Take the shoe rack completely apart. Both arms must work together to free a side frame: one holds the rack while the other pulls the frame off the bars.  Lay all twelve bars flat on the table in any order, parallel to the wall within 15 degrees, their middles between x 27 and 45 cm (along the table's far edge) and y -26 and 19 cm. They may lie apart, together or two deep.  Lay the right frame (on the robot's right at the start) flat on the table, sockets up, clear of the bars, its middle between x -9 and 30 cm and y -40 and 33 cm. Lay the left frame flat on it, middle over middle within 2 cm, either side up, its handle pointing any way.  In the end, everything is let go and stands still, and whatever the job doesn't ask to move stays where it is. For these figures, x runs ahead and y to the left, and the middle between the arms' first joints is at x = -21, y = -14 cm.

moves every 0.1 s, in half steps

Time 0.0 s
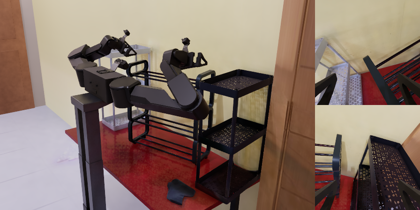C520 R552585613575535556566471431099e532597519 L461589733573540555547529417099e363598739

R496508512499496502500 L487502528
R491518526498492503500 L473506552
R488526536495488504500 L452510584497492498500
R487524530495488504500 L465506564497492498500
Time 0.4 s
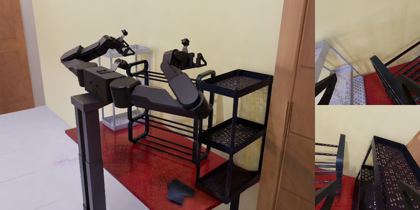C520 R551587617572536559569471434099e534597521 L457589741575538554546530416099e353600733

R487524528496488505500e506486509 L469526552496492502500
R486526532496488505500e508482513 L473542542502500504500
R484524535495488504500 L455564557500494507500
R487516528496490502500 L466546542495492506500
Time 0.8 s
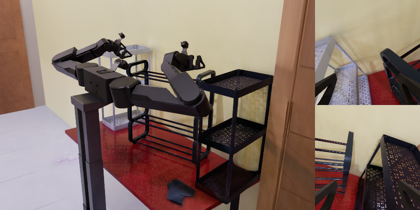C520 R549591622567540562574471439099e535595523 L452595749574537556546532417099e343601725

R486520525496490502500 L477554520497496508500
R488528526496490505500 L484564505504502508500
R484538535495488506500 L468590509502496514500
R487528528496490505500e510490517 L477564500502498511500
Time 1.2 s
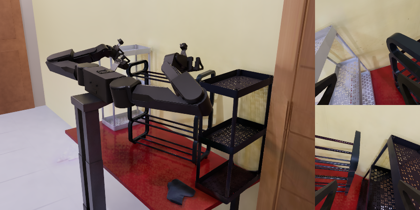C520 R548595627563542566578472444099e538595526 L448605753572539558546535419099e338600720

R488526523496490505500e508490513 L486564489502502511500
R489524522498492503500 L485570486507502510500
R487530528498490503500 L478592483504500515500
R486530525495492504500 L486566482500502510500
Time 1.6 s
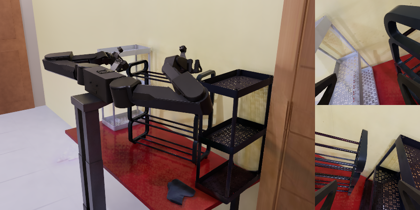C520 R546598631559544568581472448099e539595528 L446617752570540559544541420099e336597717

R491534518496494505500 L487562480500502510500
R492536517500492503500 L484568485506500509500
R491546518501492506500 L480592477502502514500
R492534511499496504500 L487568478499502512500
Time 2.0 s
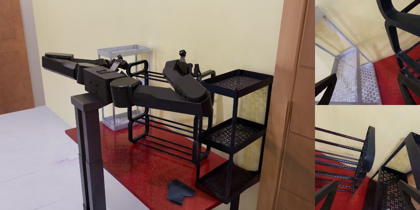C520 R545605634555545571583475451099e541596530 L443629750568541561542546422099e336595717

R496532509499496504500 L487562478500502510500
R495534514502494501500 L486566479506504509500
R495548514501496506500 L481592471499504514500
R494536508 L488564476497502510500
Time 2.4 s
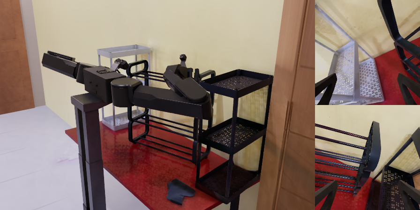C520 R546610636553545572585477452099e542599531 L440641749565542564541552425099e339594720

R494534505500496503500 L495562469497506508500
R495536506504496501500 L500566463504510505500
R498550503502498504500 L495592454498510509500
R498536499 L499566462495508506500
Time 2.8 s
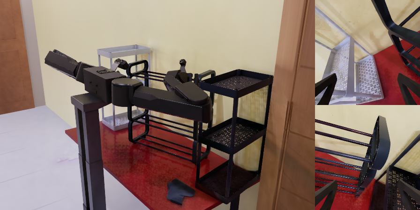C520 R545617638550544575586479454099e542602532 L438652745565541564537556426099e345595726

R502532497503502502500 L500562460495510506500
R505534496506502502500 L501560458502512501500
R502554494502500507500 L497586448496514505500
R503536490 L499564462496510505500
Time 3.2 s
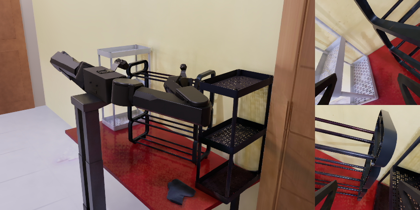C520 R545623639550541577587482453099e543605531 L438662738570539560533557425099e353601733

R506536489500504503500 L496560465498510503500
R505534494504502501500 L499556457504514498500
R503550492505502504500 L499580442498516503500
R504536491 L498562456496512505500
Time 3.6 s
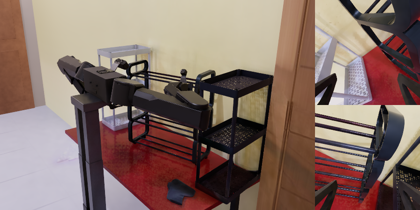C520 R546629639549538578587485453099e543608531 L439672731574537556528558424099e362610739

R507536490500504503500 L501552456497514500500
R509534494504504501500 L503548450502516494500
R510550493502504504500 L504568431498522496500e530586507
R512536491e494524491 L501554448496516499500e506560495
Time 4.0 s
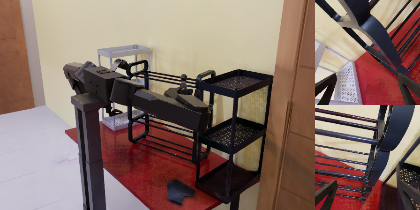C520 R546635639549536579587487452099e543611531 L439681721581534547522557421099e369623742

R513534492502504501500e494524491 L499542462498508493500
R516534495507506500500 L515534454500510483500
R516542495507506500500 L518556429495514484500
R512534494 L507544448496510492500e506568482
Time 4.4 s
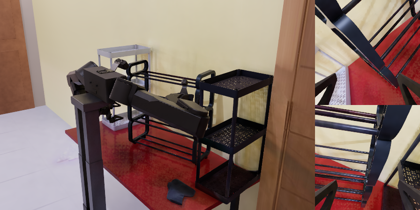C520 R547641639550533580586489451099e542616531 L442687712587526541523554419099e373637740

R512546497502504501500 L510530463492498487500e495568474
R515552504508504499500 L516516475488484473500
R516580502506506505500 L530516473480482473500
R512578507508504503500 L527504480478480476500
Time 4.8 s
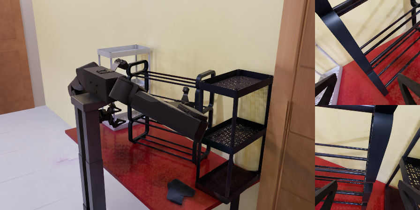C520 R549650640552526581585492448099e542621532 L445690708586516549539542418099e374651734

R513574510509504502500 L521484506481474478500e480548463
R514574508507504500500 L522476504478472476500e477550458
R513574510507504500500 L521472508479470474500
R513572510508504499500 L523474510478472476500
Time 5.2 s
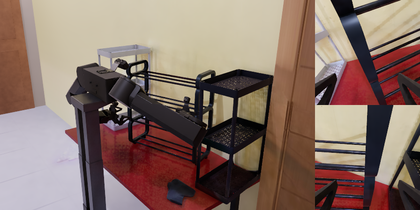C520 R552662642554519582584496446099e542629535 L449686712576510564560526424099e372660728

R508550506 L514482501484484485500e487532468
R509548504503504502500 L510484500487486488500
R510540507507504500500 L508486506487482488500
R507554508503504502500 L516486502484484485500
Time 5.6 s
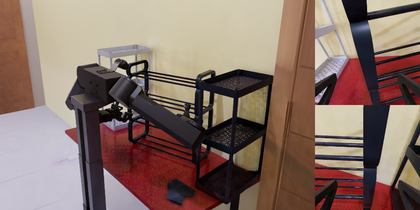C520 R553670643555515582583497445099e542635537 L452684714568510572571515431099e372666723

R506532505 L508486496492490487500
R509522502503502500500 L504492498493492492500e484524468
R506520502506502499500 L504490501493492492500e485524466
R506528502 L502496501490490493500
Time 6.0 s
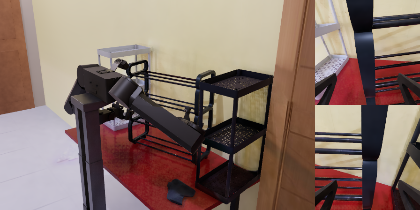C520 R553674644556513582583498444099e542638538 L453682715565510576575507435099e370670718

R505526504503502502500 L503496500495492494500
R508518503 L506492499496492492500
R506522502 L507492500496494492500e487526463
R505520504503502502500 L509490502496494492500e481526458
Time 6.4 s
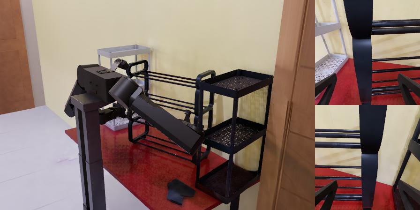C520 R554677644556511582583499444099e541640539 L455680715562510578578502438099e371673715

R503516502 L493500502495490496500
R503512502 L498502499
R504504501 Le492506487
Le492506487
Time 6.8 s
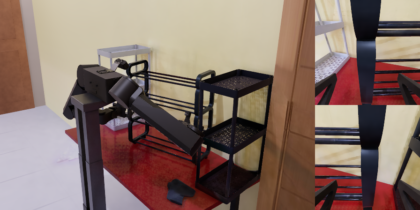C520 R554679644556511582583499444099e541641539 L454680716560510579580500440099e369675712

L495504496
L496504495
L498504496
L498504496
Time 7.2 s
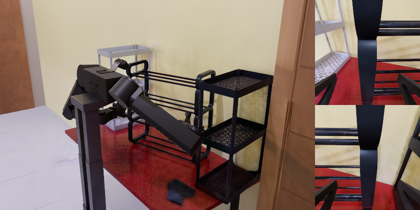C520 R555679645556511582582500443099e541641540 L454680716560510580580500440099e369675711

L498504496
L498504496
L499506494
L499504494
L498504496
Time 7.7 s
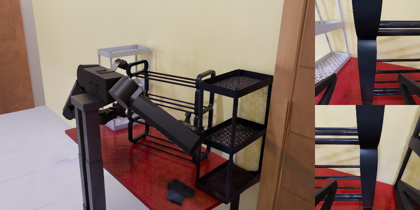C520 R555679645556511582582500443099e541642540 L454680716560510580580500440099e369675711

L498504496
L498504496
L498506496
L498504496
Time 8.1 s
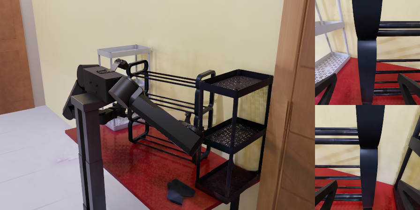C520 R555679645556511582582500443099e541642540 L454680716560510580580500440099e369675711

L498504496
L498504496
L498504496
L498504496
L498504496
L498506496
L498504496
L498504496
L498506496
R514500521501500498460 L510508513499500502460
R532502541501502498460 L523512530499500502460
R527500535501502498460 L517504528503498500460e495502494
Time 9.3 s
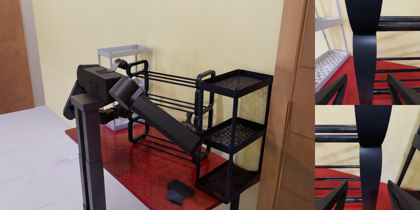C520 R557681649557512582582501443057e542644543 L457682719560512579580500439057e369675712

R516488515502500497460 L505494516504498498460e492502491
R507494498500500497460 L496500502500498500460
R509496494498502499468 L496508495499500502468
R502494497498500499479 L500508493499502502479
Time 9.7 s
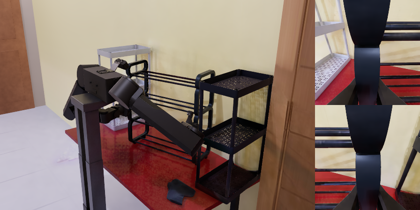C520 R558680650557510581582501442023e542644544 L457680721559509580581500441022e368675712

R504494495498500499479 L500508493499502502479
R505492496498502499479 L511504506499504502479
R507486498498506499490 L522500521499508502490
R504488501500512500490 L535502541498512503490e487484510
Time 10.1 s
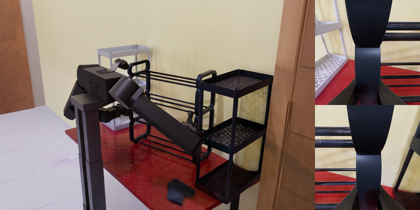C520 R559680649561512579579500439023e542644545 L461680723563510577578499437022e368674713

R502488507501514498490 L539502554500512503490e487478518
R496490512503508500490 L524502548502506501490
R495488514503508500490 L526504549502508504490
R499488512503510500490 L538506556500510503490
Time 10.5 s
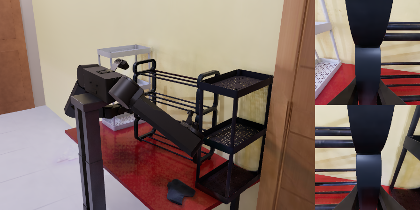C520 R561680650568512573573499432023e542648549 L468680732569511572572498431022e368670716

R496490512503508500490 L530506550503506502490
R496490512504508498490 L531506548503508502490
R496490512502512497490 L538506553500512503490
R494490515503508500490 L532504551500508503490
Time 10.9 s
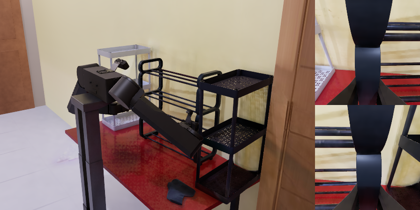C520 R561680651574512567567500426023e542651553 L476680741574510566567499425022e370666721

R494488518503506500490 L530506550503506502490
R499488514501510498490 L541506553502510501490
R495490516503508500490 L533506549500506503490
R494494518503506500490 L523510542500504503490
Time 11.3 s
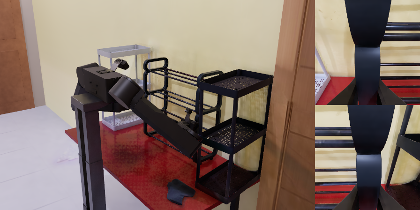C520 R561680652578512561561500421023e542655558 L484680749578510561562500421022e373664725

R496498515501506498490 L524514535499506502490
R495498514 L507514538
R496498509 L488512533
R498496506 L471508539
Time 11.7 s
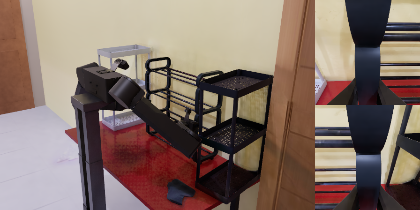C520 R561680654580512559559500419023e541656561 L486680753581509558558499419022e374662727

R499496504 L464508545
R500494503 L463508547502494504490
R500494503 L465506544504494505490
R502494501e496506495 L469504539502496504490
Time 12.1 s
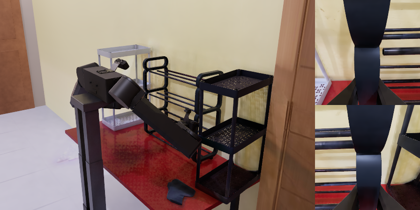C520 R560680654579512560560500420023e541656561 L482680759580510559559498419022e370659728

R500496500e495508494 L475502526
R501494498 L480500520
R502492501 L481498518
R502492501 L480498520
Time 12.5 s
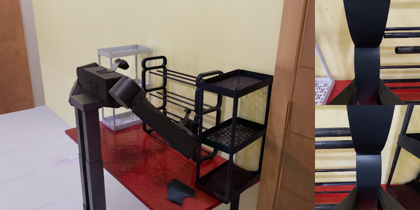C520 R560680654580512559560500420022e541657561 L480680762580510559559499419022e368656728

R502492501 L482496521
R502492501 L484496518
R502492501 L488498513
R502494501 L491498508
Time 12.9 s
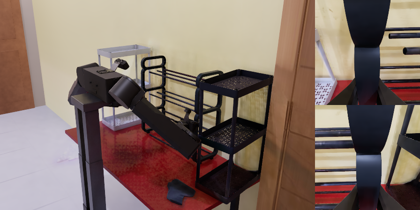C520 R560680654580512559560500420022e541657561 L478679764580511559559499420022e367655729

R502494501 L492498507
R502494501 L494498505
R502494501 L494498505
R502494501 L494498505
R500494500 L494498505
R500496500 L494498505
L494498505
R503496500 L495498504
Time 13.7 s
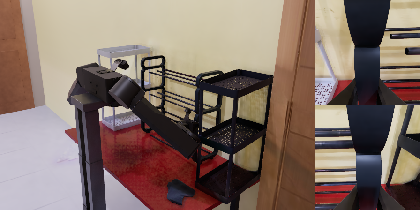C520 R561680654580512559560500420022e541657561 L478679765580510559560500420022e366654729

R503496500
hold
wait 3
L476492482
L455484464
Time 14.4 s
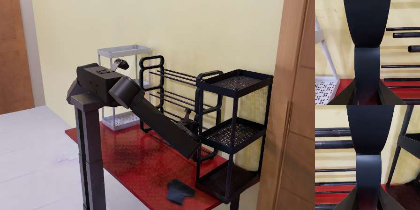C520 R561680654580512559560500420022e541657561 L474679764579511561561500421022e364653728

L445476447
L470476453
L470476453503504500490
L457478451
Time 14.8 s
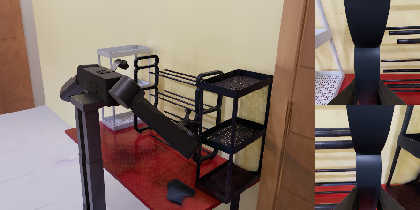C520 R561680654580512559560500420022e541657561 L464677757578511561562502421022e356647727

L447480441503506502490
L466486452
R498498499 L466482455501504498490
R500498497502500501490 L457478453502502497490
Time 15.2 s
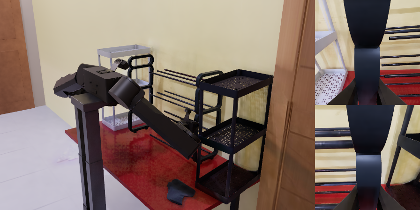C520 R561680654580512559560500420022e540658560 L454674750579510561561505421022e350638726

R501496496e491510488 L446488442502506504490
R502496497e491508488 L465490454
R504496495504502501490 L466486455502504501490
R505494496 L457482453503502500490
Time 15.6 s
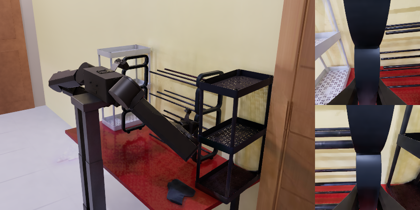C520 R561680653580511559560501420022e539659559 L445673743579509561560508421022e345629725

R505494496 L448488439502504504490e496442509
R504492498 L465492454e500460510
R506492495504500501490 L481500446506506512490
R508492493 L477510438517504520490
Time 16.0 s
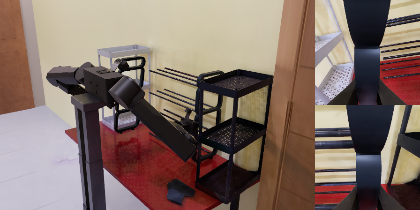C520 R561680653579511560560503420022e539660558 L436673735579511561558520421022e345623726

R507494490 L484514438509506514490
R509494492502502501490 L497524450508504516490
R509494492 L508524456519504522490
R507494490503500502490 L513542455518500523490
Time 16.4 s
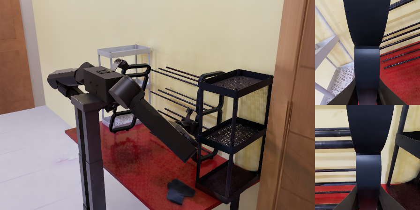C520 R562680652580511560559504420022e538660557 L436676725579516559549540423022e347631726

R507496490505500504490 L514552458520500527490
R507498490 L518556466520500527490
R504498491503502502490 L521556468521502528490
R503498492 L523556470522502527490
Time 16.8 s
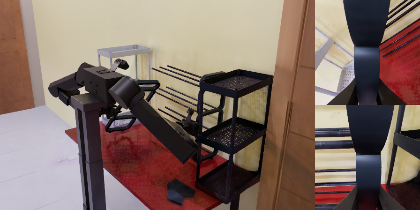C520 R563680651580511559559507419022e537660555 L440685718576523560536562431022e348644722

R504498495 L524554471524502525490
L523556472525504524490
L525556474525504524490
L525558476526504525490
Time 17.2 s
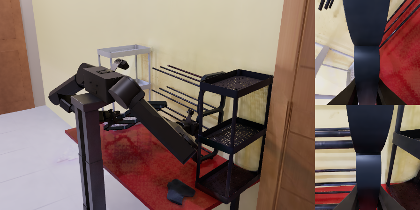C520 R563680651580511559559507419022e537660554 L444697712574528561517580443022e349654716

L528558476526504522490
L530560477526506522490
L529566474525506524490e533554482
L528568473525506524490e538552486
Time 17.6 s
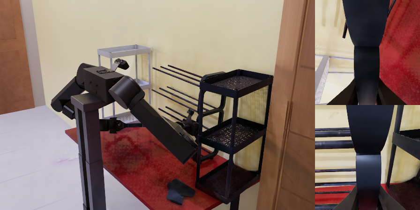C520 R563680651580511559559507419022e537660554 L448709708571529564498592460022e353663712

L530570470525510524490
L521544476513506512490
L520540477510504510490
L521542478515506514490
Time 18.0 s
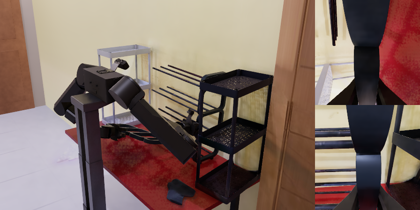C520 R563680650580511559559507419022e537660554 L450719705570531564483595473022e357669710

L525546476515504514490
L519526482508502506490
L516520485503502500490
L515520486503502500490
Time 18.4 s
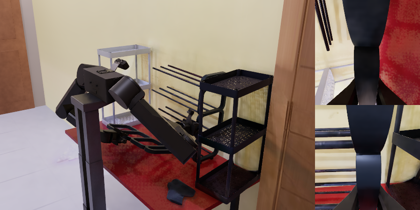C520 R563680650580511559559507419022e537660554 L451726704569532565477595478022e360673707

L516524485
L516518485503502500490
L515514486
L515512486
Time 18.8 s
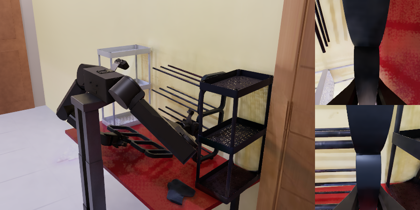C520 R563680650580511559559507419022e537660554 L451730704568532565475595480022e361675706

L516512485501502498490
L516512485
L516508485
L515504486
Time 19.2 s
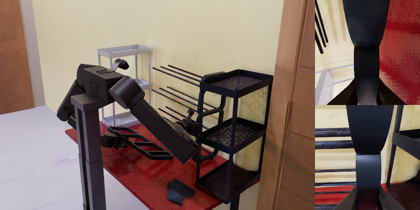C520 R563680650580512559559507419022e537660554 L452732703569532565474595480022e362676705

L512502487e513508502
L512500487
L511500488
L509500492
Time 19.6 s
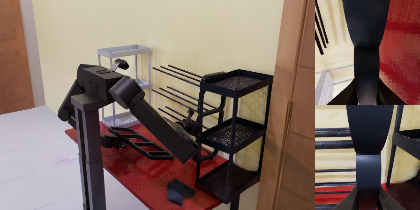C520 R563680650580511559559507419022e537660554 L453732703569532565475595481022e363676705

L509500492
L509500492
L509500492
L509500492
L507500490
L506498492
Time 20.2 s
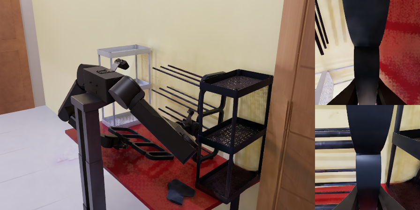C520 R563680650580511559559507419022e537660554 L453732702569532565475595481022e363676705

L505498494
L505498494
L505498494
L505498494
L505498494
L504498495
hold
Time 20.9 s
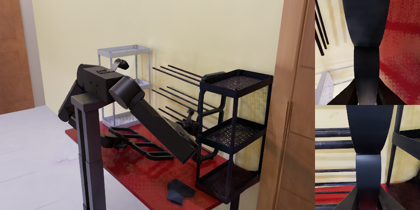C520 R563680650580511559559507419022e537660554 L453732702569531565475595481022e363677705

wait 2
L503498500500502500534
L503498500500502500534
L499500502500500500530
L499500502500500500509
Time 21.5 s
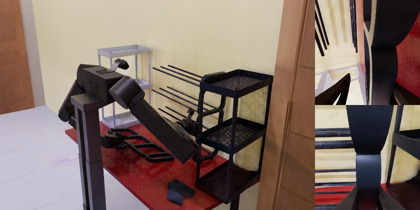C520 R563680651580511559559507419022e537660554 L454732701570531565475595481055e364677705

hold
hold
hold
L499512502490500513500
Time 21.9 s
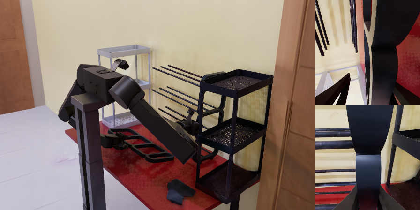C520 R563680651580511559559507419022e537660554 L453733701569534564473594480055e364677706

L500524503480500527500
L505514504477500528500
L504506511480500527500
L502510511479502529500
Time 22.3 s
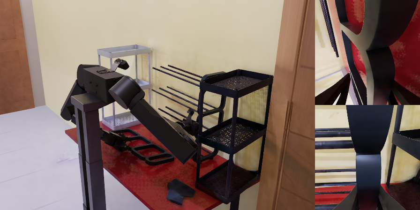C520 R563680651580511559559507419022e537660554 L453740700558559556452580464055e366675709

L503510510477500528500
L479498494484500521500
L455490477489500514500e487476520
L454494478492500511500e484478515
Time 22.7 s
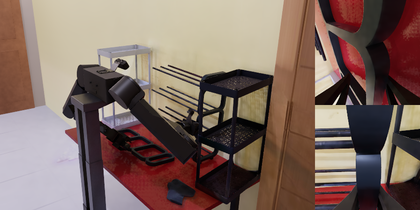C520 R563680651580511559559507419022e537660554 L451741698549572549442569456055e367672714

L463462480490508507500
L475422486484510501500
L509422504488510499500
L544448515493506500500
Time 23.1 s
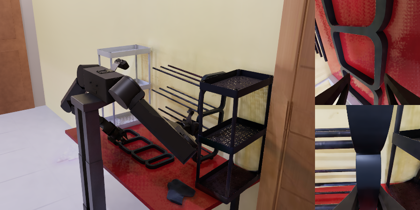C520 R563680651580511559559507419022e537660554 L448732696548578540436563455055e365665720

L576460519496502495500
L556468515498500493500
L550486507e539510511
L554500511e552516511
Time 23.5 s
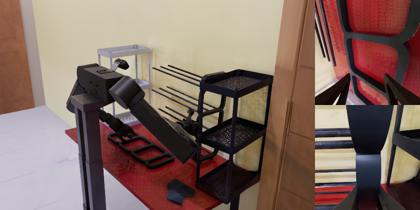C520 R563680651580511559559507419022e537660554 L460727698551577538438563454055e372667722

L580498517500500500500
L554504518
L550508517
L553510522501496506500
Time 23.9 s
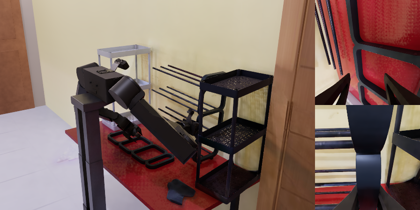C520 R563680651580511559559507419022e537660554 L471727700550578538437563455055e382671723

L575504526
L557500520
L550506523
L553510522498498506500
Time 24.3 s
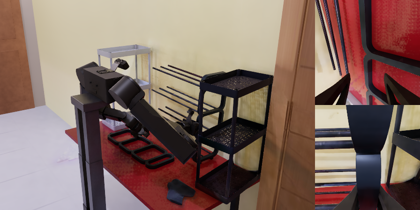C520 R563680651580511559559507419022e537660554 L484727703550578539436563455055e393674723

L574506525e574502508
L557500520e556498509
L546512522502498504500
L550522517500498507500
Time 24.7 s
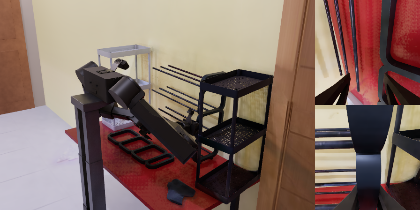C520 R563680651580511559559507419022e537660554 L496727707549577540436563456055e404674724

L565522516498498506500
L550508517
L536526525
L534540528498498506500
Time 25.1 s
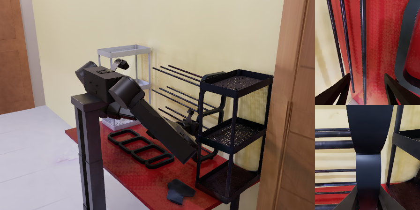C520 R563680651580511559559507419022e537660554 L507729710549578539436562455055e414674723

L537544527500496507500
L528524523
L514528521
L508532519
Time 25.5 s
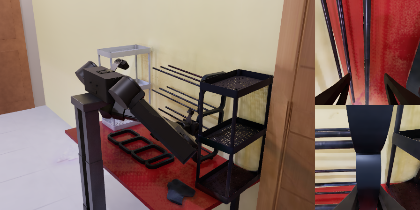C520 R563680651580511559559507419022e537660554 L513734713548579539435561455055e420674722

L510530517
L509522514e519494502
L508518513e515492504
L506518512
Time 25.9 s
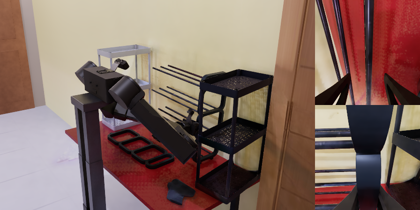C520 R563680651580511559559507419022e537660554 L515737716548578540435562455055e423674722

L504518508
L502520507
L504518508
L501512508
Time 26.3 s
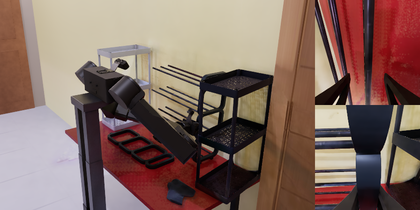C520 R563680651580511559559507419022e537660554 L517740717547579539435561454055e425674722

L499506504
L498504503
L498504503
L498504503
L498504503
L499504502
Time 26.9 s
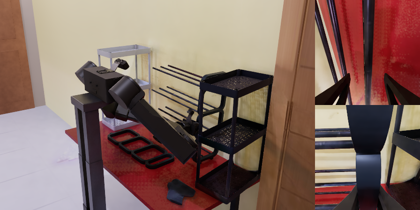C520 R563680651580511559559507419022e537660554 L516740717547579539435561454055e425674722

hold
hold
hold
hold
L499504502500500500460
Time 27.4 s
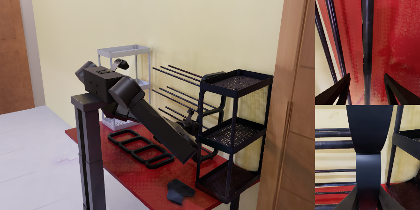C520 R563680651580511559559507419022e537660554 L516740717547579539435561454048e425674721

L497506500500500500460
L496506499500500500460
L497504498500500500480
L497504498500500500491
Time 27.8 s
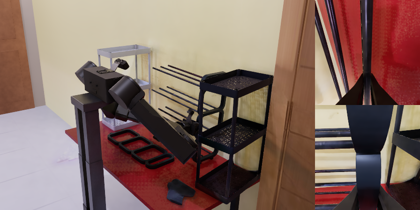C520 R563680651580511559559507419022e537660554 L517741717547579540435561455010e425674722

L497504498500500500491
L479502522498500499491
L461502546
L461500546
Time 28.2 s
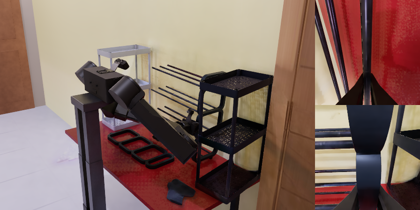C520 R563680651579511560559508420022e537660554 L515741720549579538435562455010e423673723

R502502497 L466500559
R502504497 L479504554497498500492
L481504553
L489506559500496500492
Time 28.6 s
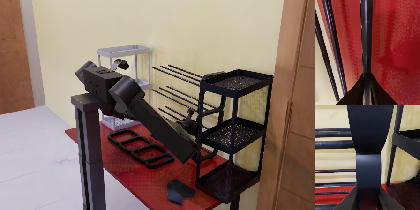C520 R563680650580511559559507419022e537660554 L512742726549579536435561455010e421671726

L500506550497496498492
L505508541
L505504534498496499492
L508502523
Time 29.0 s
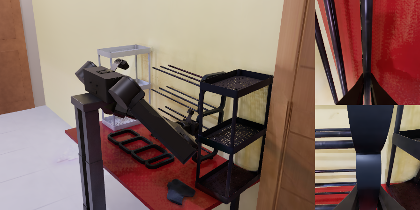C520 R563680651580511559559507419022e537660554 L513744733549579536436561454010e422669727

L511502516
L512502514497500498492
L510502513
L505502516
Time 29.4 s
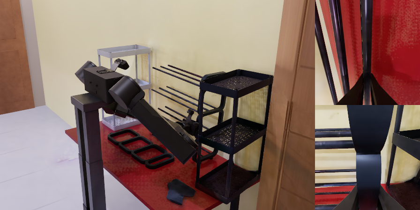C520 R563680651580511559559507419022e537660554 L515744735551579534436561453010e423669727

L503502510
hold
hold
hold
hold
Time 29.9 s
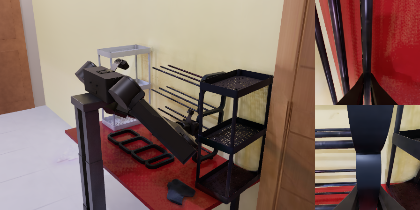C520 R563680651580511559559507419022e537660554 L515745735550579534436561453010e424668727

L502498501501500498524
L502498501501500498524
L498500499498500499519
hold
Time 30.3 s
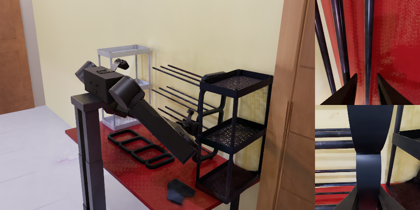C520 R563680651580511559559507419022e537660554 L516745736551579534437562453031e424668727

hold
hold
hold
L479470482
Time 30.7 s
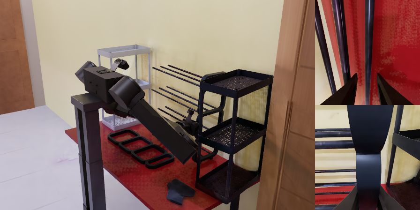C520 R563680651580511559559507419022e537660554 L515744736550579535437562453031e423668727

L461442466500498500500
L464414438502502494500
L467408423506502495500
L480400406503506492500
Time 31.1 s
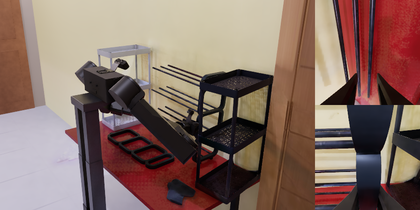C520 R563680651580511559559507419022e537660554 L509728726550576541438564454031e415668729

L485396406503506490500
L478398416506504492500
L473404415505504494500e494490508
L493398432503504492500e514480515
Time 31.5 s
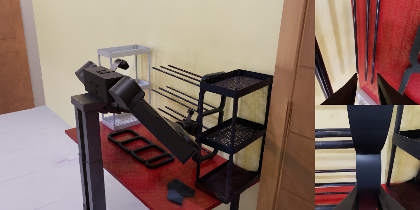C520 R563680651580511559559507419022e537660554 L505710711552573544441568457032e413668729

L507392453506508495500
L536412499505504494500
L548450513499504494500
L543482522
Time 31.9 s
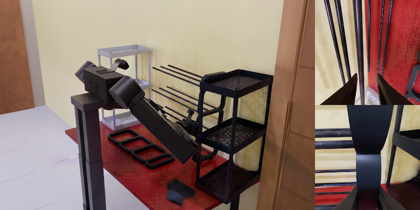C520 R563680651580511559559507419022e537660554 L511696710555570545442571460032e419663732

L527496520
L518510516
L516520509
L514522511
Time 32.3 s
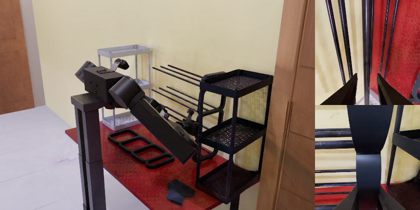C520 R563680651580511559559507419022e537660554 L515697713555571544442570459032e421662732

L512518511
L510514510
L510514507
L510514507
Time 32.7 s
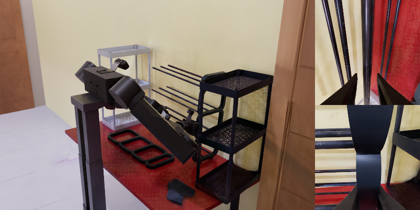C520 R563680651580511559559507419022e537660554 L516700715555571544442570459032e422662732

L511514506
L509512504
L506506502
L503504500
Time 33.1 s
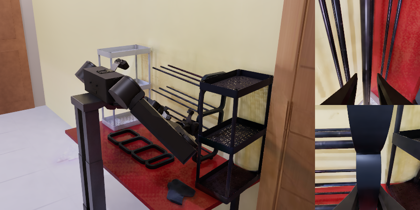C520 R563680651580511559559507419022e537660554 L517701716554571544442570459032e422663732

hold
hold
hold
hold
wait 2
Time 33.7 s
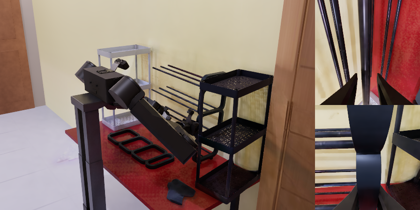C520 R563680651580511559559507419022e537660554 L518701715554571545441570460032e423663732

hold
hold
L500500500500500500469
L500498500500500500469
L500498500500500500483
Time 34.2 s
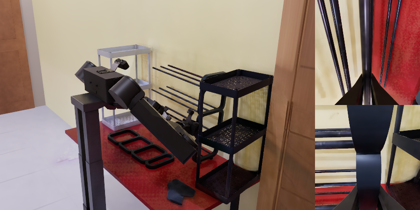C520 R563680651580511559559507419022e537660554 L518701715554571545441570460011e423662732

L500498500500500500490
L483498522500500500490
L467496545500500500490
L454512568498498503490
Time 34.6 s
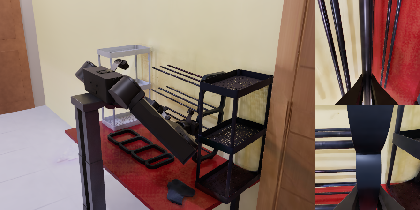C520 R563680651580511560559507420022e537660554 L516702718556571543441570460010e420661733

L447526581495496506491
L465552557489496512491
L481572538485496516491
L490582530484496518491
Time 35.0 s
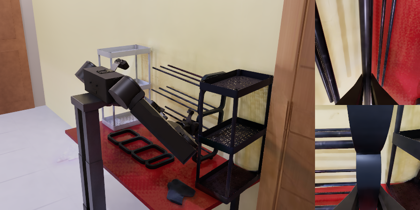C520 R563680651580511559559507420022e537660554 L512710728551577538437564456010e415658736

L494558518488496513491e514496501
L496558509488498513491e520496500
L502562514486500512491
L500576523484498515491
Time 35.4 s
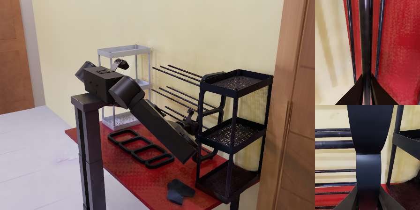C520 R563680651580511559559507420022e537660554 L512723730545584530432554451010e419658735

L495554516490496513491
L495550516493496510491
L503552510490498507491
L500558513493498510491
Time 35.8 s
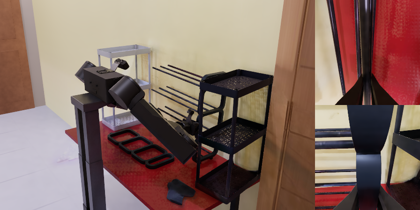C520 R563680651580511559559507420022e537660554 L513733732539588525429546447010e424659734

L499542512495498506491
L498532513
L499526512
L499526504
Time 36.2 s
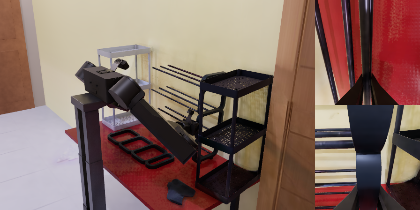C520 R563680651580511559559507419022e537660554 L513739734538590524428544446010e427661732

L502522501
L499522502
L497520500
L496520502
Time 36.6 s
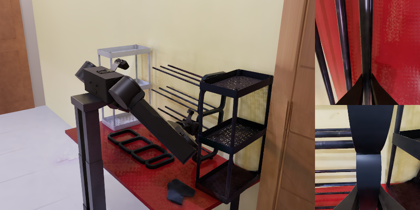C520 R563680651580511559559507419022e537660554 L514742734538589524429545446010e429661731

L497522500
L496518499
L494512498
L494506498
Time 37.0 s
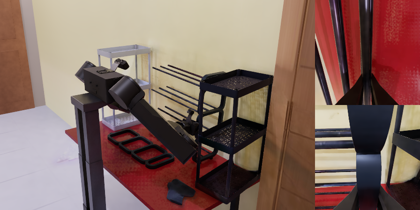C520 R563680651580511559559507419022e537660554 L514744735538590524429544446010e430662730

L494506498e503496502
L494506498
L496504499
L498500503
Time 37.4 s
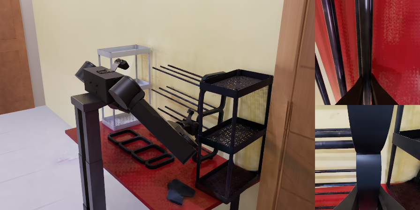C520 R563680651580511559559507419022e537660554 L514745734537590524428544447010e430661730

L498500503
L496500502
L496500502
L496500502
L496500502
hold
L496500502
L496500502
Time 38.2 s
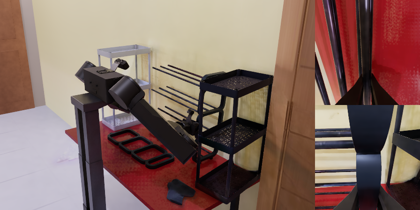C520 R563680651580511559559507419022e537660554 L514745734537590524428544446010e430661730

hold
L499500502499500502523
L499500502499500502523
L499498504500500500519
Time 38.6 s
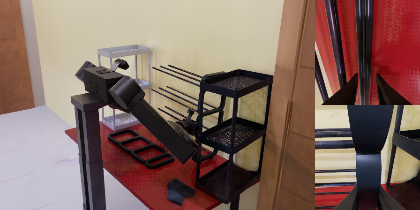C520 R563680651580511559559507419022e537660554 L514744734537590524428544446031e430661730

L496500505
L496502502
L496502502
L496502502
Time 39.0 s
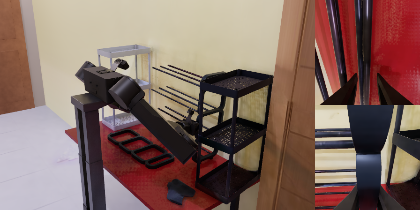C520 R563680651580511559559507419022e537660554 L514744734537590523428544446031e430661731

L488468493503500500500
L479432484
L485398466506502489500
L497384453512502481500
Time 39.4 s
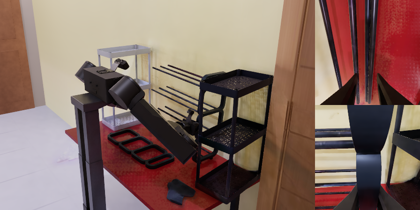C520 R563680651580511559559507419022e537660554 L510731734537588531430548447031e423658734

L499386432508506479500
L498390426508508479500
L495386436512506481500e474482515
L494384438512506481500e484478515
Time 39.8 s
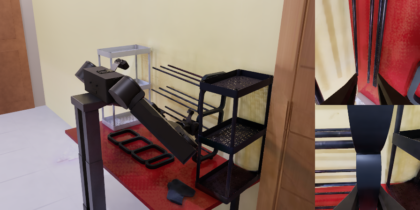C520 R563680651580511559559507419022e537660554 L509711723546580538436560452031e417657737

L493384440514506481500
L496380442513506480500
L497380440513506480500
L497376448514504478500
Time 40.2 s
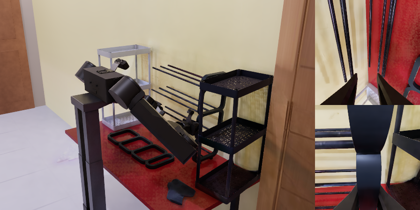C520 R563680651580511559559507419022e537660554 L507690714554570546442571460031e417653738

L499374444514506478500e529470511
L500376440514506478500e542466511
L514378451510508483500
L524382461504510488500
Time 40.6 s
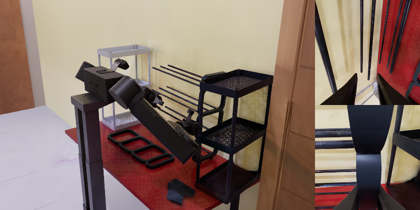C520 R563680651580511559559507419022e537660554 L508668706561562550451579463031e425641742

L540404507513508492500
L537450527511504496500
L525504526e512462501
L520502523e513458500
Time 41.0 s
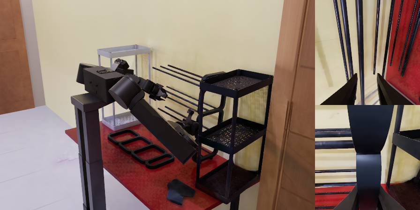C520 R563680651580511559559507419022e537660554 L514658708564558550452581468031e433621745

L520496523
L518510516
L515520516
L513516512e511488498
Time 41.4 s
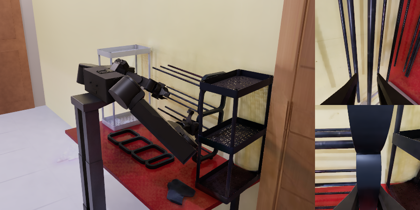C520 R563680651580511559559507419022e537660554 L517659712564557551453582468031e434617745

L511516508e512486497
L512510507
L518504506
L516508505
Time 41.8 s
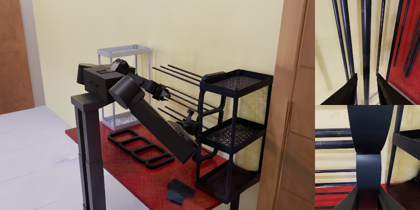C520 R563680651580511559559507419022e537660554 L519661714564558551452582468031e435615745

L513506500
L508502496e514488495
L508500493e512486497
L508496493
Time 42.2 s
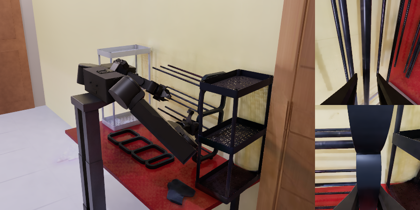C520 R563680651580511559559507419022e537660554 L519662715563557552452582468031e436614745

L506498492
L506500492
L506500492
L506500492
L506500492
L506500492
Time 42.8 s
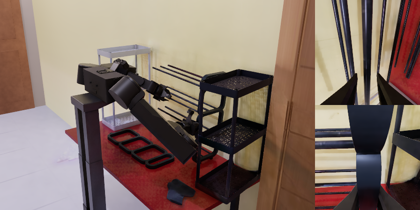C520 R563680651580511559559507419022e537660554 L520662714564557552452582468031e436614745

L504500495
hold
hold
hold
L501500498500500500469
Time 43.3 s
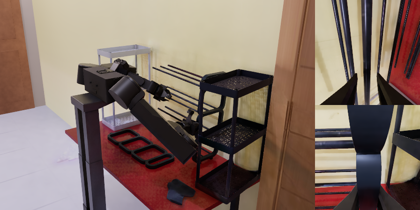C520 R563680651580511559559507419022e537660554 L520662714564557552452582469025e436614745

L500502500500500500469
L500502500500500500483
L500502500500500500492
L482500524500500500492
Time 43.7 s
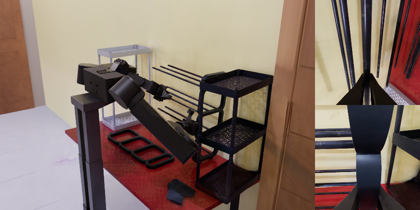C520 R563680650580511559559507419022e537660554 L520662714564557551452582468009e436614745

L464498548500500500492
L464496548e450474517
L460512550498496503492e452478514
L465532537494502508492
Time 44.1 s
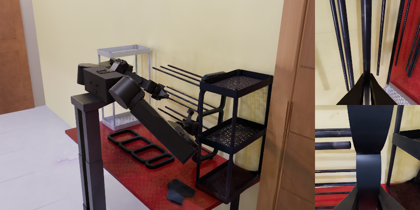C520 R563680651580511559559507419022e537660554 L516664721565558549451581468009e429611747

L467528535497496508492
L476544529493494510492
L490566513489498512492
L487586518488498516492
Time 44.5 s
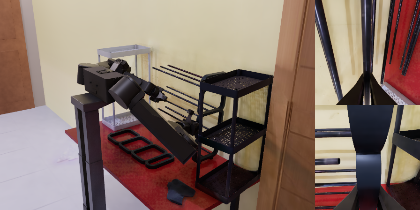C520 R563680651580511559559507419022e537660554 L513672725561565546447576463009e426612748

L489566512492498514492
L493558512492498511492
L496566505489500512492
L491586508488498516492
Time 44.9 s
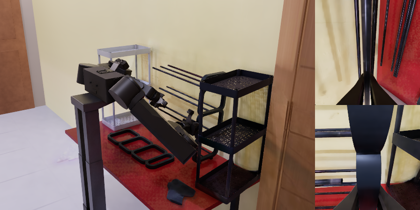C520 R563680651580511559559507419022e537660554 L512684727556572541441569458009e427616748

L491564506490498513492
L493558510492498511492
L496566509489498512492
L493586510488498516492
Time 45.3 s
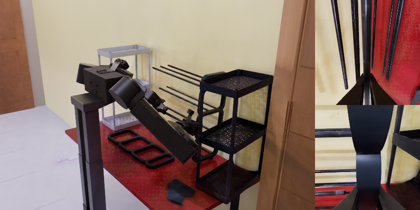C520 R563680651580511559559507419022e537660554 L512696728550579536436561453009e429620747

L491566506493498512492
L493560510493498512492
L495566506489500512492
L493582510489498514492
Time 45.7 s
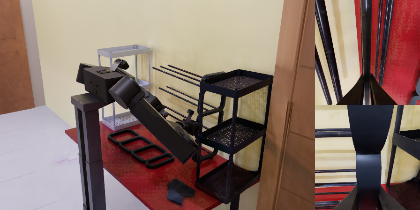C520 R563680651580511559559507419022e537660554 L512708729544585530432553450009e432624745

L488564509493498512492
L490560510493498512492
L494566508489498512492
L493584510488498516492
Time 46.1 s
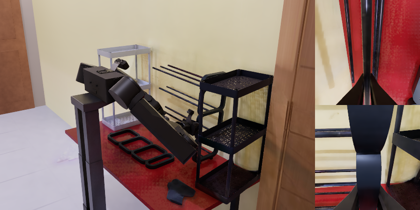C520 R563680651580511559559507419022e537660554 L511720730537590524428544447009e436629743

L490566507492498514492
L495558514496496509492
L497558510494498505492
L492566507494498508492
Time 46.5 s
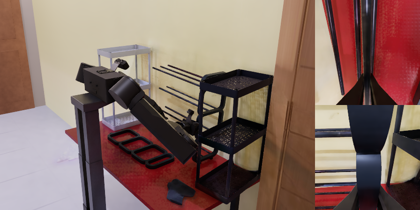C520 R563680651580511559559507419022e537660554 L512731732533593519426538445009e441634740

L488554503496498509492
L495540506
L501532506
L497532500
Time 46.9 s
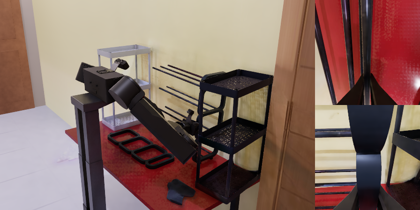C520 R563680651580511559559507419022e537660554 L512738733530593518426535443009e444637737

L494530498
L494526501
L496524502
L496522499
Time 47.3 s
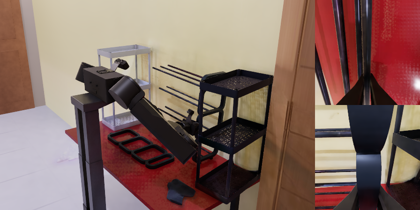C520 R563680651580511559559507419022e537660554 L512742734530594518426535443009e446640735

L496522499
L494520498
L494514498
L494510498
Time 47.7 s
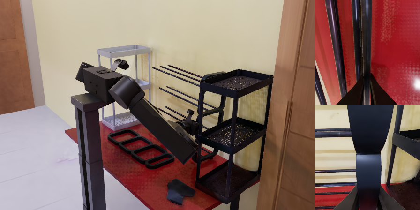C520 R563680651580511559559507419022e537660554 L512743734530594518426535442009e447641734

L494508498
L494508495
L494508495
L494508495
L494508495
L494508495
L494508495
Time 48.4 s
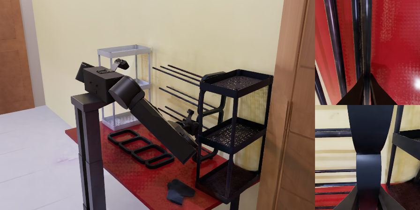C520 R563680651580511559559507419022e537660554 L512744734530594518426535443009e447641734

L495506494
L497502498
hold
hold
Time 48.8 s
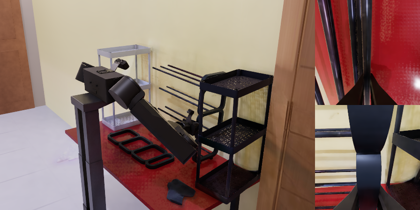C520 R563680651580511559559507419022e537660554 L512744734529594518426535443009e447641734

L500500497500502500524
L500500497500502500524
L500500497500500500520
hold
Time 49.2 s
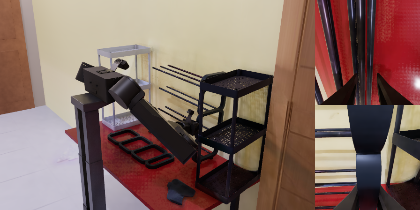C520 R563680651580511559559507419022e537660554 L512744734530594518425535443031e447641734

hold
hold
hold
L493464492
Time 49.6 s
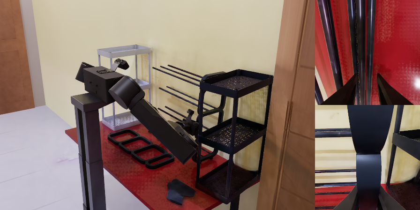C520 R563680651580511559559507419022e537660554 L511744733529594519425534444031e446640735

L488428486502500497500
L492390477504500488500
L500370480509500482500
L503372462507502480500
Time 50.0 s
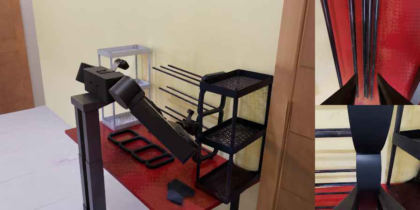C520 R563680651580511559559507419022e537660554 L509727730533591526428542445031e438633741

L503376452509504482500
L502374457510504480500
L503370462511504478500
L499372467513504480500
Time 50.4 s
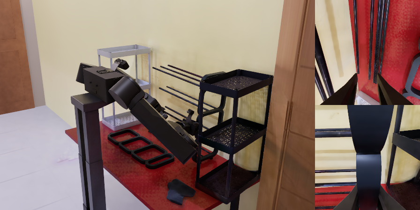C520 R563680651580511559559507419022e537660554 L509704723543583535433555450031e433625745

L499374464513504480500
L501372466513504480500
L501372466513504480500
L501370468513502480500
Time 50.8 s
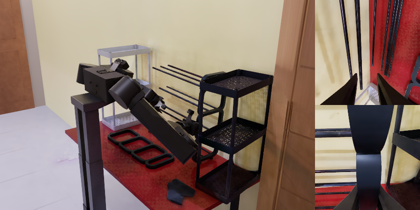C520 R563680651580511559559507419022e537660554 L509682716552574542439567457031e431618746

L498372469513502480500
L499372467514504478500
L499374464514504478500e510430497
L500374463513504480500e518420493
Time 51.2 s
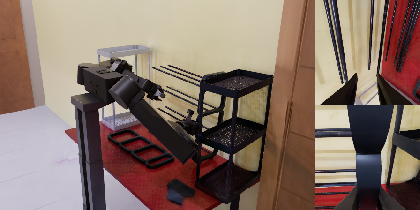C520 R563680651580511559559507419022e537660554 L509658712561561550450579464031e431608746

L501374456516508482500
L497384453513506482500
L501380456512506481500
L510376470508506486500e515360464
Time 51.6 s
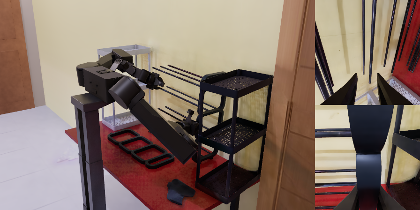C520 R563680651580511559559507419022e537660554 L509636705567550554458586471031e435593743

L515372484513504490500e497358460
L527410510510500493500
L537454520
L538476533e493454482
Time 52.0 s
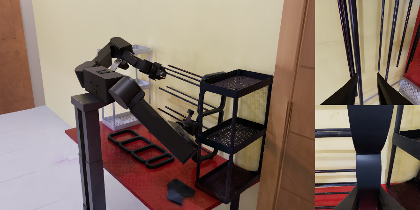C520 R563680651580511559559507419022e537660554 L514622705570546554460589476031e434575738

L526478525e494450478
L520482523
L518504519
L517512520
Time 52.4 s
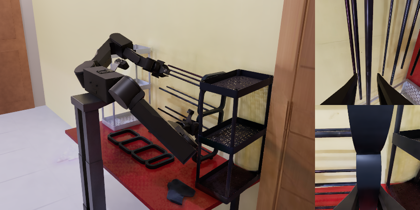C520 R563680651580511559559507419022e537660554 L518620708571545555462589476031e434570736

L515512516e508480486
L513508512e508476483
L509500514
L512496514
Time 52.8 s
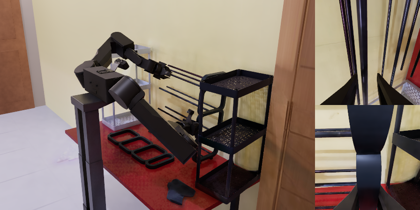C520 R563680651580511559559507419022e537660554 L521623710570545555461589476031e436569734

L514500515
L510500513
L507498508
L502498504
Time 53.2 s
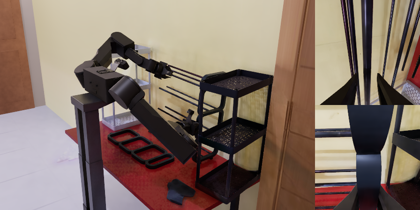C520 R563680651580511559559507419022e537660554 L522623711570545555462589476031e436569734

L502498504
L502498504
L502498504
L502498504
L502498504
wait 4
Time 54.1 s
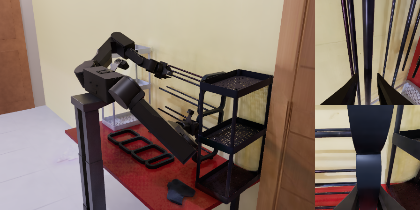C520 R563680651580511559559507419022e537660554 L522623712570545556462589476031e436569734

L500502500500502500469
L502504501500502500469
L500504503500500500483
L500500503500498500491
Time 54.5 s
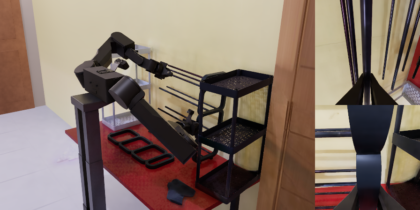C520 R563680651580511559559507419022e537660554 L522623712570545555461589476010e436569735

L482498527500498500491
L463498550500500500491
L464498548
L460518547498494503491
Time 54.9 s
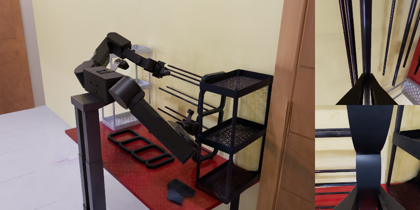C520 R563680651580511559559507420022e537660554 L519624719570546555461589476010e429570738

L466538532494502505491
L467530531495500504491e457534528
L474548525492496507491e475546526
L490562503488500509491
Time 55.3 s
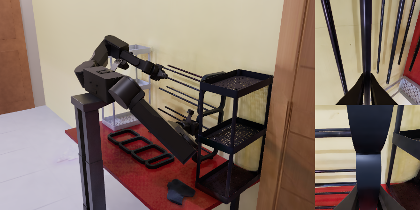C520 R563680651580511559559507420022e537660554 L515632723568551553456586473010e425575741

L491574506489500512491
L493552510492498507491
L492556514491496508491e498546516
L493564512491498508491e497552518
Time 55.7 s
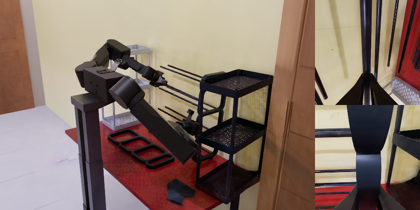C520 R563680651580511559559507420022e537660554 L514644722564559549450581468010e427581743

L491574516488496509491
L491550518492496507491
L490550520492496507491
L488564519490496510491e493546512
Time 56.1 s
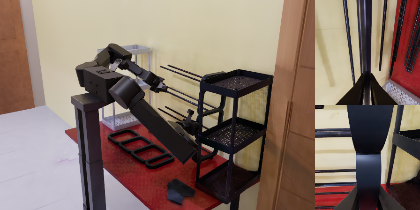C520 R563680651580511559559507420022e537660554 L514656723561566545445576464010e429589744

L484582521489494514491e498556513
L491556518491494508491
L494546521494494505491
L495554516491496506491
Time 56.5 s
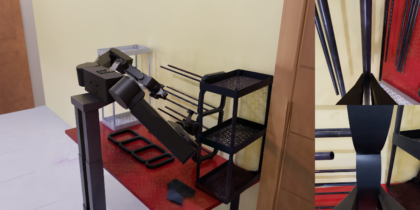C520 R563680651580511559559507420022e537660554 L513668725556572541441569459010e430596746

L491576516489496512491
L488562513493496510491
L492558511493496510491e500540503
L496564505492500511491e503546502
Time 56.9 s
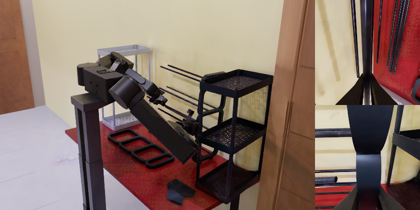C520 R563680651580511559559507419022e537660554 L511681726550579537436562455010e431602746

L497576508489498512491
L501550508492498507491
L501548508492496507491
L497564508490498510491
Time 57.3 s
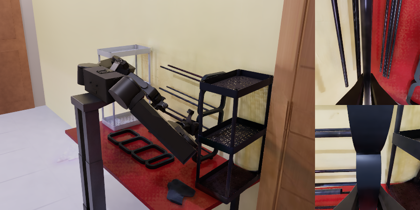C520 R563680651580511559559507419022e537660554 L511692727545583532433555451010e433609746

L492582507490498513491
L491560508493496510491
L494556508493496510491e505538496
L496564509490498510491e509542494
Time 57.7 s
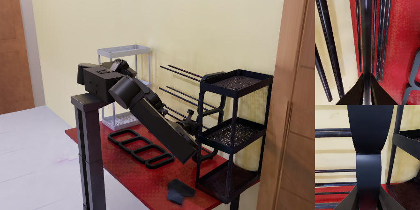C520 R563680651580511559559507419022e537660554 L510705728539588527428547448010e436615745

L497580508489498512491
L497554510494496508491
L497552510494496508491
L494564508490498510491
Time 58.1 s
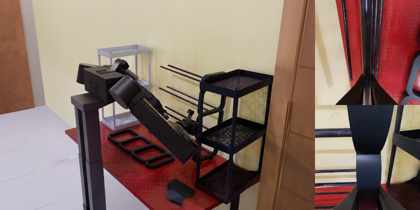C520 R563680651580511559559507419022e537660554 L510717729534592521426540446010e439621743

L491582508492498514491
L491560508494496511491
L496556512494496508491e510540487
L499556512495496506491e511542486
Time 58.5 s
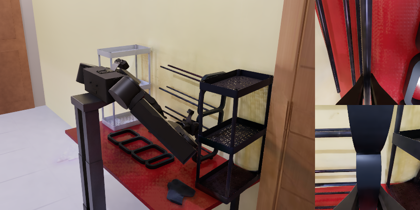C520 R563680651580511559559507419022e537660554 L508729730527595516423531444010e444628740

L500562513496496505491
L501544506
L504532515
L502530511502498501491
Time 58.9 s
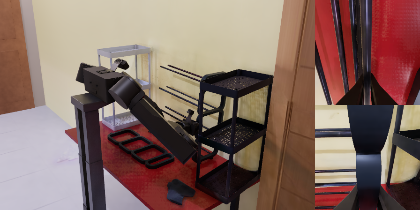C520 R563680651580511559559507419022e537660554 L509737731525596514424529442010e447634737

L498530506
L499526502
L499520504
L498518506
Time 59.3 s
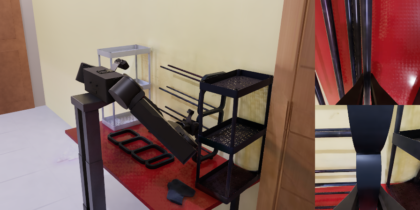C520 R563680651580511559559507419022e537660554 L510741732525596514424529442010e448636735

L498518503
L498520503
L497518500
L497512500
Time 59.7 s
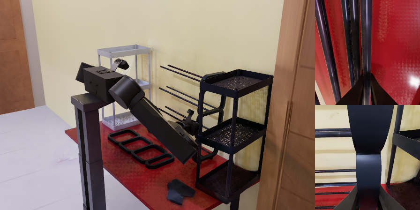C520 R563680651580511559559507419022e537660554 L510744732525596515424529442010e450638734

L497506500
L497504500
L497502500
hold
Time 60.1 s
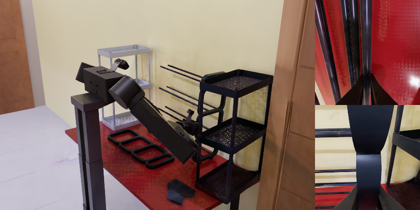C520 R563680651580511559559507419022e537660554 L510744732525596515424529442010e450638734

hold
hold
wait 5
L500500500499500502523
L500500500499500502523
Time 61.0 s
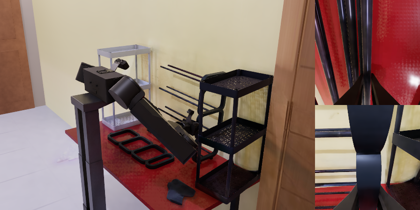C520 R563680651580511559559507419022e537660554 L509744732524596515423528442021e450638734

L503500502500500500520
hold
hold
hold
hold
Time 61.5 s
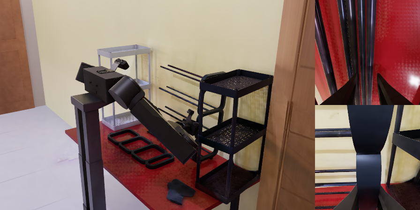C520 R563680651580511559559507419022e537660554 L510745732524596514423528442032e449638734

L505468494504500495500
L504436485508500493500
L519434467512502484500
L543442472519500474500
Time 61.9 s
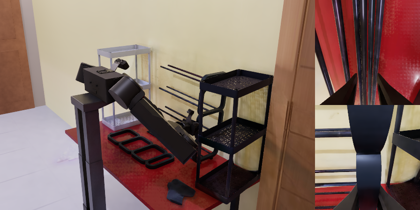C520 R563680651580511559559507419022e537660554 L512736731530592525427540445032e448636736

L546464455521502476500
L547470450521504476500
L549498451514506481500
L542518464507506488500
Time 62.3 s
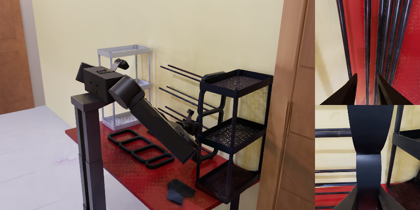C520 R563680651580511559559507419022e537660554 L523732724545581537434558453032e451638733

L533522489509500492500
L521522516508496496500
L513522520
L508520516e502518491
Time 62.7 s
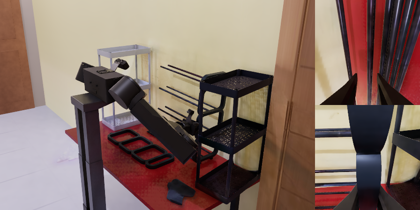C520 R563680651580511559559507419022e537660554 L527736725548578540435562456032e455642729

L505516514e499516494
L506514509
L511510508
L512508507
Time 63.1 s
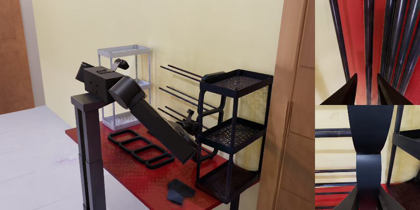C520 R563680651580511559559507419022e537660554 L528739727547578540435562456032e455645727

L510510507
L504506505
L502502504
hold
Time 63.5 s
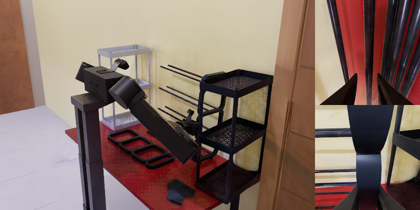C520 R563680651580511559559507419022e537660554 L529740728547578541435562456032e456645726

hold
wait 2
L500504497498500499469
L496508495498500499469
L495506496499500502482
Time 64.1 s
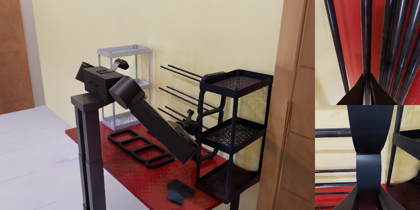C520 R563680651580511559559507419022e537660554 L529741727547578540436562455009e456646726

L498502499500500500492
L484498525500500500492
L465496547500500500492
L465496547
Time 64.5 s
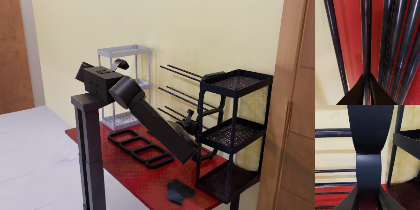C520 R563680651580511560559508420022e537660554 L527741729548579539436562454009e454646727

L466498562
L478502556501500498492
L484500555
L486502562501498498492
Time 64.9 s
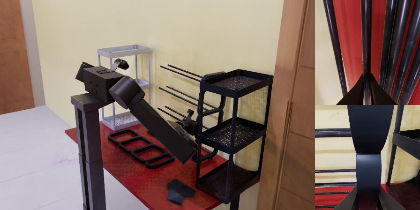C520 R563680651580511559559507420022e537660554 L525742735550579536436562454009e451645729

L497504555
L501504548501496498492
L505502536
L509502522501500498492
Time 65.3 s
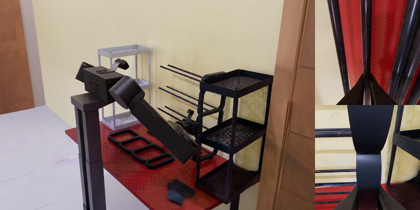C520 R563680651580511559559507420022e537660554 L525743743551578537437563454009e451645729

L513502512500500497492
L510504513500500497492
L506506515
L502504514
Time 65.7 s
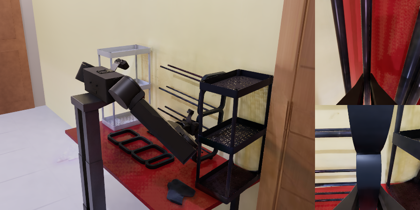C520 R563680651580511559559507420022e537660554 L527744745552577536437563454009e453646728

L503500510
hold
hold
hold
hold
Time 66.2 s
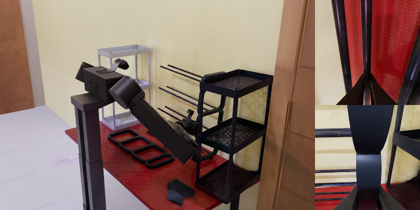C520 R563680651580511559559507420022e537660554 L527744745552577536438563454009e453646728

L501500498498500499524
L500500500498500499524
L499500502498498499520
hold
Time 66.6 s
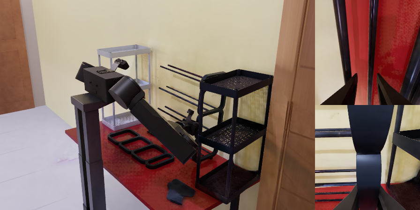C520 R563680651580511559559507420022e537660554 L528743745552577536438563454031e453646728

hold
hold
hold
L479472484
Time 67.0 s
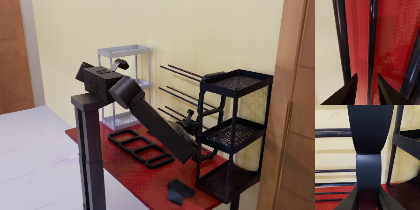C520 R563680651580511559559507420022e537660554 L527743745552577537438564453031e452645729

L461442466503500500500
L463414435500504497500
L481396426504506495500
L494390408505508494500
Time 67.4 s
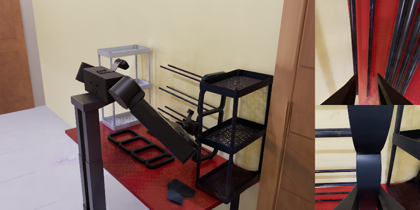C520 R563680651580511559559507420022e537660554 L520729736550576542440565454031e445638736

L493394402505508494500
L486394412505508494500
L487392418506506492500
L503384440506506492500
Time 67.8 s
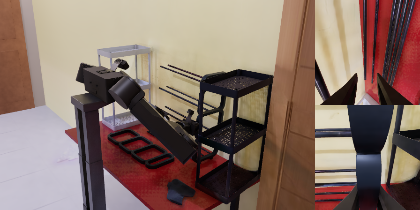C520 R563680651580511559559507420022e537660554 L518711720552573546440569458031e443631739

L518382456502506494500
L537410500502502494500
L546446522500504493500
L538480533
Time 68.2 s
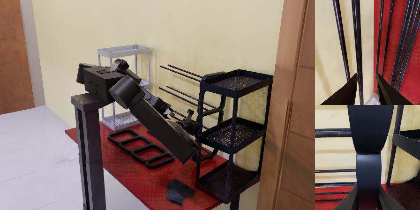C520 R563680651580511559559507420022e537660554 L523697719555571544441570460031e445623740

L528488526
L525494516
L524502515
L518508516
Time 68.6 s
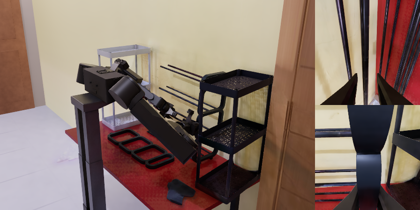C520 R563680651580511559559507420022e537660554 L528698723555570545442571460031e446623740

L515510514
L513508510
L510512507
L508514506
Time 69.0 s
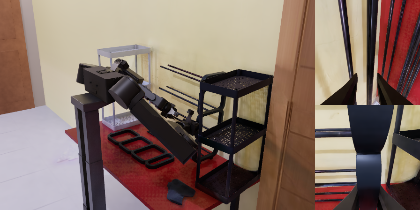C520 R563680651580511559559507420022e537660554 L530699725555570545443571460031e448623739

L508514506
L506510505
L503506502
L500504500
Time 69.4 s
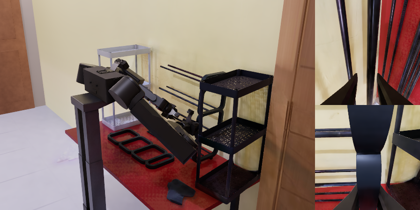C520 R563680651580511559559507420022e537660554 L531700726555570545443571459031e448624738

L500504497
L500504497
hold
hold
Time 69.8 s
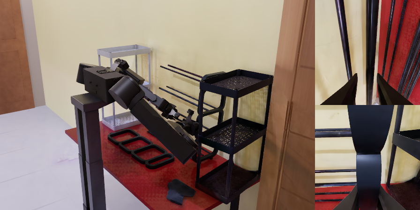C520 R563680651580511559559507420022e537660554 L531700725555570545443571460031e449624738

hold
L496504499502500501469
L495506496502500501469
L496504495500500500483
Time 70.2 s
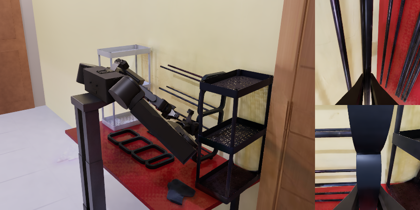C520 R563680651580511559559507419022e537660554 L531702725555571545442571460010e448624738

L500500497500500500491
L483496520500500500491
L465496544500500500491
L453508567499500502491
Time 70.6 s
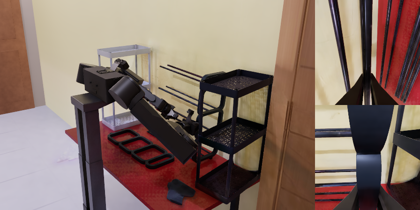C520 R563680651580511560559508420022e537660554 L528703728555571543441570459010e446625739

L446522579496498505491
L467544558493498510491
L491558543489496512491
L495572534488496513491
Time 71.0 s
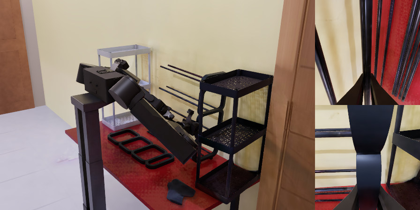C520 R563680651580511559559507420022e537660554 L523712737551578537437563455010e442625741

L500546517494496508491
L501544518494496508491
L504556518487500510491
L501572526488498513491
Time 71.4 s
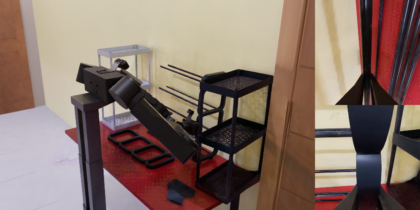C520 R563680651580511559559507420022e537660554 L523723739545584530432554451010e446630738

L498546523494496508491
L500540523496496505491
L504544518495498504491
L504552515495496506491
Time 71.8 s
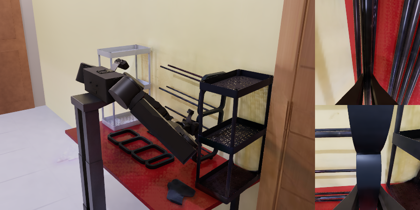C520 R563680651580511559559507420022e537660554 L524733741542587526430549448010e450634735

L499542512498496506491
L502528517
L504520515
L503522510
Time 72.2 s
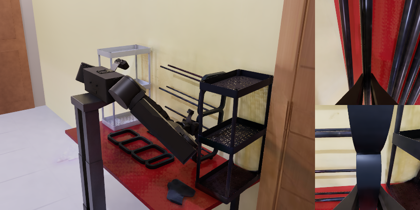C520 R563680651580511559559507420022e537660554 L524739743540588526430548447010e453638731

L502520504
L502516504
L502512507
L502512507
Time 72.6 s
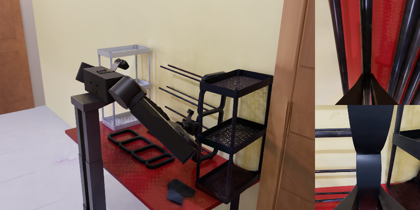C520 R563680651580511559559507420022e537660554 L525742743540588526430547446010e455641729

L502514507
L502510504
L502504504
L501498506
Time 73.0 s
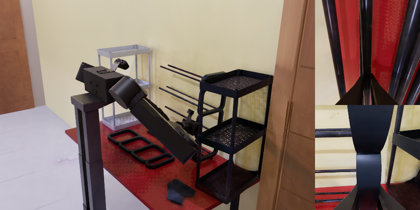C520 R563680651580511559559507420022e537660554 L525744743540588526430547446010e456642728

L502496504
L500498503
hold
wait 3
L500498503500502500523
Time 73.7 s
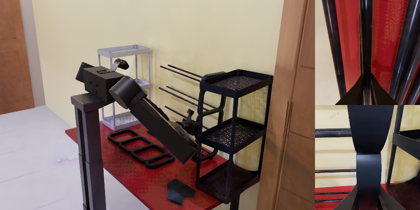C520 R563680651580511559559507420022e537660554 L525744743540588526430548447012e456642728

L500498503500502500523
L500498503500500500519
L501496506
L502496504
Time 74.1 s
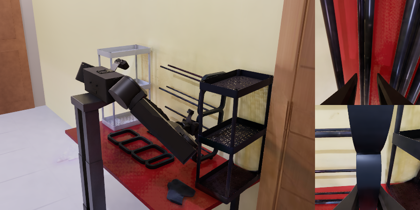C520 R563680651580511559559507420022e537660554 L525744743540588526430547447031e456642728

L502496504
L501496506
L492462497
L484428488502500497500
L487394468504502488500
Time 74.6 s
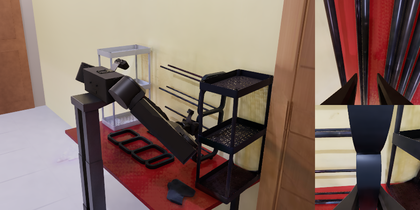C520 R563680651580511559559507420022e537660554 L522738742539587530430549448031e452638732

L496376462508500483500
L499380437506506485500
L503384430508508483500
L499380437509504482500
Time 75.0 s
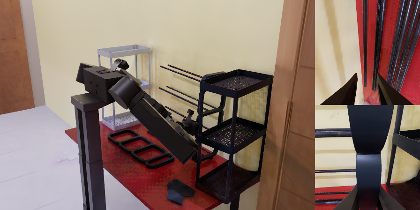C520 R563680651580511559559507420022e537660554 L521716734547580538435560453031e444628740

L495380446509504482500
L495378446509504482500
L494378448510504483500
L496378445510504483500
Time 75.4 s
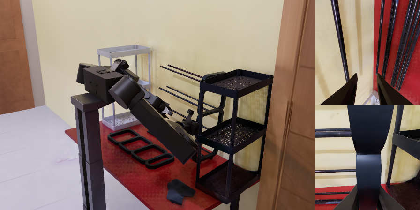C520 R563680651580511559559507420022e537660554 L520695725554571545442571459031e440620743

L495378449510504483500
L497378450510504483500
L495376454510502483500
L508376469509504484500
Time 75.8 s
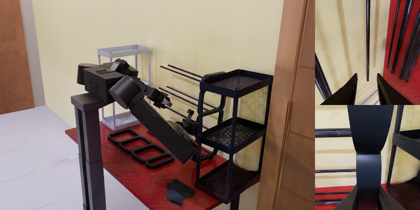C520 R563680651580511559559507420022e537660554 L520674717560561551449579466031e440612743

L522374481507506488500
L536408509502502491500
L542446517499502494500
L538478526e514466491
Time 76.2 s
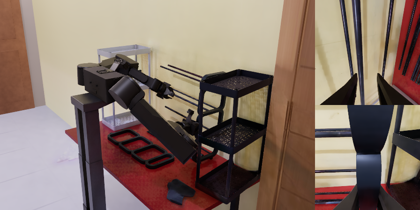C520 R563680651580511559559507420022e537660554 L526660717564558550451581469031e440604743

L526484522e513472492
L522490521
L518504516
L516512515
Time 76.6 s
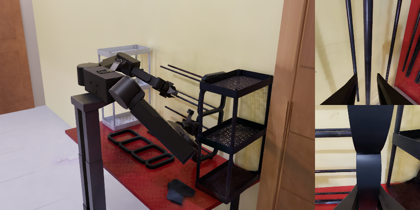C520 R563680651580511559559507420022e537660554 L530659721564557551452582469031e442601742

L513510512
L510512510
L508514509
L511512508
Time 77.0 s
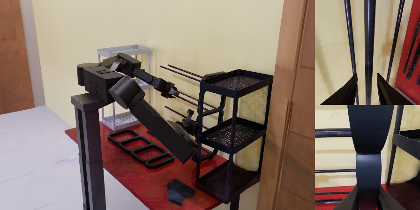C520 R563680651580511559559507420022e537660554 L532660723564557551452582468031e443602742

L511512508
L508508506
L502504504
hold
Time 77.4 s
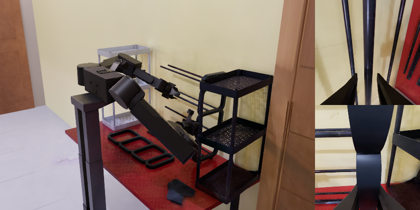C520 R563680651580511559559507420022e537660554 L533661723564557551452582468031e444602741

hold
hold
L502502501500500500469
L500504500500500500469
L500504500500500500483
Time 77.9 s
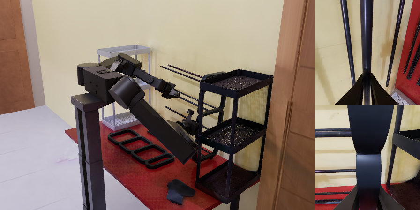C520 R563680651580511559559507419022e537660554 L533662723564558551452582468011e444603742

L500502500500500500490
L482500524500500500490
L464498548501500498490
L451514566498498503490
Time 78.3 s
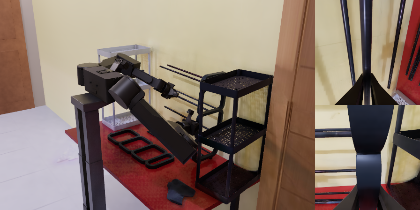C520 R563680651580511560559508420022e537660554 L531663727565557550452582469011e441603743

L445534571494496508490
L467524541496496505490
L483538522494496505491
L490564513490498510491
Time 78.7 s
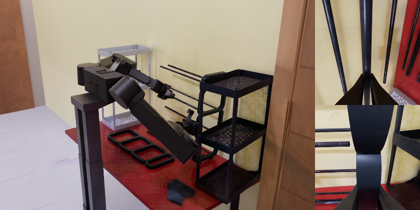C520 R563680651580511559559507420022e537660554 L526669733563561547449579467011e435604745

L487582518489494514491
L489558514490494510490
L497550508491498508490
L498560506490500510490
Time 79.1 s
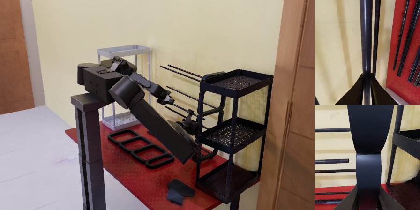C520 R563680651580511559559507420022e537660554 L524681736559568544444573462011e436609745

L494580508488498513490
L492560507490496510490
L496552509491496508490
L498560509490498510490
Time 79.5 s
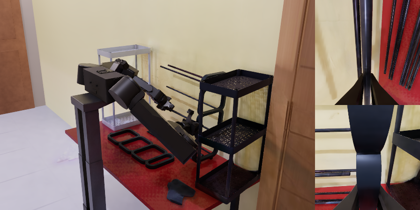C520 R563680651580511559559507420022e537660554 L524693737554575539439567457011e438614744

L496576509488498513490
L492560507492498511490
L495552514493496510490
L499560512490496510490
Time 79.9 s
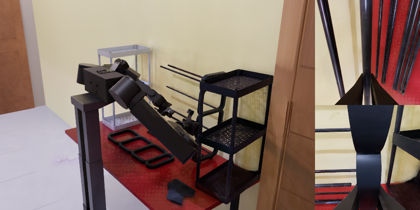C520 R563680651580511559559507420022e537660554 L523705738548581534434559453011e441619742

L497574510489496512490
L492558507491498508490
L493552512494496508490
L498560513490496510490
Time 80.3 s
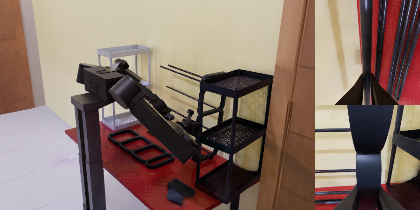C520 R563680651580511559559507420022e537660554 L522717739543586529430551450011e445624740

L498574509489496512490
L494556508493496510490
L496550515495496506490
L502550514494496505490
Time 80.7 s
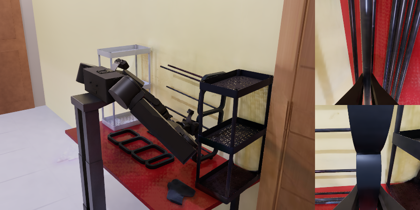C520 R563680651580511559559507420022e537660554 L521729740538590524427544448011e450630736

L502556511495496506490
L499546504496496505490
L500534510
L504524511e504524488
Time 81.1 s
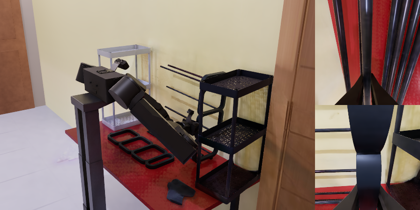C520 R563680651580511559559507420022e537660554 L522738741535591523427542446011e454635732

L502524507e504524488
L504520501
L509512502
L510510503
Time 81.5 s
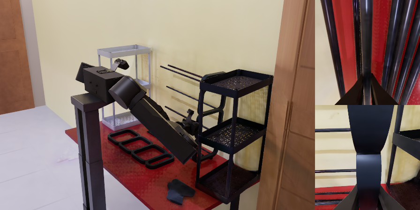C520 R563680651580511559559507420022e537660554 L522741741535591522427541445011e455639730

L505512504
L503516502
L503512502
L503506502
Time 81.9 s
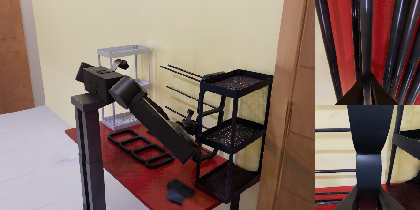C520 R563680651580511559559507420022e537660554 L523744742535591522427541445011e456641728

L500500500
hold
hold
L500500500500500500522
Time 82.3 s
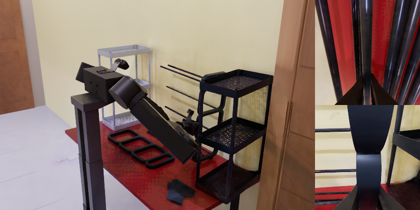C520 R563680651580511559559507420022e537660554 L523744742535591522427541445012e456641728

L500500500500500500522
L500500500500500500519
hold
hold
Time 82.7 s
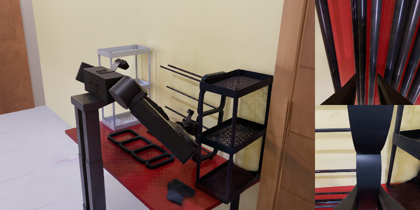C520 R563680651580511559559507420022e537660554 L523744742535591522427541445031e456640729

hold
hold
L493464492
L485428486501500498500
L492392474503502490500
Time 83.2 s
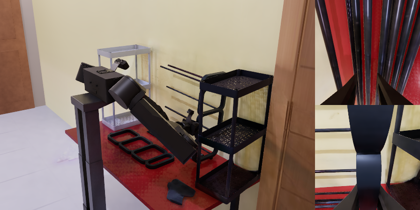C520 R563680651580511559559507420022e537660554 L520738741534590526427543447031e452637732

L505372474506500482500
L507374453506504482500
L505380444505506484500
L506378452506506482500
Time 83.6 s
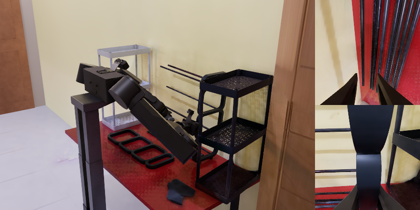C520 R563680651580511559559507420022e537660554 L520715735542584533432554450031e444625740

L504372461509504482500
L503374462512504481500
L503374460512504481500
L500376460509504482500
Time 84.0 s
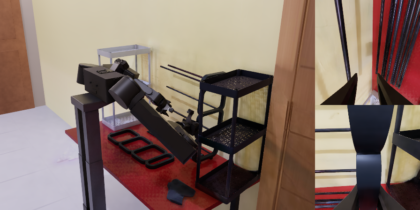C520 R563680651580511559559507420022e537660554 L521693729551576541438565456031e439616744

L502372464509504482500
L501372468510502483500
L502372467512504481500
L502374464512504481500
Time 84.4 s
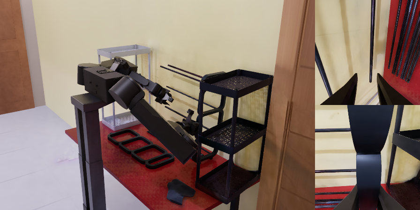C520 R563680651580511559559507420022e537660554 L522671723558566547445575462031e437607745

L498374466512502481500
L501372466512502481500
L502372464513504482500
L503372462513504482500
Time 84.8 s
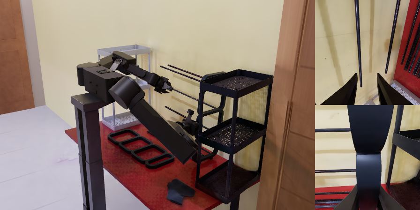C520 R563680651580511559559507420022e537660554 L521648719564555554454584470031e435597744

L503374455512506481500
L511378461508506486500e504410478
L518380476504506491500e498398473
L534404505508504493500
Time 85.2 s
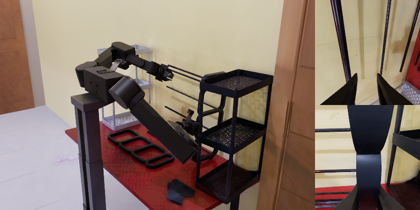C520 R563680651580511559559507420022e537660554 L524625713570546555461589476031e436583741

L538448523
L536478532
L523482520e505470486
L519492514e508472486
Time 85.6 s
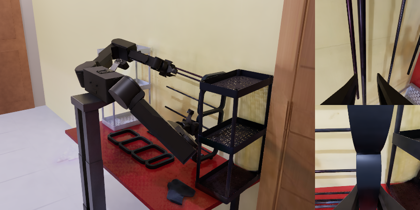C520 R563680651580511559559507420022e537660554 L530621717570545554461589476031e436578739

L518498513
L518506516
L515506514
L513508512
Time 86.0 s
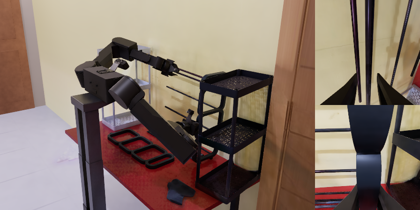C520 R563680651580511559559507420022e537660554 L533621720570545555462589476031e438577738

L513510510
L513510510e510492493
L514508508e512490491
L508504506
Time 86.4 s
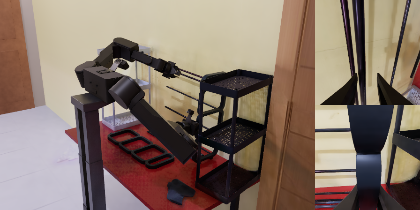C520 R563680651580511559559507420022e537660554 L535625721570546555460589476031e439577737

L505490504
L502490501
L502490501
L502490501
L502490501
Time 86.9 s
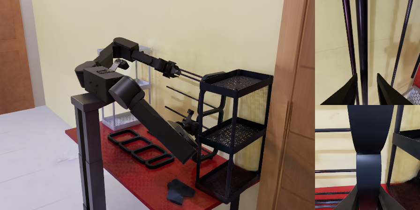C520 R563680651580511559559507420022e537660554 L535624721570546555461589476031e439577737

L502494501
hold
hold
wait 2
L500498500500500500469
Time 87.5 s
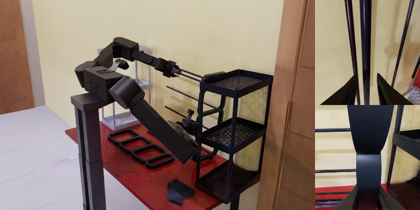C520 R563680651580511559559507420022e537660554 L535623722570545555461589476025e439576737

L502498501500500500469
L502498501500500500483
L502498501500500500492
L484498525500500500492
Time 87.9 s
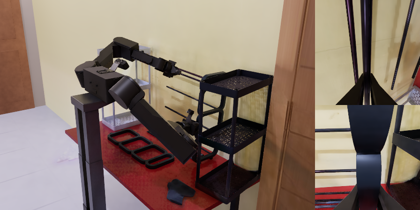C520 R563680651580511559559507420022e537660554 L535623722570545555461589476009e438576737

L466496549500500500492
L465496547
L459516552499494502492
L463538540496500505492
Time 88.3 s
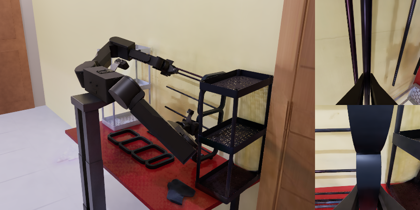C520 R563680651580511559559507420022e537660554 L531624729570547554460588475009e432576739

L467534531496500505492
L475552524494498508492
L488572503491502508492
L486590505490500513492
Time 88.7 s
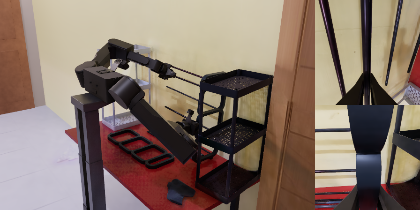C520 R563680651580511559559507420022e537660554 L528633732568552552456585471009e430580742

L485568506494498511492
L489558512494498508492
L492566511491500508492
L486586515490498513492
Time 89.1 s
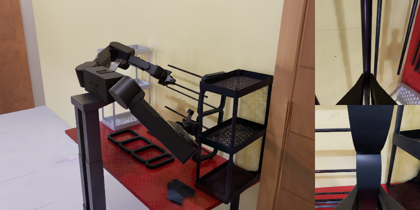C520 R563680651580511559559507420022e537660554 L527645732565559548451581467009e432585743

L486568512493496510492
L489562512493498510492
L491568508491500508492
L488586513490496513492
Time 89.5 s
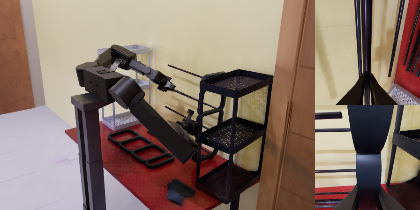C520 R563680651580511559559507420022e537660554 L525657734561565545446576463009e433590744

L487570508492498511492
L492564504493498510492e506540505
L495568504492500511492e506544505
L492586504489500512492
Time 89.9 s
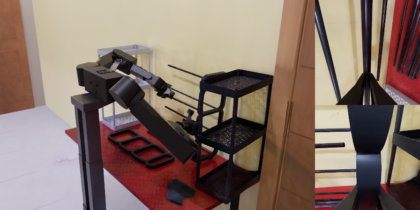C520 R563680651580511559559507420022e537660554 L524671735555572541441569458009e435597744

L495560506492498507492
L495556506494498508492
L495568504493500510492
L488588503490500513492
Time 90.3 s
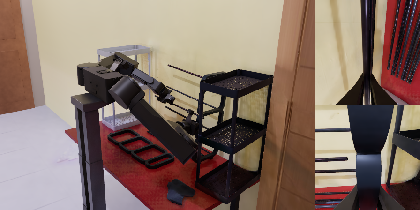C520 R563680651580511559559507420022e537660554 L524682736552577537438564455009e438603744

L488570503492498511492
L490562507493498510492
L494568505493500510492e510544497
L488584506490498513492e512554494
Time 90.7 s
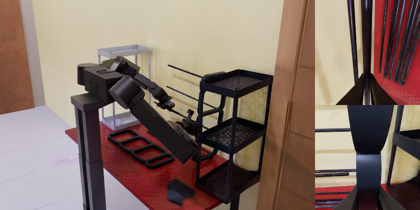C520 R563680651580511559559507420022e537660554 L522695737546583532433556452009e441609743

L490568503493498510492
L497554508495498506492
L500560507492500507492
L491580508492498511492
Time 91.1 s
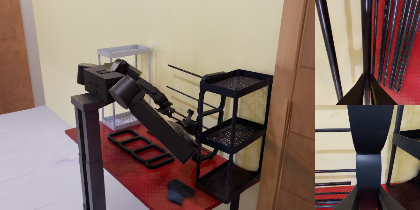C520 R563680651580511559559507420022e537660554 L522706737542586528430551449009e444615742

L485570504493498512492
L486566505494498511492
L491570506493498510492e512546487
L490582507490498513492e519556482
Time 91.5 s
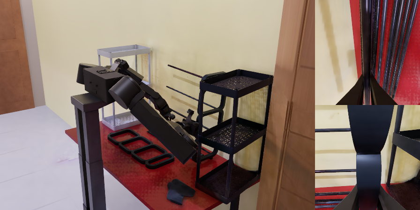C520 R563680651580511559559507420022e537660554 L520719738535591522427542446009e448622739

L489566504493498510492
L498556513498498506492
L503554512498498503492
L498560513499498504492
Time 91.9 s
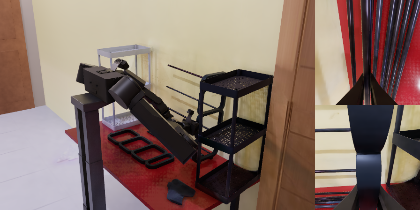C520 R563680651580511559559507420022e537660554 L521730739532593519426537444009e452629735

L486558505498500506492
L488546509
L497536510
L496534505
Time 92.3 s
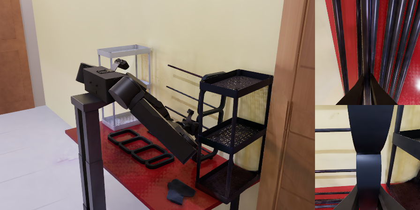C520 R563680651580511559559507420022e537660554 L521737740531593518426536443009e454634732

L494532501
L492528501
L493526502
L492524501
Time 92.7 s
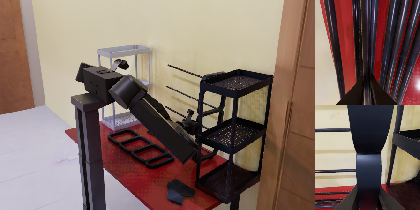C520 R563680651580511559559507420022e537660554 L522740740531593518426536443009e456637730

L493526500
L493524500
L490518500
L490512500e492514501
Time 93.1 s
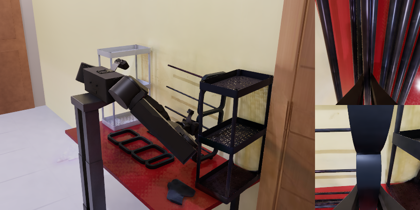C520 R563680651580511559559507420022e537660554 L522742740531593518426536444009e457638729

L490510500
L491510498
L489508502
L490508503
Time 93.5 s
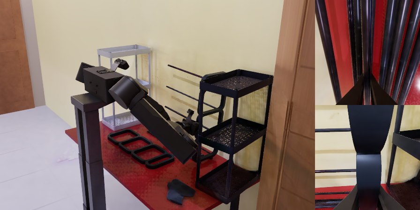C520 R563680651580511559559507420022e537660554 L522743740531593518425536444009e457639729

L492506501
L492504504
L492504504
L493504502
L493504502
L493504502
L492504501
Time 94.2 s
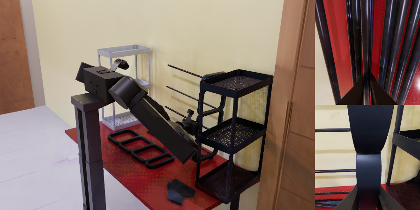C520 R563680651580511559559507420022e537660554 L522743740531593518425535444009e457639729

L493504502
L495502504
L495500504
L495502504
L495500504
L495500504
L495500504
L496500505
L496500505
L496500505
L496500502
L496500502
hold
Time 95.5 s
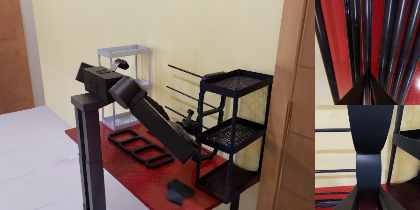C520 R563680651580511559559507420023e537660554 L521743740530593518425535444009e456640729

hold
hold
L500502500499500502524
L500502500499500502524
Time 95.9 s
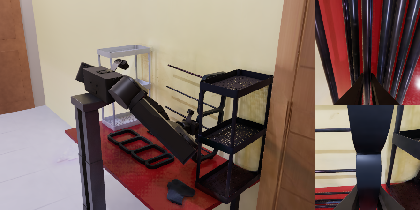C520 R563680651580511559559507420023e537660554 L520743740530594518425535444021e456640729

L502500501500500500520
hold
hold
hold
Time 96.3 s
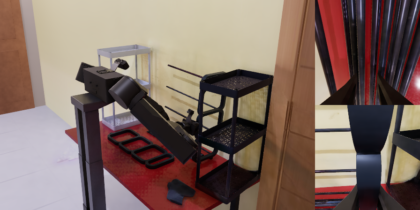C520 R563680651580511559559507420023e537660554 L520744740530594518425534444032e456639729

hold
L502470494504500498500
L502442487506500495500
L529438467510502487500
L561444461517502478500
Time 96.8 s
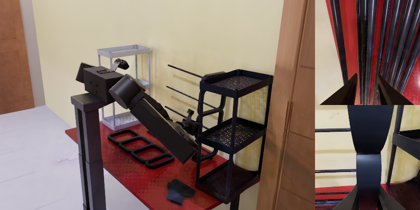C520 R563680651580511559559507420023e537660554 L522736742533590529429544445032e453636732

L573466445520506477500
L574478431517508480500
L553488442508508489500
L537514460504506495500
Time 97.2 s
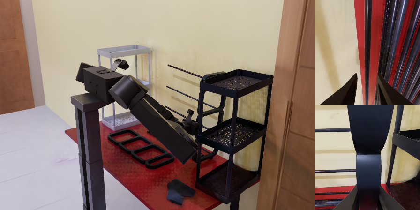C520 R563680651580511559559507420023e537660554 L533731736544581538434558452032e458637729

L534526488506502495500
L538530493506500495500
L525518494
L516516502
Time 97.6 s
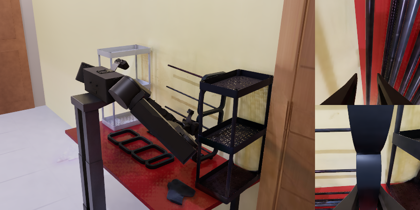C520 R563680651580511559559507420023e537660554 L539734735547579540436561454032e462641723

L512516507
L513520502
L512520494
L512516494
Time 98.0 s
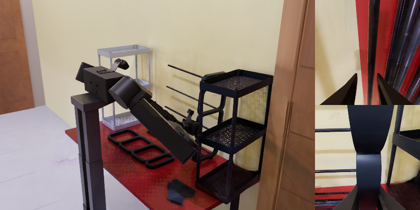C520 R563680651580511559559507420023e537660554 L540737737547579540436562453032e464643721

L511516498
L512516497
L509514494
L507508490
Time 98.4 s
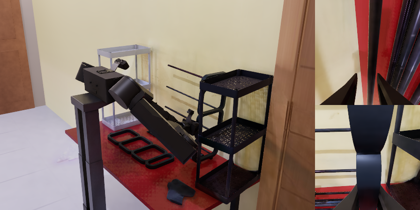C520 R563680651580511559559507420023e537660554 L541739739547579541437562453032e466645718

L504504491
L506502489
L507504488
L507502488
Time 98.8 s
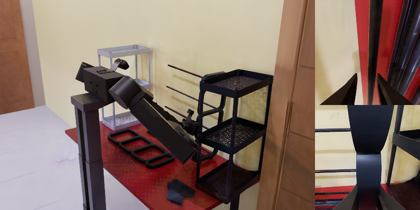C520 R563680651580511559559507420023e537660554 L541739739547579541437562453032e466645718

L505502486
L506504485
L506502485
L506504485
L506502485
L506502485
L506504485
L506502485
L506504485
L506502485
L506502485
L506502485
L506504485
L506504485
L505502486
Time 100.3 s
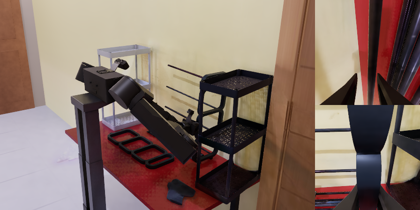C520 R563680651580511559559507420023e537660554 L542739738547579541436562454032e466645718

L503502490
L503502490
L503502490
L503502490
L503502490
L498504489500502500469
L495504486500502500469
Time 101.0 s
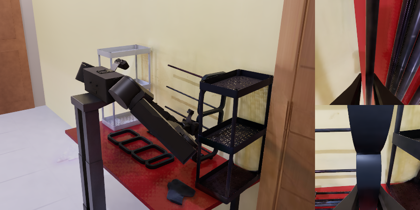C520 R563680650580511559559507419023e537660554 L541740738546578541436562455014e466645717

L495504486498502499483
L498502493498502499491
L484496518498500499491
L470496537498500499491
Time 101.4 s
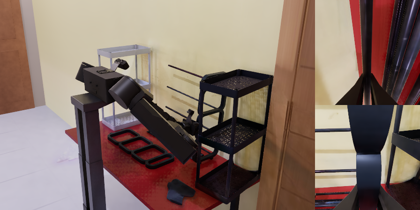C520 R563680651580511559559507420023e537660554 L540740737547578540436562455010e465645718

L461496553
L460498560500498500491
R505500496 L464496558
L480500547498500499491
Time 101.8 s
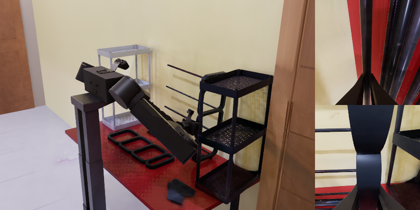C520 R563680651580511559559508420023e537660554 L534742744548579538436561454010e461645723

L499504532
L503504537500498497491
L506502532
L503508520497500498491
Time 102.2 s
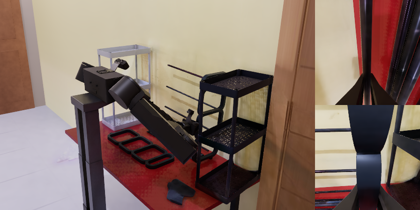C520 R563680651580511559559508420023e537660554 L535742749550579536436562454010e461645722

L504510515
L503508520500498497491
L504504518
L502502511
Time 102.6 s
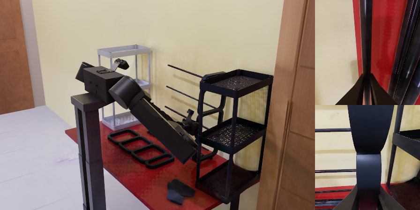C520 R563680651580511559559507419023e537660554 L536744751551579535437562453010e462647720

L500498507
L501498506
hold
L500498503
L500498503
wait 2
L500498503498500499523
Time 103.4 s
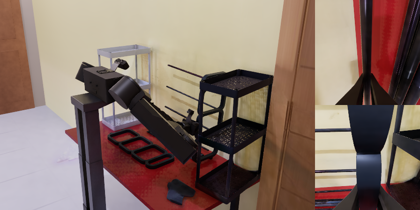C520 R563680651580511559559507419023e537660554 L536744751551578535437562453011e463647720

L500498503498500499523
L499498504500500500519
L499498504
L499498504
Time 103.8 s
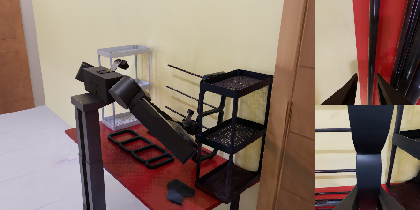C520 R563680651580511559559507419023e537660554 L536744751551579534437562453031e462647720

L501498506
L501498506
L483468490
L467440471503498500500
L473410442499504494500
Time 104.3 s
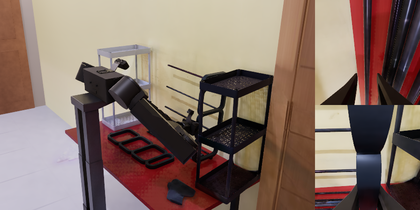C520 R563680651580511559559507419023e537660554 L530739749549578539437563454031e457643727

L493394432502504491500
L509392407502506491500
L508394402500506493500
L502394414503506492500
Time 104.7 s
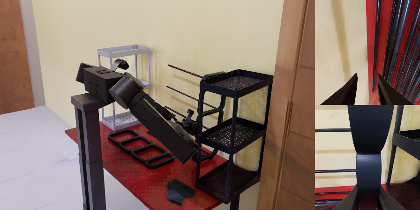C520 R563680651580511559559507419023e537660554 L530719735551574543439567457031e451632735

L497392430506504492500
L511388451502502494500
L528384469500502493500
L544414511499500494500
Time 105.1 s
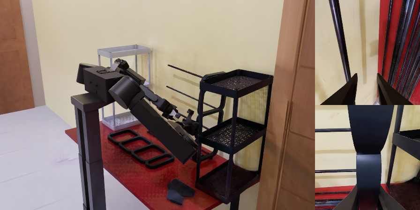C520 R563680651580511559559507419023e537660554 L533700727554571545441570461031e451623737

L545456526
L539484539
L528492523
L522500517
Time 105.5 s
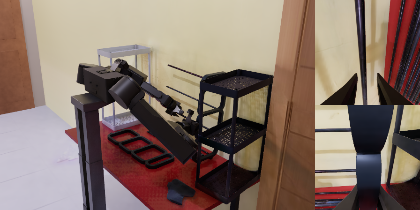C520 R563680651580511559559507419023e537660554 L539697731554571545440570461031e453620736

L521504516
L520510517
L515510514
L510512510
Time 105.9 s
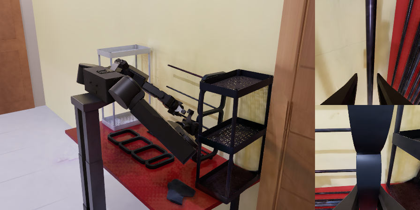C520 R563680651580511559559507419023e537660554 L542698734555570545442571461031e455620735

L508514506
L510514507
L510514507
L505512506
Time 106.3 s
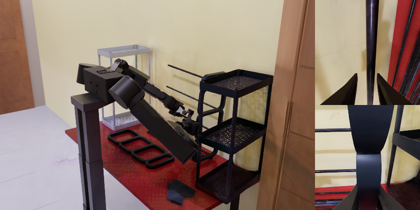C520 R563680651580511559559507419023e537660554 L544700735555570545442571461031e456621734

L502508504
L500504500
hold
hold
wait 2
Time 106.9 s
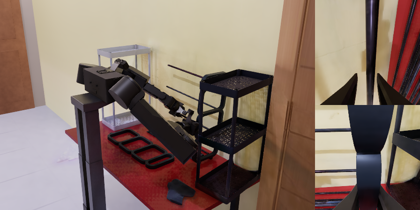C520 R563680651580511559559507419023e537660554 L544700735555570545442571460031e457622734

hold
hold
hold
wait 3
L498504499500500500469
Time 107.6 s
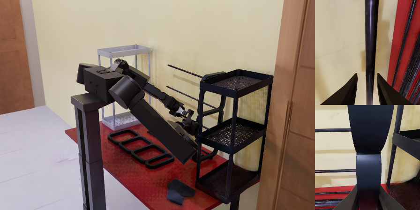C520 R563680651580511559559507419023e537660554 L544701735555571545442571460024e457622733

L497506498500500500469
L498504499500500500483
L500500500501500498490
L483498522501500498490
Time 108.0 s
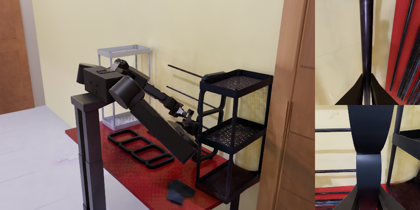C520 R563680651580511559559507419023e537660554 L544702735555571545441570460011e456622734

L467496545500502500490
L453506567499500502490
L443518580499498504490
L460542557497498508490
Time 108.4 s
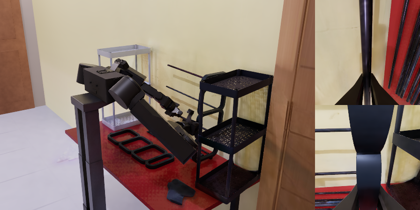C520 R563680651580511559559508420023e537660554 L537705743554573541440568458011e451623737

L478558536494498508490
L482574524490498510490
L493548510494498505491
L499540512495498504491
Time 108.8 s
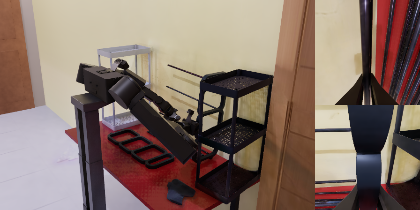C520 R563680651580511559559508420023e537660554 L533718746550579536436562454011e452628735

L498552513491500506491
L492568521491498508491
L488576519493498510491
L493564520497496508491
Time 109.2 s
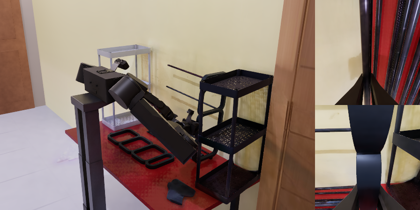C520 R563680651580511559559508420023e537660554 L533731747546584530432555451011e456635731

L502544521499496504491
L502530517
L502524517
L500522513
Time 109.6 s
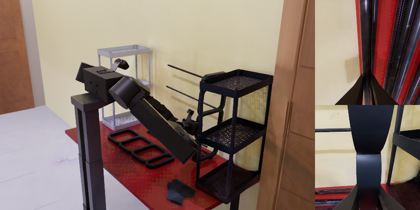C520 R563680651580511559559508420023e537660554 L533737749545584529433554449011e460640726

L501520508
L502516507
L503514510
L503514510
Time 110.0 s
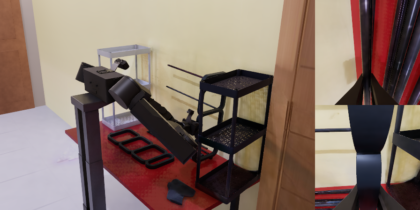C520 R563680651580511559559507420023e537660554 L534741749545585529433553449011e462643723

L500512510
L501512508
L501508508
L500502507
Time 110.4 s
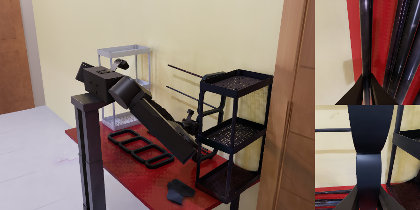C520 R563680651580511559559508420023e537660554 L534744750545585529433553448011e464645720

L501498506
L499496504
L501496506
L500496503
L499496504
L499496504
L499496504
L501496506
L499496504
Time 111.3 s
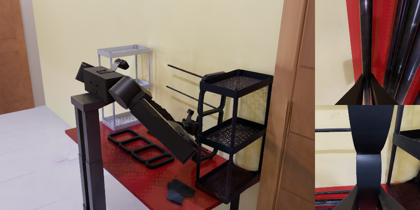C520 R563680651580511559559507420023e537660554 L534744750544584530433553449011e464645720

L499496504
L500498503
L499498504
L499496504
L500498503
L500498503
L499496504
L500498503
L500496503
L500498503
L500496503
L500496503
L500498503
L499496504
L500496503
L500496503500500500522
L501496506500500500522
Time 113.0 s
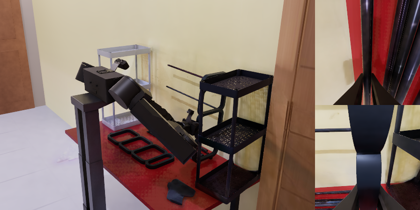C520 R563680651580511559559507420023e537660554 L534744750544585530433553449021e464645720

L501496506500500500519
L502496504
L502496504
L502496504
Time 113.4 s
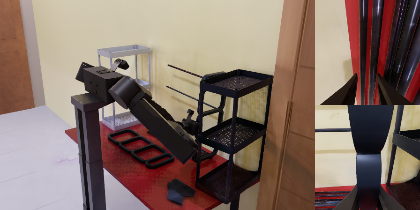C520 R563680651580511559559507420023e537660554 L534744750544585530432553449031e463644721

L502496504
L494462495
L482428487502500497500
L489394467501504488500
L501380461504502485500
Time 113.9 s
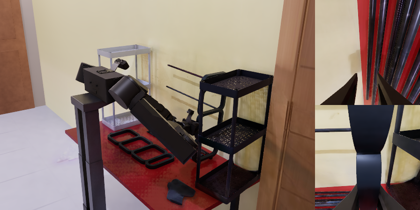C520 R563680651580511559559507420023e537660554 L530731750544582537435557451031e455636731

L509384434504506485500
L511388428504508485500
L505384439506508485500
L502380457511504486500
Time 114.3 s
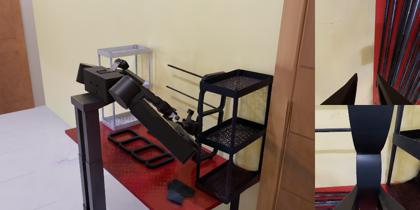C520 R563680651580511559559507420023e537660554 L531711739551576541439565455031e449626738

L502378457511504486500
L505378449509506484500
L504378451509504484500
L502378457510504483500
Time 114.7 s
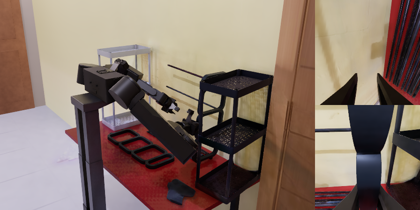C520 R563680651580511559559507420023e537660554 L532689731557567547445574461031e446616741

L502376457510504483500
L501378458511504486500
L515376474510504487500
L526374489506504489500
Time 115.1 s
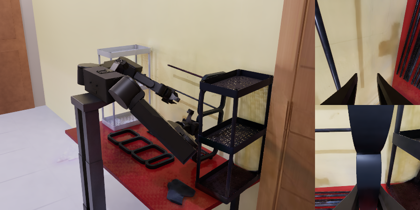C520 R563680651580511559559507420023e537660554 L533668726562560551450580468031e445607741

L538410513502502491500
L543446522502502494500
L540480530
L527486520
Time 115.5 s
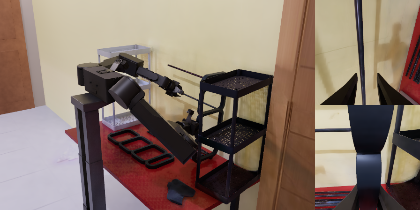C520 R563680651580511559559507420023e537660554 L540660729564558551451581469031e446602740

L520494517
L518500516
L519504514
L516506512
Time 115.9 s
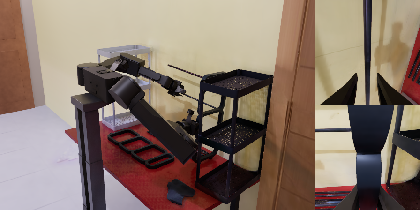C520 R563680651580511559559507420023e537660554 L543659731564557551452582469031e448602739

L514506511
L510510510
L511512508
L511512508
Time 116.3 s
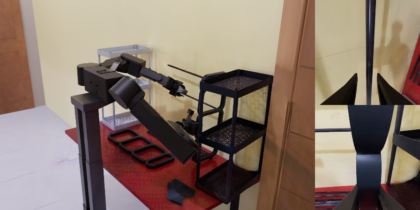C520 R563680651580511559559507420023e537660554 L545661733564557551452582468031e449602739

L508508506
L503504502
hold
hold
hold
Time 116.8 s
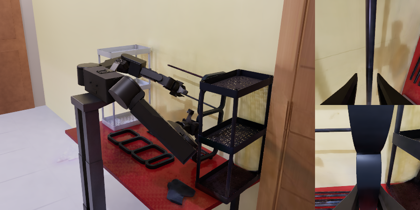C520 R563680651580511559559507420023e537660554 L546661734564557551452582468031e449602739

L500502500500500500469
L498502499500500500469
L498502499500500500483
L500500500498500499492
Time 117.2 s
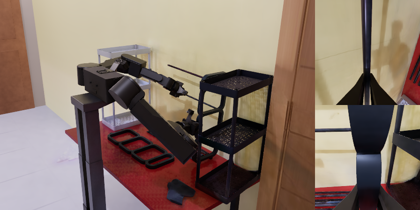C520 R563680651580511559559507420023e537660554 L546662733564558551452582468009e449603739

L483498522498500499492
L464496548500500500492
L450512567499498502492
L442532574496494505492
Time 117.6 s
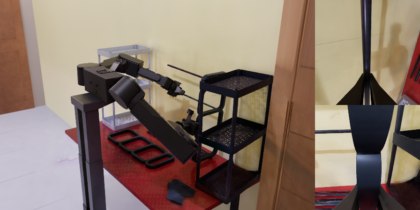C520 R563680651580511560559508420023e537660554 L541664741564558550451581467009e444603741

L463522543
L481540516495498506492
L487558508491500508492
L484578515489498512492
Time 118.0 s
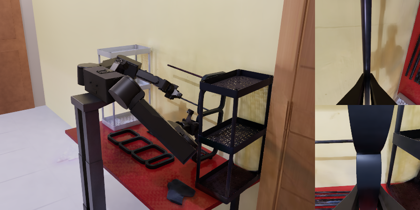C520 R563680651580511560559508420023e537660554 L537673744561563547447577465009e442606743

L488556513493498510492
L493550510492498507492
L496556502490498507492
L491574506489498512492
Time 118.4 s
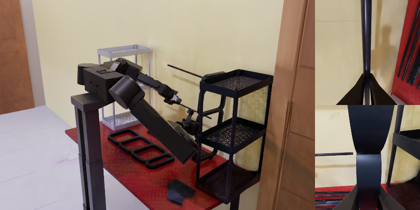C520 R563680651580511559559507420023e537660554 L536685745558569543443572460009e443611742

L491558506491498508492
L493552510492496507492
L494558508491498508492
L491574506489498512492
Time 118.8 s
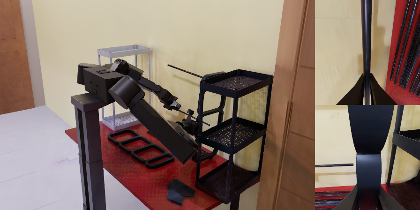C520 R563680651580511559559507420023e537660554 L534697745553575539439566457009e446616741

L489558504491498508492
L493552510492496507492
L494558511491498508492
L494572508490498510492
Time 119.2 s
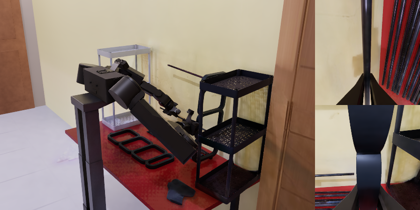C520 R563680651580511559559507420023e537660554 L533709746549580534435560453009e449621738

L490556507493496510492
L490552510494496508492
L494556511490498507492
L493570512490496510492
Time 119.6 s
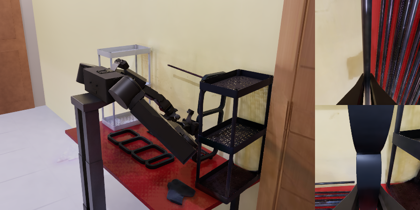C520 R563680651580511559559507420023e537660554 L532721746544585529431553450009e453627735

L490554510494496508492
L493550512495496506492
L498550513495496504492
L504550515498496503492
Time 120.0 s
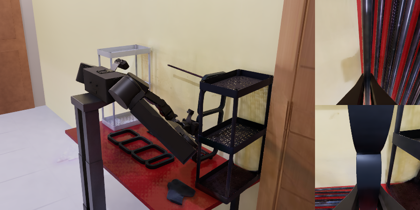C520 R563680651580511559559507420023e537660554 L531732747540588525429548448009e457634730

L495544506496498505492
L499530512
L505520516
L505520514
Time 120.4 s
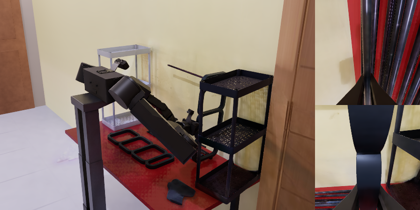C520 R563680651580511559559507420023e537660554 L531738748539589524429546447009e461638725

L500520507
L500518507
L501514508
L502512507
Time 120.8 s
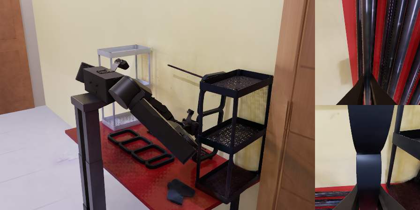C520 R563680651580511559559507420023e537660554 L531742748539589524429546446009e463641722

L502514504
L501510506
L499506504
L501500506
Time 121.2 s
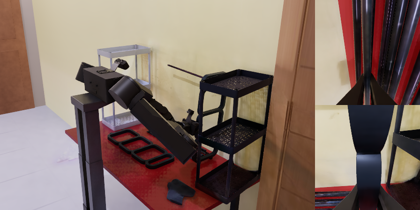C520 R563680651580511559559507420023e537660554 L532744749539589524429546446009e464643720

L501498506
hold
hold
hold
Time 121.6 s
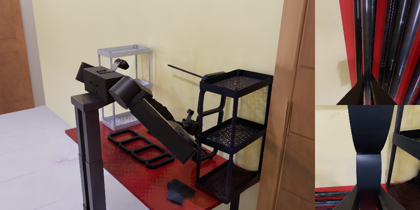C520 R563680651580511559559507420023e537660554 L532743749539589525429546446009e464643720

L500498500500500500524
L500500500500500500524
L500498500500500500520
hold
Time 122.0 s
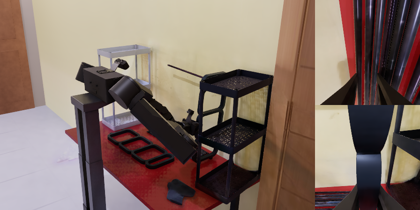C520 R563680651580511559559507420023e537660554 L532743749539589525429546446031e464643720

hold
hold
hold
L493464492
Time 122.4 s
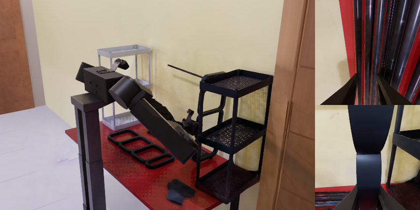C520 R563680651580511559559507420023e537660554 L531743749538589526429546447031e463642722

L485428486502500497500
L492394477501502488500
L502378474505500484500
L513382450502504484500
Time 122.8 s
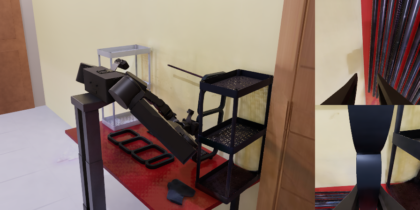C520 R563680651580511559559507420023e537660554 L529725747542584534432553450031e453631734

L511386438502506484500
L509382454505504484500
L505378464506504485500
L504378468509502484500
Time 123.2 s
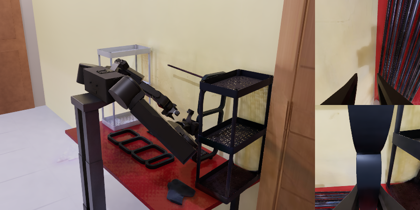C520 R563680651580511559559507420023e537660554 L531703740549578539437562454031e447620740

L506378465510502483500
L506378465509504484500
L505378466509504484500
L506374472510502483500
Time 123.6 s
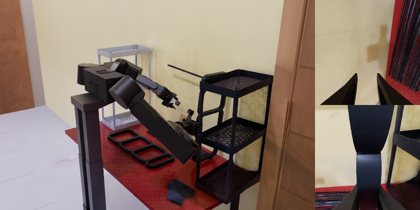C520 R563680651580511559559507420023e537660554 L532681734556570545443572460031e443610742

L504376471510502483500
L504376471510502483500
L504376471513502482500
L505376474513502482500
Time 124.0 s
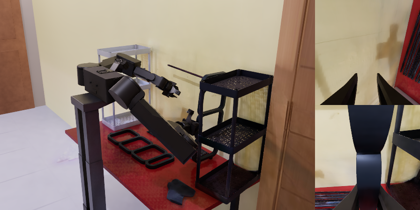C520 R563680651580511559559507420023e537660554 L534659728562559551450580467031e441601742

L504376471510504483500
L504376471510502483500
L504376471512502484500
L514378478507504488500
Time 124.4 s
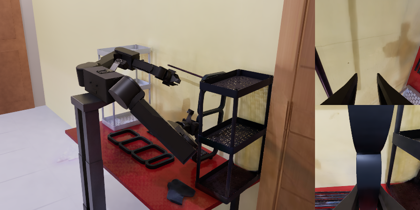C520 R563680651580511559559507420023e537660554 L534636725567549556459587474031e440591741

L523378482504504491500
L538408503503502492500
L543446522
L537474535e514476485
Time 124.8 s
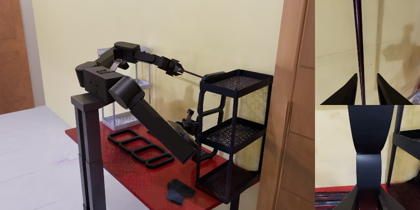C520 R563680651580511559559507420023e537660554 L541621725571545554461589477031e440583739

L522484524e510480490
L518492519
L519502514
L518510516
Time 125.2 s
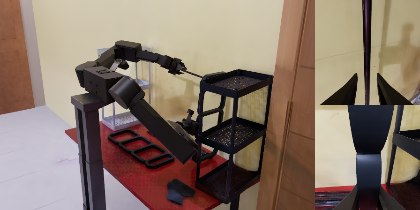C520 R563680651580511559559507420023e537660554 L544620728571545555462589476031e442581737

L516508515
L515510514
L513512512
L512512511
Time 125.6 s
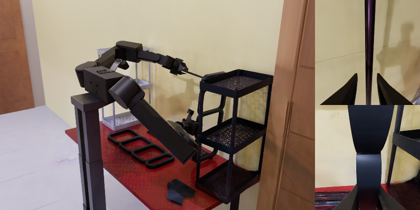C520 R563680651580511559559507420023e537660554 L547621730571545555462589476031e444582737

L512512511
L508510509
L505508506
L503504502
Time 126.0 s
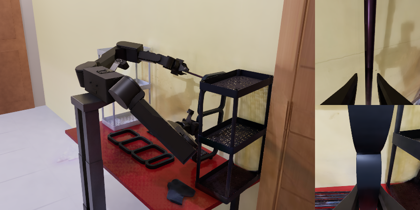C520 R563680651580511559559507420023e537660554 L548622731570545555462589476031e444582737

L503504502
L503504500
L503504500
L503504500
L502504501
L502504501
L502504501
L502504501
L502502501
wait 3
L502502501500500500469
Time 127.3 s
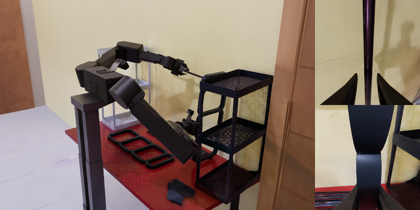C520 R563680651580511559559507420023e537660554 L548622731570545555462589476024e445582737

L502502501500500500469
L502502501500500500483
L502500501500500500491
L484498525500500500491
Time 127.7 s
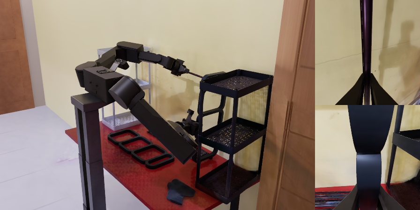C520 R563680651580511559559507420023e537660554 L548623731570545555461589477010e444583737

L464496548500498500491
L465496547
L459516552498496503491
L461534543495500504491
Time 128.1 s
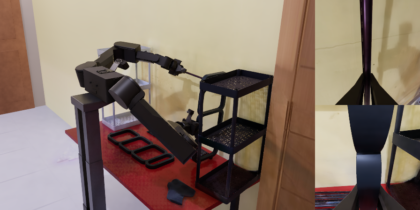C520 R563680651580511559559507420023e537660554 L544625738570547554460588475010e439584739

L467522535
L472546524494496508491
L483562502491502508491
L484580501489502512491
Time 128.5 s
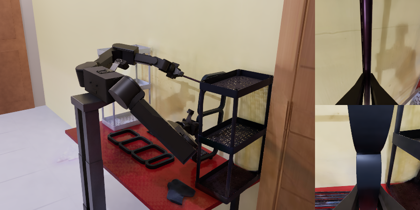C520 R563680651580511559559507420023e537660554 L540634742568551552456586472010e437587742

L485562504491498508491
L484552508492498507491
L486558509490498507491
L483576512489496512491
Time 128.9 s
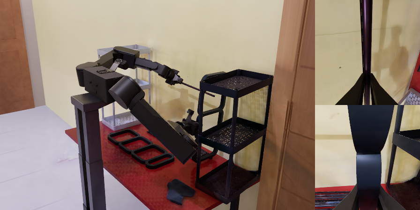C520 R563680651580511559559507420023e537660554 L539646741565558549451582469010e438592742

L482562514490496510491
L486554512491498508491
L487560510490498507491
L485576514489496512491
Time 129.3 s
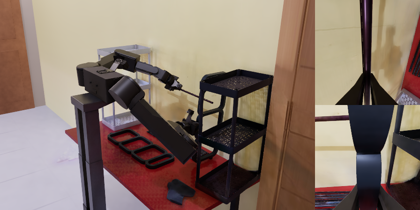C520 R563680651580511559559507420023e537660554 L537658742562564546447577464010e439597743

L483564510490496510491
L488554509491496508491
L492558504490498507491
L491572506490498510491
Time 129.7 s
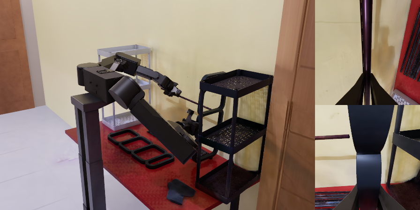C520 R563680651580511559559507420023e537660554 L535670744557570543443571460010e440602743

L489562502491498508491
L492556501491498508491
L493560502490498510491
L492574504489498512491
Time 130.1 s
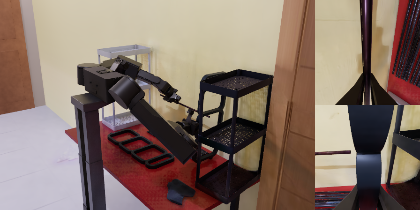C520 R563680651580511559559507420023e537660554 L534683744553576539438565457010e443607742

L490558503491498508491
L491554506492496507491
L494560505490498507491
L490574503489498512491
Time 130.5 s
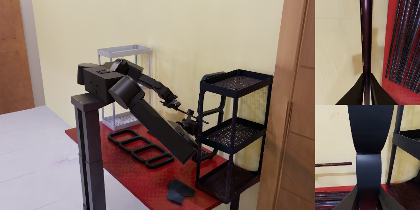C520 R563680651580511559559507420023e537660554 L532695744548581534434559453010e446612741

L488560503493496510491
L492552507492496507491
L494558505490498507491
L492574507490496510491
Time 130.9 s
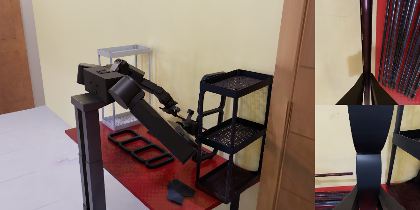C520 R563680651580511559559507420023e537660554 L531707745544585530431553450010e449618739

L489560504493496510491
L492554507493496510491
L494558508491498508491
L494568511491496508491
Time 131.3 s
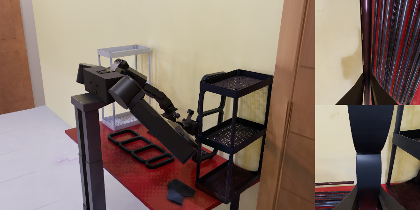C520 R563680651580511559559507420023e537660554 L530719745538589524428545448010e454624735

L488556506494496508491
L492554511495496506491
L499552512495498504491
L502550514498496503491
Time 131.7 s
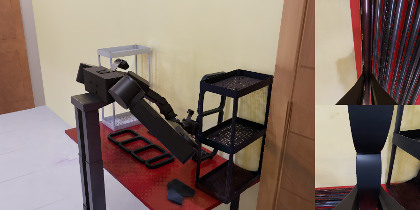C520 R563680651580511559559507420023e537660554 L529730745534592520426540445010e458631730

L494544508498496506491
L498532513
L506522515
L504522511
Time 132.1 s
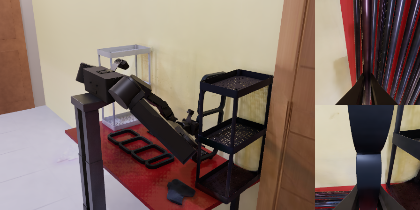C520 R563680651580511559559507420023e537660554 L529737746532592520426538444010e462636726

L500522507
L500518507
L501514508
L504512505e503516490
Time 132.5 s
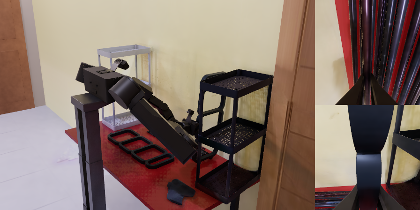C520 R563680651580511559559507420023e537660554 L529741747532592521426538445010e464639723

L502514504e502518491
L503512500
L504502501
L506496502
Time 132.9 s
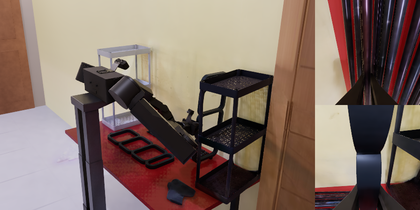C520 R563680651580511559559507420023e537660554 L529743747531593521426537445010e464642721

L506496502
L505494504
L504496501
L504496498
L503496500
L504496498
L504496498
L504496498
L504496498
L504496498
L504496498
L504496498
L504496498
L504496498
L504496498
L504496498
L504496498
L504496498
L504496498
L504496498
L504496498
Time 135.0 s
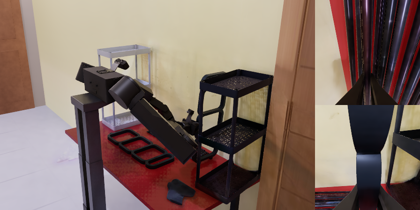C520 R563680651580511559559507420023e537660554 L529743747532593521426538444010e464642721

L503496500
hold
hold
L499488502500500500540
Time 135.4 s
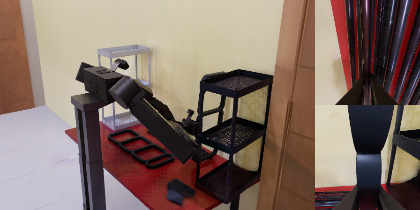C520 R563680651580511559559507420023e537660554 L529743747531593521426538444013e464641722

L499476502500500500540
L494452498497502500540
L491428506497500500540
L466444492493498502529
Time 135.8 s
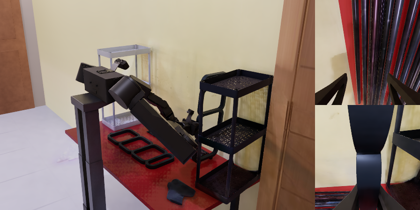C520 R563680651580511559559507420023e537660554 L527734747530593522425537444071e460636728

L444474471488500509515
L437498461487502510500
L436504462489500512500
L430502463488498513500
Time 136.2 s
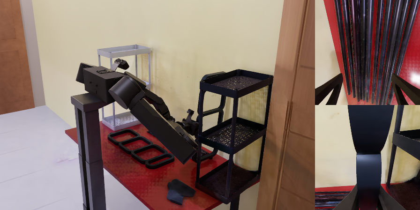C520 R563680651580511559559507420023e537660554 L516732742522596516423528442079e451632735

L432502467489500512500
L428504469489500512500
L426506465488498513500
L426508465488498513500
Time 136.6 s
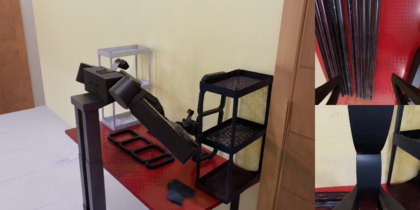C520 R563680651580511559559507420023e537660554 L504732736514598511422518440079e443631739

L425510464488498513500
L426508465488500513500
L433508470488500513500
L447508478492498511500
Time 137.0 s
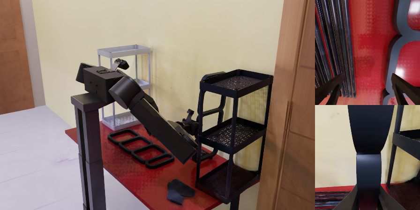C520 R563680651580511559559507420023e537660554 L494733731507600505421509439079e438631742

L455516484496498509500
L459522485495498506500
L461524489495498506500
L464522491495498506500
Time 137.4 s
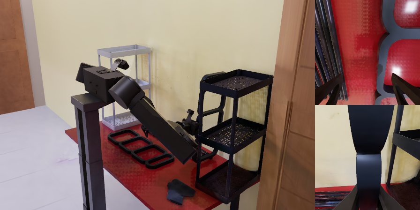C520 R563680651580511559559507420023e537660554 L489735729504600503421505439079e436632742

L470518493495498506500
L472516494496498505500
L472516497496498505500
L470516497498498506500
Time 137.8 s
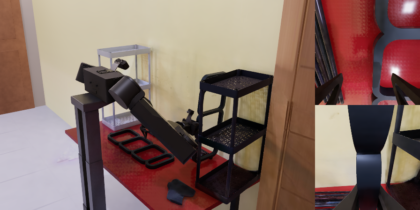C520 R563680651580511559559507420023e537660554 L487737727503600501421503439079e436633742

L471516499498498506500
L477512498498498506500
L480508500
L484506501
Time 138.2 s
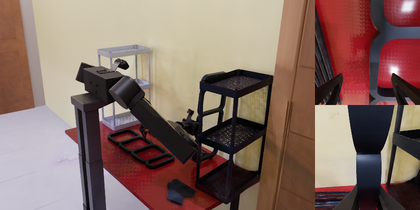C520 R563680651580511559559507420023e537660554 L486738727502600501421502439079e435633742

L484506501
L484506501
L484506501
L484506501
L486506502
L490504503
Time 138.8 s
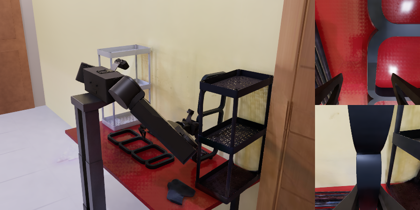C520 R563680651580511559559507420023e537660554 L484739727500600501421501438079e435634742

L496502499
hold
hold
L494528495498500499460
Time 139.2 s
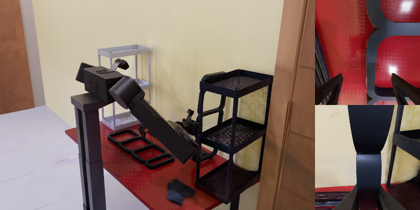C520 R563680651580511559559507420023e537660554 L484739727501600500422501438072e435634742

L488556493498500499460
L486552499503502502460
L500528500503502502460
L518504499501504498472
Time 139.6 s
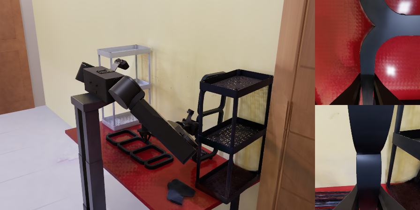C520 R563680651580511559559507420023e537660554 L479747726499600499422498437018e434639741

L519500502502504497483
L520498503502502497483
L519498502502502497483
L522466504
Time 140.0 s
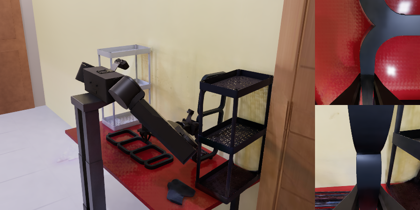C520 R563680651580511559559507420023e537660554 L480747726499600499422498438018e434638741

L524438505501502496490
L523444502499502494490
L531440515491500488490
L534436518485502486490
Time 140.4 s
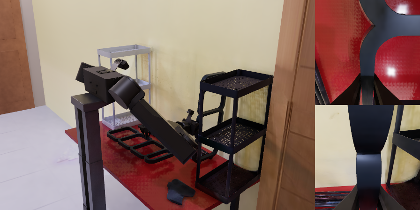C520 R563680651580511559559507420023e537660554 L481739726501600495421497439018e433633743

L543424532488500483490
L550420540489498482490
L548424533486498482490
L547424540486498482490
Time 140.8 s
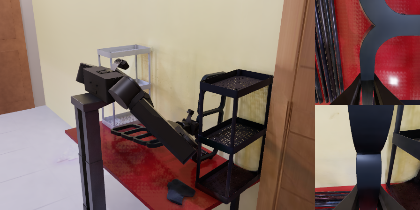C520 R563680651580511559559507420023e537660554 L487726729510598482419497441018e430626746

L536446539494496488490
R466470495508500503490 L541434548491494486490
R434440488516502509490 L549412544477498480490
R413452510524496515490 L560400560482496477490
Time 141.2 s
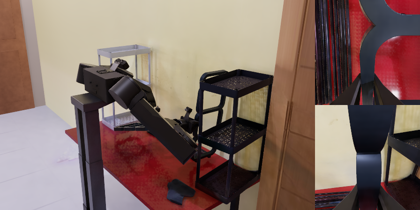C520 R558674648581511557556513418023e536661554 L493714733519593468419496442018e429620747

R414484528526494519490 L559408569491492478490
R423510533523498522490 L542426554490496483490
R453506520515498514490 L527454538496498489490
R458504516516500512490 L534448538494496488490
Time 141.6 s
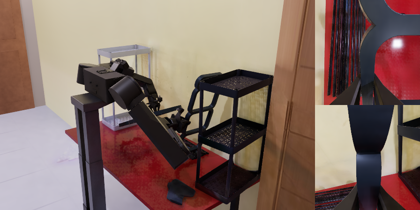C520 R546675652580512559555528421023e529672559 L498703741527587460420498440018e429615747

R453506520518502516490e445560517 L542434531486500485490
R433516530522500524490 L552422544490498483490
R448510523516498515490 L550442530497498488490
R457506518516500515490 L532470514502498494490
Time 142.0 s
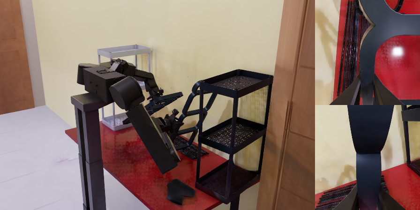C520 R537678656578515560550541424023e518682562 L503693746534582454420499440018e431613746

R450506520522502517490 L517490500
R434516525523500522490 L514490498
R427524528521500526490 L515490496
R440518523523504522490 L515490496
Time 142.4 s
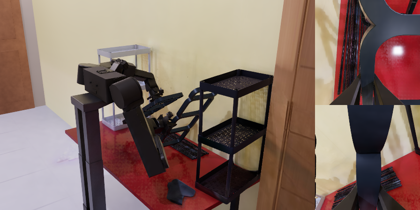C520 R526681660577516562544558431023e505690564 L503693747533583455420499439018e432613746

R448516523520502520490 L515490496
R444534521518502523490 L515490496
R448540519520506523490e399534502 L515490496
R452538517516506522490 L515490496
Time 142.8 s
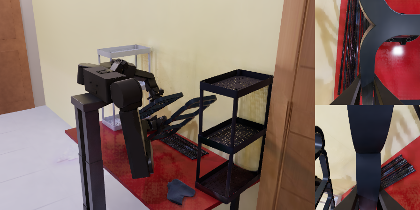C520 R515686664576517563534573440023e489697565 L504693746533583455420499440018e432613746

R450546517515504524490 L514490498
R454544518519506522490 L509492502
R460544513514506521490 L503494502
R454556515512504524490
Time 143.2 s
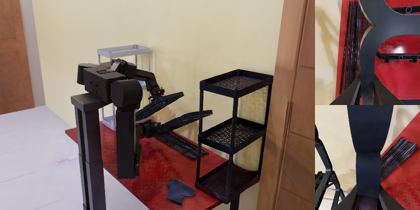C520 R506694668574520564521583449023e474700565 L505692746534582455420500440018e433612746

R459556515516508525490
R465552514513508522490 L502496501
R458560513512506524490 L502496501e506490499
R460562513515506524490 L502496501e506488499
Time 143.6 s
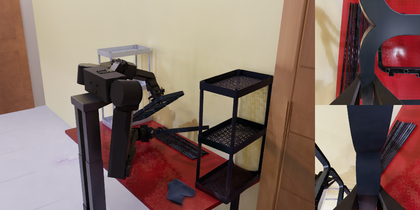C520 R498703671573523564507591460023e464700564 L505692746535582454420500439018e433612746

R464558511512506521490
R459562512513506522490 L498504496
R458562513516508525490 L498504496
R460560513510506523490 L498504496
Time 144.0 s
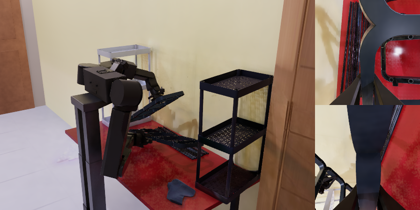C520 R491713673572526565492595471023e456700565 L505691747535582455420500439018e433611746

R460564513510506520490 L498502496
R467556511513506520490e492500511 L500502497
R466556509508504519490e498502513
R470542510506500512490
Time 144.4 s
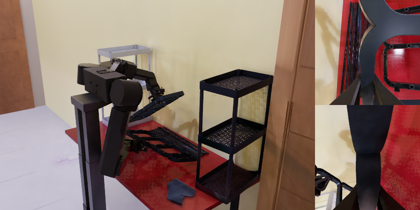C520 R485724674571530564479595479023e454700566 L505691746535582455420500440018e433611746

R483532510504500508490
R489526512
R492520511
R494516511e520504513
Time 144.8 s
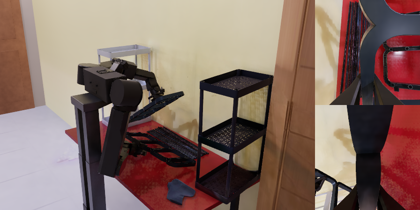C520 R483730675571531564476595479023e454700567 L505692746534582455420500440018e433611746

R496512509505500504490e524504511
R496508512
R500518500
R498524496
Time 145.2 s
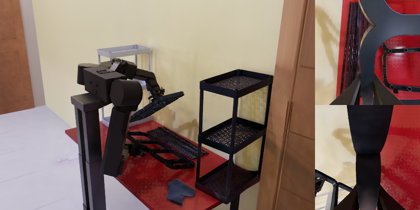C520 R482731676570530564475595482023e456700569 L505692746534582455420500440018e434611746

R498516499
R502506501
Re519502502
Re519502502
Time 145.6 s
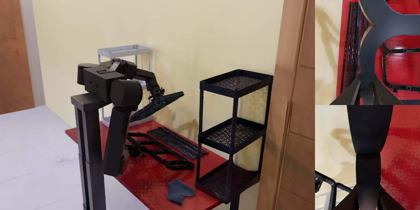C520 R482732676570531564475595482023e457700569 L505692746534582455420500440018e434611746

hold
R500504497
hold
hold
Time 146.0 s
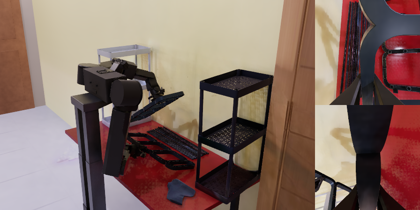C520 R482733677570531565475595482023e458701570 L505692746534582455420500440018e434611746

hold
hold
hold
hold
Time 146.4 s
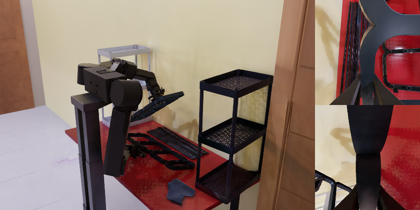C520 R482733676570530565476595482023e458701569 L505692746534582455420500440018e434611746

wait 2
R500500500500502500534
R500500500500502500534
R500500500500500500529
R499500502500500500508
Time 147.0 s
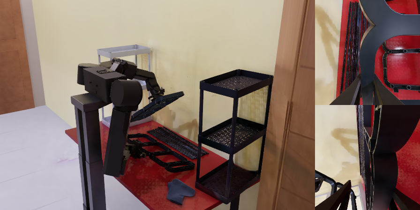C520 R483733676570530565476595482055e458701569 L505692746534582455420500440018e434611746

hold
hold
hold
R499510502489500514500
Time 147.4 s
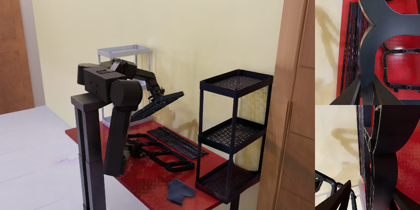C520 R482734676569533564474594479055e458701569 L505692746534582455420500440018e434611746

R500520500480500527500
R506504505483504530500
R508496509485506531500
R504496515485504534500e505502526
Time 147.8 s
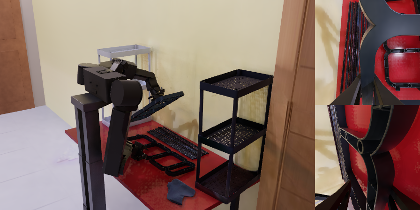C520 R481741674558560555454580462055e458701570 L505692746534582455420500440018e434611746

R507494518486504532500e513504532
R501486506491502518500 L502520477506502505490
R478486489495506514500 L506540455513502510490
R457490481496504515500 L504550428510504513490
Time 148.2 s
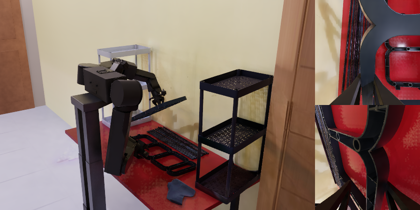C520 R481741673551571549445571456055e459701572 L507695744533587463422503438018e434611746

R457484463500498510500 L501556421511506516490
R474472451505494504500 L497562420511506516490
R484468438504492498500 L499558422509506514490
R495472426505490494500 L499554422509506514490
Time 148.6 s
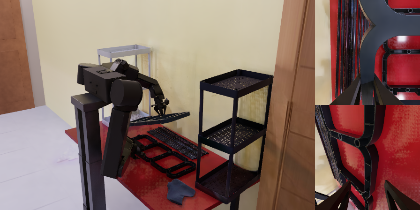C520 R476737664547571553445570455055e457699562 L509705733524593473421503439018e439615744

R500462430510488490500 L498554426509504514490
R510458430512486487500 L498554426509504514490
R505470449507490490500 L495542444504504511490
R504470448506490492500 L496540442504504511490
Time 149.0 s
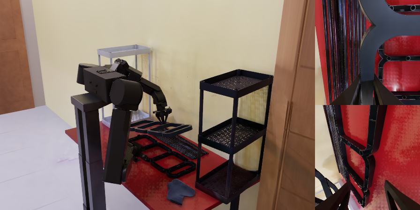C520 R478731653548564561454577456055e463695546 L510713724516597482420502439018e445619741

R501460448512488491500 L498544446509500512490
R507458428510486487500 L497554430509504514490
R503478440504490491500 L492542437504506511490
R496486475 L494544441504504511490
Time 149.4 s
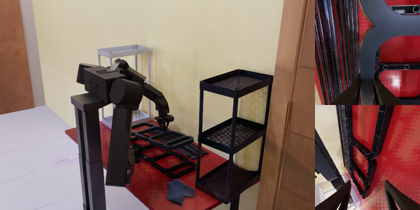C520 R480726642547557567462582457055e468689534 L512720715509599490420501440018e452623736

R493492500 L497550448510500513490
R493494502 L499556437512500514490
R493494502 L494540451504502511490
R493494502 L492538474502500507490
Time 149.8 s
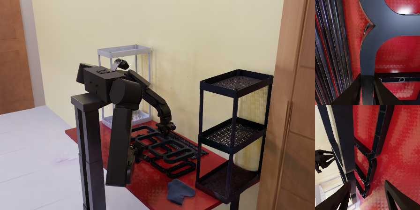C520 R480726642547557568462582457055e468689534 L512728704503600496419500442018e459629730

R493494502 L494542495504496505490
R494494501 L496544492504496505490
R494494501 L490542483502500507490e505540484
R494496501 L490534493e498534489
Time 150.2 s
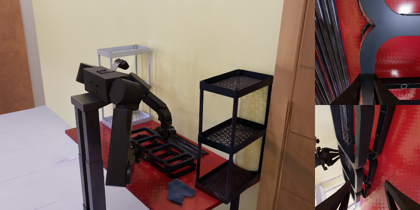C520 R480725642547556568463582457055e468689534 L512734703500600499419500441018e461633728

R493498500 L497528500
R493498500 L500522503
R494498501 L499520502
R496498502 L496524499
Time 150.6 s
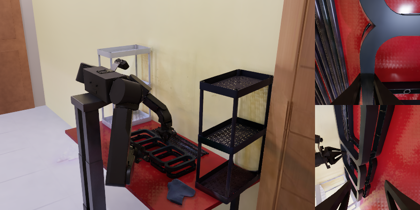C520 R480725642547557568463582457055e468689533 L513737703501600499420500441018e461635726

R496498502 L493526500
R496498502 L494524501
R496498502 L492518501
R496498502 L493514502
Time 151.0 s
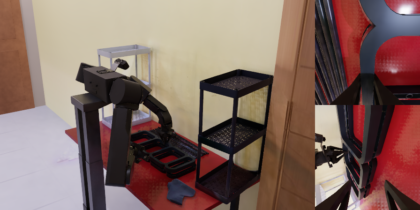C520 R480725642547557568463582457055e468689533 L513739703501600499420500440018e462637725

R496498502 L492510501
R496498502 L492510501
R496498502 L492510501
R498498503 L493510500
R498498503 L492510501
L492510501
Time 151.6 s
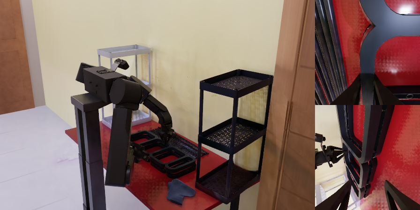C520 R479725642547557568462582457055e468689533 L513739703501600499420500440018e462637725

L492510501
L492510501
L492510501
L493508500
L496504499
hold
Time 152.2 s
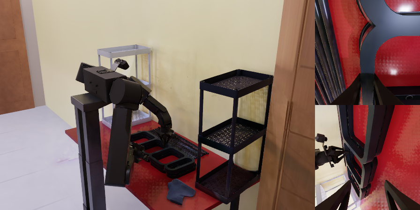C520 R479725643547557568462582458055e468689534 L512740703500600499420499440018e462638725

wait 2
L499502502500500500523
L499502502500500500523
L499502502500500500520
hold
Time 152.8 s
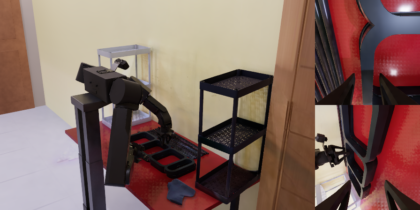C520 R479725643547557568462582458055e468689534 L512740703500600499420499440039e462638725

hold
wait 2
L499474502
L498446503
L490420503
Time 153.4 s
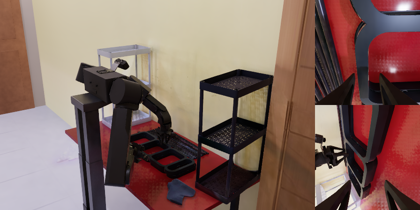C520 R479725643547556568462582458055e468689534 L511736703498600500419498441039e460635727

L490402520
L476400529
L464404528
L460402527
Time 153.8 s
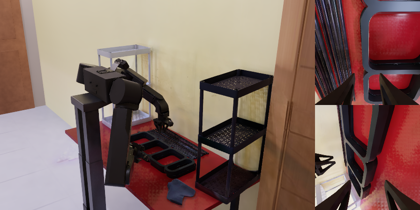C520 R479725643547556568462582458055e468689534 L506719709499600500420499440039e452624736

L461400529
L476434515
L492470501
L496492492
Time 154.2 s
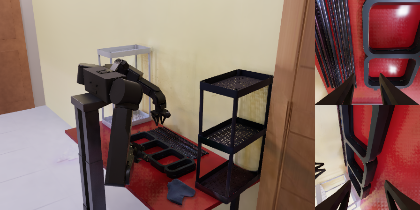C520 R479725643547556568462582458055e468689534 L503708713500600500420500440039e446616741

L494496491
L495496494
L496496492
L496496492
L496496492
L495496494
L495496494
L496496495
L496496495
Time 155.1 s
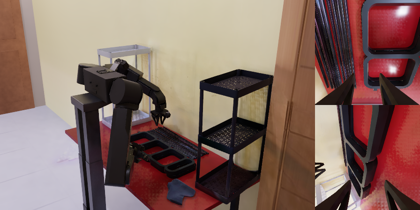C520 R479725643547556568462582458055e468689534 L503708712500600500420500441039e446616741

L496496495
L498496499
hold
hold
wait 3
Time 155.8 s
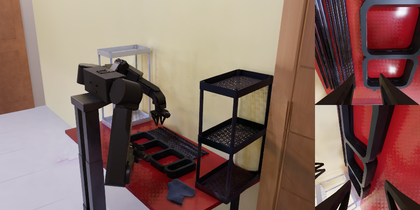C520 R479725643547556568462582458055e468689534 L503708712500600499420499441039e445616741

hold
hold
hold
hold
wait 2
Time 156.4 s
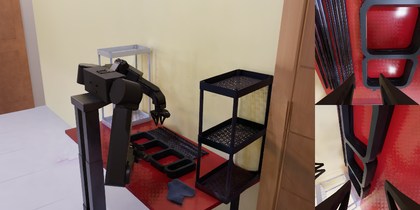C520 R479725643547556568462582458055e468689534 L502708712500600499420499440039e445616741

hold
hold
hold
hold
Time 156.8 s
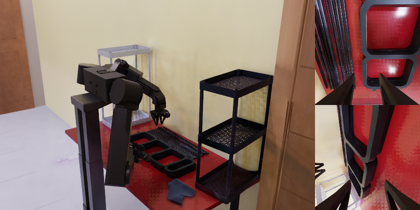C520 R479725643547556568462582458055e468689534 L502708712500600499420499440039e445616741

hold
hold
hold
hold
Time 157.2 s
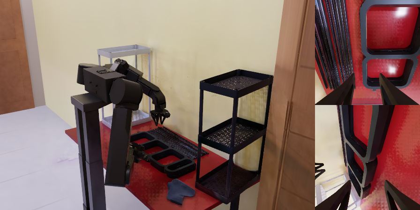C520 R479725643547556568462582458055e468689534 L502708712500600499420499440039e445616741

hold
hold
hold
hold
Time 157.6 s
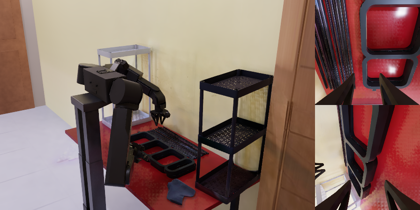C520 R479725643547556568462582458055e468689534 L502708712500600499420499440039e445616741

done
